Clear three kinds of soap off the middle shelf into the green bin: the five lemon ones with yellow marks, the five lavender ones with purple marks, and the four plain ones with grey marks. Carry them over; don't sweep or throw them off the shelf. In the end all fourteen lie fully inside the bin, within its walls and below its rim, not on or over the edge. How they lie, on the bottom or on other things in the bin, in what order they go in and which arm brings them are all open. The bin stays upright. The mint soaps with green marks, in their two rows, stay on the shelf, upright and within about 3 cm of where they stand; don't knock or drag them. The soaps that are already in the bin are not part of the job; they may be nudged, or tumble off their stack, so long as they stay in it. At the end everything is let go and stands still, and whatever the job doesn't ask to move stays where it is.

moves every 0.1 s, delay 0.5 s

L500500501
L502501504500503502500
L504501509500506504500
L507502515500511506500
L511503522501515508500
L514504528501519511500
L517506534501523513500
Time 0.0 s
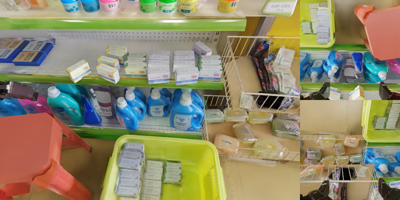C550 R600588315502587549400498508088 L411588325505588548400501509088

L519508539501527515500
L522511544501531517500
L525513548501534519500
L527516551502537520500
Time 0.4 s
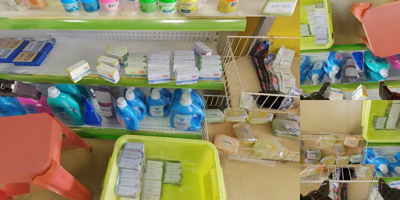C550 R600588315502587549400498508088 L412588328505588547401496517088

L529519554502539521500
L530522555502540522500
L532525556501541523500
L533528556501542523500
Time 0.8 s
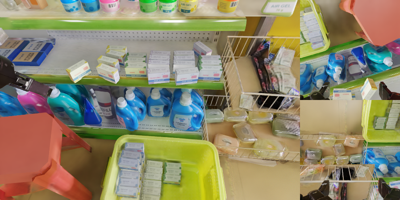C550 R600588315502587549400498508088 L416590337504588547408485537088

L533530556501543524500
L533532555501543524500
L533534553501542523500
L533536551501541522500
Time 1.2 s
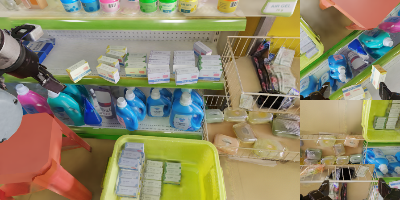C550 R600588315502587549400498508088 L423595350504588547429470563088

L532537548501540522500
L530537545501538521500
L528536541500536520500
L526534538500533518500
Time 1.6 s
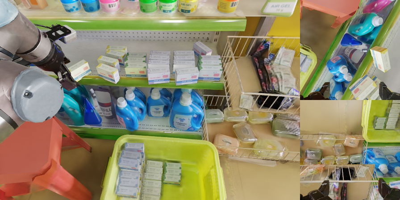C550 R600588315502587549400498508088 L431602363503589546463458583088

L524532533500530516500
L521529529500526514500
L518525524500522512500
L514520519500517509500
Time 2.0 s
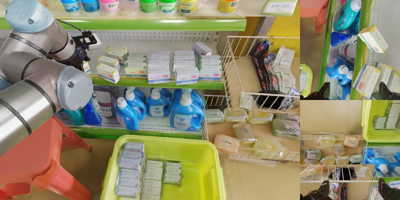C550 R600588315502587549400498508088 L438611375502589545500455589088

L510514514500512507500
L507509509500508504500
L504505506500505502500
L502502503
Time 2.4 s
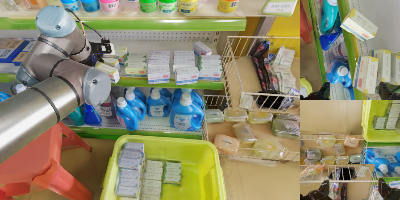C550 R600588315502587549400498508088 L444619383501589545529457585088

L501501502
hold
hold
hold
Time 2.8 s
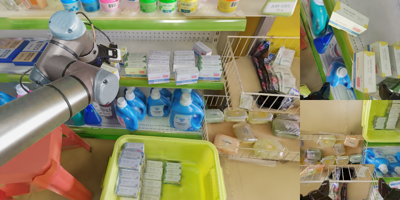C550 R600588315502587549400498508088 L446622387500590544541459582088

hold
hold
hold
L502501505500499500489
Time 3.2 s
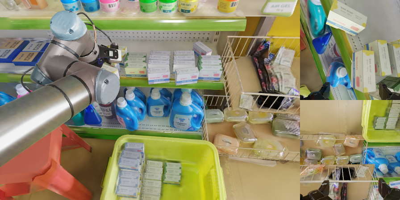C550 R600588315502587549400498508088 L447623387501590544543460581088

L504503510500499500489
L505504515500499500479
L506505519500500501479
L506505521500500501478
L506505522500500501479
L504509519500500500488
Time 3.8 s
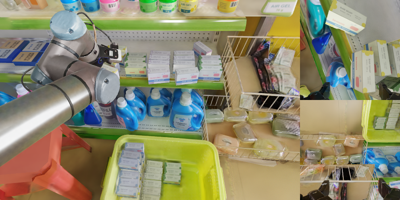C550 R600588315502587549400498508088 L447623388501590544543460581088

L503513517500500500489
L502517514
L501519512
L501521511
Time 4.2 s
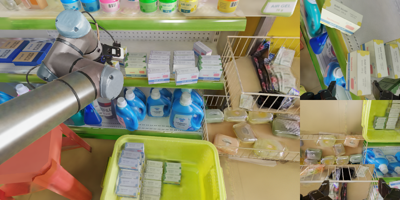C550 R600588315502587549400498508088 L448624392501590544543460581067

L500522511
L500517508
L500513505
L500508503
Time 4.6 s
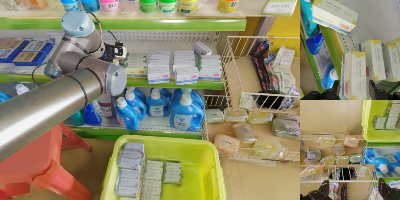C550 R600588315502587549400498508088 L449627396500590544543460581056

L500504501
L500503501500500500460
L500501500500500500460
L500501500500500500460
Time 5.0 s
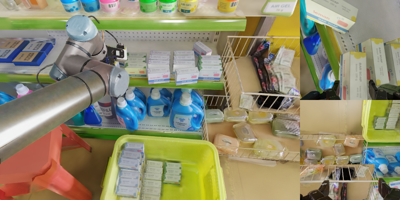C550 R600588315502587549400498508088 L449631399501589545543459581056

hold
L500500499500500500460
L500500499500500500460
L500500499500500500460
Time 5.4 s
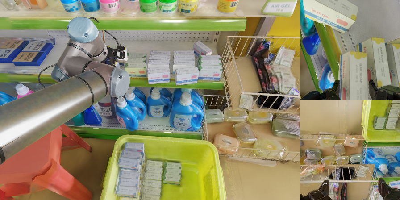C550 R600588315502587549400498508088 L450633400501589545543460581056

hold
hold
hold
hold
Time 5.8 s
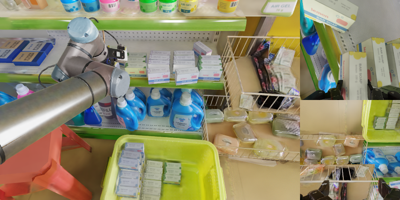C550 R600588315502587549400498508088 L450633400501589545543459581044

L500498499
L500497499
L500495499
L500494499
L500493499
L500492499
L500491500
L500491500
L500480484501500500460
L500469468501500500460
L499463456501500500461
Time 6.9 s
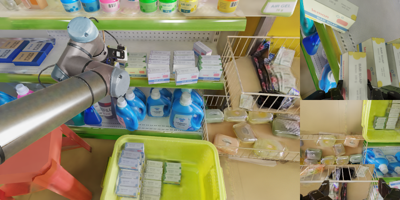C550 R600588315502587549400498508088 L449633400500590544543460581043

L497460449500500500461
L496460446500500500461
L496460446
L496469459
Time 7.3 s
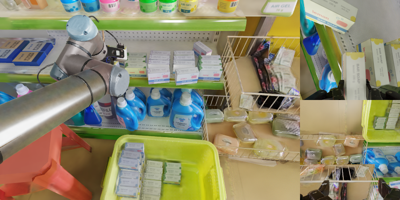C550 R600588315502587549400498508088 L449630399501590544543460581039

L497478472
L498487483
L499493491
L500495495
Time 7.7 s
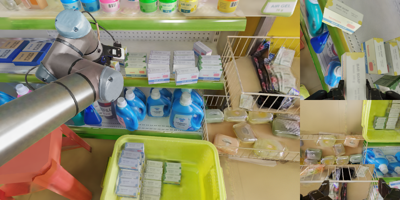C550 R600588315502587549400498508088 L449622388501589545543460581039

L500497498
hold
hold
hold
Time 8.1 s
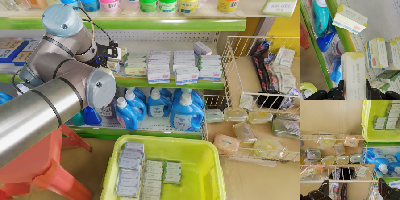C550 R600588315502587549400498508088 L448616380501590545543460581039

hold
hold
hold
L505504500
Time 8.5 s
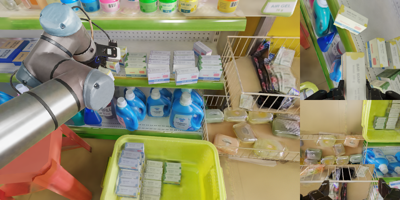C550 R600588315502587549400498508088 L448615379501589545543459581039

L518512496498499498490
L538525488495497496490
L562541477492496495490
L585557464488494493490
L603570450486492493490
L583558456488493494490
L590565444487491495490
L594571431485490496490
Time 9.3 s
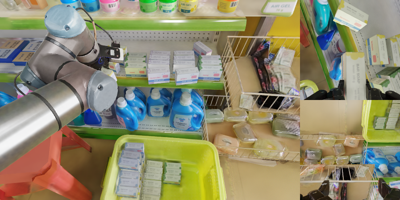C550 R600588315502587549400498508088 L451616379501590544542460581039

L574557442488492497490
L579565428487490499490
L579569416486489500490
L562556430489491501490
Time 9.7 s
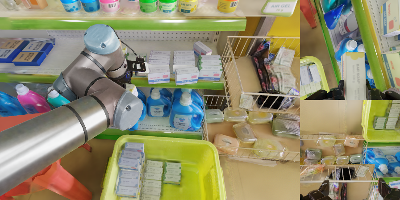C550 R600588315502587549400498508088 L474631369505594535535466587039

L561560419488490502490
L556561414489489504490
L553562408489488505490
L546559409490488506490
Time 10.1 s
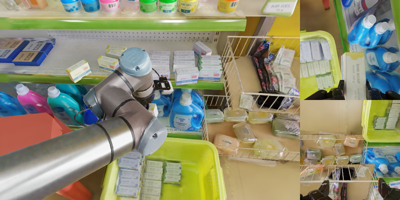C550 R600588315502587549400498508088 L494647355505597525527475593039

L535551420492490506490
L524538439495492505490
L514525459497495503490
L507515476498497502490
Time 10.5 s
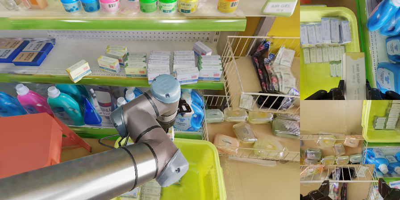C550 R600588315502587549400498508088 L510661336502599515519484597039

L503508487
L501504493
L500502496
L499501497
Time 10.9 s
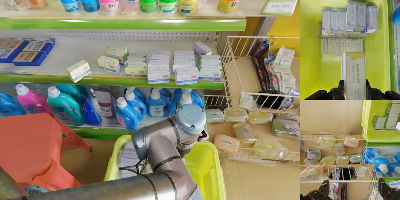C550 R600588315502587549400498508088 L520673317497600509511492599038

L499501498
L498501499
hold
hold
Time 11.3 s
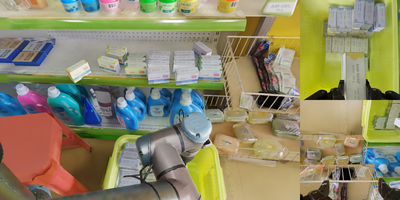C550 R600588315502587549400498508088 L522676313496600507509493599038

hold
hold
hold
L501505503
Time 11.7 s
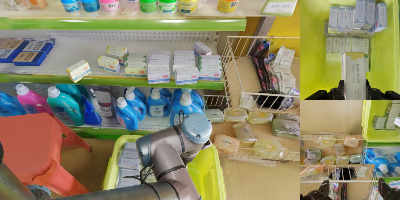C550 R600588315502587549400498508088 L521676312495600507509493599038

L502522510502500501490
L503547519503501501490
L501577530505501503490
L495604538507501504490
L486625542508501505490
L485602533507501504490
L475610532507501504490
L465613530507501505490
L455618528508501505490
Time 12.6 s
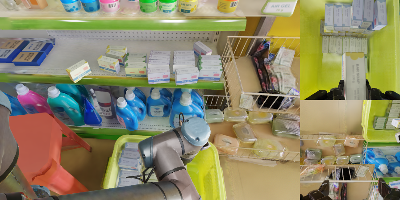C550 R600588315502587549400498508088 L522683315495600508510492599038

L461593521506501504490
L457586516506501504490
L459572512505500504490
L465558508504500503490
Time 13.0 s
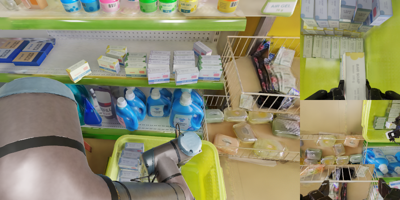C550 R600588315502587549400498508088 L518713325491598515511486598038

L475540505503500502490
L484525503
L491513501
L495507501
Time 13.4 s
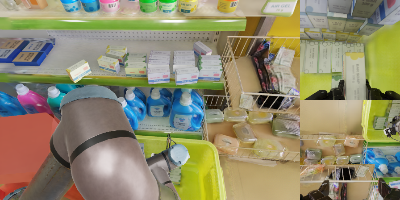C550 R600588315502587549400498508088 L510735330488597520512481597038

L498504501
L499502500
hold
hold
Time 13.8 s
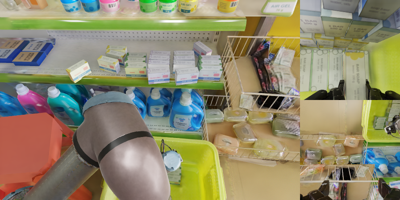C550 R600588315502587549400498508088 L502748332486596523513479597038

hold
hold
L500500500500500500514
L500500500500500500509
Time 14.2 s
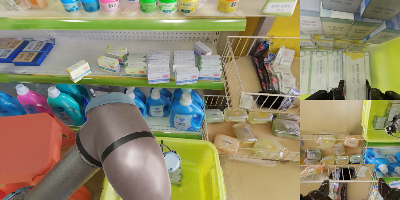C550 R600588315502587549400498508088 L501749332486596524513478597038

L500499500500500500509
L500498500500500500509
L500477495500500500507
L499456490
L499435489
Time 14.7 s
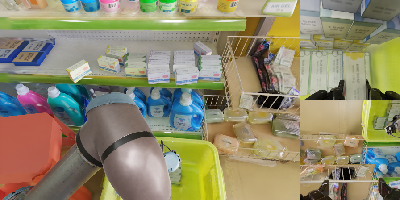C550 R600588315502587549400498508088 L501750332485596524513478597038

L499421488
L498417491
L497416495
L495417499501501499500
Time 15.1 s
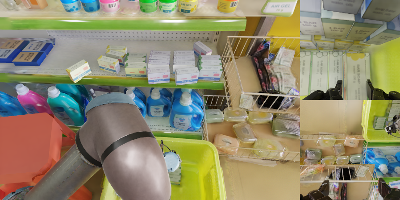C550 R600588315502587549400498508088 L501748332485596524513478597047

L494417502502501499500
L491416504504502498500
L488416506505503498500
L484415509506503497500
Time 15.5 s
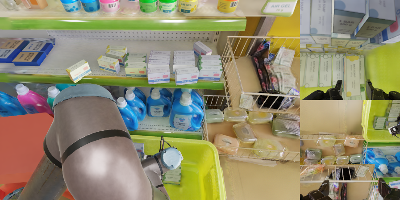C550 R600588315502587549400498508088 L501734330485596524513478597047

L482414511507504496500
L478412513509504495500
L476411514510505495500
L480432511508504496500
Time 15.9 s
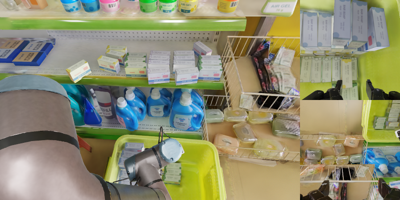C550 R600588315502587549400498508088 L500711329486596525514477596047

L478431513509504496500
L475429515510505495500
L475432515510505495495
L475436515510505495495
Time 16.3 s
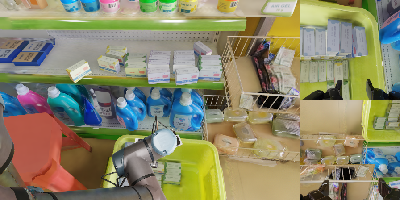C550 R600588315502587549400498508088 L497693331489595530516472595047

L477443514509505495495
L478447513509505496490
L483461509507503497500
L488474506504502498500
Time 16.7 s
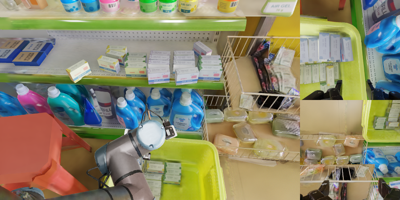C550 R600588315502587549400498508088 L491673335495592539518463591047

L493485503
L496493502501500499504
L498497501501500500505
L498498501500500500505
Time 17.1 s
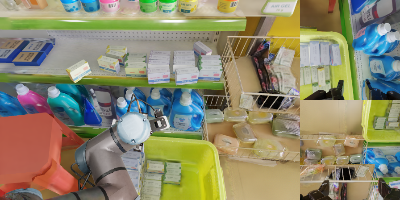C550 R600588315502587549400498508088 L486659338500589546520455587041

L499499500500500500505
hold
hold
hold
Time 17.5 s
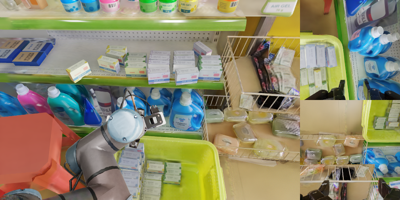C550 R600588315502587549400498508088 L483654339502587548521452585036

hold
L500499504500500499500
L500496516500501496500
L499491535500502493500
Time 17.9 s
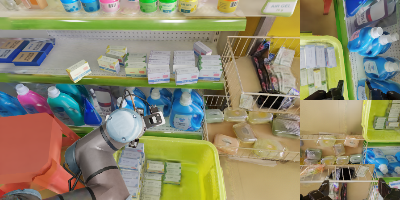C550 R600588315502587549400498508088 L483654340502587549521452585042

L496484558502504488500
L489476582505506485500
L476467604510508482500
L459457621516510482500
L462464598514508486500
L446458603520509488500
L430454602524509491500
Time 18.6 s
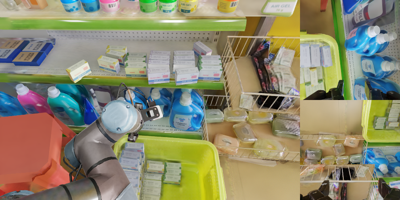C550 R600588315502587549400498508088 L483652347508587548520451585042

L440463580520507494500
L427460579524507496500
L422461571525506499500
L421463564524505501500
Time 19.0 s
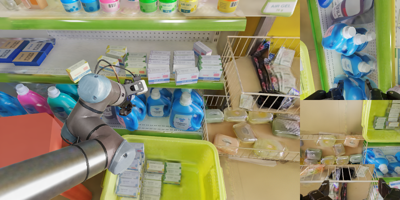C550 R600588315502587549400498508088 L476643372523580555517441579042

L432469550521504502500
L452479533514502502500
L471488519509501501500
L485494510505501501500
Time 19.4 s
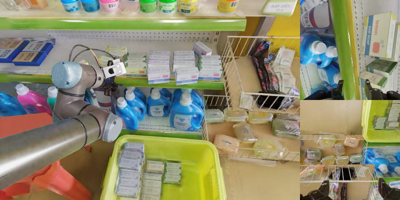C550 R600588315502587549400498508088 L460634393532567567518427566042

L493497505
L497499503
L498500502
hold
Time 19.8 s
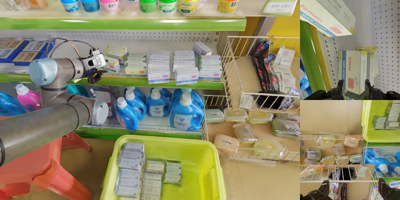C550 R600588315502587549400498508088 L444626405534555576521417551041

hold
hold
hold
hold
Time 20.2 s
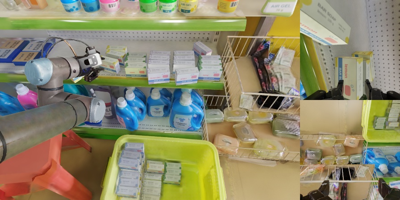C550 R600588315502587549400498508088 L441625407534553578522415549041

L503503504
L505507508
L507510512499499500500
L508512515
L509513517
L509514518
L507515514
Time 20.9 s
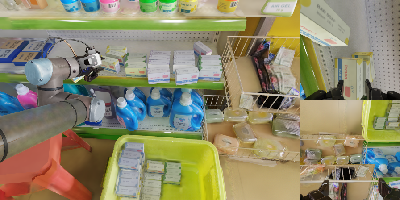C550 R600588315502587549400498508088 L441625408534553578522415548041

L505517509
L503513505
L501509502
L499505497
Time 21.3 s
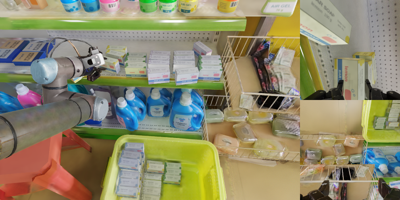C550 R600588315502587549400498508088 L443628411534553578522415549041

L497504492
L495503487
L493501483
L492501481499499500494
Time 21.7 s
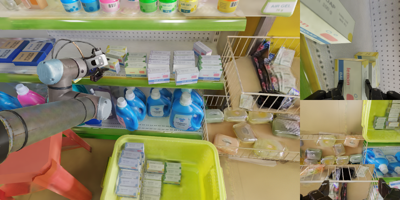C550 R600588315502587549400498508088 L444631414534553578521415549042

L491502480499499500494
L491502480499499500491
L491503481499500500491
L492505482
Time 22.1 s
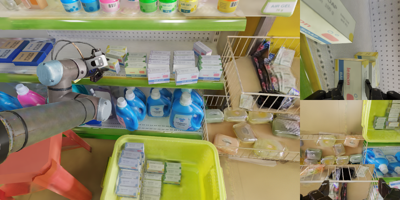C550 R600588315502587549400498508088 L443631413534553578521415548042

L492505483
L494504487499500500505
L496501490499500500505
L499498499499500500519
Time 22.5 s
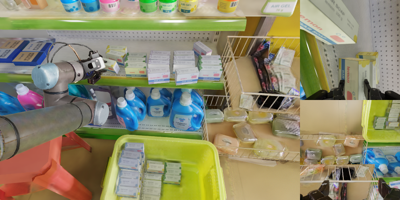C550 R600588315502587549400498508088 L442630408534552578521415548037

L503495506500500500519
L505492511500500500515
L506493515500500500523
L507497516500500500513
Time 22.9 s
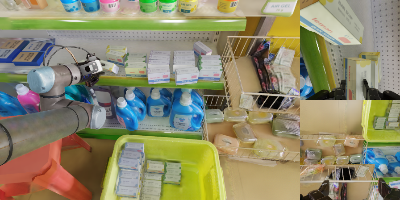C550 R600588315502587549400498508088 L440630405534553578521415548033

L507502515500500500508
L507507514500500500508
L505510509500500500490
L503511505500500500488
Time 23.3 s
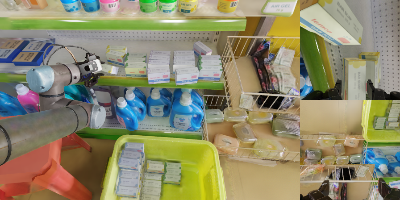C550 R600588315502587549400498508088 L440630405534553578521415549051

L501510501500500500479
L499509497500500500480
L499507497500500500460
L499506497500500500460
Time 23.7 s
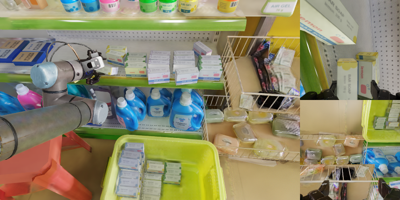C550 R600588315502587549400498508088 L442630409534553578521415549061

L499504498500500500460
L499502498500500500460
L500502499500500501464
L500502499499500501464
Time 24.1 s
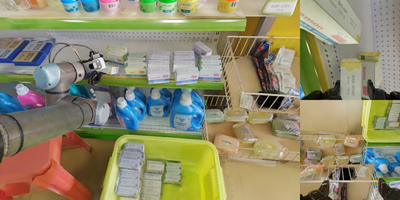C550 R600588315502587549400498508088 L442632410534553578521415549046

L500501499499500501464
hold
hold
hold
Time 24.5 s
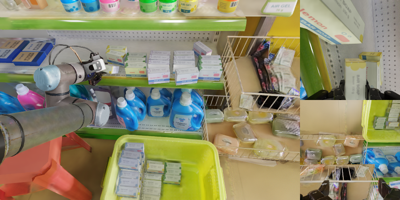C550 R600588315502587549400498508088 L442633410534553578521415548036

hold
L494488485
L487476470
L486466456
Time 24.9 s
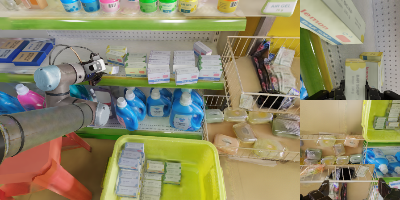C550 R600588315502587549400498508088 L442633409533553578521415549034

L487458447
L490456442
L492455440
L494455439
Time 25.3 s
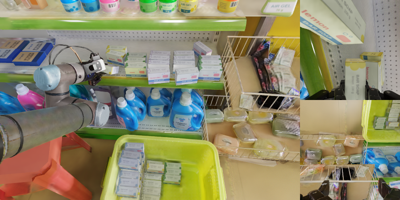C550 R600588315502587549400498508088 L442633408533554577522416549034

L494455438
L496466453
L497476468
L499486482
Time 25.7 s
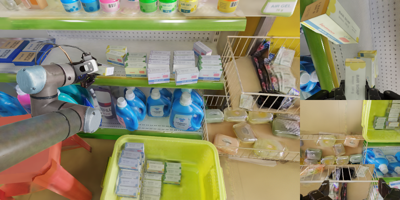C550 R600588315502587549400498508088 L439625398533554577522416549034

L499492491
L500495495
L500497498
L500498499
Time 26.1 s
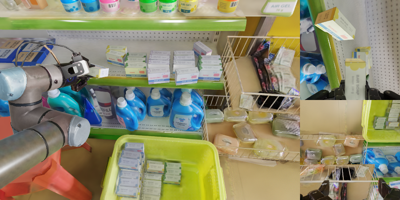C550 R600588315502587549400498508088 L437614383533554577522416549034

hold
hold
hold
hold
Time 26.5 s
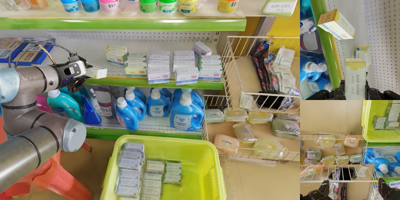C550 R600588315502587549400498508088 L437612380533554577522416549034

L504504500499500499490
L516513498495500498490
L533529494488500497490
L553548487480500496490
L572566478473500496490
L588581466466499497490
L572566470472499498490
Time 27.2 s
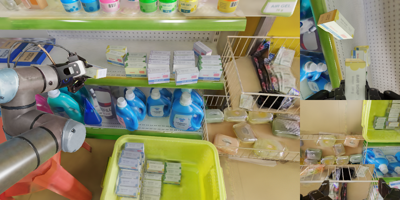C550 R600588315502587549400498508088 L437611379533553578521416549034

L579574458469498500490
L582581444466496504490
L565566452473496504490
L569574437470495508490
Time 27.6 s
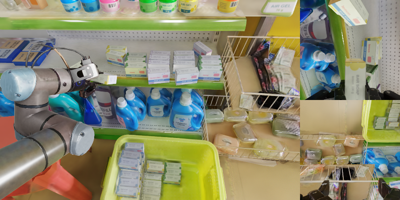C550 R600588315502587549400498508088 L446619378535561571519421558034

L567578424469493513490
L552563437475494511490
L551567425475493515490
L545566416476492519490
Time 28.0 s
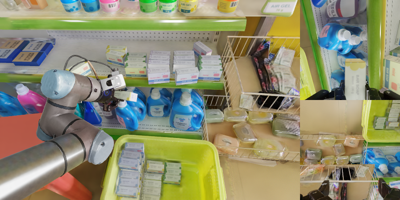C550 R600588315502587549400498508088 L468639367535579551517441579034

L540568407477491523490
L533565403480491527490
L523557407484491527490
L514547417488493526490
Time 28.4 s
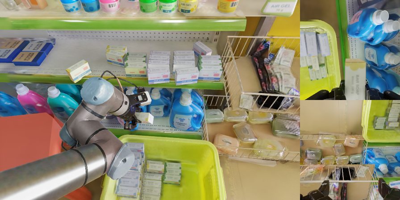C550 R600588315502587549400498508088 L483655354529590533516461591034

L507535433492494522490
L503524451495496517490
L500515469498497511490
L500508482499498507490
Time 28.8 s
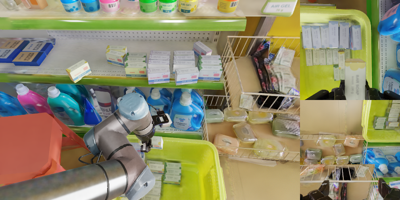C550 R600588315502587549400498508088 L494671334512598515514483597034

L500504491500499503490
L500502496
L500501498
hold
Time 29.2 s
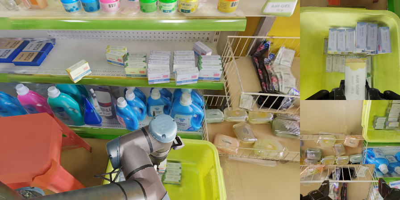C550 R600588315502587549400498508088 L497682313490599505510496599034

hold
hold
hold
hold
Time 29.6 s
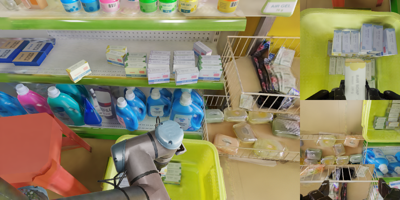C550 R600588315502587549400498508088 L498684310486599505509496600034

L501505502
L506518506
L511538511
L516561516
L518583520
L516602522
L510616521
L502624518
L494624514
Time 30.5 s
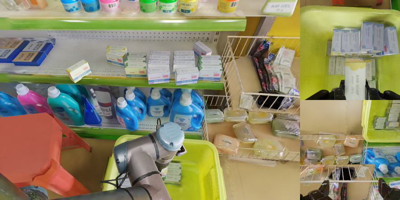C550 R600588315502587549400498508088 L498686311486599505509496600034

L488616510
L484599506
L485575503
L489549502
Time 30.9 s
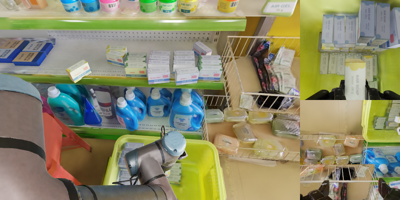C550 R600588315502587549400498508088 L502711316486599505509497600034

L493528501
L497514501
L499507501
L500503501
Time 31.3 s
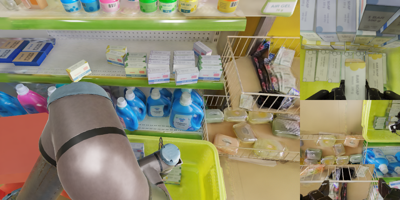C550 R600588315502587549400498508088 L500739318486599505509497600034

hold
hold
hold
hold
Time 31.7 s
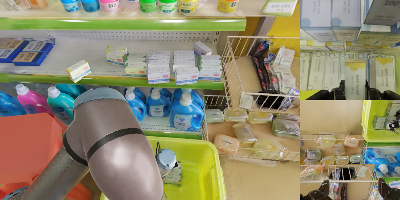C550 R600588315502587549400498508088 L498748319486599505509497600034

hold
L500499500500500501514
L500499500500500501509
L500498500500500501509
L500497500500500500509
L501476499500500500508
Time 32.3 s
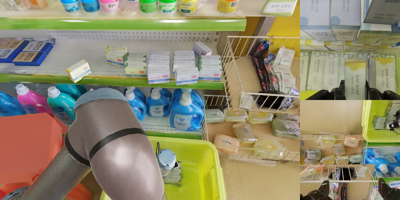C550 R600588315502587549400498508088 L498748319486599505509496600034

L501455498
L500434497
L500421497
L499419498
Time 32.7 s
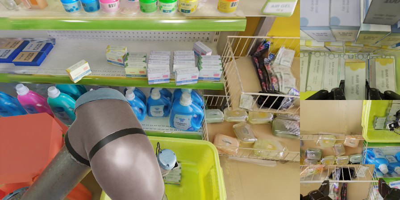C550 R600588315502587549400498508088 L498748319485599505509497600040

L498420500
L496423502501501499500
L494424505503501498500
L490424509504502498500
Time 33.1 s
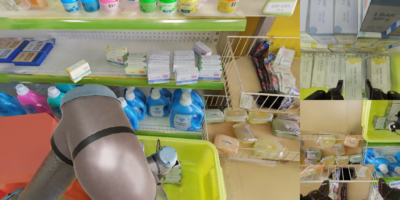C550 R600588315502587549400498508088 L498742319485599505509497600043

L488424511506502497500
L484422515507503497500
L482421517508504496500
L485439514507503497500
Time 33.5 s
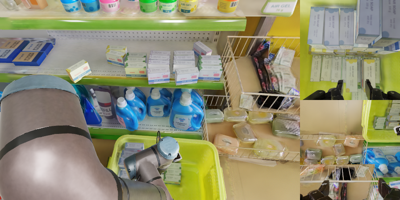C550 R600588315502587549400498508088 L498720319486599505509496599043

L489459510505502498500
L493477505503501499500
L496489502
L497495501
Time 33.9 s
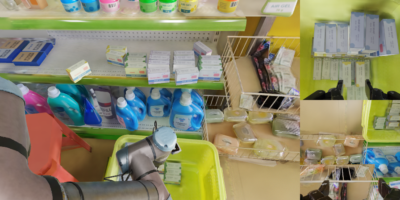C550 R600588315502587549400498508088 L496704321487599509511492599043

L498497500
hold
hold
hold
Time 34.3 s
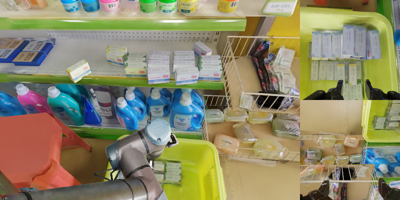C550 R600588315502587549400498508088 L493690324490598515513487598043

hold
hold
L501500504500500499500
L502495514501501496500
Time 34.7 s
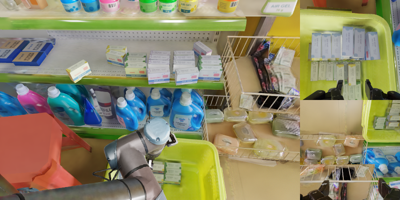C550 R600588315502587549400498508088 L492689325490598515513486598043

L503486530502502491500
L502475551505504485500
L498461573508506480500
L490446593513508476500
L477430610519510474500
L478441589517508480500
L465430596523508481500
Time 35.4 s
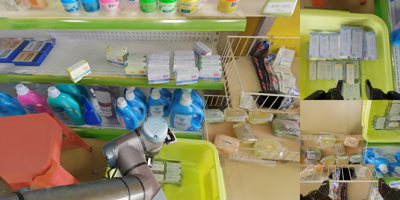C550 R600588315502587549400498508088 L492687327493598516513485598043

L449419600528508483500
L456433580524506487500
L440420585529507489500
L426411584533507492500
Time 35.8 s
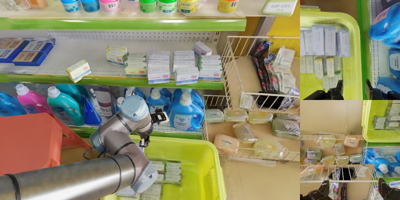C550 R600588315502587549400498508088 L490677347512596524515474595043

L438427566527505495500
L426420564531505497500
L420418557532504500500
L435435543525502501500
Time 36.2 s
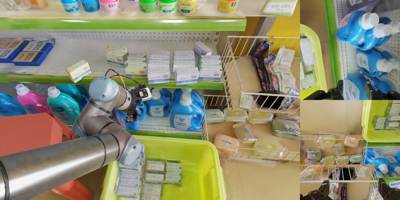C550 R600588315502587549400498508088 L480660370528587541516454587043

L433434538525502502500
L439441530522501503500
L450452523518501503500
L465465515513500503500
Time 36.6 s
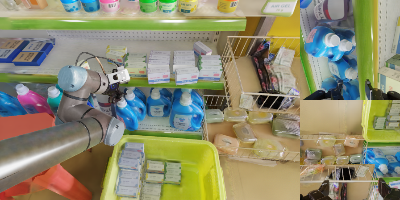C550 R600588315502587549400498508088 L464642387534573559517433572043

L479478509508500502500
L489487505505500501500
L495493502
L498496501
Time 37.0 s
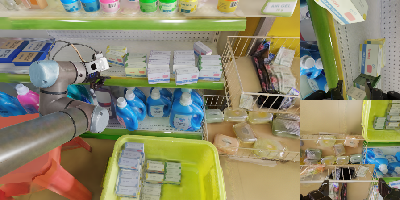C550 R600588315502587549400498508088 L448626397535560573519420557043

L499497501
hold
hold
hold
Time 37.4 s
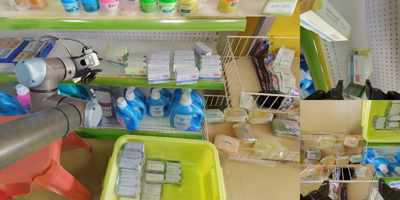C550 R600588315502587549400498508088 L441620400533554577521416550043

L506503513
L518510540
L529520565
L532524571
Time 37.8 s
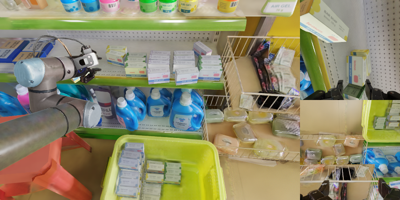C550 R600588315502587549400498508088 L440619400534553578521415549043

L526520557
L518515537
L510510520
L505506510
L503505505
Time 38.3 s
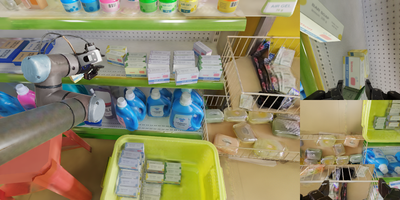C550 R600588315502587549400498508088 L443620408534553578521415548043

L502503502
L501503501
hold
hold
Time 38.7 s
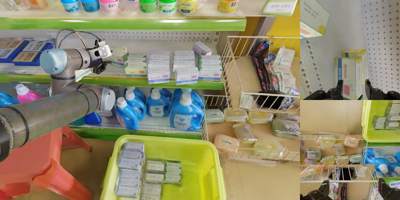C550 R600588315502587549400498508088 L448624418534553578521415548043

hold
hold
hold
L502503504
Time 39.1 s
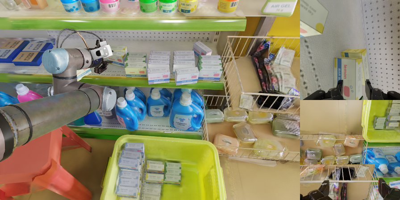C550 R600588315502587549400498508088 L449624419534553578521415548043

L504507508
L506510512
L507512516
L508512518500499500500
L508513518
L506514514
L504516509
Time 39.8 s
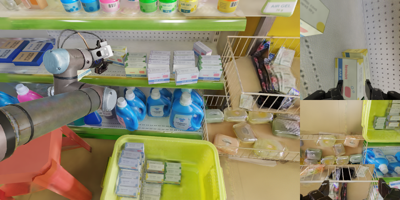C550 R600588315502587549400498508088 L449625420534553578521415549043

L503512505
L501508503
L499504498
L497503493
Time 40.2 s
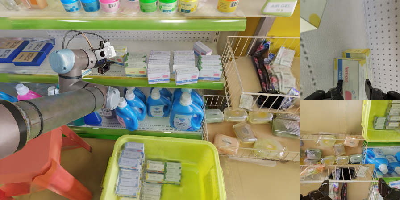C550 R600588315502587549400498508088 L451629424533553578521415549043

L495501488500500500495
L493500484499500500495
L492500481499500500492
L492501480499500500492
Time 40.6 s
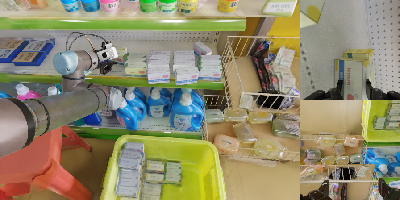C550 R600588315502587549400498508088 L452631426533553578521415549044

L492503480499500500493
L492504481499500500494
L492505483
L493505484
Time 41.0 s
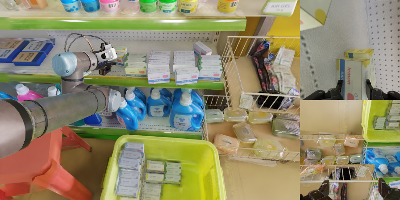C550 R600588315502587549400498508088 L451631424533552579520415548042

L494503488499500501504
L496501491499500501505
L499497500500500501518
L503494507500500500518
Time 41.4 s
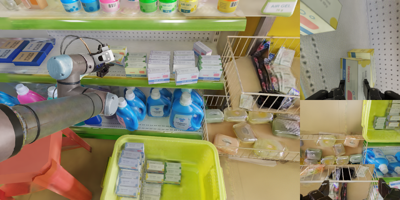C550 R600588315502587549400498508088 L449630419533552579520415548035

L505491512500500500515
L507492516500500500524
L507496517500500500513
L507502516500500500508
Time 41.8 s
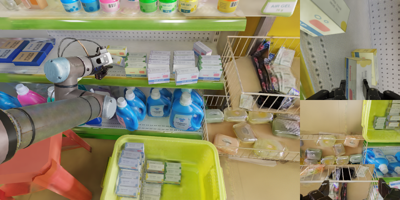C550 R600588315502587549400498508088 L448631416533553578520415549034

L506506515500500500508
L504509510500500500490
L502510506500500500488
L501509501501500500480
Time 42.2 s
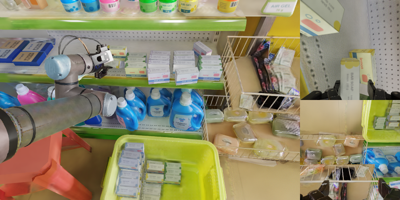C550 R600588315502587549400498508088 L449629418533553578521415549052

L499508498501500500480
L499506497501500500460
L499505497500500500460
L499503498500500500460
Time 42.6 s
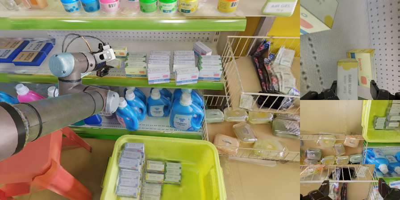C550 R600588315502587549400498508088 L450631421533554578521416549060

L500502499500500500460
L500501500500500500464
L500501500500500500464
L500500500500500500465
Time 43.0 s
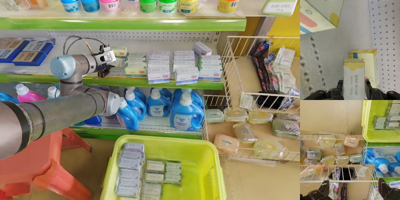C550 R600588315502587549400498508088 L450632422533553578521415549042

hold
hold
hold
hold
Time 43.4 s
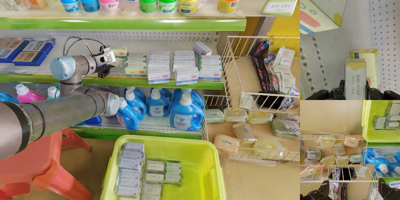C550 R600588315502587549400498508088 L450633421533553578521415549035

L494488485
L487476471
L486464454
L487455442
L489451435
L491449431
L492449429
L493449428
L493449427
L493449427
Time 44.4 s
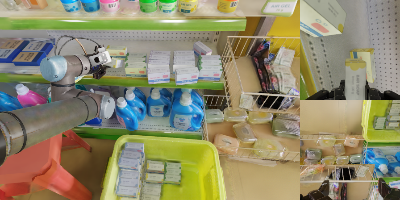C550 R600588315502587549400498508088 L447626412533553578521415549034

L494461445
L496473462
L497485478
L499492489
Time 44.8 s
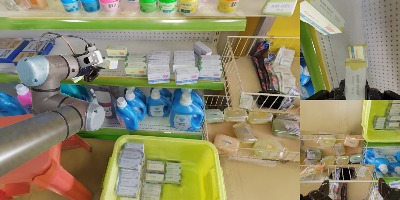C550 R600588315502587549400498508088 L445614395533553578521415549034

L499496495
L499497497
L500498499
hold
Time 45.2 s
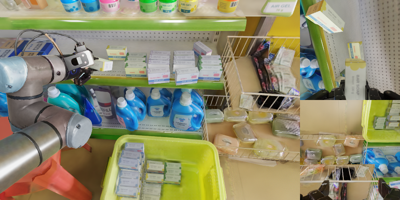C550 R600588315502587549400498508088 L444604381533553578521415549034

hold
hold
hold
L504506499498500499490
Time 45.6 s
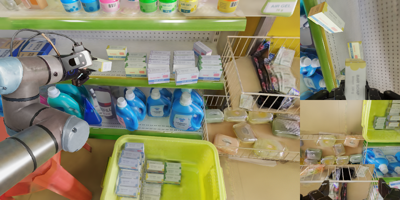C550 R600588315502587549400498508088 L444603379533553578521415549034

L517520494494501498490
L536542486487501496490
L557568473478502495490
L576593457470501495490
L563579462474501496490
L570593446469500498490
L573606429465498500490
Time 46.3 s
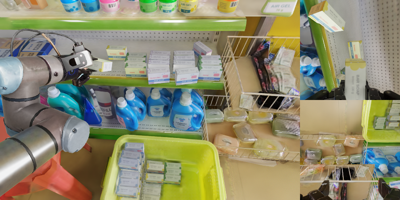C550 R600588315502587549400498508088 L444603379533553578520415549034

L558587439471498501490
L560599421467496504490
L541573440476497505490
L541585422472495508490
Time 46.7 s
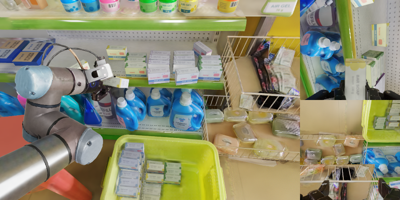C550 R600588315502587549400498508088 L459619372537565566517425564034

L536594406470494513490
L527577421476494511490
L520582409475493515490
L510580405477492518490
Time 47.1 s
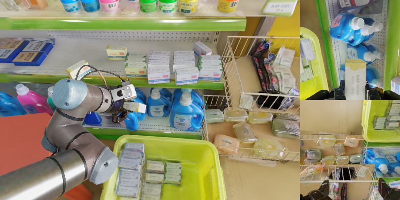C550 R600588315502587549400498508088 L477644356536581545516447583034

L501579401478491521490
L493572405481491522490
L488560419485492521490
L487543440490494517490
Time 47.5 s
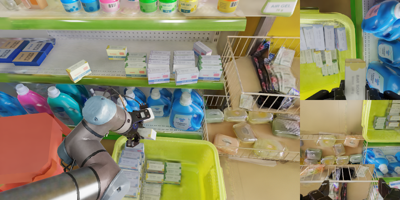C550 R600588315502587549400498508088 L485662339529591529516466593034

L489528461494496512490
L492516478497498507490
L495509489499499504490
L497505494
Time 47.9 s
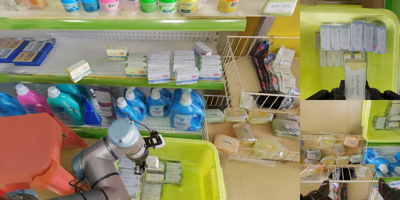C550 R600588315502587549400498508088 L488683314512599510512488599034

L498503497
L499502498
hold
hold
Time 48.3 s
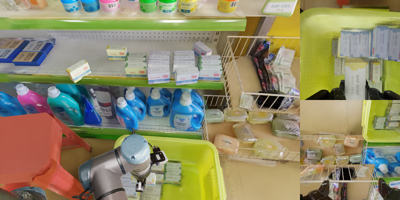C550 R600588315502587549400498508088 L486690303501600504509496600034

hold
hold
hold
L502502502
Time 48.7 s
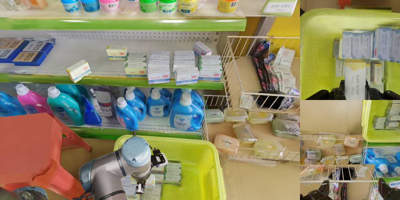C550 R600588315502587549400498508088 L485692301500600504509496600034

L507511504
L515525507
L524542511
L529560514
L531577514
L529592514
L524602511
L517607508
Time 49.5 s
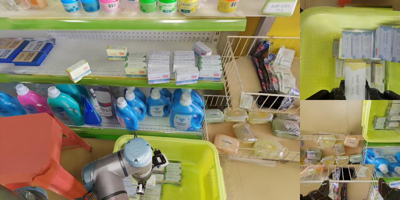C550 R600588315502587549400498508088 L486694301499600504509496600034

L509606504
L502598501
L497584499
L495564498
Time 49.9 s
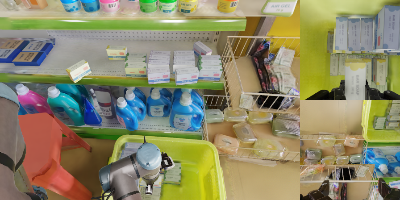C550 R600588315502587549400498508088 L494712305499600504509496600034

L496542498
L497524499
L499512500
L500505500
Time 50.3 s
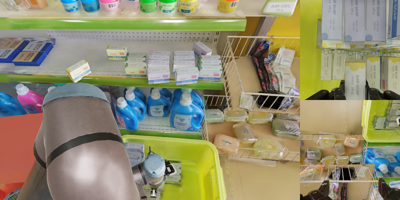C550 R600588315502587549400498508088 L496737306499600504509496600034

L501502500
hold
hold
hold
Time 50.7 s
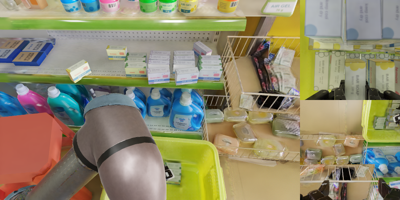C550 R600588315502587549400498508088 L495749306499600504509496600034

hold
hold
hold
L500500500499500500514
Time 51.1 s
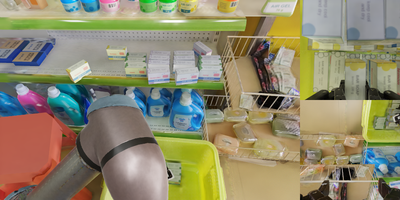C550 R600588315502587549400498508088 L495750306499600504509496600034

L500500500499500500509
L500499500500500500509
L499498501500500500509
L499476500500500500508
L499455499
L499434498
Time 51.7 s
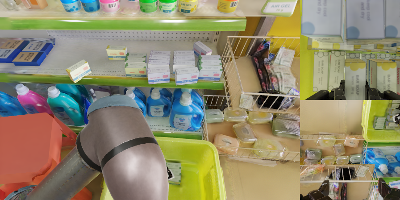C550 R600588315502587549400498508088 L495750306499600504509496600034

L499421498
L498418499
L498419500
L495421503502500500500
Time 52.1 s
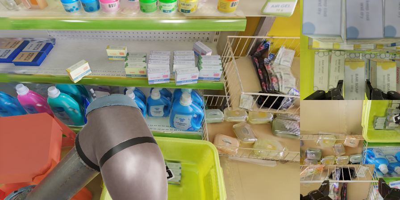C550 R600588315502587549400498508088 L496748306499600503509497600043

L494422506503500499500
L490422511505500499500
L488421514506500499500
L485419519508500499500
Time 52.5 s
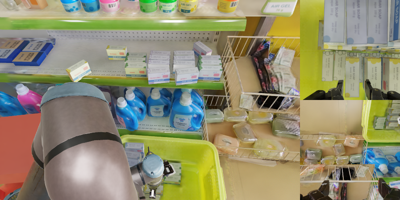C550 R600588315502587549400498508088 L496731306499600503509497600043

L483417522509500499500
L486436518508500499500
L490456513506500500500
L494475508503500500500
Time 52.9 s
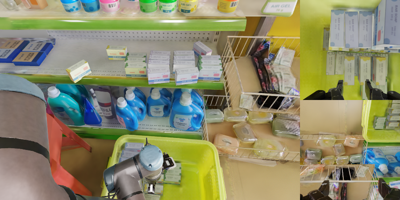C550 R600588315502587549400498508088 L495714306500600505509495600043

L497487504
L499494502
L500497501
hold
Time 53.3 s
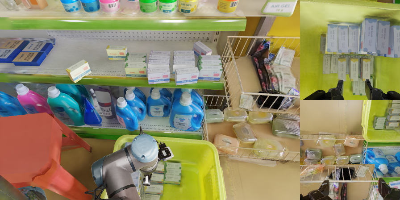C550 R600588315502587549400498508088 L491695311501599511509489599043

hold
hold
hold
hold
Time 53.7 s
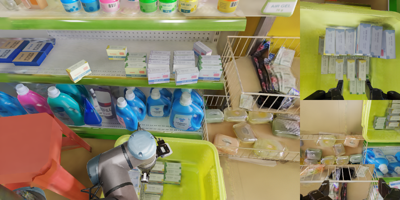C550 R600588315502587549400498508088 L490689313501599513509487599043

L501498507502501498500
L502488526506502495500
L502473554512503491500
L496453587521504487500
L486429618530505485500
L485438599526504487500
L468420614532503489500
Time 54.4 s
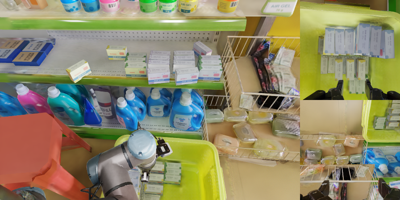C550 R600588315502587549400498508088 L490688313501599514509486599043

L471439583524501493500
L452420597531500494500
L460438573524499497500
L439419585531497498500
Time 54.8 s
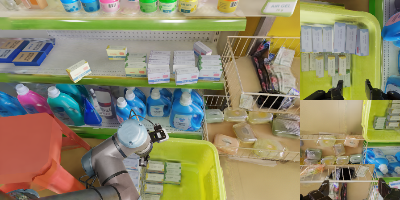C550 R600588315502587549400498508088 L490681327509596525510474596043

L450437563523497500500
L431422570528495502500
L419415568530494504500
L432431553525494504500
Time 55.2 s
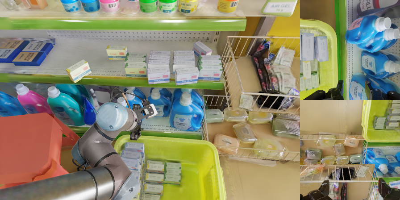C550 R600588315502587549400498508088 L484665352518586547509451587043

L431433546523494504500
L444447532518494504500
L460462521513496503500
L474476513508497502500
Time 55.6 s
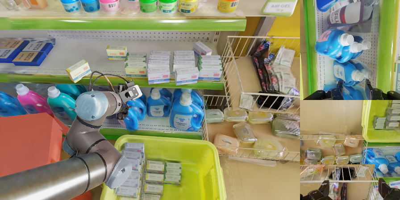C550 R600588315502587549400498508088 L469645373518572568506431572043

L486487506504499501500
L493493503
L497496501
L499498500
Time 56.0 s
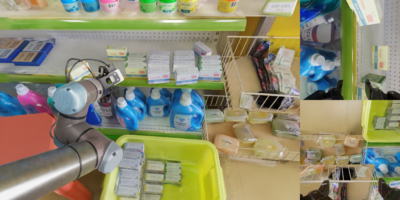C550 R600588315502587549400498508088 L453629384512557581506418557043

hold
hold
L503499510
L508496534
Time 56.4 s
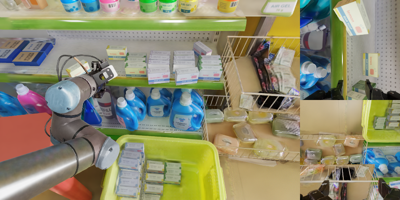C550 R600588315502587549400498508088 L448625387510553584506415553043

L513495568
L515497600
L513501622
L508506624
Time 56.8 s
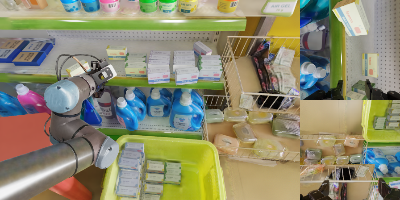C550 R600588315502587549400498508088 L448624387510553584506415553043

L503509605
L500510573
L498509544
L499507523
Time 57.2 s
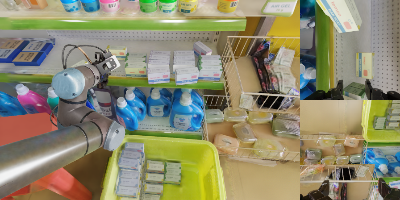C550 R600588315502587549400498508088 L450623397510553584506415553043

L499506511
L500505505
L500504502
L500504501
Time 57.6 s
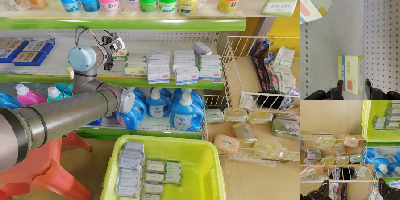C550 R600588315502587549400498508088 L451623426510553584506415552043

L500503500
hold
hold
hold
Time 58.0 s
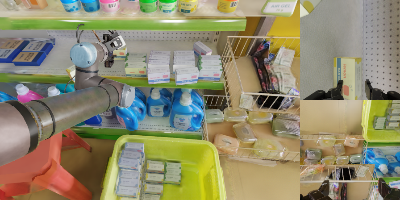C550 R600588315502587549400498508088 L451624430510553584506415553043

hold
L501503504
L501506509500499500500
L502510514
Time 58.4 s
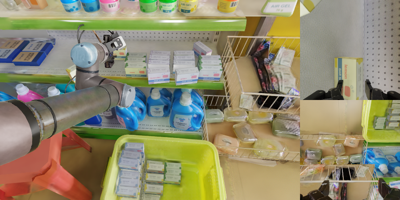C550 R600588315502587549400498508088 L451625431510553584506415553043

L502511518
L502512519501498500500
L502513520
L501514515
L501515511
L500512507
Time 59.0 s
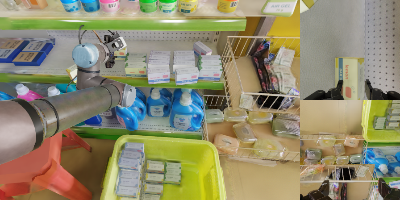C550 R600588315502587549400498508088 L451626432510554584506416553043

L500508504
L499504497
L498503492
L498502486499500500495
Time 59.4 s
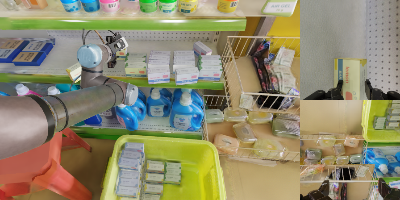C550 R600588315502587549400498508088 L452630436509553584506415553043

L497500482499500500495
L497500480499500500492
L497501480499500500492
L497503480499500501493
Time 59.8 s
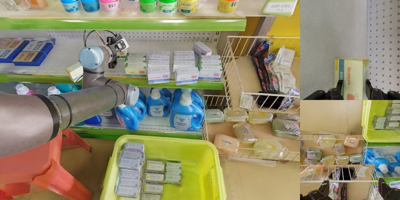C550 R600588315502587549400498508088 L452631437508552585505415552043

L498504480499500501495
L498505482
L498505483
L499503486499500500505
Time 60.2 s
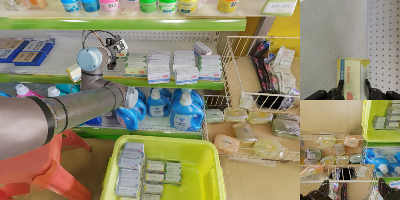C550 R600588315502587549400498508088 L451630434509552585505415552039

L499501486499500500505
L500498496499500500518
L501494506499500500518
L501491512500500500514
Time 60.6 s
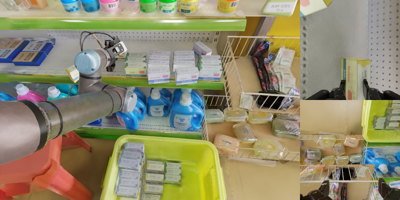C550 R600588315502587549400498508088 L451630430509552585505415552034

L502491516500500500523
L501495518500500500513
L502501517500500500508
L501505516500500500508
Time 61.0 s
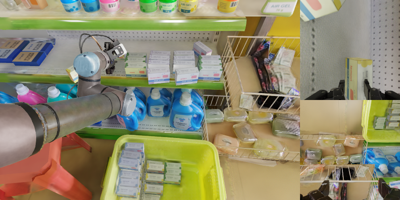C550 R600588315502587549400498508088 L451631427508553584505415553038

L501508511500500500490
L501510507500500500488
L500510502501500500480
L500508498501500500480
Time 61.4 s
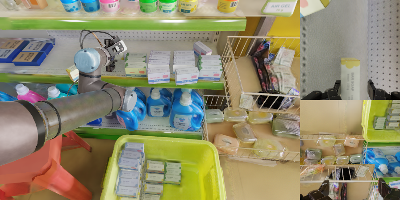C550 R600588315502587549400498508088 L451629430508553584505415553052

L499506497501500500460
L499505497500500500460
L500502498500500500460
L500501499500500500460
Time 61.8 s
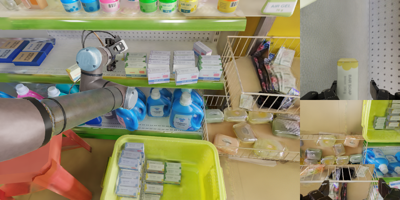C550 R600588315502587549400498508088 L451631433508554584505416553060

L501500500500500500464
L501500500500500500464
L501500500500500500465
hold
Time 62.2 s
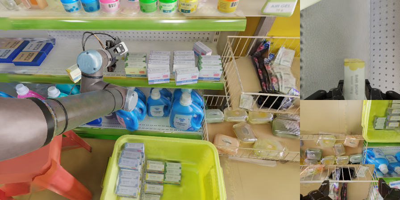C550 R600588315502587549400498508088 L451633433508553584505415553038

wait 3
L498482488508500499490
L497464477516500498490
L496446465524500498490
L495432457529500497490
L494431445523500498490
L493433435516500498490
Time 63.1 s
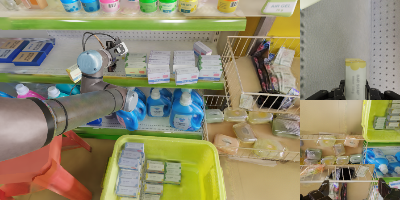C550 R600588315502587549400498508088 L451633432508553584505415553035

L494450447510500499490
L493452442505500499490
L493453439
L493449431
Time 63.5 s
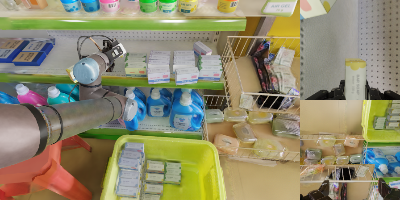C550 R600588315502587549400498508088 L451625427509541591504409541035

L493446425
L494458441
L493457439
L493456437
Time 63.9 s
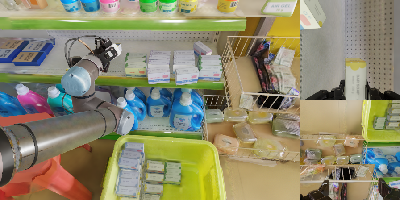C550 R600588315502587549400498508088 L450609412509529595503404528035

L494465450
L496475464
L497485479
L498492489
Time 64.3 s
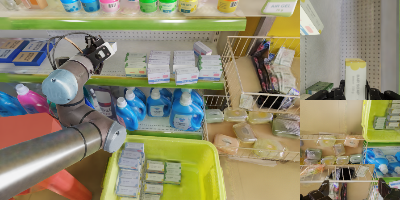C550 R600588315502587549400498508088 L448597396509528596503404528035

L499496495
L499498497
hold
hold
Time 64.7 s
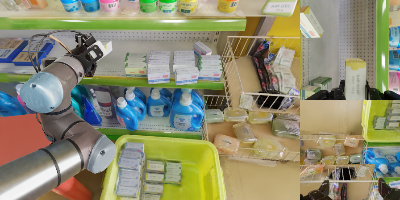C550 R600588315502587549400498508088 L447589384509528596503404528035

hold
hold
hold
L506505500499501500490
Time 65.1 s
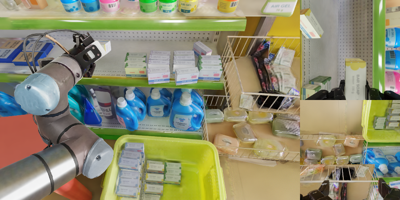C550 R600588315502587549400498508088 L447587382509528596503404528035

L523520496494504498490
L549542488487509496490
L577570474478513495490
L601598455468517494490
L585584459473514495490
L593602439466515496490
L567577451474510497490
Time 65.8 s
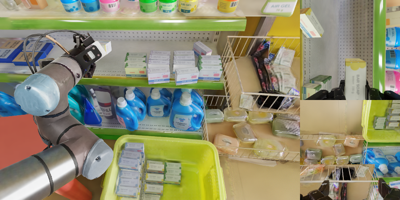C550 R600588315502587549400498508088 L449588381511529595502404529035

L575597427466511499490
L555574441473507500490
L561596414465507502490
L544574431473505503490
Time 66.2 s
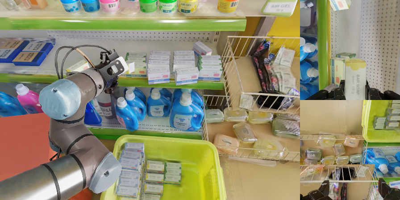C550 R600588315502587549400498508088 L469607374524547585502412548035

L545593404465504506490
L531571424473503506490
L527586398466501510490
L517565420474500508490
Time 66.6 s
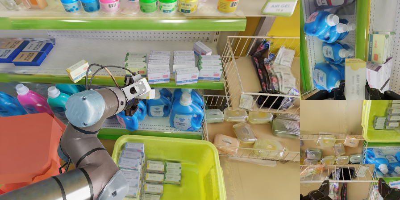C550 R600588315502587549400498508088 L485625361531563571505425565035

L509576398468498513490
L498580385466496518490
L494564405473496515490
L484562400473494519490
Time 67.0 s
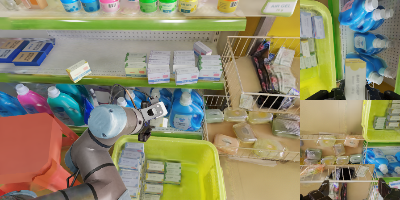C550 R600588315502587549400498508088 L498648340532582548511447584035

L476554406476493520490
L473547413479493520490
L475536430483494517490
L481524453489496512490
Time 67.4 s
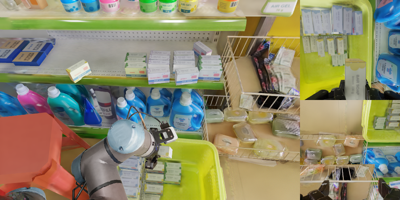C550 R600588315502587549400498508088 L501666316523594525514471595035

L488514472494498508490
L493507486497499504490
L496504493
L498502497
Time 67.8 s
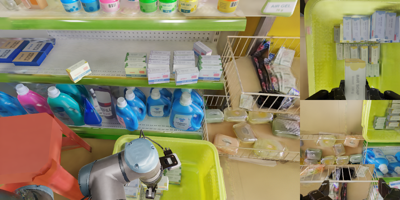C550 R600588315502587549400498508088 L497679294508600506511494599035

L499501498
hold
hold
hold
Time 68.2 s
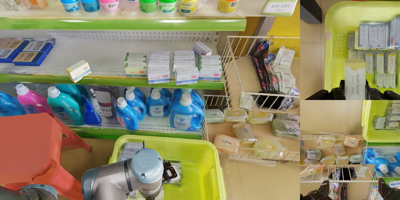C550 R600588315502587549400498508088 L494683285500600499509501600035

hold
hold
L501503501
L506511503
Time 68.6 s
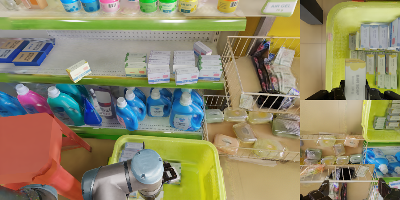C550 R600588315502587549400498508088 L493684284500600498509502600035

L511524507
L517540511
L521556514
L523572517
L521585518
L515596518
L507603517
L499606515
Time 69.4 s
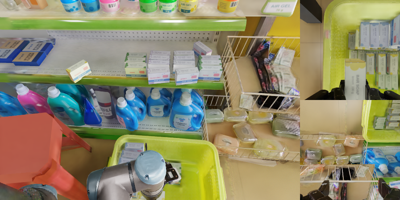C550 R600588315502587549400498508088 L495689285499600498509502600035

L490604512
L484598509
L479587506
L479571504
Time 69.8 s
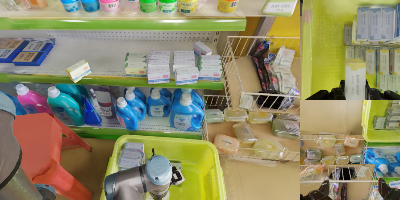C550 R600588315502587549400498508088 L500705289499600498509502600035

L482552502
L488533501
L493519501
L497510501
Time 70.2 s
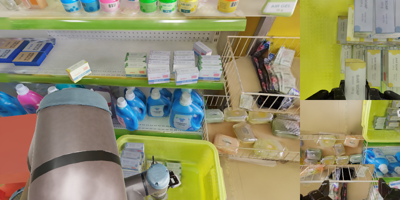C550 R600588315502587549400498508088 L500731292499600498509502600035

L499505501
L500502501
hold
L501498501
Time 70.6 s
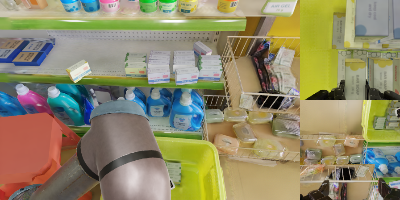C550 R600588315502587549400498508088 L495747293499600498509502600035

L501498501
L501498500
L501498500
L501498500
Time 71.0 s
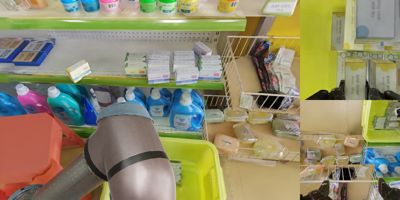C550 R600588315502587549400498508088 L494750293499600498509502600035

hold
hold
hold
hold
hold
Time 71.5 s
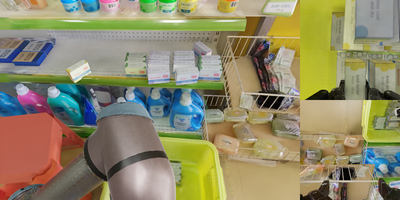C550 R600588315502587549400498508088 L494750293499600498509502600035

L500500500500500500514
L500500500500500500509
L500499500500500500509
L500498500500500500509
L500477500500500500507
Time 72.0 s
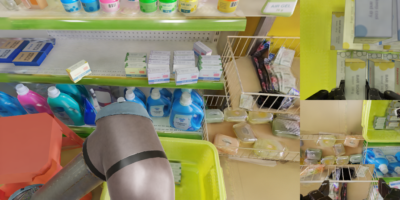C550 R600588315502587549400498508088 L494749293500600498509502600035

L500456501
L500435501
L499421501
L498419502
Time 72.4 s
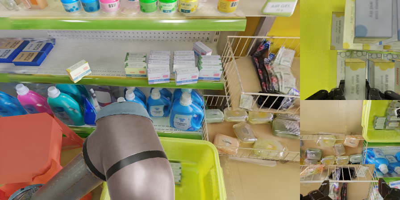C550 R600588315502587549400498508088 L494749293500600498509502600041

L496420503500499501500
L493422506502498501500
L490423509503497502500
L486422513505496502500
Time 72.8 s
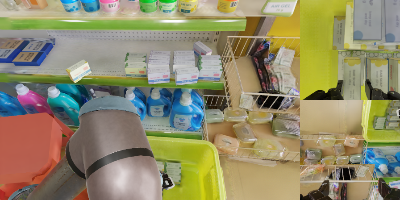C550 R600588315502587549400498508088 L495740293500600498509502600044

L482422517506495502500
L477420523508493503500
L474418527509492503500
L479437522507494503500
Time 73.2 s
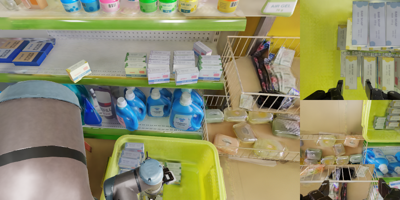C550 R600588315502587549400498508088 L494721294499600499508501600044

L485456516505495502500
L491475509503497501500
L495487505
L498494503
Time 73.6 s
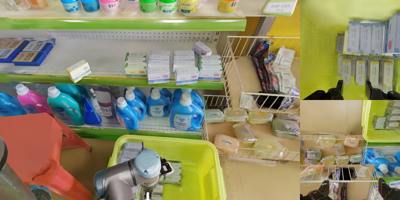C550 R600588315502587549400498508088 L491705297497600502505498600044

L499497502
L500498501
hold
hold
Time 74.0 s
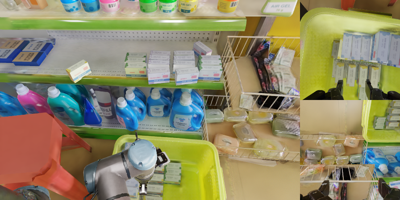C550 R600588315502587549400498508088 L486690302495600508500492600044

hold
hold
hold
L500499508502499501500
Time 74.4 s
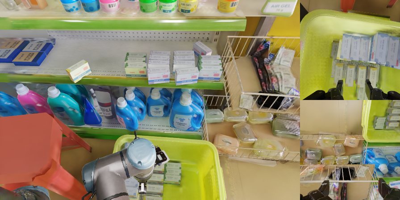C550 R600588315502587549400498508088 L486689302495599509499491600044

L498492531507495501500
L492480566514489502500
L481464606523482504500
L464445643531475506500
L466452620526479506500
L446437638530474508500
L455451601522481507500
L432434620527475509500
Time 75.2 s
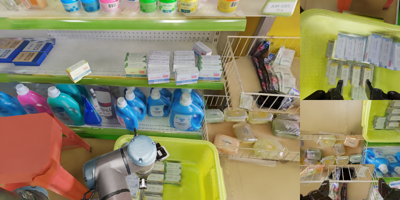C550 R600588315502587549400498508088 L485687309494599514496486599044

L445448590521481508500
L420429608527476511500
L435444581520481509500
L411426592525476512500
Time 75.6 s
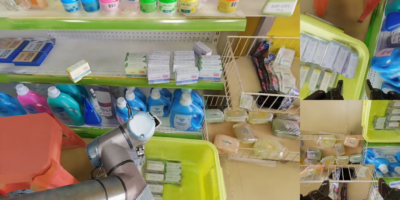C550 R600588315502587549400498508088 L477674340485593534479463590044

L430442568519482509500
L410428574522478512500
L430445553516483509500
L418436554518481511500
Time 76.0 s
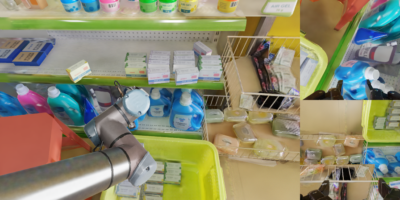C550 R600588315502587549400498508088 L462660366471582548467444576044

L417436548517481511500
L427443539515483510500
L446459527511488507500
L466475515506492504500
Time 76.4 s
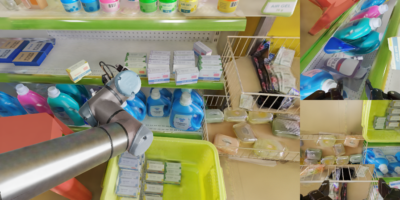C550 R600588315502587549400498508088 L443644385455570556461428558044

L482487508503496502500
L491494503
L496498502
L498499501
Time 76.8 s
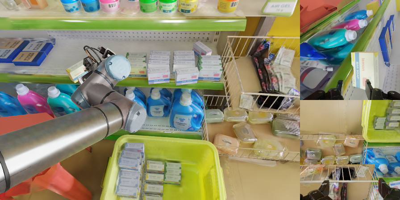C550 R600588315502587549400498508088 L425629396441557557460418541044

hold
hold
hold
hold
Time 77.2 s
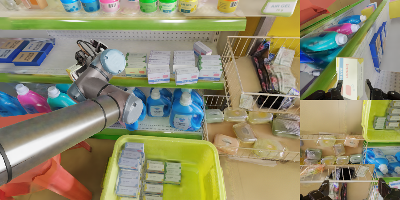C550 R600588315502587549400498508088 L419625399437553556460415535044

L497504503
L493508506
L490511510
L488513512
L487514513
L488512511
L487509512
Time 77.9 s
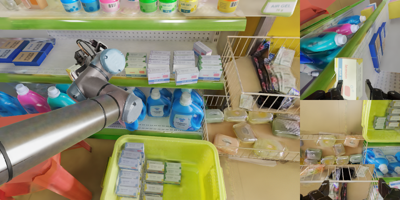C550 R600588315502587549400498508088 L418625400436553556460415535044

L486506513
L488503511
L487502512
L486501513
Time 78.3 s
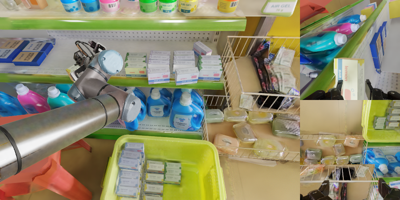C550 R600588315502587549400498508088 L415627402436553556460415535044

L488501511
L491501508
L495501505
L499506502
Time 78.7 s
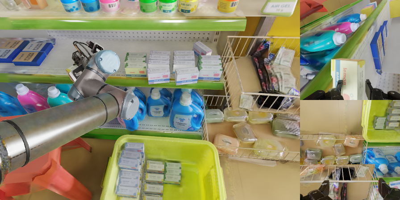C550 R600588315502587549400498508088 L412629405436553556460415535044

L501511500
L502511499
L502509498
L505505495
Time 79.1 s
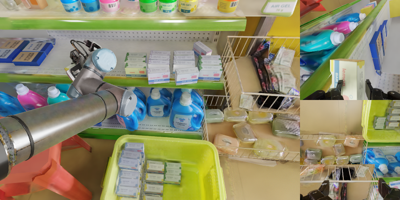C550 R600588315502587549400498508088 L409629408436553556460415535044

L508502492
L512501489500500500495
L515500487499500500495
L516501485499500500492
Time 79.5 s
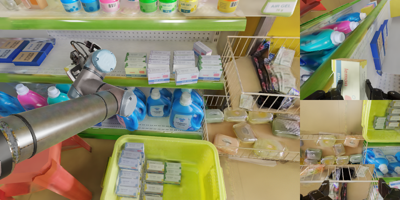C550 R600588315502587549400498508088 L409631408436553556460415535044

L517501485
L517504484499501500493
L516504485499501500494
L515506485
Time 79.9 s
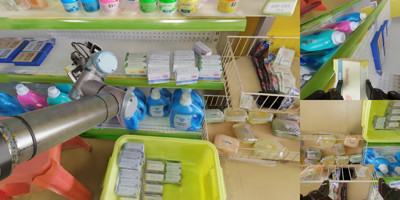C550 R600588315502587549400498508088 L409631407436553556460415534044

L513506487
L510505489498500500504
L509500489
L505498494499500500518
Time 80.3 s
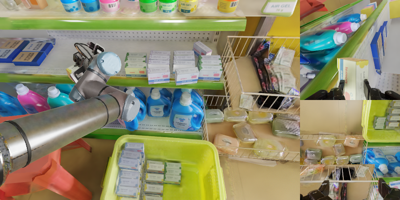C550 R600588315502587549400498508088 L413630404436552556460415534037

L498495500499500500518
L493492505500500500515
L490493509500500500524
L488495510500500499513
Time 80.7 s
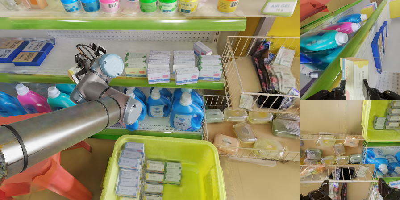C550 R600588315502587549400498508088 L415630402436552557461415534034

L489501510500500500508
L489506510500500500508
L493509506500500500489
L496511504500500500488
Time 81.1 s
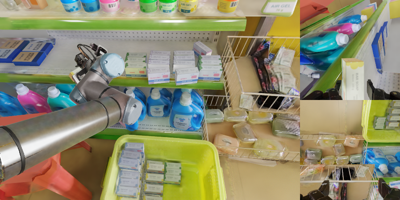C550 R600588315502587549400498508088 L416629402436553556461415535050

L500511500500500500480
L503510497500500500480
L503508497500500500460
L503505497500500500460
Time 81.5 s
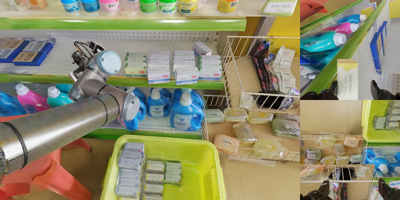C550 R600588315502587549400498508088 L413629404436553556461415535061

L502503498500500500460
L501502498500500500460
L501502499500500500461
L501501499500500500461
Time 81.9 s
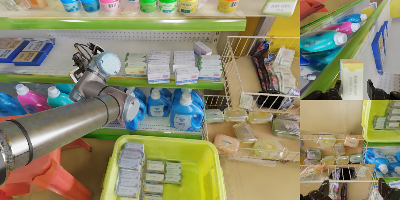C550 R600588315502587549400498508088 L412631405436553556461415535046

L501501499500500500462
L501501499
L501501499
hold
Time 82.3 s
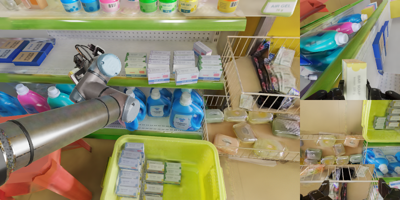C550 R600588315502587549400498508088 L413632404436553556461415535039

hold
L506491494
L511481489
L510473479500509500490
L508467471500516499490
L504466464500524500490
L501466460500529499490
L500466457501531500490
L499466456501533500490
L499466455501533500490
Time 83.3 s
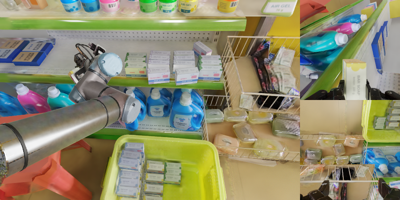C550 R600588315502587549400498508088 L415629402437553557461415536038

L498466455501533500490
L499474465501525500490
L499482476501517500490
L500489486501510500490
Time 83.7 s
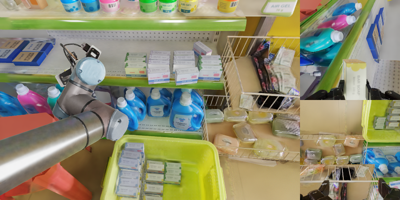C550 R600588315502587549400498508088 L415622394449554567468416543038

L500494493501505500490
L500497496
L500498498
hold
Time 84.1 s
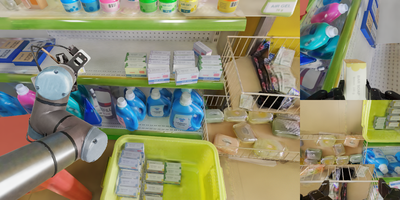C550 R600588315502587549400498508088 L415614383471554579482416550038

hold
hold
hold
hold
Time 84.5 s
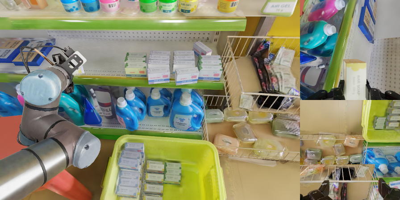C550 R600588315502587549400498508088 L415612381475553581485415551038

L517510503497502499490
L564538505489509496490
L630578499477518492490
L622573498479517493490
L597558496483514494490
L633584475474517494490
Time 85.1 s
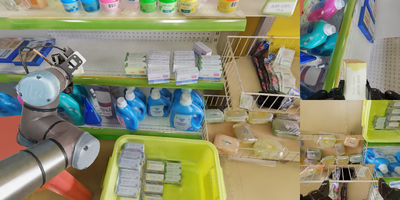C550 R600588315502587549400498508088 L415612380476553581485415551038

L604567477479513496490
L584554479483510497490
L622583449473514498490
L597567456478511498490
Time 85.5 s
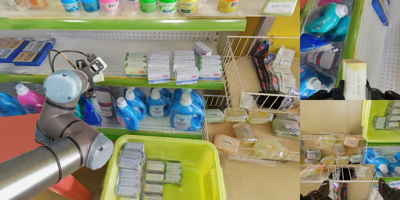C550 R600588315502587549400498508088 L436625381487564576487423562037

L578555462482509499490
L605580429473511501490
L582563440478508501490
L605587405469510504490
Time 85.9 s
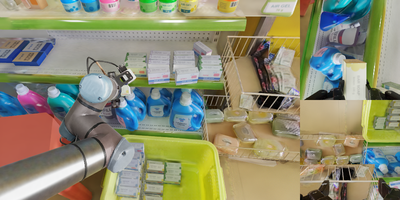C550 R600588315502587549400498508088 L462640377498576565492435576037

L580568422476507504490
L580574406473507507490
L556553429481505506490
L546546435483504506490
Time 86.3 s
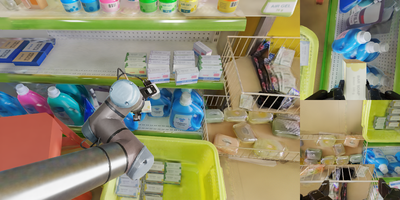C550 R600588315502587549400498508088 L482654368504585552497448585037

L529530456489503504490
L518519472493502503490
L510511484496501502490
L505506492
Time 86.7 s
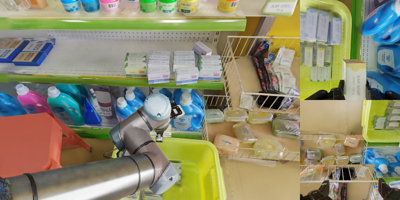C550 R600588315502587549400498508088 L506675346504596529506471595037

L503503496
L502502498
hold
hold
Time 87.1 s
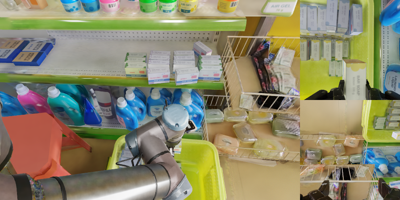C550 R600588315502587549400498508088 L515683334501598518509482598037

hold
hold
hold
L502506500
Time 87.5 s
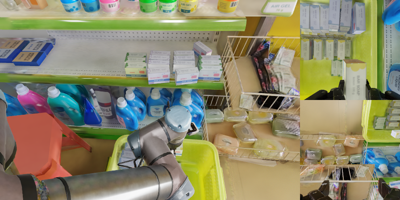C550 R600588315502587549400498508088 L516684333501599517509483598037

L509526500
L519554499
L526587495
L529616490
L523598491
L518611486
L510617481
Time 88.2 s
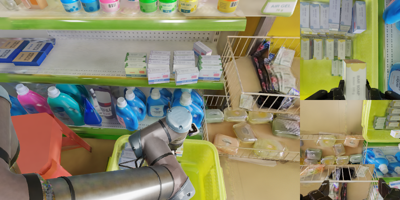C550 R600588315502587549400498508088 L517686333500599517510483598037

L504623477
L497616476
L494592479
L494562485
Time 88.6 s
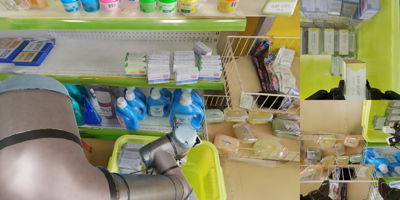C550 R600588315502587549400498508088 L523709331500599517510483598037

L495536491
L497519496
L499509498
L500503500
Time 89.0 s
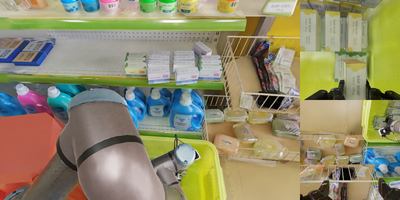C550 R600588315502587549400498508088 L525737326500599517510483598037

hold
L500498501
L500498500
L500498500
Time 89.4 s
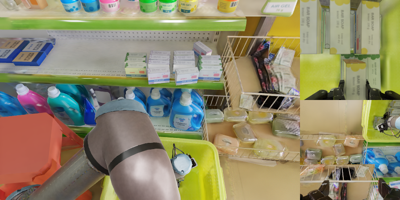C550 R600588315502587549400498508088 L524749323500599517510483598037

L500497500500500500514
L500497500500500500509
L499496500500500500509
L499496500500500500509
L499474497500500500508
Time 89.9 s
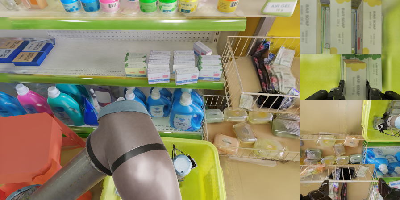C550 R600588315502587549400498508088 L524750323501599517510483598037

L499453493
L500431492
L499417491
L499414494
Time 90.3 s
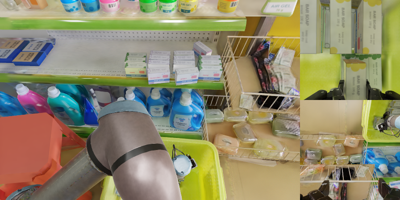C550 R600588315502587549400498508088 L524750323501598517509483598043

L498415497
L497417501501500500500
L497418504502499500500
L495417507504499500500
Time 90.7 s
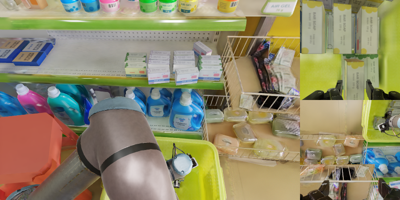C550 R600588315502587549400498508088 L524742322501598517509483598046

L494416510505499500500
L493414513507499500495
L492413516508499500495
L493432513506499500495
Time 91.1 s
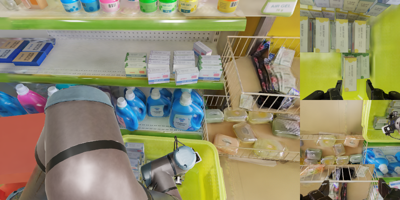C550 R600588315502587549400498508088 L524723321501598518509482598046

L495452509505499500490
L497470505
L498483503
L499489501
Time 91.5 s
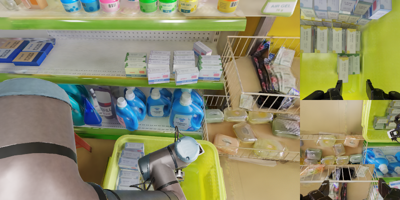C550 R600588315502587549400498508088 L523704323500598521509479597046

L499492501500500499504
L499494501500500499505
L499496500500500500505
L499499500499500500505
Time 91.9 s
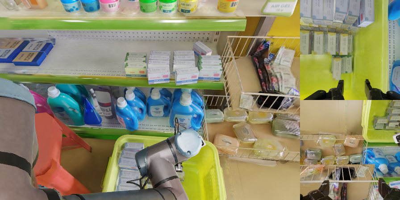C550 R600588315502587549400498508088 L522691326500597526508474596039

hold
hold
hold
hold
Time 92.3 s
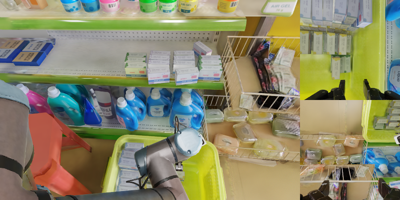C550 R600588315502587549400498508088 L522689326500596527508474596036

hold
hold
L501496508503500500500
L503480530510500498500
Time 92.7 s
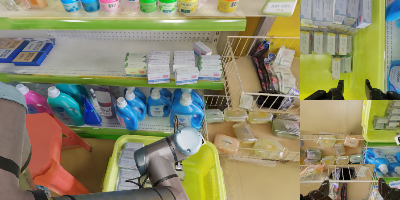C550 R600588315502587549400498508088 L521689326500597526508474596041

L503456561520500496500
L500426593530499495500
L499432582527499495500
L491408599533497496500
L490428573525497497500
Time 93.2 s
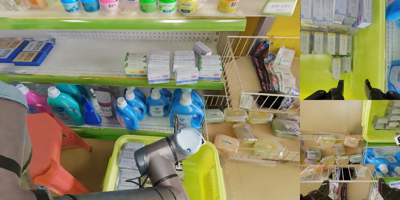C550 R600588315502587549400498508088 L522689326500597526508474596041

L479405587531494498500
L466386593535491499500
L470404576529492499500
L460395575530490500500
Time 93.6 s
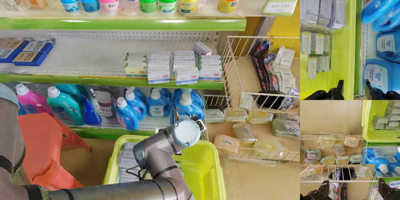C550 R600588315502587549400498508088 L522676344503590544507456589041

L457401564528489501500
L460415551523490501500
L469438534517492501500
L480460520510495500500
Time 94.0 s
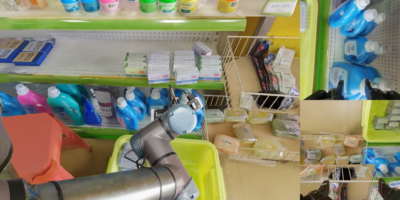C550 R600588315502587549400498508088 L519659362503578562503438578041

L489477510506497500500
L494487505503499500500
L497492502
L498495501
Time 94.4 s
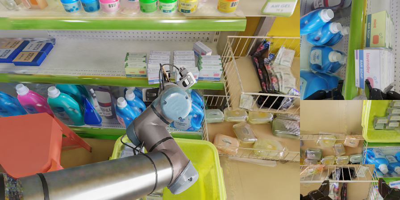C550 R600588315502587549400498508088 L509633381496559581498419559041

L499496500
L499498500
hold
hold
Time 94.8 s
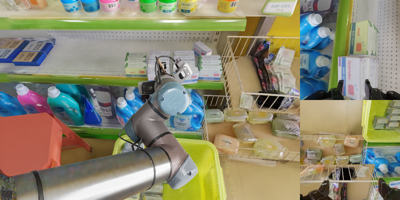C550 R600588315502587549400498508088 L505626384493554584496416553041

hold
hold
hold
hold
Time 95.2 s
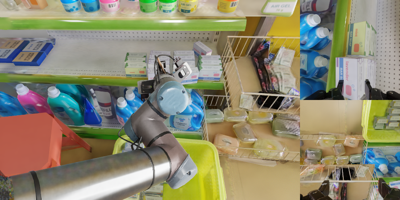C550 R600588315502587549400498508088 L505625384493553585496415553041

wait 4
L500503505
L500506510
L499509515500499500500
L499510519
L499511521
L499510520
L499507521
L499505522
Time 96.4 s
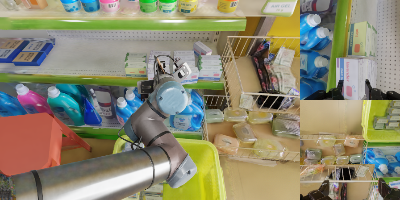C550 R600588315502587549400498508088 L504626385493553584496415553041

L499502520
L499501521
L499500522
L499500519
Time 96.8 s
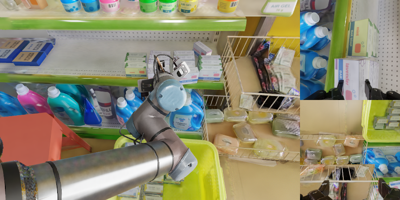C550 R600588315502587549400498508088 L504628390493553584496415553041

L500500514
L500501509
L500506504
L501511500
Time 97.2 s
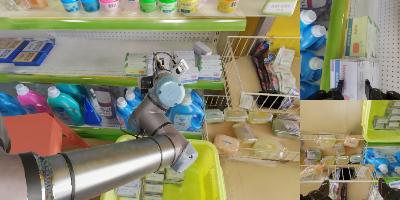C550 R600588315502587549400498508088 L504629395493553584496415553041

L501510499
L500508498
L501505494
L501504490
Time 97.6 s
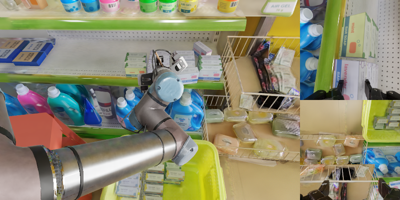C550 R600588315502587549400498508088 L503630398493553584496415553041

L501502485
L502501481
L502502479499500501494
L503502478499500501494
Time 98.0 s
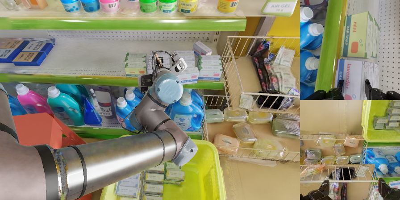C550 R600588315502587549400498508088 L503631398493553585495415552041

L503503478499500501491
L504503479499500501491
L502503480
L502503478
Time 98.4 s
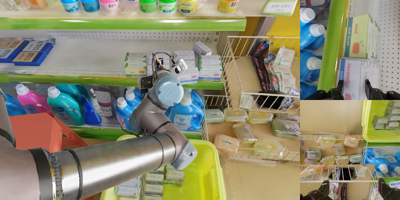C550 R600588315502587549400498508088 L503630396493552585494415552042

L502502482498501501504
L501500486499501501505
L501498492499501501519
L500495502499501500519
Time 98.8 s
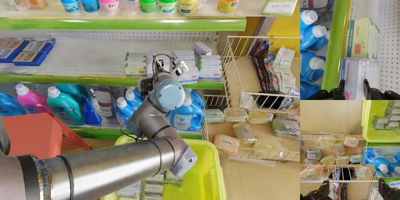C550 R600588315502587549400498508088 L503629392492552585494415552035

L499492510500500500515
L499493515500500500524
L499495517500500500513
L499501517500500500508
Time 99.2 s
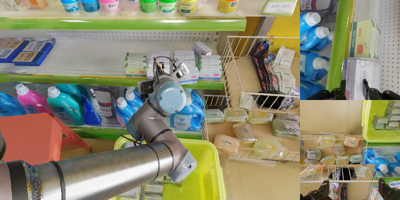C550 R600588315502587549400498508088 L504630389492553585495415553035

L499505516500500500508
L500508511500500500490
L500510506500500500488
L501509501500500500479
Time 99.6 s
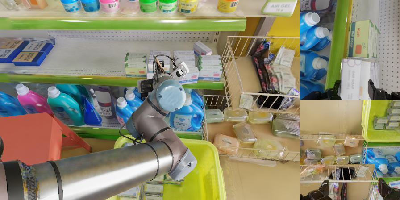C550 R600588315502587549400498508088 L503628389492553584495415553052

L501508498500500500480
L501506497500500500460
L501504497500500500460
L501502498501500500460
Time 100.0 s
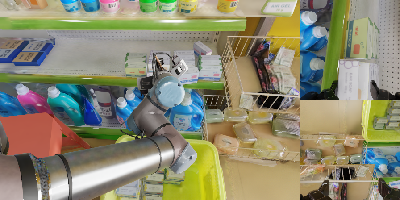C550 R600588315502587549400498508088 L503629393492553584495415553061

L501501499501500500460
L500501500501500500464
L500501500500500500464
L500501500500500500464
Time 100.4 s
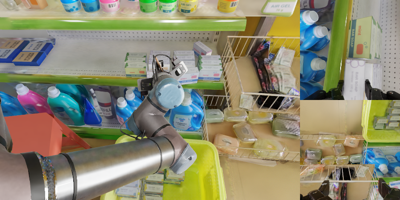C550 R600588315502587549400498508088 L503631393492553584495415553041

hold
hold
hold
hold
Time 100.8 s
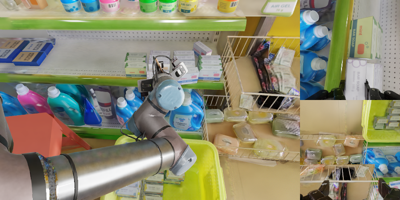C550 R600588315502587549400498508088 L503632393492553585495415553036

L505490494
L509480489
L508469474
L505459462
L500455452
L496455445
L496465456
L496475470
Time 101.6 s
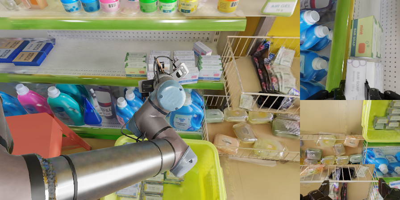C550 R600588315502587549400498508088 L504631392492553584496415553035

L497485483
L498491492
L499495496
L499496498
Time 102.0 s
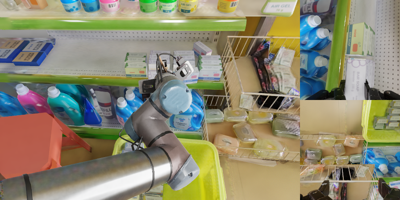C550 R600588315502587549400498508088 L505623383492553584495415553035

L499497499
L499498500
hold
hold
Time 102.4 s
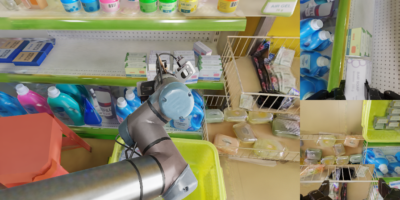C550 R600588315502587549400498508088 L505617376492553584495415553035

hold
hold
L501507498498501500490
L504525492493503501490
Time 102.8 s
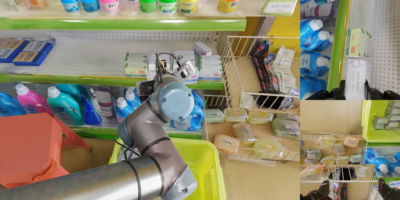C550 R600588315502587549400498508088 L504616375492553584495415553035

L507552480485505501490
L508583464476507502490
L506610446467508503490
L503592453472507503490
L498603438467506503490
L491609424462505504490
L491587436469503503490
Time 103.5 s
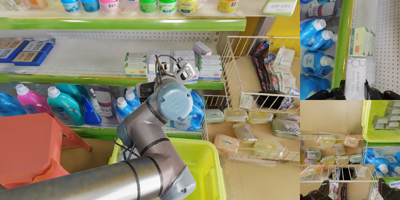C550 R600588315502587549400498508088 L505621374494557582496418557035

L485592423465502504490
L479588415464500504490
L475584409463499504490
L474573413465497504490
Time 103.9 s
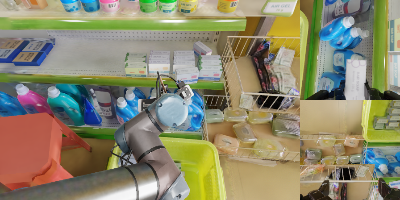C550 R600588315502587549400498508088 L506645362497576565502435576035

L478555429472497504490
L484535452481498503490
L490521471489499502490
L494511484494499501490
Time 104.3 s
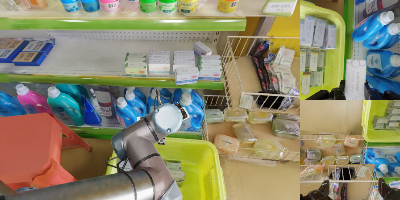C550 R600588315502587549400498508088 L504665346497590544505456590035

L497506492497499501490
L498504496
L499502498
L499502499
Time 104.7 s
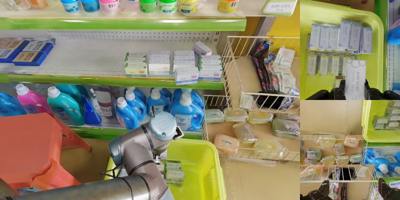C550 R600588315502587549400498508088 L499682326493598517504483598035

hold
hold
hold
hold
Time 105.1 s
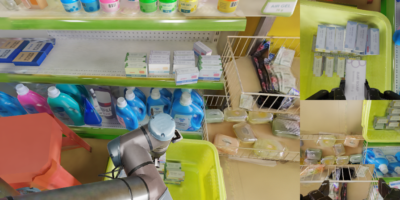C550 R600588315502587549400498508088 L498683323493599514504486599035

hold
L503505502
L506522507
L511547514
L512574520
L510598523
L505613523
L498618520
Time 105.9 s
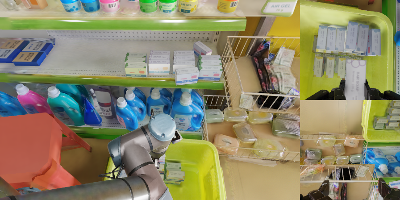C550 R600588315502587549400498508088 L497684323492599513504487599035

L492609515
L490586510
L492558505
L494534503
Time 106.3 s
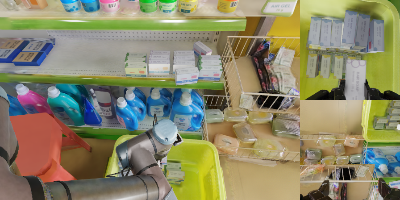C550 R600588315502587549400498508088 L500700327492599513504487599035

L497518501
L498508501
L499504500
hold
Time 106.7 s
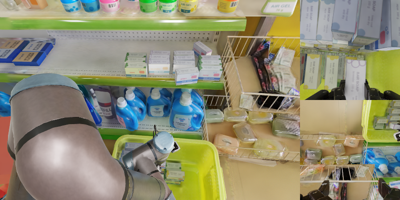C550 R600588315502587549400498508088 L499726331492599513504487599035

hold
hold
hold
hold
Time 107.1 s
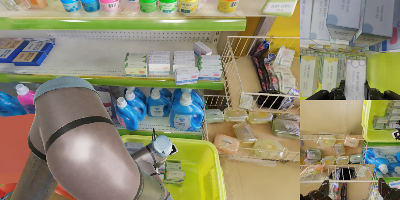C550 R600588315502587549400498508088 L498732332492599513504487599035

L500499500500500500514
L500499500500500500509
L500498500500500500509
L500497500500500500509
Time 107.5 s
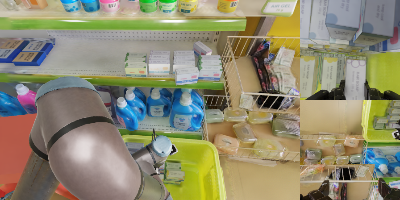C550 R600588315502587549400498508088 L498732332492599514504487599035

L500476497500500500508
L500455494
L500435493
L501421492
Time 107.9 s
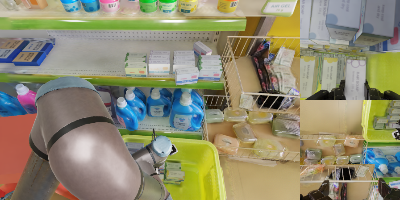C550 R600588315502587549400498508088 L498732332492599514504487599035

L500418495
L500419498502501500500
L500421504504501499500
L501422508506501499500
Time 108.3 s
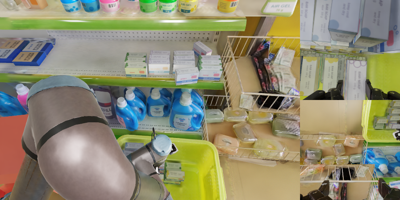C550 R600588315502587549400498508088 L498728331492599513504487599044

L502421514509501498500
L503419518511501498500
L504417524515501498500
L504415528517501498500
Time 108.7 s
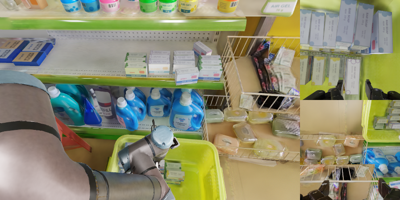C550 R600588315502587549400498508088 L498711330492599514504487599044

L503435523514500498500
L503455516510500498500
L502474509506500499500
L502486505503500499500
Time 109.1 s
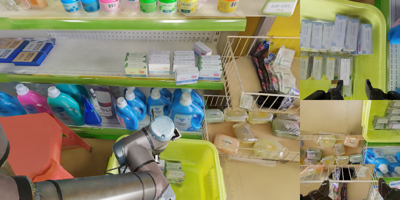C550 R600588315502587549400498508088 L498690333493598520505480598044

L502493502
L501496501
L501498501
hold
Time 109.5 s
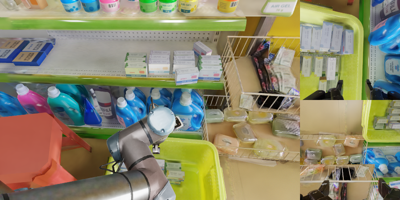C550 R600588315502587549400498508088 L499674338494595532505469595044

hold
hold
hold
L504496509502501499500
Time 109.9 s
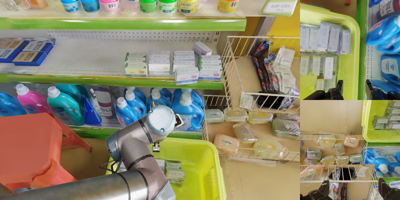C550 R600588315502587549400498508088 L499671339495594534505467594044

L514482534509503497500
L525460568519505494500
L532435604530506492500
L526442591527505493500
L522423609533504493500
L511409617537501495500
L505425594530500496500
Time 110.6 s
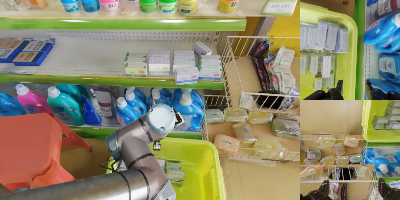C550 R600588315502587549400498508088 L500669342497593536505464593044

L495417595532497498500
L487421584530496499500
L485433569525495500500
L487452548518496500500
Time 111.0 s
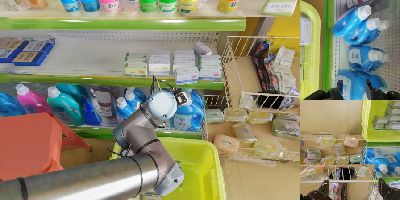C550 R600588315502587549400498508088 L507654366505582557506443582044

L490471529511497500500
L494485515506498500500
L497494508503499500500
L498498504
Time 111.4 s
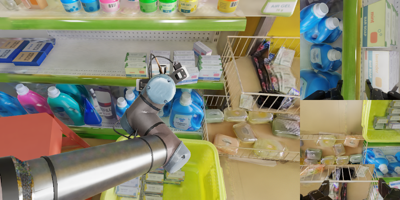C550 R600588315502587549400498508088 L507634389506563577504423563044

L499500502
hold
hold
hold
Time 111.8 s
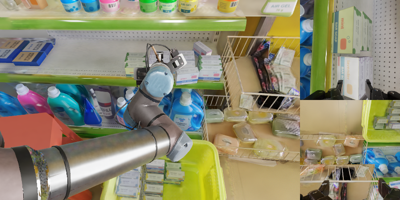C550 R600588315502587549400498508088 L505625398504554584502416554044

hold
hold
L500504504
L501507509
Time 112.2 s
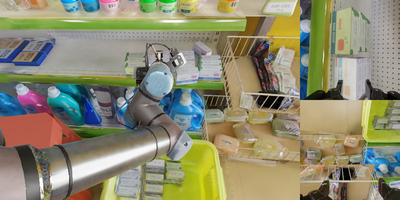C550 R600588315502587549400498508088 L504624399503553585502415553044

L501510514
L501512518
L501513519
L501513520
L501511517
L501512512
L501514508
L501511504
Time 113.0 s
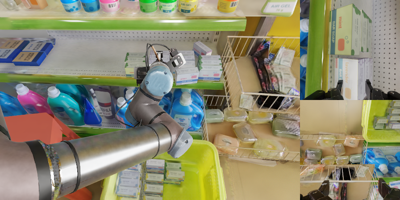C550 R600588315502587549400498508088 L504626401503553585502415553044

L501508502
L500504496
L500503491
L500501486499500501494
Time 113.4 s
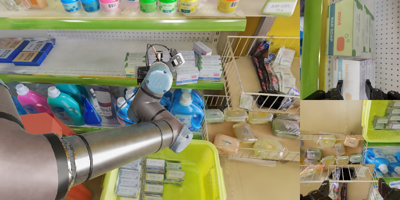C550 R600588315502587549400498508088 L505630406503553585502415553044

L499500482499500501494
L499500480499501501492
L499501478
L499503478499501501493
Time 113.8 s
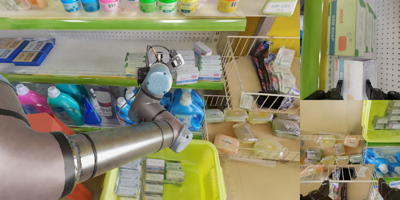C550 R600588315502587549400498508088 L505631407503552585501415552044

L499504479499501501495
L500503481
L500503480
L500502483499500501504
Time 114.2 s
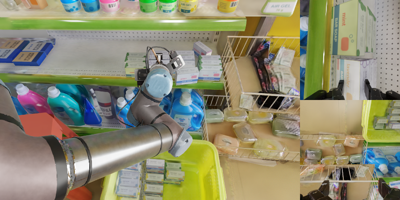C550 R600588315502587549400498508088 L505630404503552585501415552040

L500500488499500500505
L500496498499500500518
L500493507500500500518
L501491512500500500515
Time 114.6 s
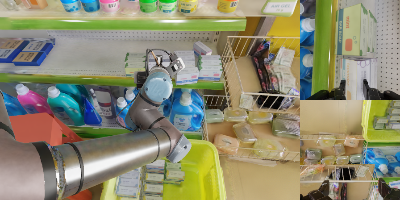C550 R600588315502587549400498508088 L504630399503552585502415552034

L501492516500500500524
L501497517500500500513
L501502517500500500508
L501506515500500500508
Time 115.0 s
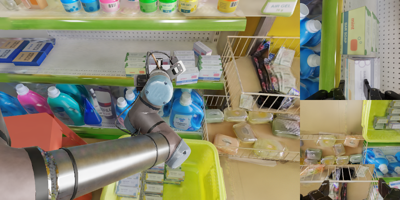C550 R600588315502587549400498508088 L504630396503553585502415553037

L501509511500500500489
L501510506500500500488
L501510501500500500480
L500509497500500500480
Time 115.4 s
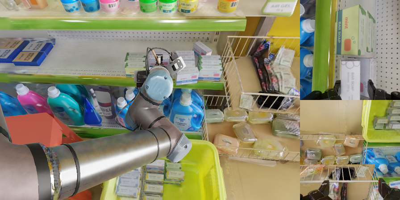C550 R600588315502587549400498508088 L504629399503553585502415553052

L500507497500500500460
L500505497500500500460
L500503498500500500460
L500502498500500500460
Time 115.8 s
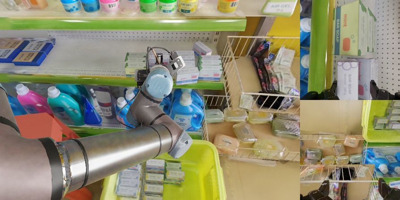C550 R600588315502587549400498508088 L505630402503553585502415553060

L500501499500500500465
L500501499500500500465
L500501499500500500465
hold
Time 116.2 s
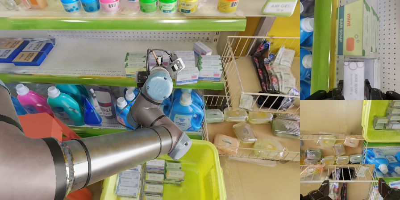C550 R600588315502587549400498508088 L504632402503553585502415553038

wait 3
L500488484
L499476468
L497465452
L495455442
L494452436
L494450433
L495462449
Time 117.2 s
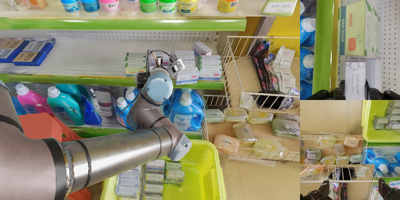C550 R600588315502587549400498508088 L505632401503553585502415553034

L496473465
L497484480
L498491490
L499495496
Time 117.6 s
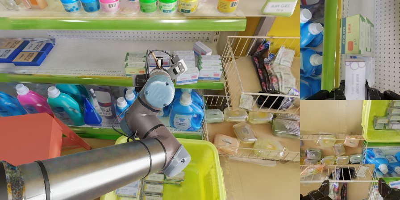C550 R600588315502587549400498508088 L504624390503553585502415553034

L499497498
L499498500
L500498500
hold
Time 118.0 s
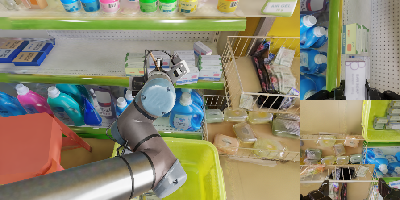C550 R600588315502587549400498508088 L503616378503553585502415553034

hold
hold
hold
L502507498498501500490
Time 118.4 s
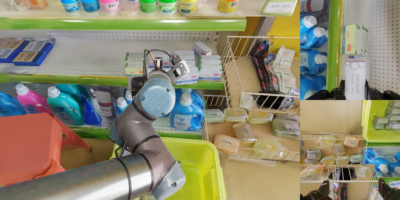C550 R600588315502587549400498508088 L503615377503553585502415553034

L507526488492504500490
L512554473484506501490
L515587452474509501490
L513615428464510502490
L509597437469508502490
L502609418463506503490
L492613401458503504490
L490591417465502504490
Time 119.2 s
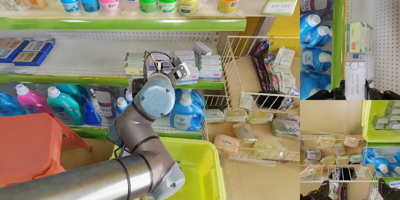C550 R600588315502587549400498508088 L504620374505558582503418558034

L481594401461500506490
L473588393459497507490
L476568413468497506490
L472562410468495507490
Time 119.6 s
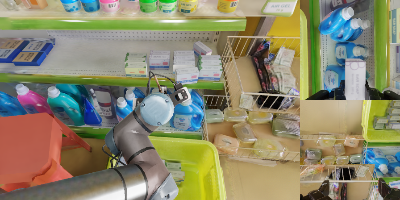C550 R600588315502587549400498508088 L507642361509575565509434575034

L471550418471495507490
L475539431476495506490
L481527451483496504490
L488516469489497503490
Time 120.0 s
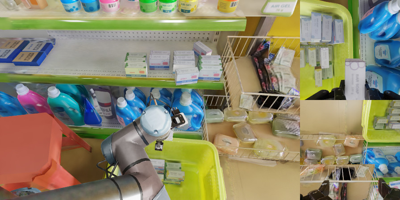C550 R600588315502587549400498508088 L505665339507592538512462592034

L493508483494499502490
L496504491497499501490
L497503495
L498502497
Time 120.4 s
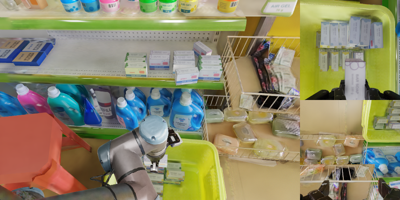C550 R600588315502587549400498508088 L499680318501599512510487599034

L499501498
L499500499
hold
hold
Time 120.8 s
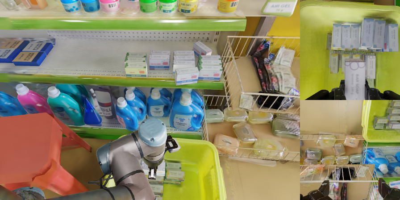C550 R600588315502587549400498508088 L496683311499600504508496600034

hold
hold
L502506503
L507524508
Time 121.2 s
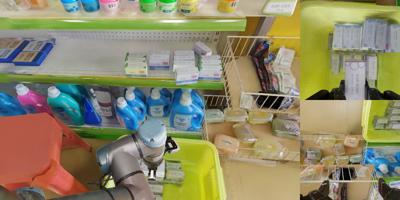C550 R600588315502587549400498508088 L496684310499600503507497600034

L511549515
L513577521
L511601524
L506616524
L498620520
L491612515
L489589510
L490560506
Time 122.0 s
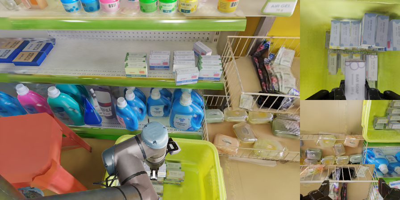C550 R600588315502587549400498508088 L498694313499600503507497600034

L493536503
L496519502
L498510501
L499505501
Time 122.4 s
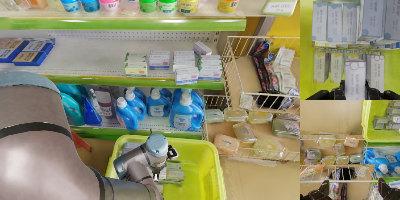C550 R600588315502587549400498508088 L499721318499600503507497600034

L500503501
hold
hold
hold
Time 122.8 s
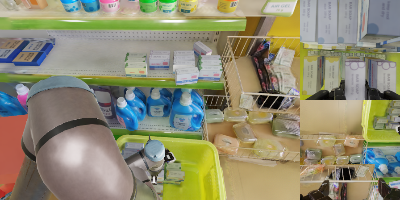C550 R600588315502587549400498508088 L497732319499600503507497600034

hold
hold
L500499500500500500514
L500499500500500500509
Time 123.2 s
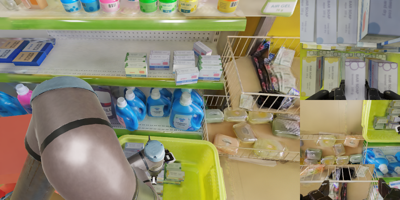C550 R600588315502587549400498508088 L497733319499600503507497600034

L500498500500500500509
L500497500500500500509
L500476499500500500508
L500455499
L499435498
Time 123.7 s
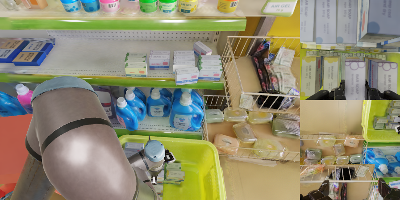C550 R600588315502587549400498508088 L497733319499600503507497600034

L499421498
L499419499
L499420500501500500500
L500423503503500500500
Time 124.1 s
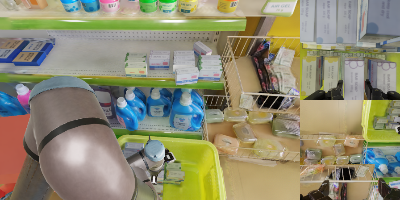C550 R600588315502587549400498508088 L497732319499600503507497600043

L501424507505500499500
L501424511507500499500
L502424515509500499500
L502423520511500499500
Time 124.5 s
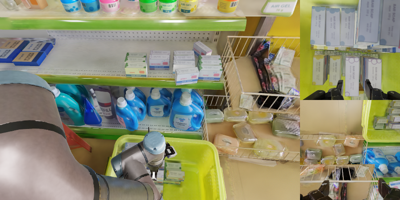C550 R600588315502587549400498508088 L497714319499600503507497600043

L503422524513500499500
L503420529516500498500
L504419532518500498500
L504417537521500498500
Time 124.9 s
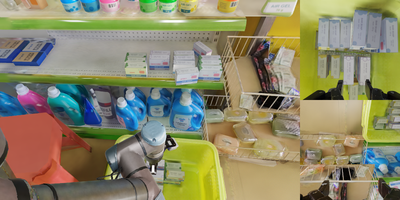C550 R600588315502587549400498508088 L497696320499600507507493600043

L505415541523500498500
L504435532518500498500
L503455523512500499500
L502474513507500499500
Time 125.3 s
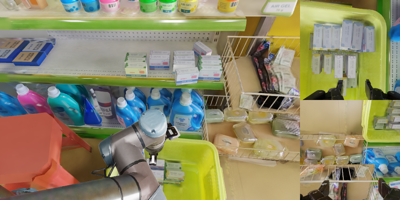C550 R600588315502587549400498508088 L497677326500599517507483598043

L501487506503500500500
L501494503
L501497501
hold
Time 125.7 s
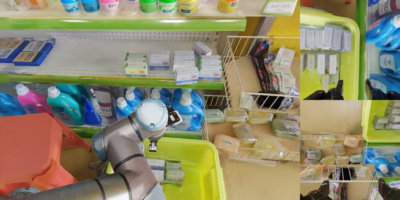C550 R600588315502587549400498508088 L498658335501594534507466594043

hold
hold
hold
hold
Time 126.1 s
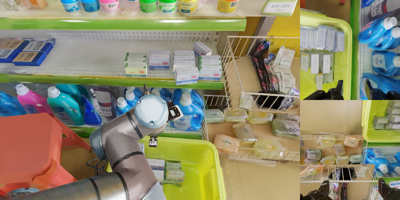C550 R600588315502587549400498508088 L498654337501593538507462592043

L504498508502501499500
L514489530507502497500
L526476563515503495500
L534461600524504493500
L535447632532503493500
L526456611526502494500
L517450623530500496500
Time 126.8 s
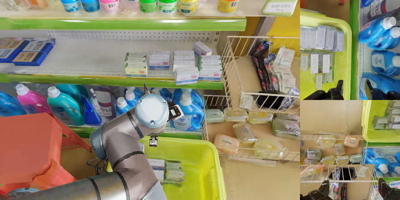C550 R600588315502587549400498508088 L499653338502592538507462592043

L505448627532498498500
L500459601526498499500
L491459601527496500500
L484464589524495501500
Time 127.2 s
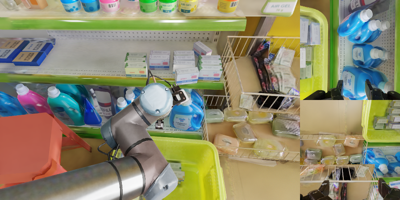C550 R600588315502587549400498508088 L505647354507586550507450586043

L483470574520495501500
L486479552514496501500
L490488532508497501500
L494495517504498501500
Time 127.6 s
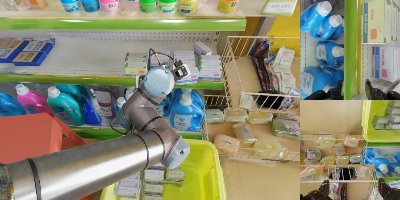C550 R600588315502587549400498508088 L509633387510569572505427569043

L496498508
L498500504
L498501502
L499501501
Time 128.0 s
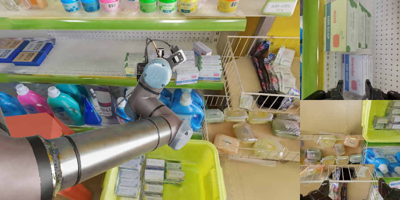C550 R600588315502587549400498508088 L506625405507555583504417555043

hold
hold
hold
hold
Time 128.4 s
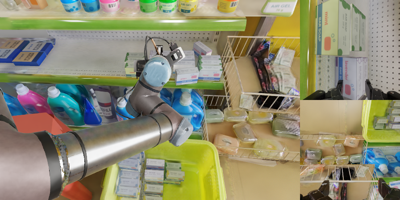C550 R600588315502587549400498508088 L505624408505553584504415553043

L500504505
L501507510
L501510515
L502512517
L502513519
L502513520
L502511516
L501512511
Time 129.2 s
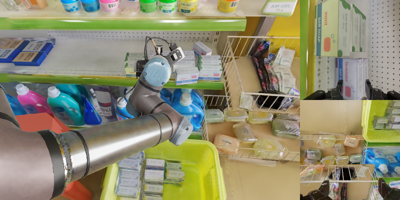C550 R600588315502587549400498508088 L505625409505553584504415553043

L501514507
L501511504
L500508502
L500504496
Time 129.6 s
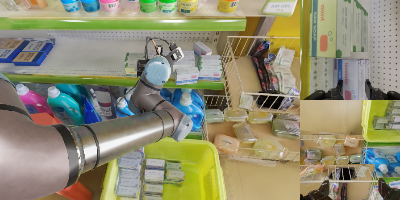C550 R600588315502587549400498508088 L505628413505553584504415553043

L500503491
L499502486500500500495
L499500482500500500495
L499500479500500500492
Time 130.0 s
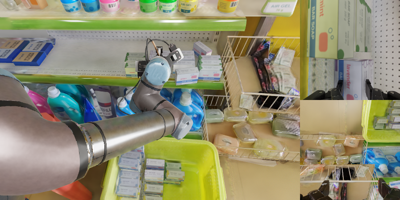C550 R600588315502587549400498508088 L505631415505553585503415553043

L499501478499500500492
L499503478499500501493
L499501478499500501494
L499502475
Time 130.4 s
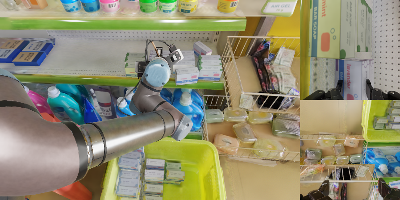C550 R600588315502587549400498508088 L505631414505553585503415553044

L499503478
L499501484499500501504
L500499489499500500505
L500496498499500500518
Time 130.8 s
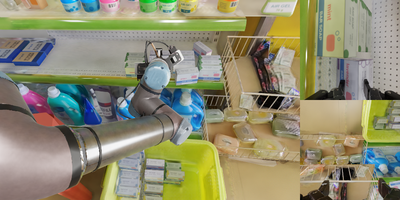C550 R600588315502587549400498508088 L505630412505552585502415552037

L501493507500500500519
L501491512500500500515
L501492516500500500524
L501497517500501500513
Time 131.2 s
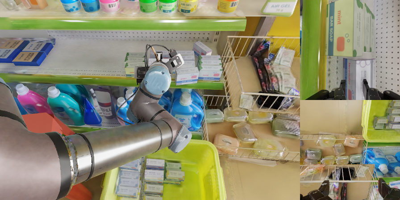C550 R600588315502587549400498508088 L505630406504553585503415553033

L501502516500501500508
L501506515500501500508
L501509510500500500489
L501511506500500500488
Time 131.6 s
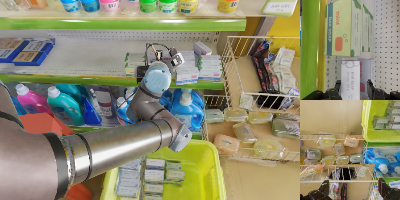C550 R600588315502587549400498508088 L505629407504553585503415553050

L501510501500500500479
L501509497500500500480
L500507497500500500460
L500506497500500500460
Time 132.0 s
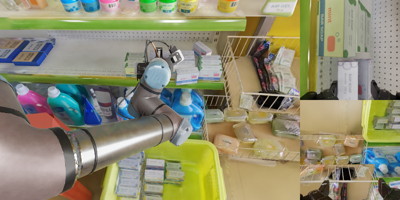C550 R600588315502587549400498508088 L505629410505553585503415553061

L500504497500500500460
L500502498500500500460
L500502499500500500462
L501502499499500500462
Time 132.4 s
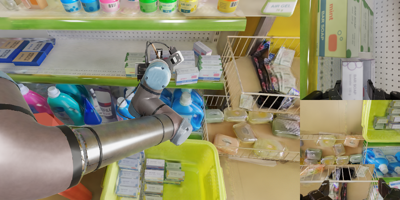C550 R600588315502587549400498508088 L505631411505553585503415553046

L501502499499500500462
hold
hold
hold
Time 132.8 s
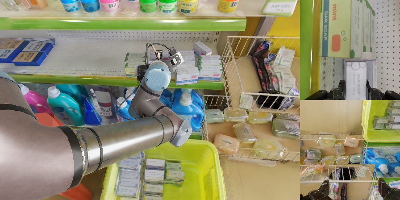C550 R600588315502587549400498508088 L505632411505553585503415553038

hold
L499487482
L498474465
L497462449
L496453439
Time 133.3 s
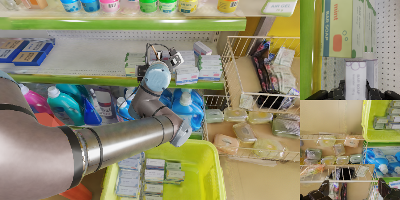C550 R600588315502587549400498508088 L505632411504553585503415553037

L495451434
L494450433
L494451432
L493451432
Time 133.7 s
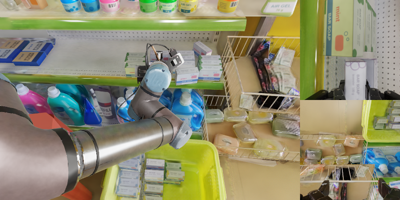C550 R600588315502587549400498508088 L505630407504554584503416553036

L494463449
L496474465
L497485480
L498492490
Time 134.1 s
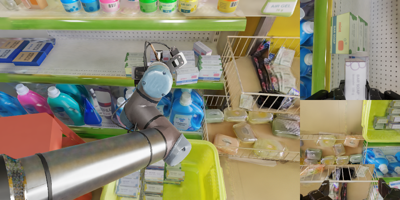C550 R600588315502587549400498508088 L504619392505554584503416553036

L499495495
L499497497
L500498499
hold
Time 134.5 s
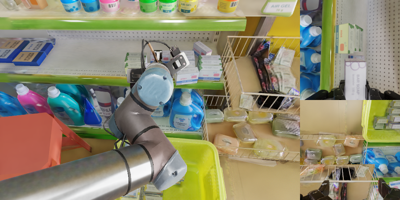C550 R600588315502587549400498508088 L503610379505553584503415553036

hold
hold
hold
L503508496499501500490
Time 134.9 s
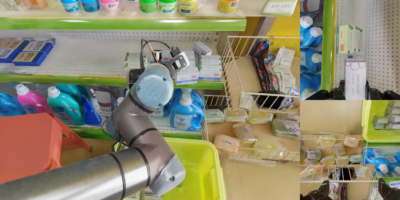C550 R600588315502587549400498508088 L503608377505553584503415553036

L510528483493504499490
L519558462485507499490
L525592434475509499490
L524621405465510499490
L517601417470508500490
L507614397464507501490
L501583421473504501490
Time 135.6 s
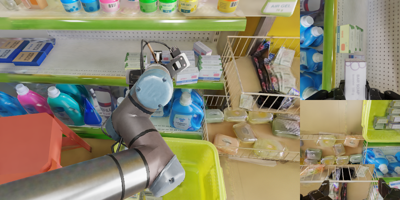C550 R600588315502587549400498508088 L503609377505554584503416554036

L491596400467502503490
L490572422475501503490
L479584401469499506490
L467588387466497508490
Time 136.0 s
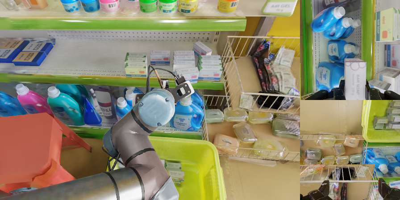C550 R600588315502587549400498508088 L510634358512572568507431572036

L470570406472497507490
L462567402471496509490
L460556411474495509490
L464545426478495508490
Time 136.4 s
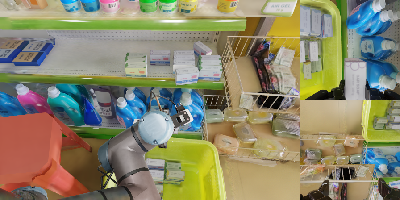C550 R600588315502587549400498508088 L509656337513587547510451587036

L473531447484496506490
L483518467490497504490
L491510482495499502490
L495505491
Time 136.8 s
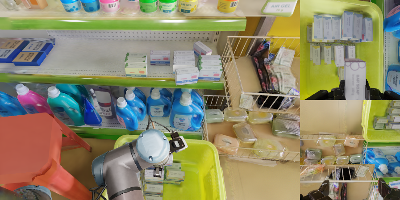C550 R600588315502587549400498508088 L504673316508596527511472595036

L497502496
L498501498
hold
hold
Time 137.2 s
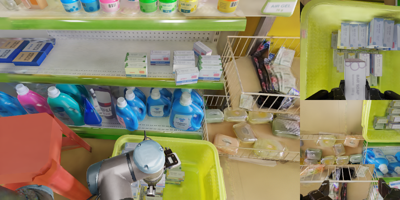C550 R600588315502587549400498508088 L496683299501600510508490599036

hold
hold
hold
L503505502
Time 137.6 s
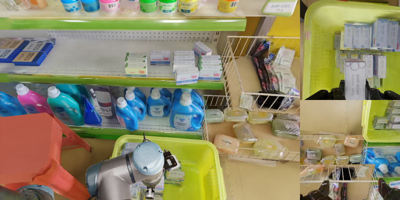C550 R600588315502587549400498508088 L495684297501600508508492599036

L507519506
L513540511
L516565517
L515587521
L510604522
L502612520
L493611517
L487599513
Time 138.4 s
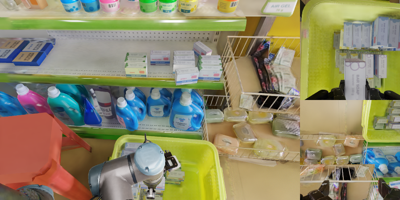C550 R600588315502587549400498508088 L496688298501600508508492599036

L486577508
L488552505
L492531503
L495516501
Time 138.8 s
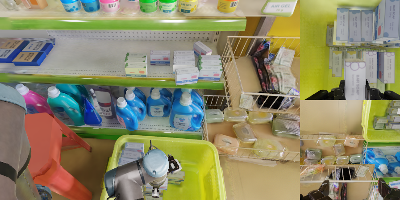C550 R600588315502587549400498508088 L499707303501600508508492599036

L498508501
L499504500
L500502500
hold
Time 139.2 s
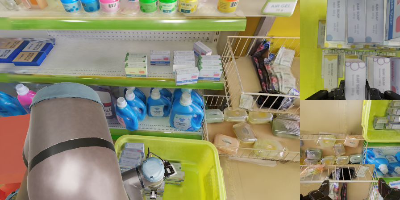C550 R600588315502587549400498508088 L496730305501600508508492599036

hold
hold
hold
L500499500500500501514
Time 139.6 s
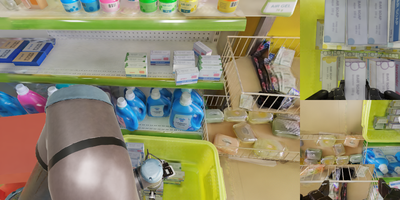C550 R600588315502587549400498508088 L495733306501600508508492599036

L500499500500500501509
L500498500500500500509
L501497501500500500509
L500476499500500500508
L500455497
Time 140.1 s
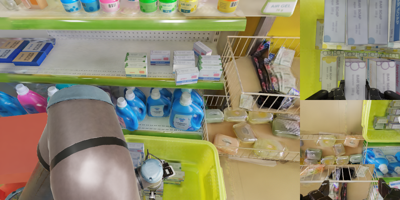C550 R600588315502587549400498508088 L495734306500600508508492599036

L499435495
L498422495
L498420497
L499421500501500500500
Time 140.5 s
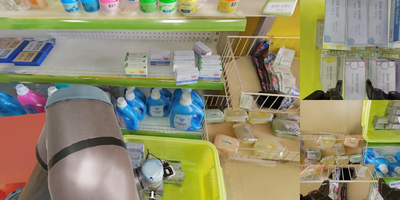C550 R600588315502587549400498508088 L495733306500600508508492599045

L500423505503500500500
L503425509504500499500
L505425516507500499500
L507424521508500499500
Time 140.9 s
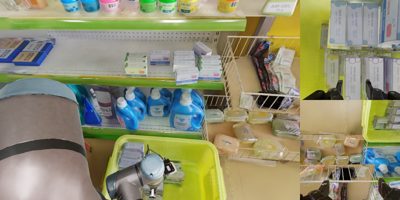C550 R600588315502587549400498508088 L496719305500600508508492599044

L510423528511500499500
L512421533513500499500
L514420539515500499500
L516418544517500499500
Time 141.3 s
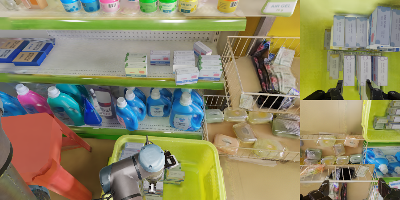C550 R600588315502587549400498508088 L496700306500599510508490599044

L513438535513500499500
L512447533512500499500
L511455530511500499500
L511457530511499499500
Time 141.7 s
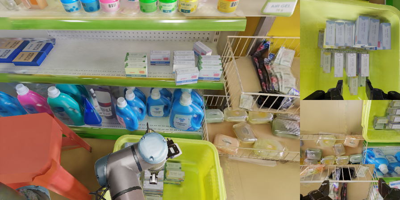C550 R600588315502587549400498508088 L498682312501598518508482598044

L511457532512499499500
L509468524509499499500
L506478517507500499500
L503488510504500500500
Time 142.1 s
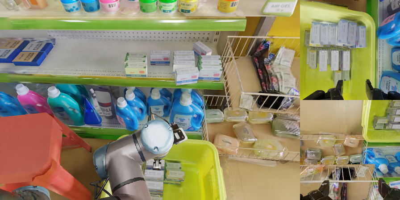C550 R600588315502587549400498508088 L502665321502595530508470595044

L502494505
L501498503
hold
hold
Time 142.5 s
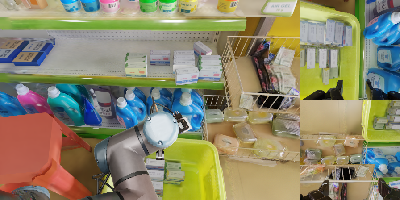C550 R600588315502587549400498508088 L504656328502592538507461592044

hold
hold
hold
hold
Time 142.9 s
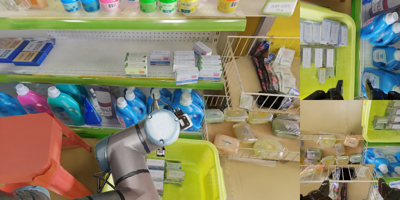C550 R600588315502587549400498508088 L505653330502591541507459591044

L505497509501500499500
L516486534506502496500
L530472572512503494500
L539456616521504492500
L532461603518503493500
L527452632524502493500
L516464600519501496500
L506457627525499497500
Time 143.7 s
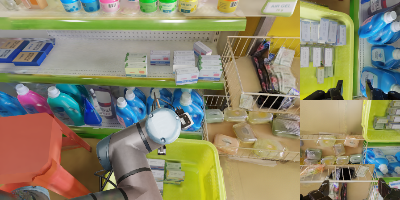C550 R600588315502587549400498508088 L506653333503591542507457590044

L501467597519499498500
L489461620524497499500
L475459629526495501500
L476467604521495501500
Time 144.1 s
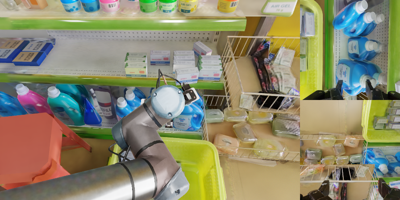C550 R600588315502587549400498508088 L514644355510584554507445583044

L468470599521494503500
L470477576516495503500
L477484553512496502500
L485490533507498501500
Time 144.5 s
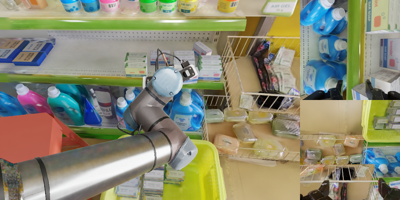C550 R600588315502587549400498508088 L516634386511570570505429570044

L491495518504499501500
L495497509
L497499504
L498499502
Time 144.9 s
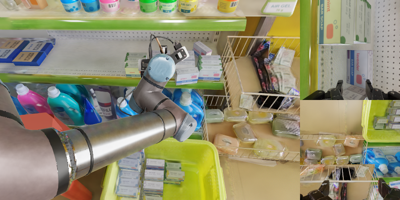C550 R600588315502587549400498508088 L509626410507557582503418557044

hold
hold
hold
hold
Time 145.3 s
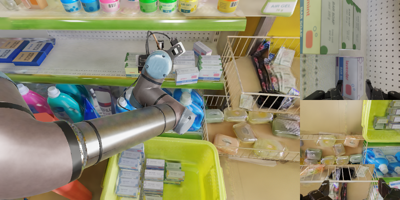C550 R600588315502587549400498508088 L506625416506553584504415553044

hold
L501504504
L501507509
L502511514
L502513518
L502514519
L502514520500499500500
L501511515
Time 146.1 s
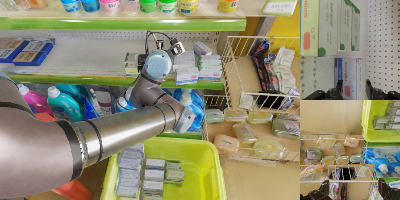C550 R600588315502587549400498508088 L506624417505553585504415553044

L501512511
L501514506
L500512503
L500509502
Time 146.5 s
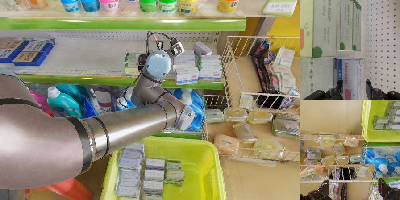C550 R600588315502587549400498508088 L506627421505553585504415553044

L500505496
L499502491
L499501486500500500493
L499499482499500500493
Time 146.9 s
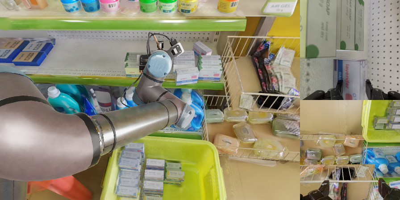C550 R600588315502587549400498508088 L506630424504553585503415553044

L499500480499500500491
L499500479
L499503479499501501494
L499504479499501501495
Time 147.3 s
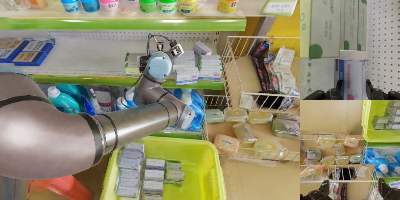C550 R600588315502587549400498508088 L506631423504552585503415552045

L499505481
L499505482
L500503486499500500504
L500501490
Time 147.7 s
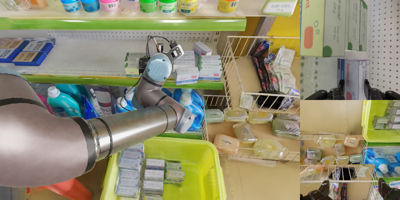C550 R600588315502587549400498508088 L506630419505552585502415552038

L500498499500500500518
L501495507500500500518
L501492512500500500515
L501493516500500500524
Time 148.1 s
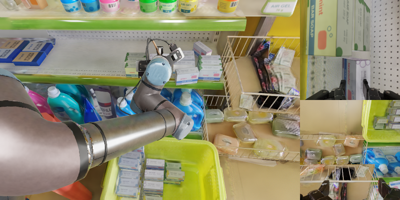C550 R600588315502587549400498508088 L506630415505553585503415552034

L501498518500500500513
L501503517500500500508
L502507516500500500508
L501510511500500500490
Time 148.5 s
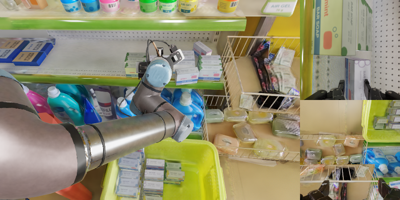C550 R600588315502587549400498508088 L506630414505553585503415553044

L501511506500500500488
L501511501500501500480
L500510497500501500480
L500508496500501500460
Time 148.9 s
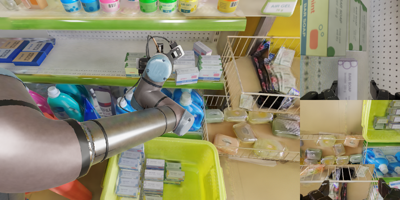C550 R600588315502587549400498508088 L506629417505553585503415553060

L500506496500500500460
L500504497500500500460
L501503498500500500460
L501502499499500500466
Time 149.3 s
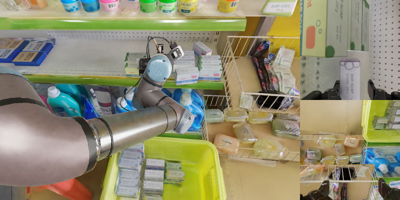C550 R600588315502587549400498508088 L506631420505553585503415553051

L501502499499500500466
L501502499499500500466
L501502499
L501502499
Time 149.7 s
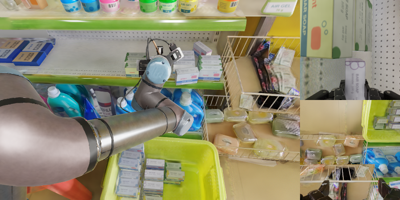C550 R600588315502587549400498508088 L506632419505553585503415553034

L501502499
hold
L500489482
L498477465
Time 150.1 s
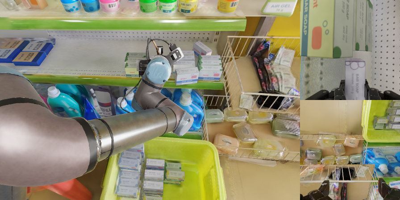C550 R600588315502587549400498508088 L506632419505553585502415553034

L497464449
L495453439
L494450435
L494449433
L493450432
L493450432
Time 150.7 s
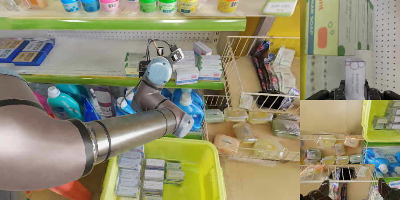C550 R600588315502587549400498508088 L506631415505554584503416554034

L493450432
L493450432
L494462448
L495474465
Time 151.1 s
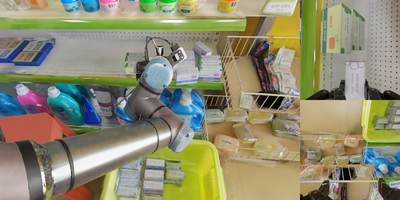C550 R600588315502587549400498508088 L505621402505554584503416553034

L497485480
L498492490
L499495496
L499496498
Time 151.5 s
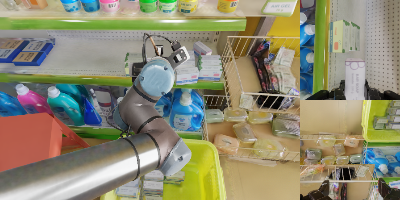C550 R600588315502587549400498508088 L504608384505554584503416553034

L499497499
hold
hold
hold
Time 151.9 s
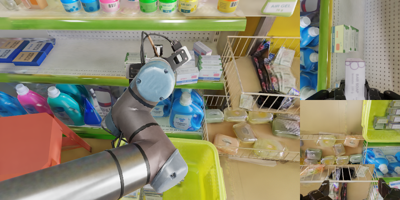C550 R600588315502587549400498508088 L503604377505553584503415553034

hold
hold
L505509496498501500490
L517531480493504499490
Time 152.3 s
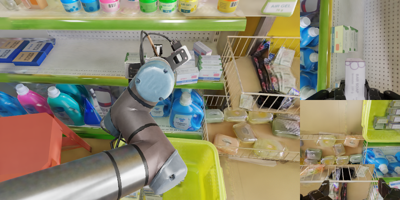C550 R600588315502587549400498508088 L503603377505553584503415553034

L531563454484508498490
L544600420473512497490
L537588428476510497490
L535609400468510497490
L523582422475507498490
L517604392467506500490
L510579415474504501490
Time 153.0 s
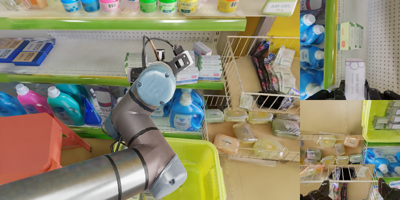C550 R600588315502587549400498508088 L507609373508558581504418558034

L499598385466503504490
L496574410474502504490
L483588384467500507490
L483566411475499506490
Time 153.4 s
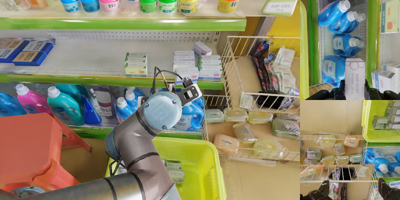C550 R600588315502587549400498508088 L516633352516575565507434575034

L470574392470497509490
L459573386469495512490
L464557408475495510490
L460550413477495511490
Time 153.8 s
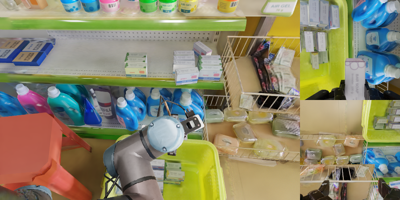C550 R600588315502587549400498508088 L518652331517587546510452587034

L466536433483495509490
L475524453488497507490
L484514471493498505490
L491507484496499503490
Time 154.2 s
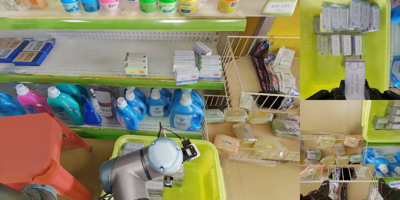C550 R600588315502587549400498508088 L512672303510597521511478597034

L496504492
L498502496
L499501498
hold
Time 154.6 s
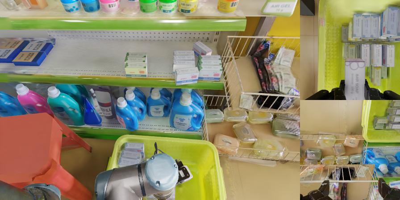C550 R600588315502587549400498508088 L504682286502600506509494599034

hold
hold
hold
hold
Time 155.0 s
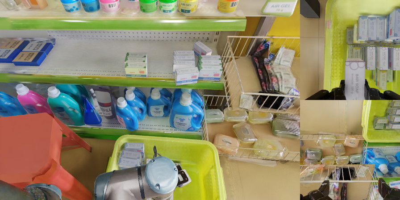C550 R600588315502587549400498508088 L502684283500600503508497600034

L501504501
L503515504
L505531508
L505550513
L503568517
L499582520
L492591520
L484594520
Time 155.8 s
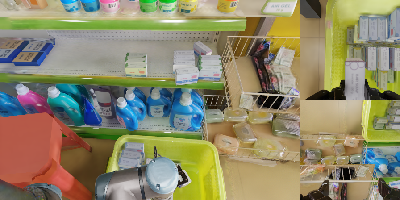C550 R600588315502587549400498508088 L502685283500600503508497600034

L477591517
L473583514
L473569511
L477551507
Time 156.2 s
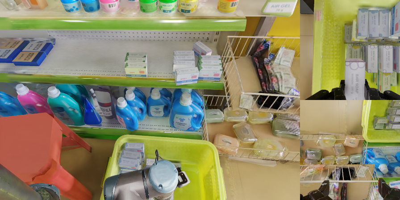C550 R600588315502587549400498508088 L503697286500600503508497600034

L484533505
L490519503
L495510502
L497505501
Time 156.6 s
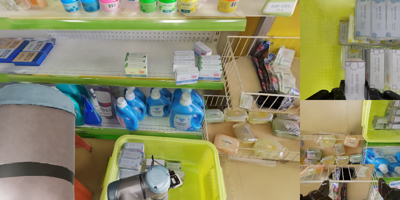C550 R600588315502587549400498508088 L499722291500600503508497600034

L499502501
hold
hold
hold
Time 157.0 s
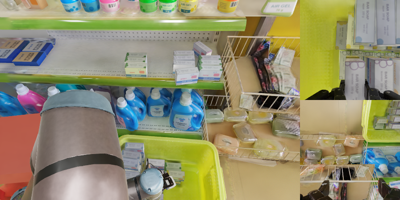C550 R600588315502587549400498508088 L495731292500600503508497600034

hold
L500499500500500500514
L500499500500500500509
L500498500500500500509
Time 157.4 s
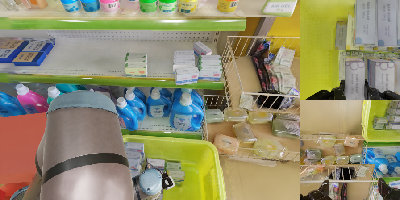C550 R600588315502587549400498508088 L494732292500600503508497600034

L501497500500500500509
L501476499500500500508
L500455499
L500435498
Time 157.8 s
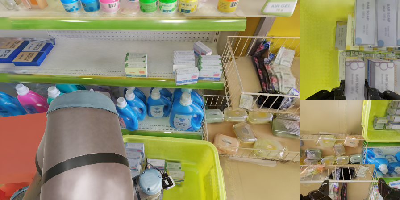C550 R600588315502587549400498508088 L494732292500600503508497600034

L500422498
L500417500
L501416502501500500500
L504414509504499500500
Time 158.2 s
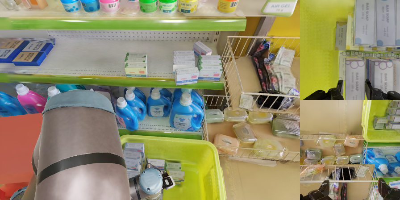C550 R600588315502587549400498508088 L494730292500600503508497600043

L508412515506499499500
L507432513505499499500
L506453510504499499500
L503473506
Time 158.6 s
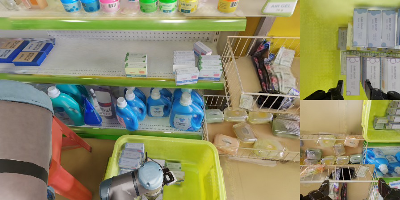C550 R600588315502587549400498508088 L494716292500600503508497600043

L502487503
L502494501
L501497500
L501499500
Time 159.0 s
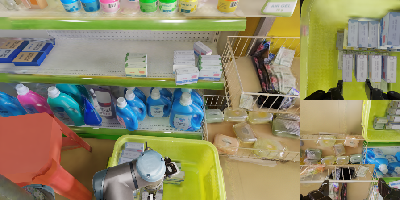C550 R600588315502587549400498508088 L495695295500600506507494600043

hold
hold
hold
L505499506502500500500
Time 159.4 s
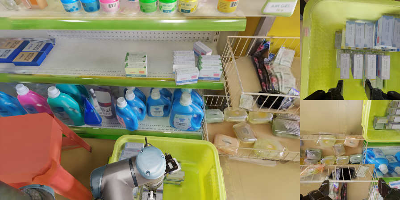C550 R600588315502587549400498508088 L496689296500600508507492599043

L517491524507500499500
L535478551515500499500
L554461582523499498500
L570442613532498497500
L558450595527498498500
L563435612532497498500
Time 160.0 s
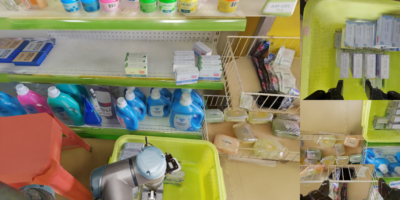C550 R600588315502587549400498508088 L496688296500600508507492599043

L545450583524497499500
L550432601530495499500
L551415614534493500500
L540428594528494500500
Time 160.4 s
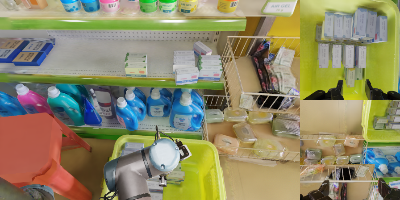C550 R600588315502587549400498508088 L508680314502597526506474596043

L538415602532492501500
L532409601532490502500
L523427579526492501500
L519425576525491502500
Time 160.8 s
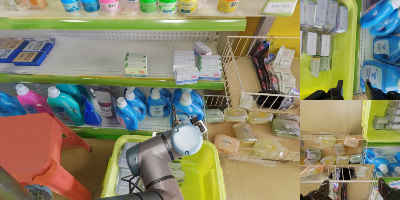C550 R600588315502587549400498508088 L521666337502588548503452588043

L513432564522491502500
L509443552518492501500
L505460536513494501500
L502477522508496501500
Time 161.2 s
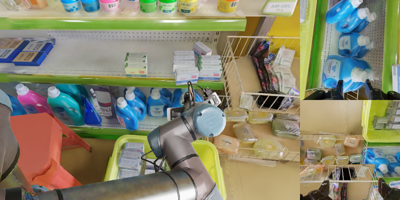C550 R600588315502587549400498508088 L531646362498572569498430572043

L500489511504498501500
L499495506
L499499503
hold
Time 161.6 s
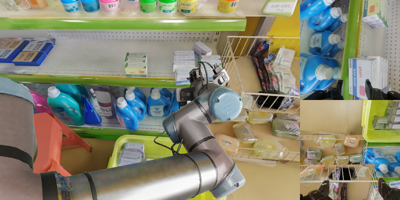C550 R600588315502587549400498508087 L535630377493559581495419558043

hold
hold
hold
hold
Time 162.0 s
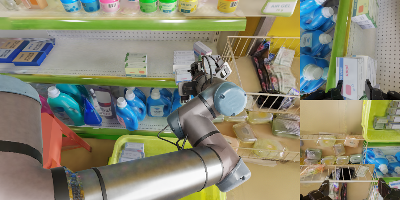C550 R600588315502587549400498508087 L536624382490553584494415553043

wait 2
L500503504
L499506509
L499509514
L498511518
L498512520
L498511518
L498508519
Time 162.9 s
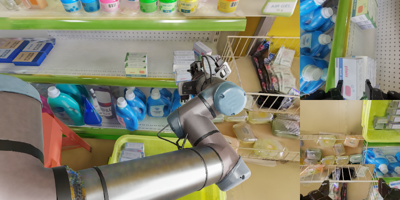C550 R600588315502587549400498508087 L535625383490553584494415553043

L498506520
L498503519
L498502520
L498501521
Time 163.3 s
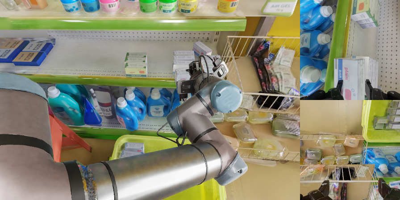C550 R600588315502587549400498508087 L535627386490553584494415553043

L498501519
L499501514
L499501509
L500506504
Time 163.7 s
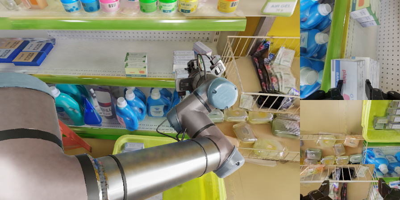C550 R600588315502587549400498508087 L534629391490553584494415553043

L501511500
L501510499
L500509498
L501505494
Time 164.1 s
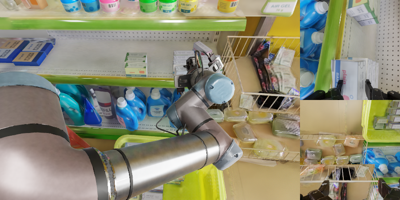C550 R600588315502587549400498508087 L534629396490553584494415553043

L501503489
L502501485500499500495
L502500481499500500494
L503501479499500501492
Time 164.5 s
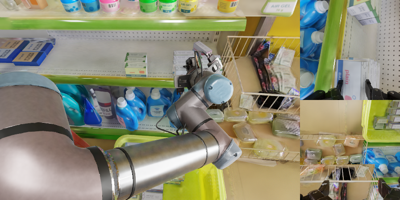C550 R600588315502587549400498508087 L534631396490553584494415553043

L503502478
L503504478499500501493
L503502477499500501494
L503503474
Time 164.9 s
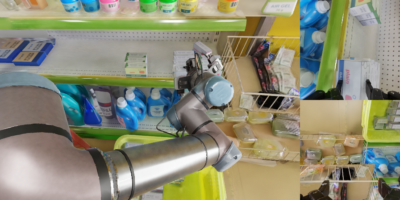C550 R600588315502587549400498508087 L534631395490552585493415552044

L503504476
L503503482499501501504
L502498486499501501505
L501496492499501501518
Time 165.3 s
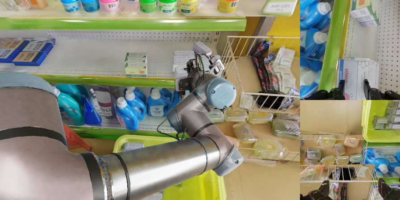C550 R600588315502587549400498508087 L534629392489552585492415552037

L500493501499501500518
L498491509500500500515
L498492514500500500524
L498494517500500500513
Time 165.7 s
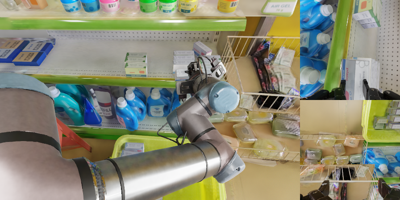C550 R600588315502587549400498508087 L534629388489552585493415552034

L498501516500500500508
L499506515500500500508
L499509510500500500489
L500511506500500500488
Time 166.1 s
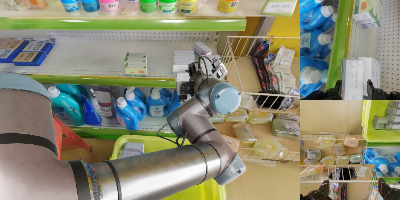C550 R600588315502587549400498508087 L535629387489553584494415553049

L500510501500500499480
L501509497500500499480
L500507497500500500460
L500505497500500500460
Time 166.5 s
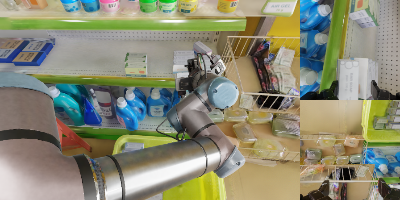C550 R600588315502587549400498508087 L534628391489553584494415553061

L501503497500500500460
L501503498500500500460
L501503498500500500460
L501503498499500500460
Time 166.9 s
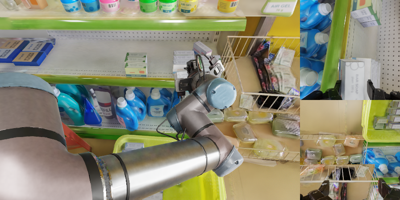C550 R600588315502587549400498508087 L534630392489553584493415552046

L501503499
L501503499
L501503499
L501503499
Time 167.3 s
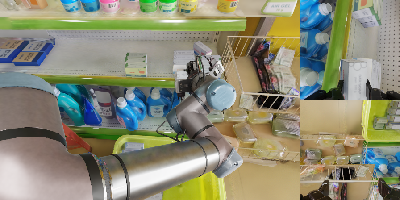C550 R600588315502587549400498508087 L534631391489553584493415552041

L488491488
L476479478
L475471466
L478463459
L485462454
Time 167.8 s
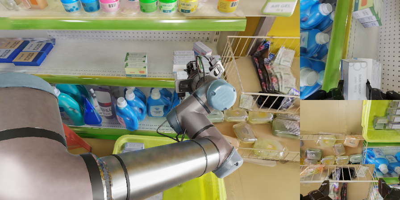C550 R600588315502587549400498508087 L534631391489553584493415552040

L490462451
L493471462
L496480474
L497488485
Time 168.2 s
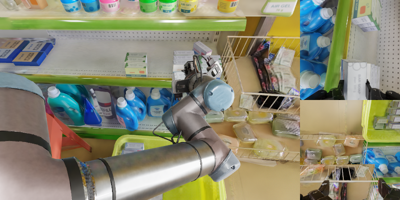C550 R600588315502587549400498508087 L530628387489554584493416553039

L498493492
L499496496
L499497498
L500498499
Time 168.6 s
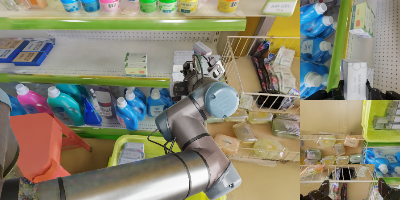C550 R600588315502587549400498508087 L527619376489554584493416553039

hold
hold
hold
hold
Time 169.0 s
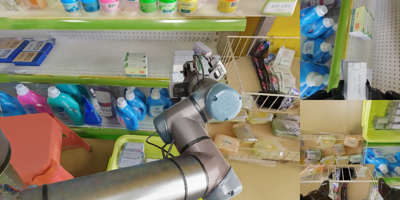C550 R600588315502587549400498508087 L527617374489553584493415553039

L500509497498501500490
L500533489492503501490
L499568476484506501490
L495604459474509501490
L489633440466511501490
L490612448471509501490
L483619435467510501490
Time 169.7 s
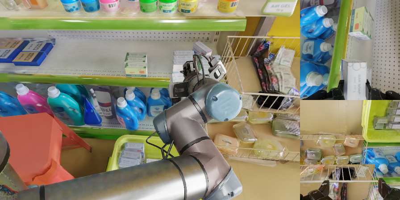C550 R600588315502587549400498508087 L527617374489553584493415553039

L478618424465509501490
L480593438472507501490
L477590431471507501490
L476578434473506500490
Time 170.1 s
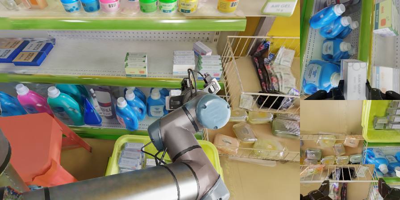C550 R600588315502587549400498508087 L526638365494568573498427568039

L479564443477505500490
L484545459484503500490
L489528474490502500490
L494515486495501500490
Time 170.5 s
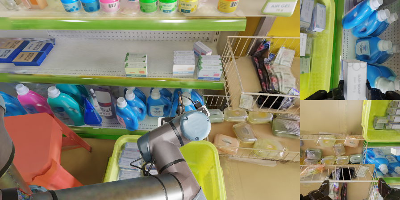C550 R600588315502587549400498508087 L522665349499585553504447585039

L497508493
L498504497
L499503499
L499502499
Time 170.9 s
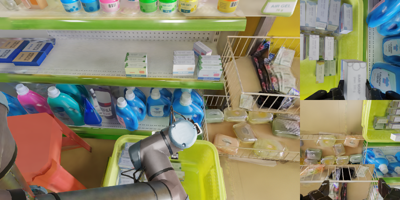C550 R600588315502587549400498508087 L517681336501593536508464593039

hold
hold
hold
hold
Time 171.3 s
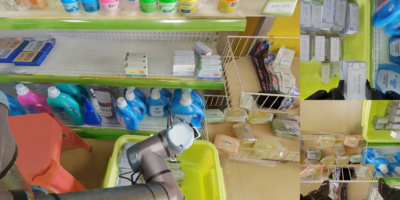C550 R600588315502587549400498508087 L516683333501594533508467594039

hold
L505510500
L514538496
L524576490
L530613482
L524599483
L518613478
L509611475
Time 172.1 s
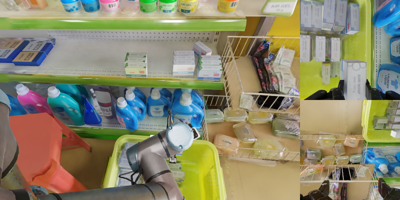C550 R600588315502587549400498508087 L516685333501594533508467594039

L504597477
L501571482
L499544488
L499523493
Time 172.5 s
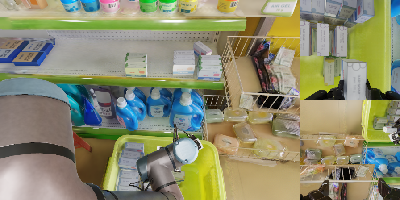C550 R600588315502587549400498508087 L523706330501594533508467594039

L500511496
L500505498
L500502499
hold
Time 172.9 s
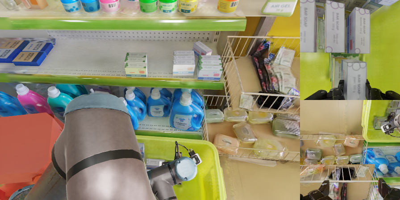C550 R600588315502587549400498508087 L524729325501594533508467594039

hold
hold
hold
L500499500500500500514
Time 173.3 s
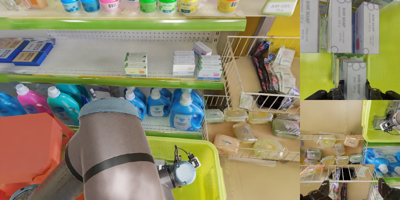C550 R600588315502587549400498508087 L524733324501594533508467594039

L500499500500500500509
L500498500500500500509
L500497500500500500509
L500477493500500500508
L500457486
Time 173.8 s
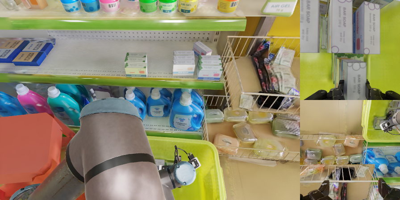C550 R600588315502587549400498508087 L524733324501594533508467594039

L499437483
L499423482
L499424487
L499428493
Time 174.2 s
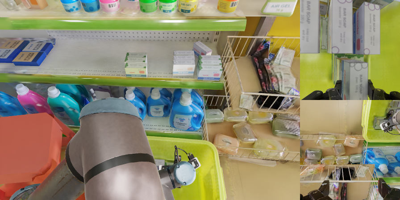C550 R600588315502587549400498508087 L524733323501594533508467594049

L500432501502500500496
L501435507503499500500
L502435513506499499494
L503434518507499499490
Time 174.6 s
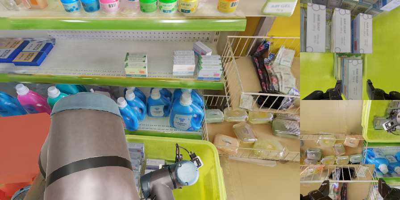C550 R600588315502587549400498508087 L524722320501594533508467594048

L503449515506500499500
L502465511504500499500
L502479507
L501489504
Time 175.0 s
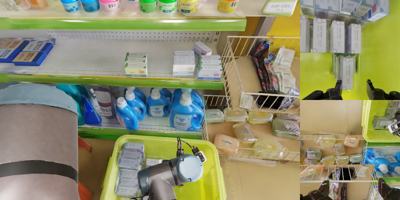C550 R600588315502587549400498508087 L524703319500594534508466594046

L501494503
L501497502
L501498501
hold
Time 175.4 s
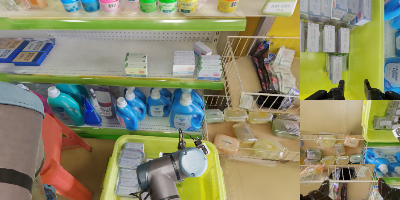C550 R600588315502587549400498508087 L524691323501592538508462592038

hold
hold
hold
hold
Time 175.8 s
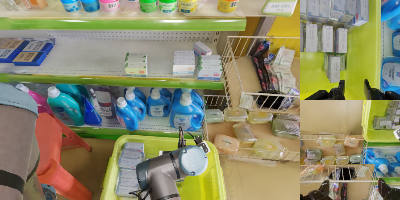C550 R600588315502587549400498508087 L524689323501592539508461592038

L504490514504501499500
L512458551514502496500
L514411599527503493500
L512416592525502493500
L501376624535500493500
L496402595527499496500
L493425570520499497500
L478400584526496499500
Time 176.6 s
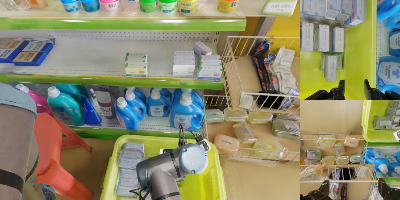C550 R600588315502587549400498508087 L526685328503590543508457590038

L480422563520496499500
L466397577526493500500
L471420558520494501500
L470425551518494501500
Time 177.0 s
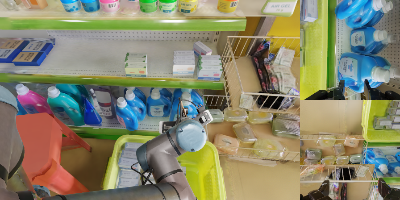C550 R600588315502587549400498508087 L527661354508577564506436577038

L478449534512496501500
L485467521507497501500
L491481512504498500500
L495490506
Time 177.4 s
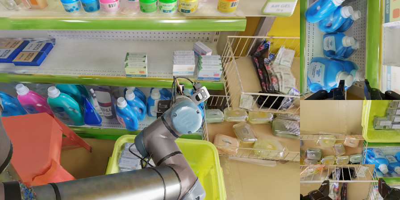C550 R600588315502587549400498508087 L524643369507566575504424565038

L498495503
L499497501
hold
hold
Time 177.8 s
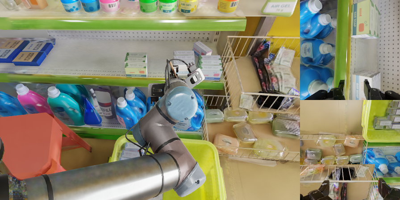C550 R600588315502587549400498508087 L517626380502554584502416554038

hold
L511500509
L535499530
L556501551
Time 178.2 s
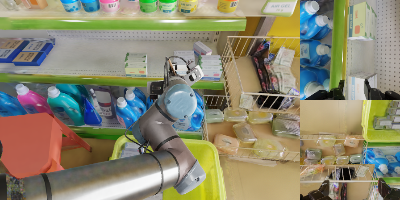C550 R600588315502587549400498508087 L516625381502553585501415553038

L560504556
L548505545
L531506530
L517505517
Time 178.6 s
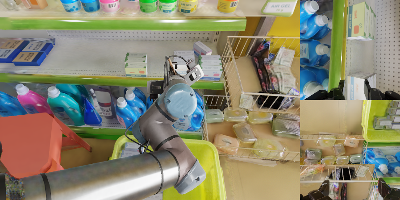C550 R600588315502587549400498508087 L517624382502553585501415553038

L509505508
L504504504
L502504502
L501504501
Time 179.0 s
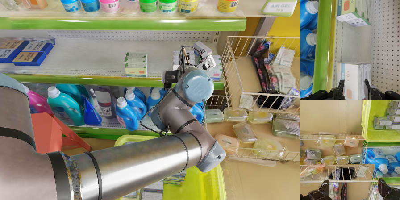C550 R600588315502587549400498508087 L529623394502553585500415553038

L500503500
L500502499
hold
hold
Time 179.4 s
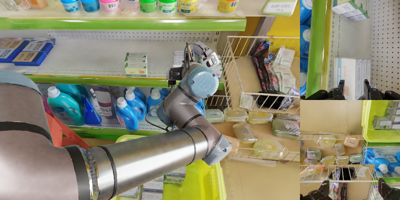C550 R600588315502587549400498508087 L532624397502553585501415553038

hold
L500503504
L500506509
L500509514
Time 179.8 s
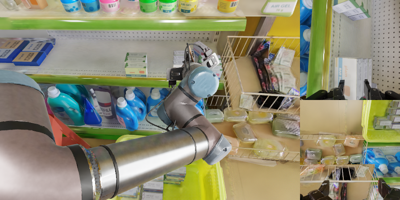C550 R600588315502587549400498508087 L532624397502553585501415553038

L501511518
L501512520
L501513521
L501510517
L501511512
L500513508
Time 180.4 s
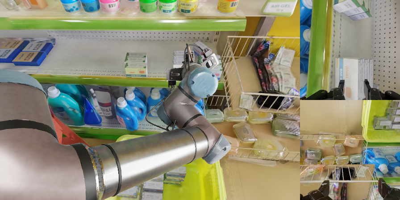C550 R600588315502587549400498508087 L532626398502553585501415553038

L500510504
L500508503
L500506497
L500505492
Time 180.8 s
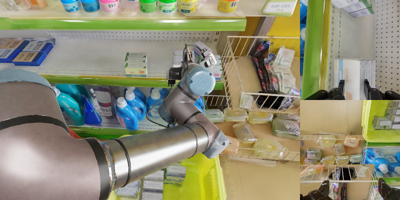C550 R600588315502587549400498508087 L532629403502553585501415553038

L499504486
L499502482
L499502480
L499503479
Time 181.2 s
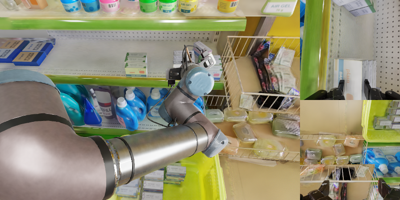C550 R600588315502587549400498508087 L532630404502552585500415552038

L499503480499501501495
L499503480499501501495
L500503482499501501495
L500503483
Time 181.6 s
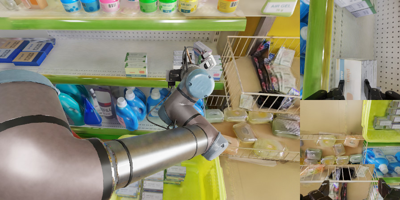C550 R600588315502587549400498508087 L532630402502552585500415552039

L500502487500500501504
L500500491
L500497500500500500518
L500494508500500500518
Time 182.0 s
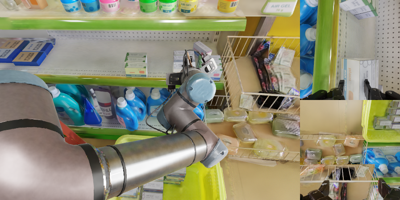C550 R600588315502587549400498508087 L532630397502553585501415553037

L500491513500500500514
L500492517500500500523
L501496519500500500513
L501501518500500500508
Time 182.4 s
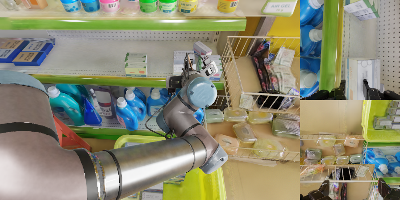C550 R600588315502587549400498508087 L532631394502553585501415553036

L501505517500500500508
L501508512500500500490
L501509507500500500488
L500509502500500500480
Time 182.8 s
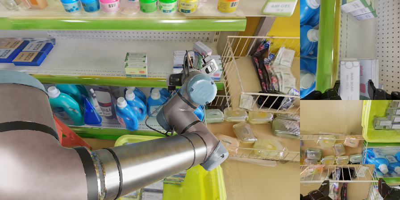C550 R600588315502587549400498508087 L532629396502553585502415553052

L500508498500500500480
L500506497500500499460
L500505497500500500460
L501502498500500500460
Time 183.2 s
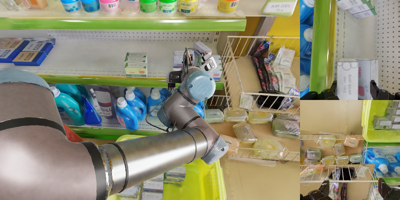C550 R600588315502587549400498508087 L532630400502553585502415553060

L501501499500500500460
L500500500501500500465
L500500500501500500465
L500500500501500500465
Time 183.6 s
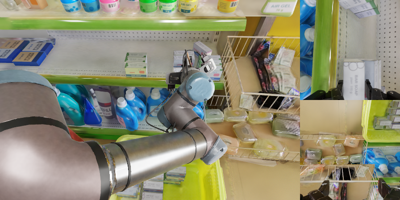C550 R600588315502587549400498508087 L532632400502553585502415553041

hold
hold
hold
hold
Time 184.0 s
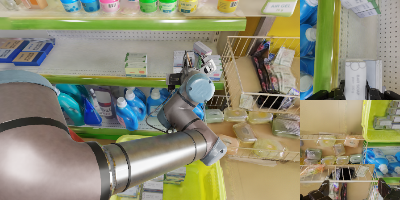C550 R600588315502587549400498508087 L532633399502553585502415553035

L499488484
L499476468
L497464452
L496455442
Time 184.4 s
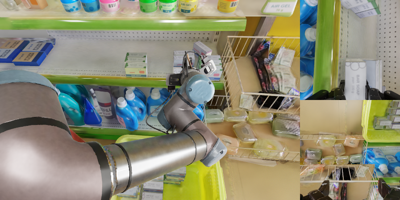C550 R600588315502587549400498508087 L532633399502553585502415553035

L494452436
L493451433
L494462448
L496474465
L497485480
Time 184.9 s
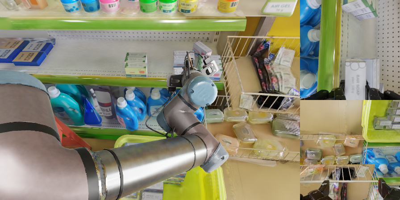C550 R600588315502587549400498508087 L532629393502553585502415553035

L498492490
L499495495
L499496498
L499497499
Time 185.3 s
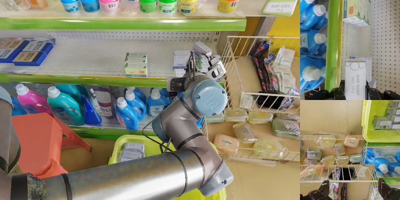C550 R600588315502587549400498508087 L531619380502553585502415553034

hold
hold
hold
hold
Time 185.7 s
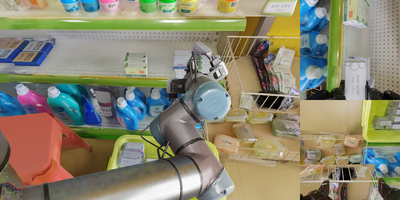C550 R600588315502587549400498508087 L531616375502553585502415553034

hold
L500507499498500500490
L499523494493502501490
L496548486486504502490
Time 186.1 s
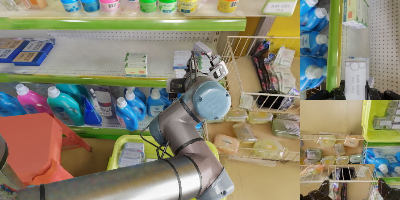C550 R600588315502587549400498508087 L531615374502553585502415553034

L491576474477506504490
L483601459469507505490
L474620443461507505490
L477596451468505504490
L469601438464503504490
L462600426461502504490
L468579438468501503490
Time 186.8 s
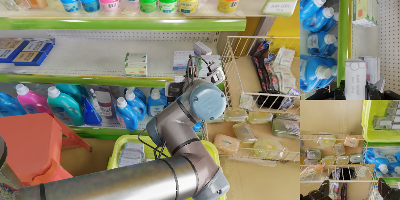C550 R600588315502587549400498508087 L530625372504561579505421561034

L462579427465499504490
L458574422464498503490
L456569417463496503490
L459558422466495503490
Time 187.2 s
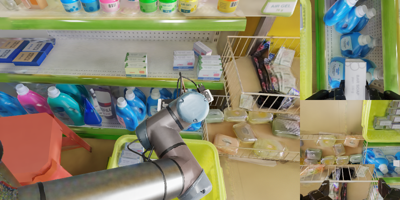C550 R600588315502587549400498508087 L524651359504582558511442581034

L467543437473496503490
L478527457482497502490
L487515474490498501490
L493507486495499500490
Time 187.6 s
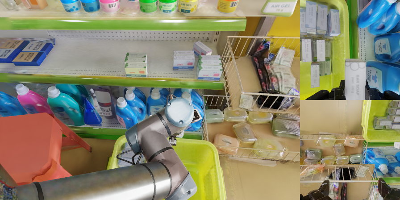C550 R600588315502587549400498508087 L517668344502594535512465593034

L496503493
L498501497
hold
hold
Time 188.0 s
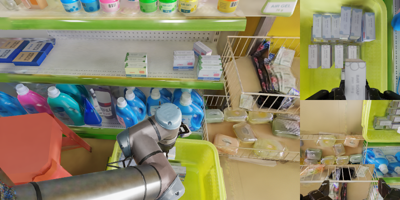C550 R600588315502587549400498508087 L507682326499600508509492599034

hold
hold
hold
L500510504
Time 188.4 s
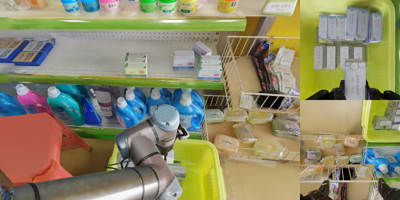C550 R600588315502587549400498508087 L506684323499600505509495600034

L497536513
L490569522
L480599529
L473610529
L472598523
L478571515
L485544508
L491524504
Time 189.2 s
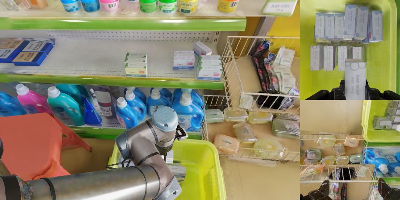C550 R600588315502587549400498508087 L506688325500600505508495600034

L495513501
L497507500
L498504500
L499502500
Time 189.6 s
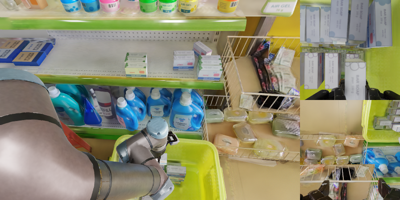C550 R600588315502587549400498508087 L500713332500600505508495600034

hold
hold
hold
hold
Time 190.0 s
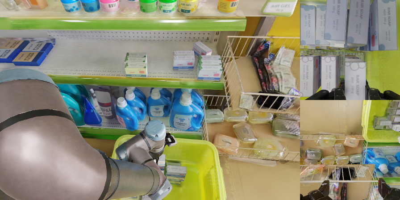C550 R600588315502587549400498508087 L498717333500600505508495600034

L500499500500500500514
L501499500500500500509
L501498500500500500509
L501497500500500500509
L501476499500500500508
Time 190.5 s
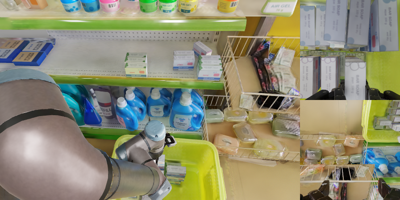C550 R600588315502587549400498508087 L498718333499600505509495600034

L501455498
L500434498
L500421497
L500416499
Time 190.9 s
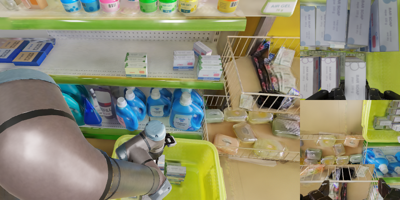C550 R600588315502587549400498508087 L498718333499600505509496600040

L501416500501500500500
L503416503503500500500
L505416505505500500500
L508415509508499499500
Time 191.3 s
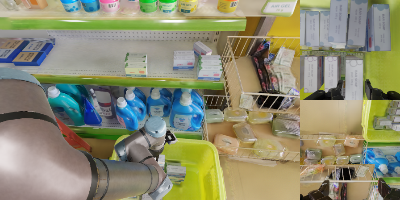C550 R600588315502587549400498508087 L498709333499600505509496600043

L510413512510499499500
L514411515513499499500
L511432513510500499500
L513430515512500499500
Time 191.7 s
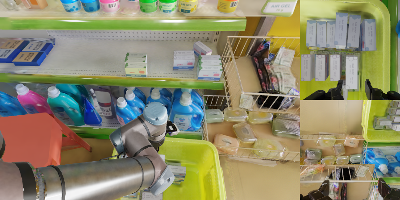C550 R600588315502587549400498508087 L498692333499600505509495600043

L510450511509500499500
L507465508507500499500
L504480505504500500500
L502490502
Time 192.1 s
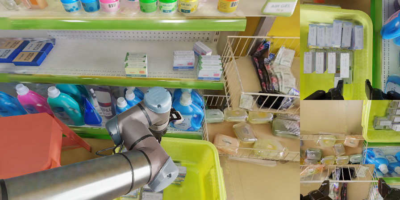C550 R600588315502587549400498508087 L501671335500599512508489599043

L501495501
L501498501
hold
hold
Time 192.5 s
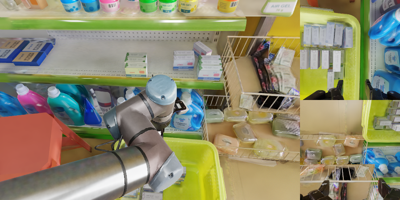C550 R600588315502587549400498508087 L503655338500598521508479598043

hold
hold
hold
L505499508502500499500
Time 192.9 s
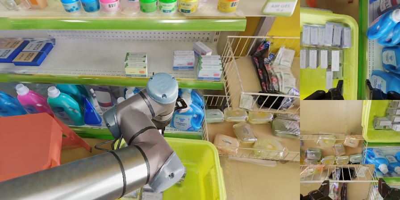C550 R600588315502587549400498508087 L504654339500598522508478597043

L520491533510502498500
L539479567520503496500
L558465604531504495500
L550468591528503495500
L557457611535502495500
L557448621540500495500
L545457598532499497500
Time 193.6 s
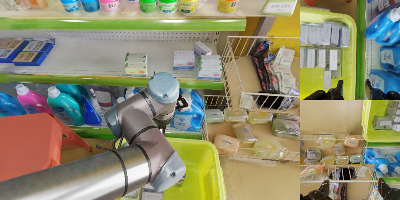C550 R600588315502587549400498508087 L506653341501597525508475597043

L542451603535496497500
L534450597535494498500
L527452589534492498500
L519460571528493498500
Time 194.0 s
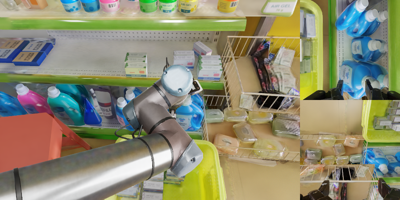C550 R600588315502587549400498508087 L519645365506588548510452587043

L510473548519494499500
L505484528511496499500
L501492514506498500500
L500497507503499500500
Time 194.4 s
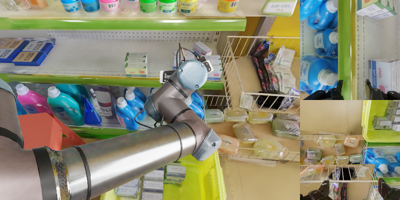C550 R600588315502587549400498508087 L529634388507572569507431572043

L500499503
L500500502
hold
hold
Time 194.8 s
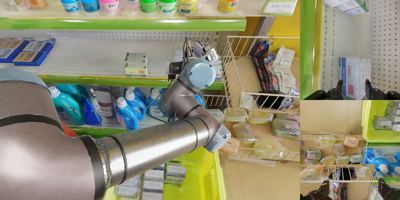C550 R600588315502587549400498508087 L533625404503555584502416555043

hold
hold
hold
L500504504
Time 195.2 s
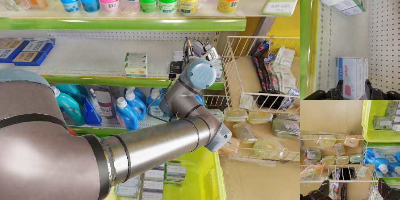C550 R600588315502587549400498508087 L533624405503553585502415553043

L500507509
L501510514
L501512517
L501513519
L501514520500499500500
L501511516
L501513512
L501514507
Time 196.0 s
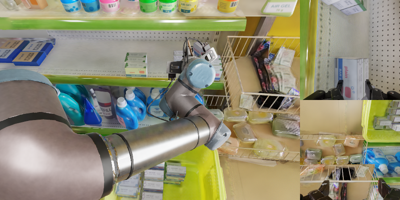C550 R600588315502587549400498508087 L533626407503553585502415553043

L500512504
L500509502
L500504496
L500503491
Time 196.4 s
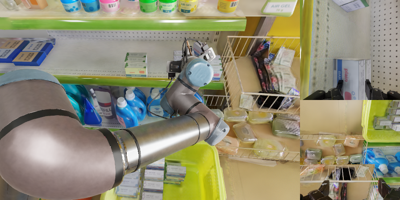C550 R600588315502587549400498508087 L533628411502553585502415553043

L500502485499500500495
L499500481499500500495
L499501479499500500492
L499501478499500501492
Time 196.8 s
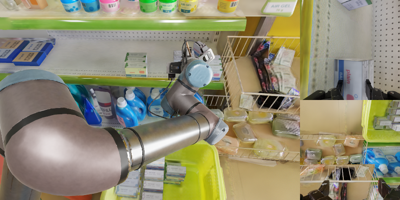C550 R600588315502587549400498508087 L533631413502553585501415553043

L499503478499500501493
L499504479499501501495
L500505481
L500505482
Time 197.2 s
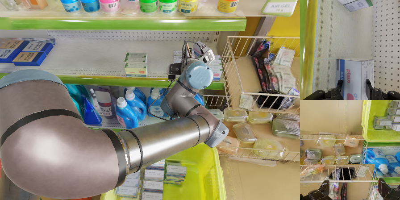C550 R600588315502587549400498508087 L533630411502552585501415552042

L500504486499500501505
L500501490499500501505
L500498499499500501518
L500495507500500500518
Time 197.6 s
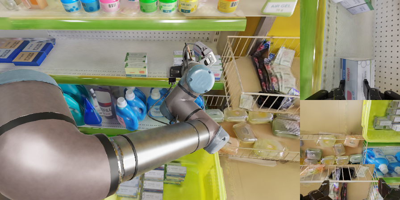C550 R600588315502587549400498508087 L533630406502552585501415552035

L501492512500500500514
L501493516500500500523
L501497517500500500513
L501502516500500500508
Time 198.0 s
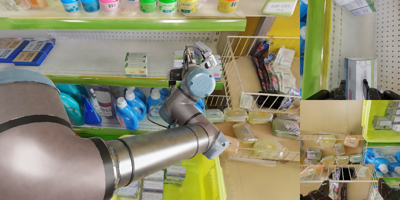C550 R600588315502587549400498508087 L533630403502553585501415553034

L500506515500500500508
L500509510500500500490
L500511506500500500488
L500511501500500500480
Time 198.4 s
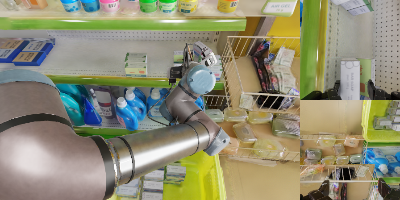C550 R600588315502587549400498508087 L533629405502553585501415553052

L501510497500500500480
L500507496500500500460
L500506496500500500460
L501503497500500500460
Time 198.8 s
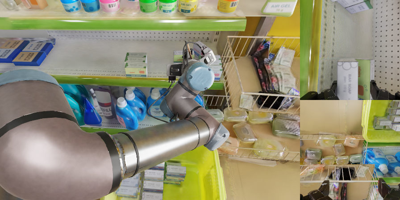C550 R600588315502587549400498508087 L533630409502553585501415553060

L500502498500500500460
L500501499500500500465
L501501499500500500465
L501501499500500500465
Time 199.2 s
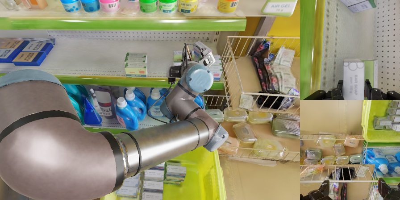C550 R600588315502587549400498508087 L533632409502553585501415553041

hold
hold
hold
hold
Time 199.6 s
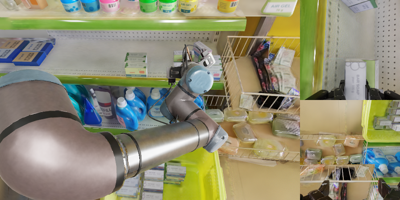C550 R600588315502587549400498508087 L533633408502553585501415553035

L499490493
L499480486
L497466466
L495453449
L494446435
L493442426
L494454442
L493454439
L492453437
L494462450
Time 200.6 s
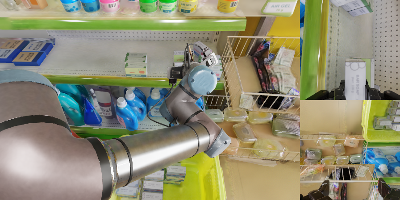C550 R600588315502587549400498508087 L533628403502553585502415553034

L495472464
L496483479
L497490490
L498494495
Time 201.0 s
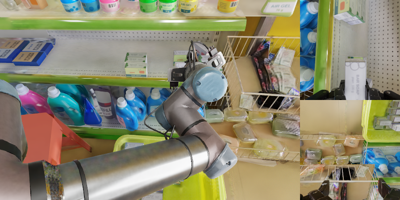C550 R600588315502587549400498508087 L532616387502553585502415553034

L499496498
L500498500
hold
L500501502
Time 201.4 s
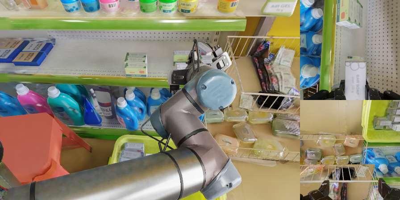C550 R600588315502587549400498508087 L531608375502553585502415553034

L500501502
L500501502
L500501502
L501501501
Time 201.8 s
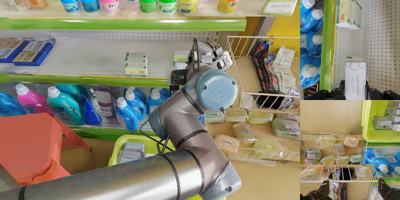C550 R600588315502587549400498508087 L531606374502553585501415553034

hold
hold
hold
hold
hold
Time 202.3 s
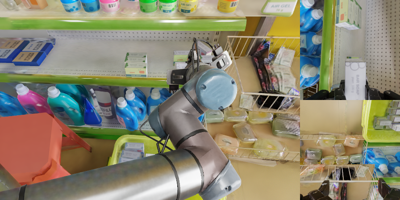C550 R600588315502587549400498508087 L531606374502553585501415553034

L500507497498501500490
L500525490493503501490
L498553477486505501490
L494584461477507502490
L486611442469508502490
L487593449473506502490
L478606433468505503490
L468614417463504503490
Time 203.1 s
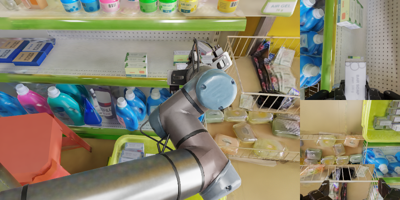C550 R600588315502587549400498508087 L531609374503555584502416555034

L471592430470503503490
L461599415465501503490
L453597404462499504490
L460576421469499503490
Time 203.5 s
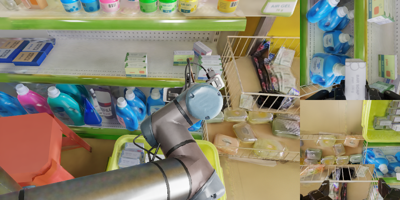C550 R600588315502587549400498508087 L530631363506571570507430571034

L454573413467497504490
L453564413468496504490
L453556417470495504490
L461543431476496504490
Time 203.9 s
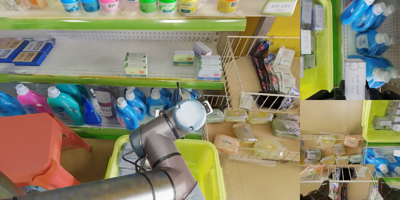C550 R600588315502587549400498508087 L524653348506586551510449585034

L472528453484497503490
L483516472490498502490
L491508485495499501490
L495503493
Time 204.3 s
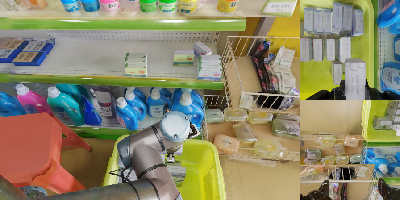C550 R600588315502587549400498508087 L514673327503597525510475596034

L497501497
L498500498
hold
hold
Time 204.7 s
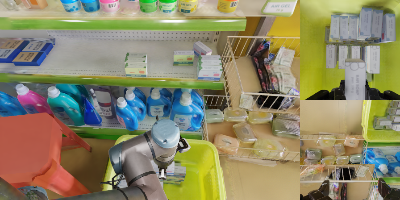C550 R600588315502587549400498508087 L505683311500600505507495600034

hold
hold
hold
hold
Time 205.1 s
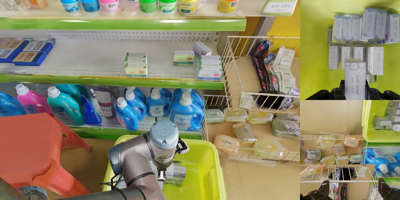C550 R600588315502587549400498508087 L504684309500600504507496600034

L500508504
L499528510
L494554519
L487581525
L479596528
L473598526
L474582520
L480557513
L486535507
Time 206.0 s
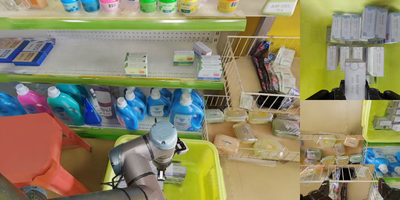C550 R600588315502587549400498508087 L504689311500600504507496600034

L492519503
L496510501
L498505501
L498503500
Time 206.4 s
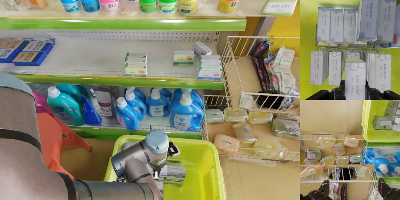C550 R600588315502587549400498508087 L499711318500600504507496600034

L499502500
hold
hold
hold
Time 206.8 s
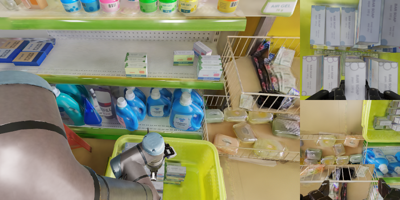C550 R600588315502587549400498508087 L497717319500600504507496600034

hold
hold
L500499500500500500514
L500499500500500500509
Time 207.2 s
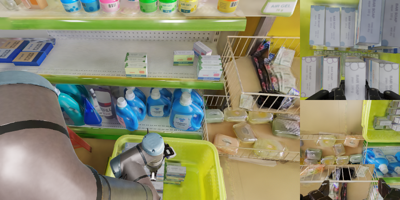C550 R600588315502587549400498508087 L496718319500600504507496600034

L500498500500500500509
L500497500500500500509
L501475500500500500508
L501455499
L501434498
L501421498
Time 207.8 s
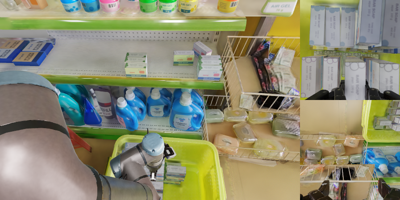C550 R600588315502587549400498508087 L496718319499600504507496600035

L501416500
L502416501501500499500
L504416505503500499500
L506416508505500499500
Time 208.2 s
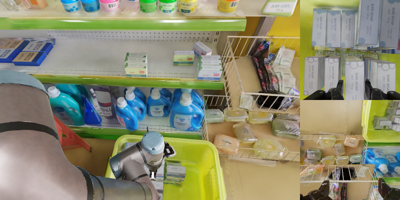C550 R600588315502587549400498508087 L496713319499600504507496600043

L509415513508500499500
L512414517510500499500
L515411522513500499500
L513432518511500499500
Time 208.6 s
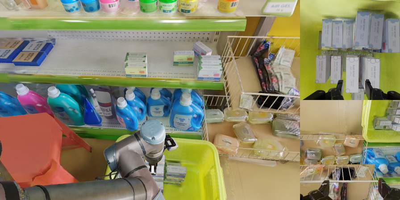C550 R600588315502587549400498508087 L496694318499600504507496600043

L515430521512499499500
L511450516509499499500
L508465512506499500500
L505479507504500500500
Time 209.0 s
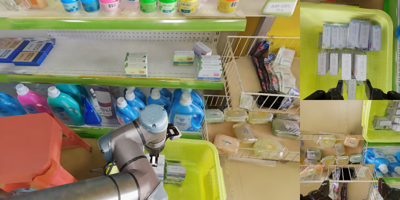C550 R600588315502587549400498508087 L498674321500600509507491599043

L503489504
L502495502
L502497501
hold
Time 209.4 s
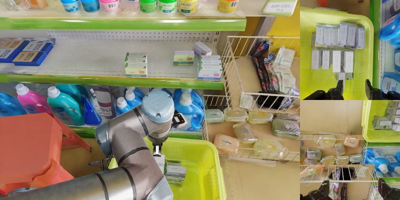C550 R600588315502587549400498508087 L501659326500598518507482598043

hold
hold
hold
hold
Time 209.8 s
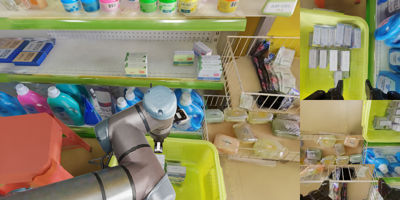C550 R600588315502587549400498508087 L502654327500598521506479598043

L507498510502500499500
L525488539509502497500
L550474582520504494500
L572459628531505493500
L563464613528504494500
L568454640535503494500
L548466605526501496500
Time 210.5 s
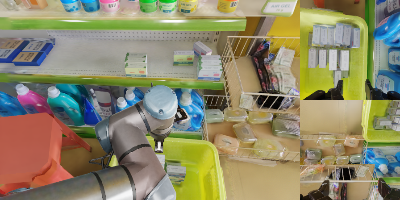C550 R600588315502587549400498508087 L503653328501598522507478597043

L549457628533499497500
L534468597525498498500
L533461617530496499500
L525460622533493499500
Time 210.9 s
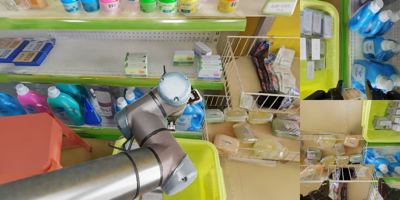C550 R600588315502587549400498508087 L515646348506592538509462592043

L517469598526494500500
L509472592525493500500
L503480570520494501500
L500487549514495501500
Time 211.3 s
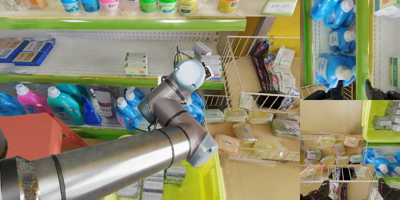C550 R600588315502587549400498508087 L529636380510578562507437578043

L499493530509497501500
L499498516504498500500
L499500508
L499501504
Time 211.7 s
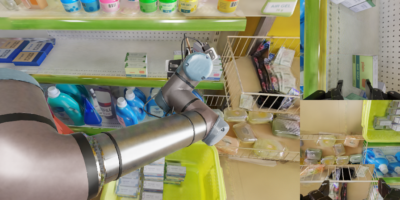C550 R600588315502587549400498508087 L534627405507561579504421561043

L499502502
L499502501
hold
hold
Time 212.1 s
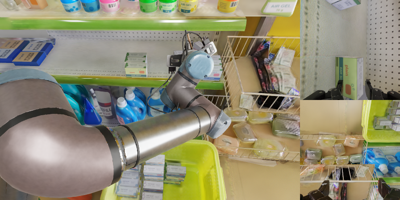C550 R600588315502587549400498508087 L534624414504553584503415553043

hold
hold
L500504505
L501507510
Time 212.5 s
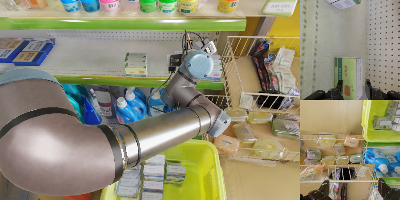C550 R600588315502587549400498508087 L534624415504553585502415553043

L501510514
L502511517
L502512519
L502513520501499500500
L501510516
L501512511
L500513506
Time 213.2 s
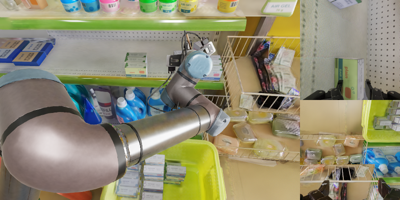C550 R600588315502587549400498508087 L534626417503553584502415553043

L500511503
L500507502
L500504496
L500503491
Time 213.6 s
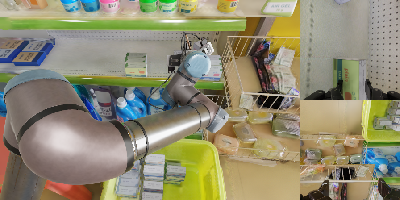C550 R600588315502587549400498508087 L534629421503553585502415553043

L499501486499500501495
L499500482499500501495
L499500480499501501492
L499501478499501501492
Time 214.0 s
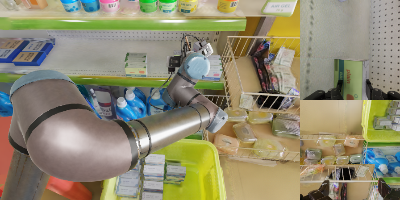C550 R600588315502587549400498508087 L534631422503552585501415552043

L500503479499501501493
L500504479499500501494
L500505481
L500505482
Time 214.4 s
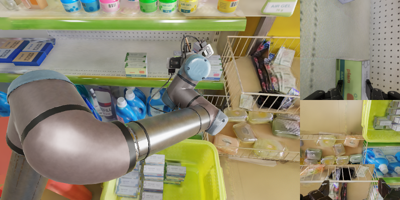C550 R600588315502587549400498508087 L534630420503552585501415552042

L500501485499501501504
L500499487499501501505
L500496496499501501518
L501493505499500500518
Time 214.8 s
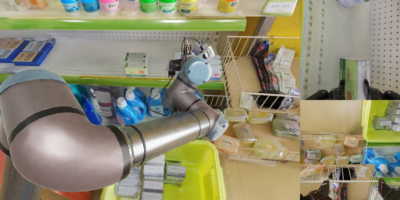C550 R600588315502587549400498508087 L534630415503552585501415552035

L501490511500500500515
L501491516500500500524
L501495518500500500513
L501502517500500500508
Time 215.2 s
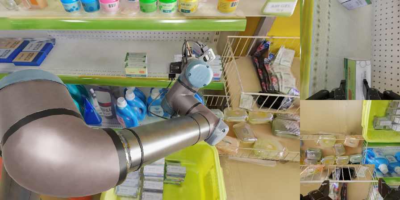C550 R600588315502587549400498508087 L534630412503553585502415553035

L501505515500500500508
L501509510500500500489
L501510506500500500488
L501510501500500500480
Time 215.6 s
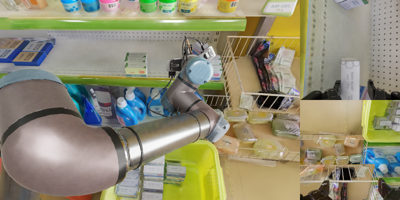C550 R600588315502587549400498508087 L534628414503553585502415553052

L500509497500500500480
L500506497500500500460
L500505497500500500460
L501503498500500500460
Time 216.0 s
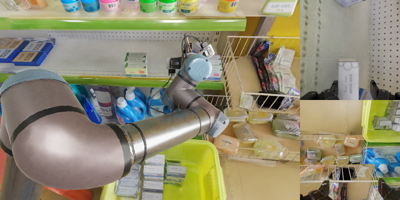C550 R600588315502587549400498508087 L534630418503553585502415553060

L501501498500501500460
L501501499500501500463
L501501499500501500463
L501501499500500500463
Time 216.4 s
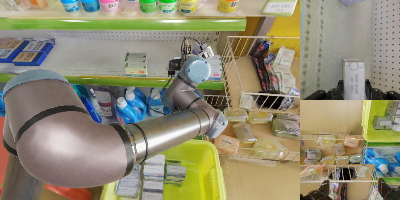C550 R600588315502587549400498508087 L534631418503553585502415553042

hold
hold
hold
hold
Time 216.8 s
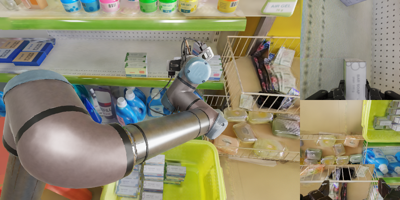C550 R600588315502587549400498508087 L534632417503553585501415553037

L499490493
L499480486
L497466467
L495452450
L494446436
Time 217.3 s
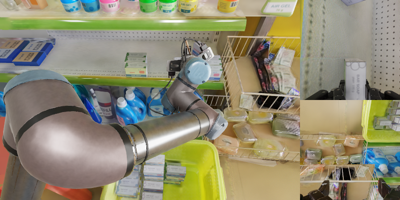C550 R600588315502587549400498508087 L534632417503553585501415553036

L493443427
L494455442
L493454440
L493453438
L493449432
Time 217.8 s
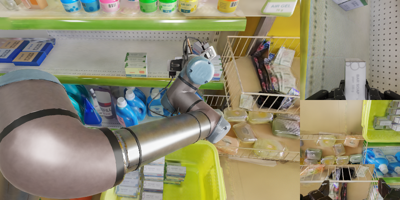C550 R600588315502587549400498508087 L534626410502553585502415553035

L492445426
L493456443
L495469460
L496481478
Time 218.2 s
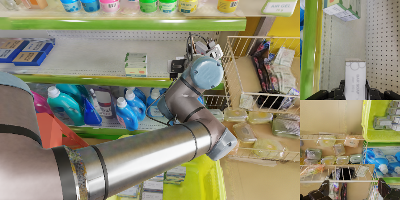C550 R600588315502587549400498508087 L533615395502553585502415553035

L497490489
L498494495
L499496498
L499497499
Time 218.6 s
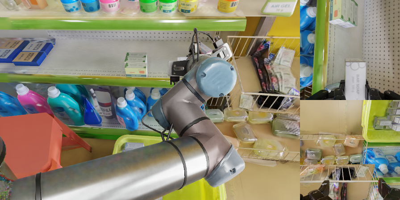C550 R600588315502587549400498508087 L532603379502553585502415553035

L499498500
hold
hold
hold
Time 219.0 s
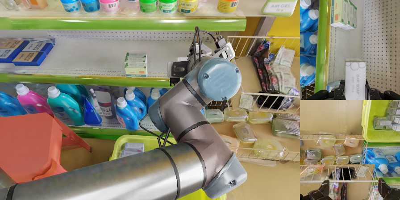C550 R600588315502587549400498508087 L531600375502553585502415553035

hold
L501508497498501500490
L503527486494503500490
L505556468486506500490
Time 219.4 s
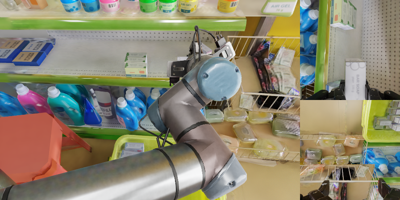C550 R600588315502587549400498508087 L531599375503553585501415553035

L503589446478508500490
L498619421469509500490
L496601432474507500490
L486615413468506501490
L486584434476504501490
L475600413470504502490
L478575432477502502490
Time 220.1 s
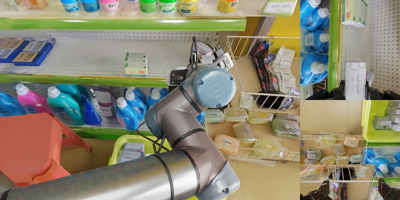C550 R600588315502587549400498508087 L532611368506561579504421561035

L465591411471501504490
L471569430478500503490
L458581411472499505490
L447584400469498506490
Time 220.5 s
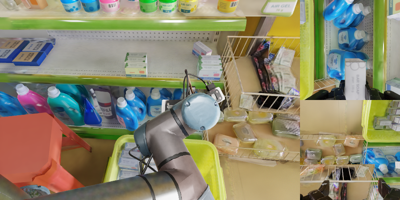C550 R600588315502587549400498508087 L530635352510576564507436576035

L455567417474498505490
L449564414473497506490
L450553422476496507490
L457542435480496506490
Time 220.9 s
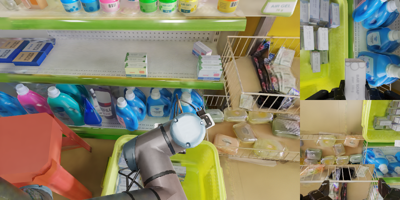C550 R600588315502587549400498508087 L523657331509590543510456589035

L469529454486497505490
L481517471492498503490
L490509484496499502490
L495504492
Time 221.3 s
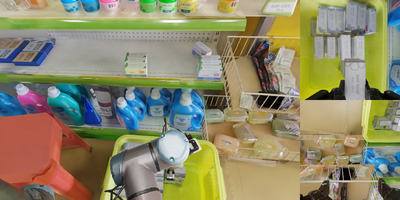C550 R600588315502587549400498508087 L512675310505597522510478597035

L497502496
L498501498
hold
hold
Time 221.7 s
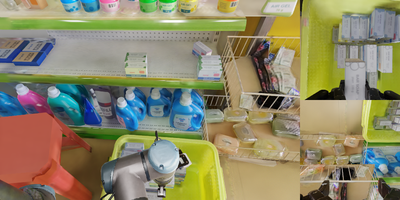C550 R600588315502587549400498508087 L504683298501600509508491599035

hold
hold
hold
L501507503
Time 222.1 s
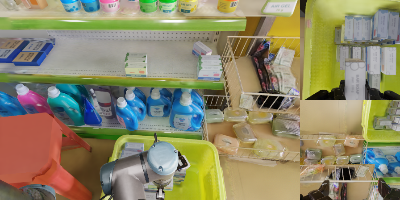C550 R600588315502587549400498508087 L503684296500600508507492599035

L500527510
L496554518
L488580525
L479595528
L473596526
L473580520
L479555513
L485533507
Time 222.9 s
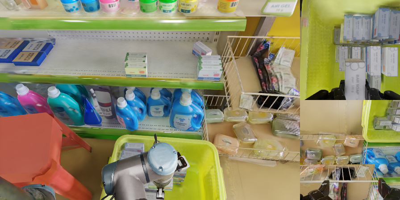C550 R600588315502587549400498508087 L503689298500600508508492599035

L491518504
L495509502
L498505501
L499503501
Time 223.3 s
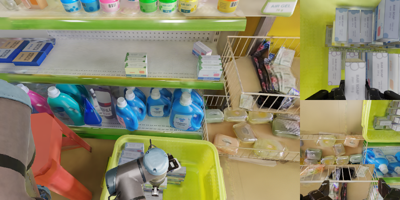C550 R600588315502587549400498508087 L499709304500600508508492599035

hold
hold
hold
hold
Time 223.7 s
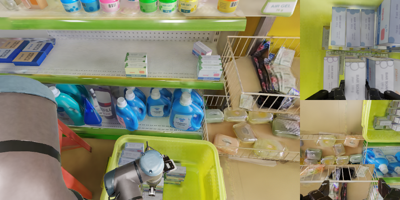C550 R600588315502587549400498508087 L495716305500600508508492599035

hold
hold
L501499500500500500514
L501499500500500500509
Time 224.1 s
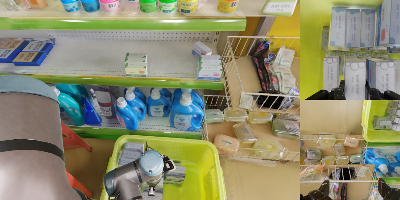C550 R600588315502587549400498508087 L495717306500600508508492599035

L500498500500500500509
L500497500500500499509
L500475498500500499508
L500455496
L499435495
L498422495
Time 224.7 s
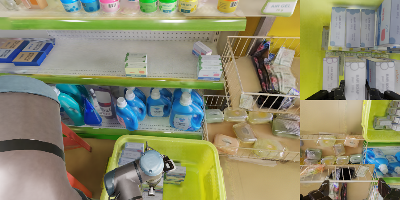C550 R600588315502587549400498508087 L495717306500600508508492599036

L499417496
L499415498
L499436498
L499456499
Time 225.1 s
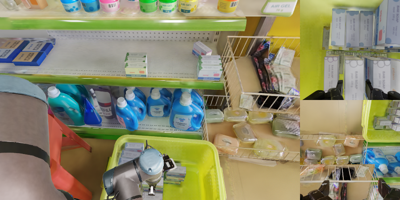C550 R600588315502587549400498508087 L495712306500600508507492599044

L499475499
L499488499
L500495500
L500498500
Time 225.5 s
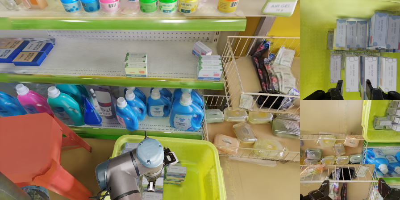C550 R600588315502587549400498508087 L495693305500600508507492599044

hold
hold
hold
hold
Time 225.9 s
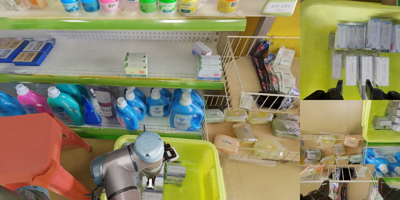C550 R600588315502587549400498508087 L495685304500600508507492599044

L503499503
L512495513502503497500
L526487527506507494500
L542478546510512490500
L557467566516516486500
L568455585522520484500
L574442602527523483500
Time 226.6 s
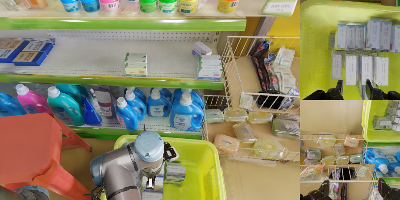C550 R600588315502587549400498508087 L495684304500600508507492599044

L557452583523518487500
L556443593527518488500
L552434602531518489500
L540446583525514491500
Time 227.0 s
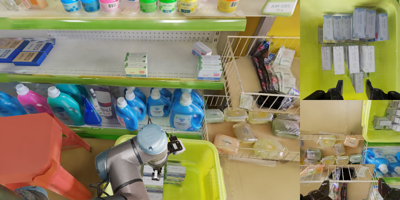C550 R600588315502587549400498508087 L504679314509599514515484598044

L538435594530515492500
L532427601534514494500
L523441582528510496500
L518433589532510497500
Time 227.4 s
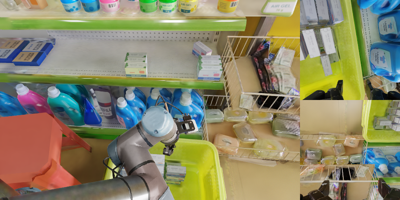C550 R600588315502587549400498508087 L520667336525591532528462588044

L511428591535508498500
L505423595537507500500
L499422592537505501500
L493429582534502502500
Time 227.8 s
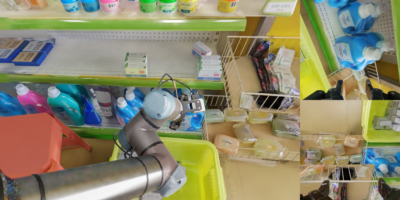C550 R600588315502587549400498508087 L530651359537579549535439572044

L490440567529501503500
L490456549521500503500
L492472532514499502500
L494485519508499501500
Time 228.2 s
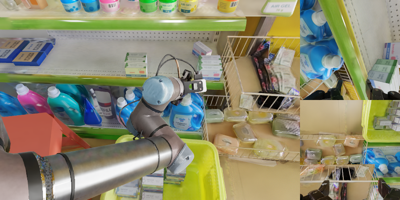C550 R600588315502587549400498508087 L534636378543564564538424552044

L496493510504499501500
L498498505
L498500503
L499501502
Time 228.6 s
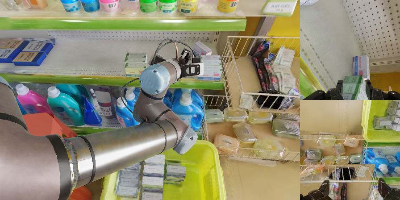C550 R600588315502587549400498508087 L532618398543545578540413527044

hold
hold
L505502507
L517504526
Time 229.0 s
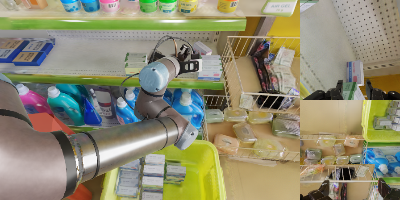C550 R600588315502587549400498508087 L531615401542541581541412523044

L532510551
L545517574
L550524589
L547528590
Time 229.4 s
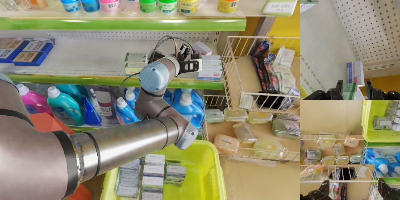C550 R600588315502587549400498508087 L531616401542541581541412523044

L537526575
L524519552
L514512531
L507507516
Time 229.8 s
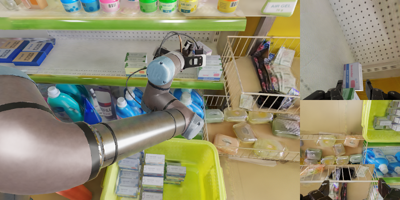C550 R600588315502587549400498508087 L536617409542541581541412523044

L504504507
L502502502
hold
L500499497
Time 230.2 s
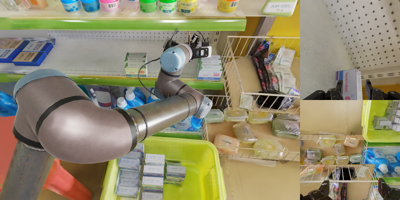C550 R600588315502587549400498508087 L547623431542541581541412523044

L499499497
L499499497
L499498497
L499496498
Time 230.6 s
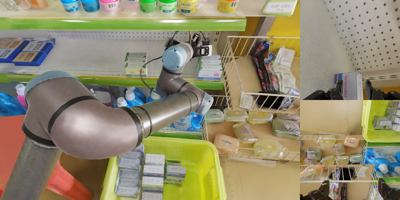C550 R600588315502587549400498508087 L548625434542541581541412523044

L500496499
L500497500
hold
hold
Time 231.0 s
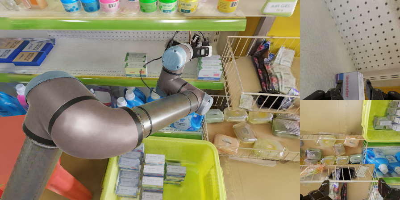C550 R600588315502587549400498508087 L548626434542541581542412523044

hold
hold
L505504503499500501500
L510507504498500503500
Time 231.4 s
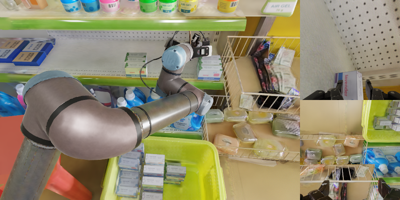C550 R600588315502587549400498508087 L548625433542541581541412523044

L514511506497500504500
L517515507497500506500
L518515507497500506500
L518513508498500505500
L519511509498500503500
L519508510
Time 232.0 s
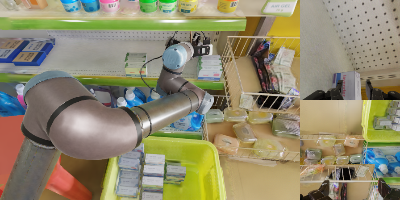C550 R600588315502587549400498508087 L549624434542541581542412523044

L520507510
L515506508
L511506505
L505511502
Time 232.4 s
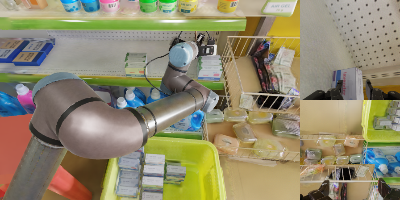C550 R600588315502587549400498508087 L553627436540545580545415525044

L501516500
L499515499
L498511499
L494508497
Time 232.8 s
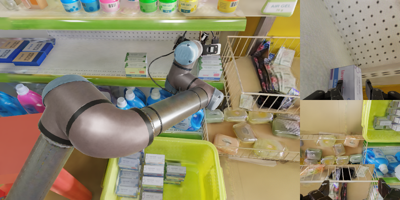C550 R600588315502587549400498508087 L557627438540546580546415526044

L490504495
L486502492500500500494
L483499491500500501493
L481500490500500501491
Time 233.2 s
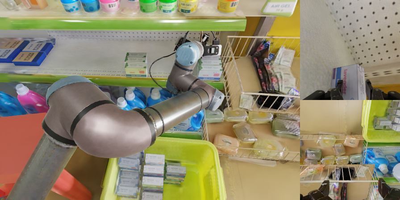C550 R600588315502587549400498508087 L558629439540546580546415526044

L480500489
L480503489499500501493
L480505490499500501495
L482506490
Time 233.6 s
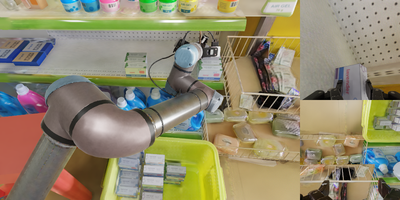C550 R600588315502587549400498508087 L557630438540546580546415526045

L483506491
L486505493499500501505
L489503495499500501505
L497500500499500501518
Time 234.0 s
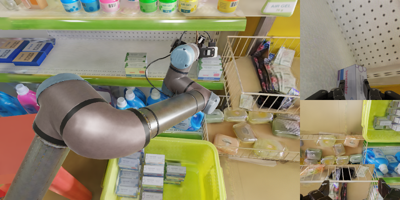C550 R600588315502587549400498508087 L553629435540545580546415525036

L504497504499500501518
L509493507500500500514
L512494509500500500523
L513499509500500500513
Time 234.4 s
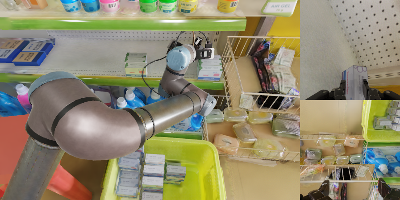C550 R600588315502587549400498508087 L550629433539545580546415526034

L512504508500500500508
L511508507500500500508
L508511504500500500490
L505513501500500500488
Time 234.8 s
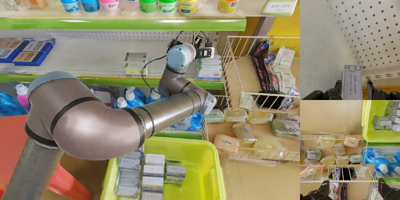C550 R600588315502587549400498508087 L550628434539546580546415526050

L501513499500500500480
L497511497500500500480
L496509497500500500460
L496508497499500501460
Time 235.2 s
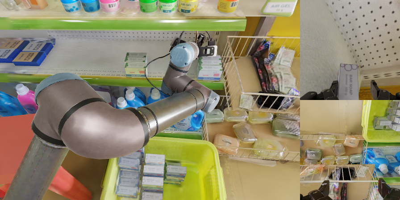C550 R600588315502587549400498508087 L553628436539546580546415526061

L497505498499500500460
L498503498500500500460
L498503499500500500462
L498502499500500500463
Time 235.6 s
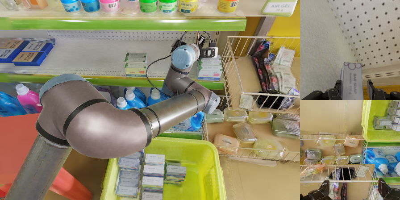C550 R600588315502587549400498508087 L554630436539545580546415526046

L498502499500500500463
L498502499
L499501499
L499500499500500500465
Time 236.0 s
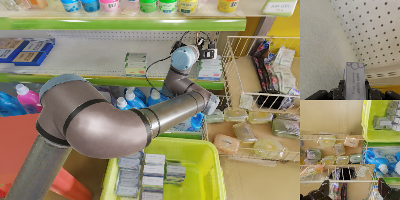C550 R600588315502587549400498508087 L554632436539546580546415526037

L499499500500500500466
L500499500500500500466
hold
hold
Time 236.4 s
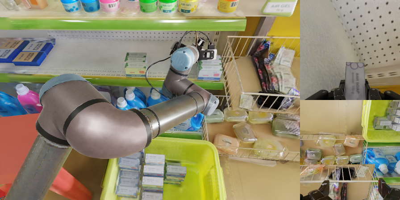C550 R600588315502587549400498508087 L553632436539546580546415526035

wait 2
L498481496503500499490
L496464492505500498490
L494447488508500496490
L493437485510500495490
L495449488508500496490
L496464491506500497490
L498479494503500498490
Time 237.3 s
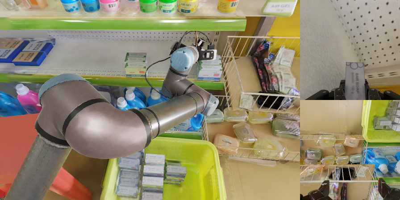C550 R600588315502587549400498508087 L553631436539545580546415526034

L499490497
L500495498
L500498499
hold
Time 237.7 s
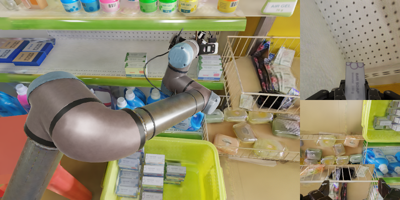C550 R600588315502587549400498508087 L552618433541539583543412520034

hold
L500500496
L500499484
L499497467
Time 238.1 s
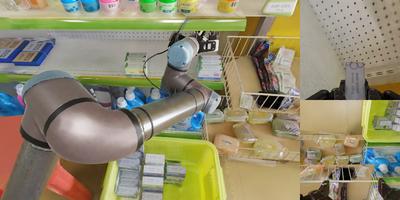C550 R600588315502587549400498508087 L551615432541537584542411518034

L496495446
L492494427
L485495410
L477497399
L468499392
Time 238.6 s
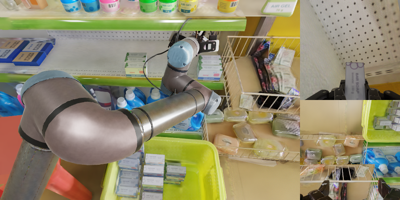C550 R600588315502587549400498508087 L551614431541536584542411518034

L459502392
L454504397
L452506408
L456507424
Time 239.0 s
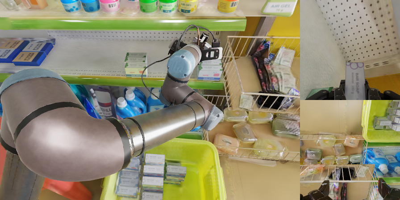C550 R600588315502587549400498508087 L550613414541536584542411518034

L465507444
L476505464
L486504480
L492502490
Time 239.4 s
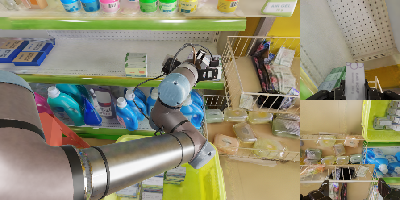C550 R600588315502587549400498508087 L542613388541536584542411518034

L496501496
L498501498
hold
hold
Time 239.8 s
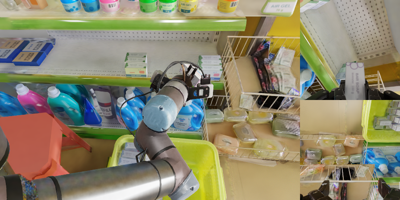C550 R600588315502587549400498508087 L533614373541536584542411518034

hold
hold
hold
L502502499
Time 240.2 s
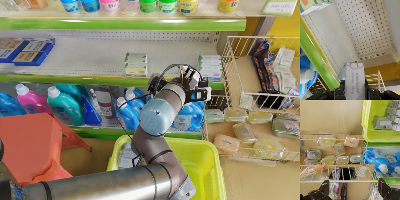C550 R600588315502587549400498508087 L531614371541536584542411518034

L505509494496501501490
L509519487492501501490
L513533476486502501490
L515546465480502501490
L516558453474501501490
L513570441469499503490
L507580429465496504490
L498587419462493507490
L487592410460489509490
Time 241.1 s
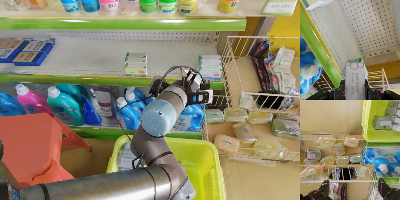C550 R600588315502587549400498508087 L533618369542541581542412523034

L474593403460485512490
L475571424469487510490
L465568421470485513490
L454565418471482515490
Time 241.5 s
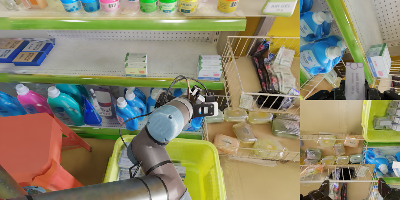C550 R600588315502587549400498508087 L537631358541557571543419540034

L441565411471478519490
L429563407472474522490
L441546428479479518490
L436540431481478520490
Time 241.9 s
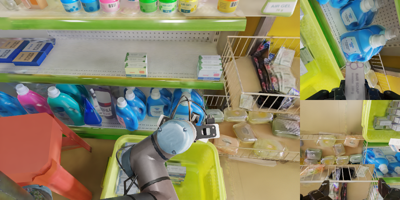C550 R600588315502587549400498508087 L534653337531580551543440567034

L433533435484478520490
L429528435486477522490
L428523438488477522490
L433517446491479521490
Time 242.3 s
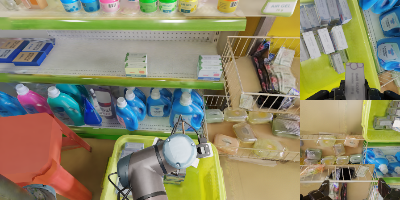C550 R600588315502587549400498508087 L521671314510595531536468587034

L443512456494482518490
L457507468496487514490
L472504480498491509490
L483502489499495505490
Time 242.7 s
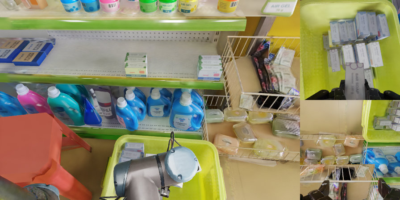C550 R600588315502587549400498508087 L506680298490598517523486596034

L491501494499498503490
L496501497
L498500498
hold
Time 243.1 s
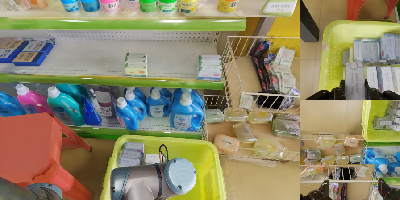C550 R600588315502587549400498508087 L492683286473596508509495599034

hold
hold
hold
hold
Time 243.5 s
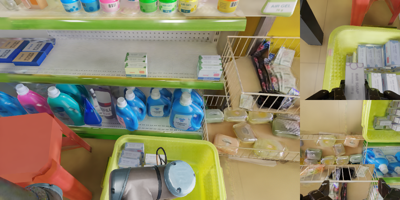C550 R600588315502587549400498508087 L489683285470595506506495600034

hold
L502507503
L505525508
L508550515
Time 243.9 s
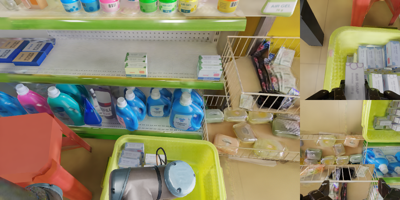C550 R600588315502587549400498508087 L488683284469595506506496600034

L507574522
L502589525
L497591525
L493577521
L493554514
L494533509
L496517505
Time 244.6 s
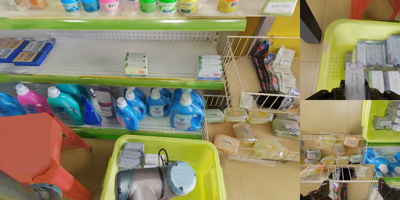C550 R600588315502587549400498508087 L491693287470595506507496600034

L497509503
L497504501
L498502501
L498501500
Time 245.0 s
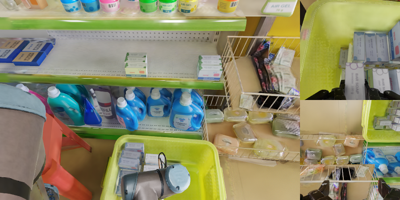C550 R600588315502587549400498508087 L490712292470595506507496600034

hold
hold
hold
hold
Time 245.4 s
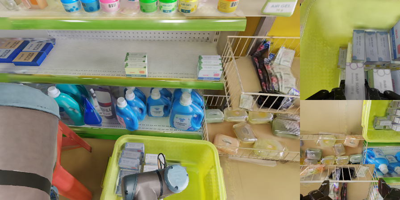C550 R600588315502587549400498508087 L490715293470595506507496600034

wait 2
L501499500500500500514
L501499500500500500509
L501498500500500499509
L501498500500500499509
L501476499500500499508
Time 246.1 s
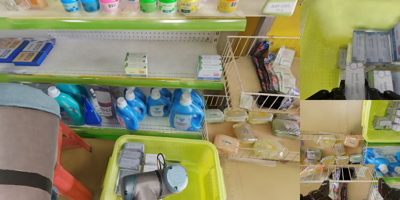C550 R600588315502587549400498508087 L489715293469595506506496600034

L500456498
L499436498
L499422497
L499418498500500500511
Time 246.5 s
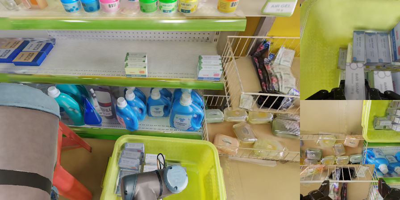C550 R600588315502587549400498508087 L489715293469595506506496600040

L499419498500500500511
L499420499500500500522
L499421499500500501522
L499420500500500501524
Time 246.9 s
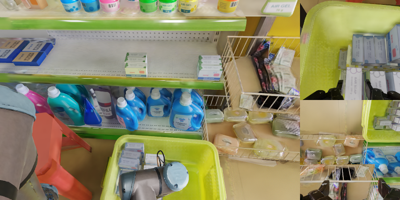C550 R600588315502587549400498508087 L489706293470595506506496600043

L499419500500500501522
L499417500500500500524
L499416500500500500522
L499435500500500500514
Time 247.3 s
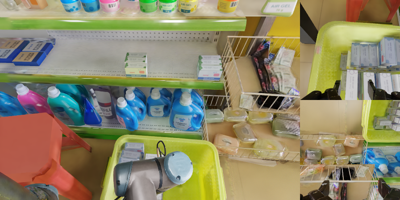C550 R600588315502587549400498508087 L489689292470595506506496600052

L499456500500500500512
L499475500
L499488500
L499494500
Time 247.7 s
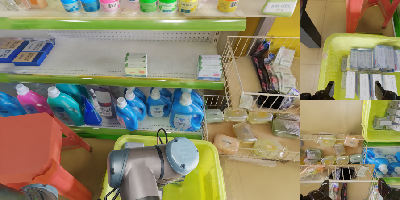C550 R600588315502587549400498508087 L489670292469595506506496600074

L500498500
hold
hold
hold
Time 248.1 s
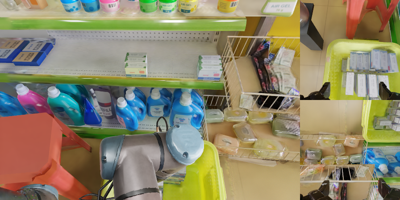C550 R600588315502587549400498508087 L489654292470595506506496600087

hold
hold
hold
hold
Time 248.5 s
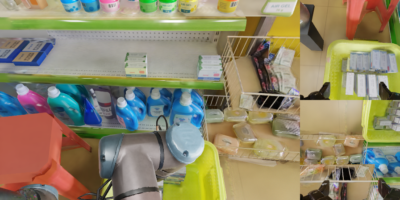C550 R600588315502587549400498508087 L489653292470595506506496600087

hold
hold
hold
hold
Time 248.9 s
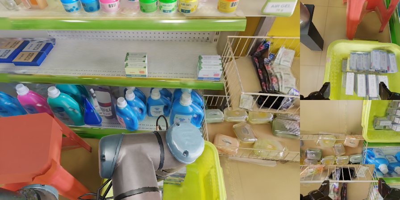C550 R600588315502587549400498508087 L489653292470595506506496600087

hold
hold
hold
hold
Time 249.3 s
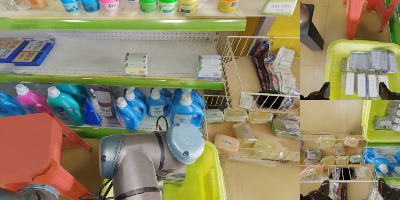C550 R600588315502587549400498508087 L489654292470595506506496600087

done
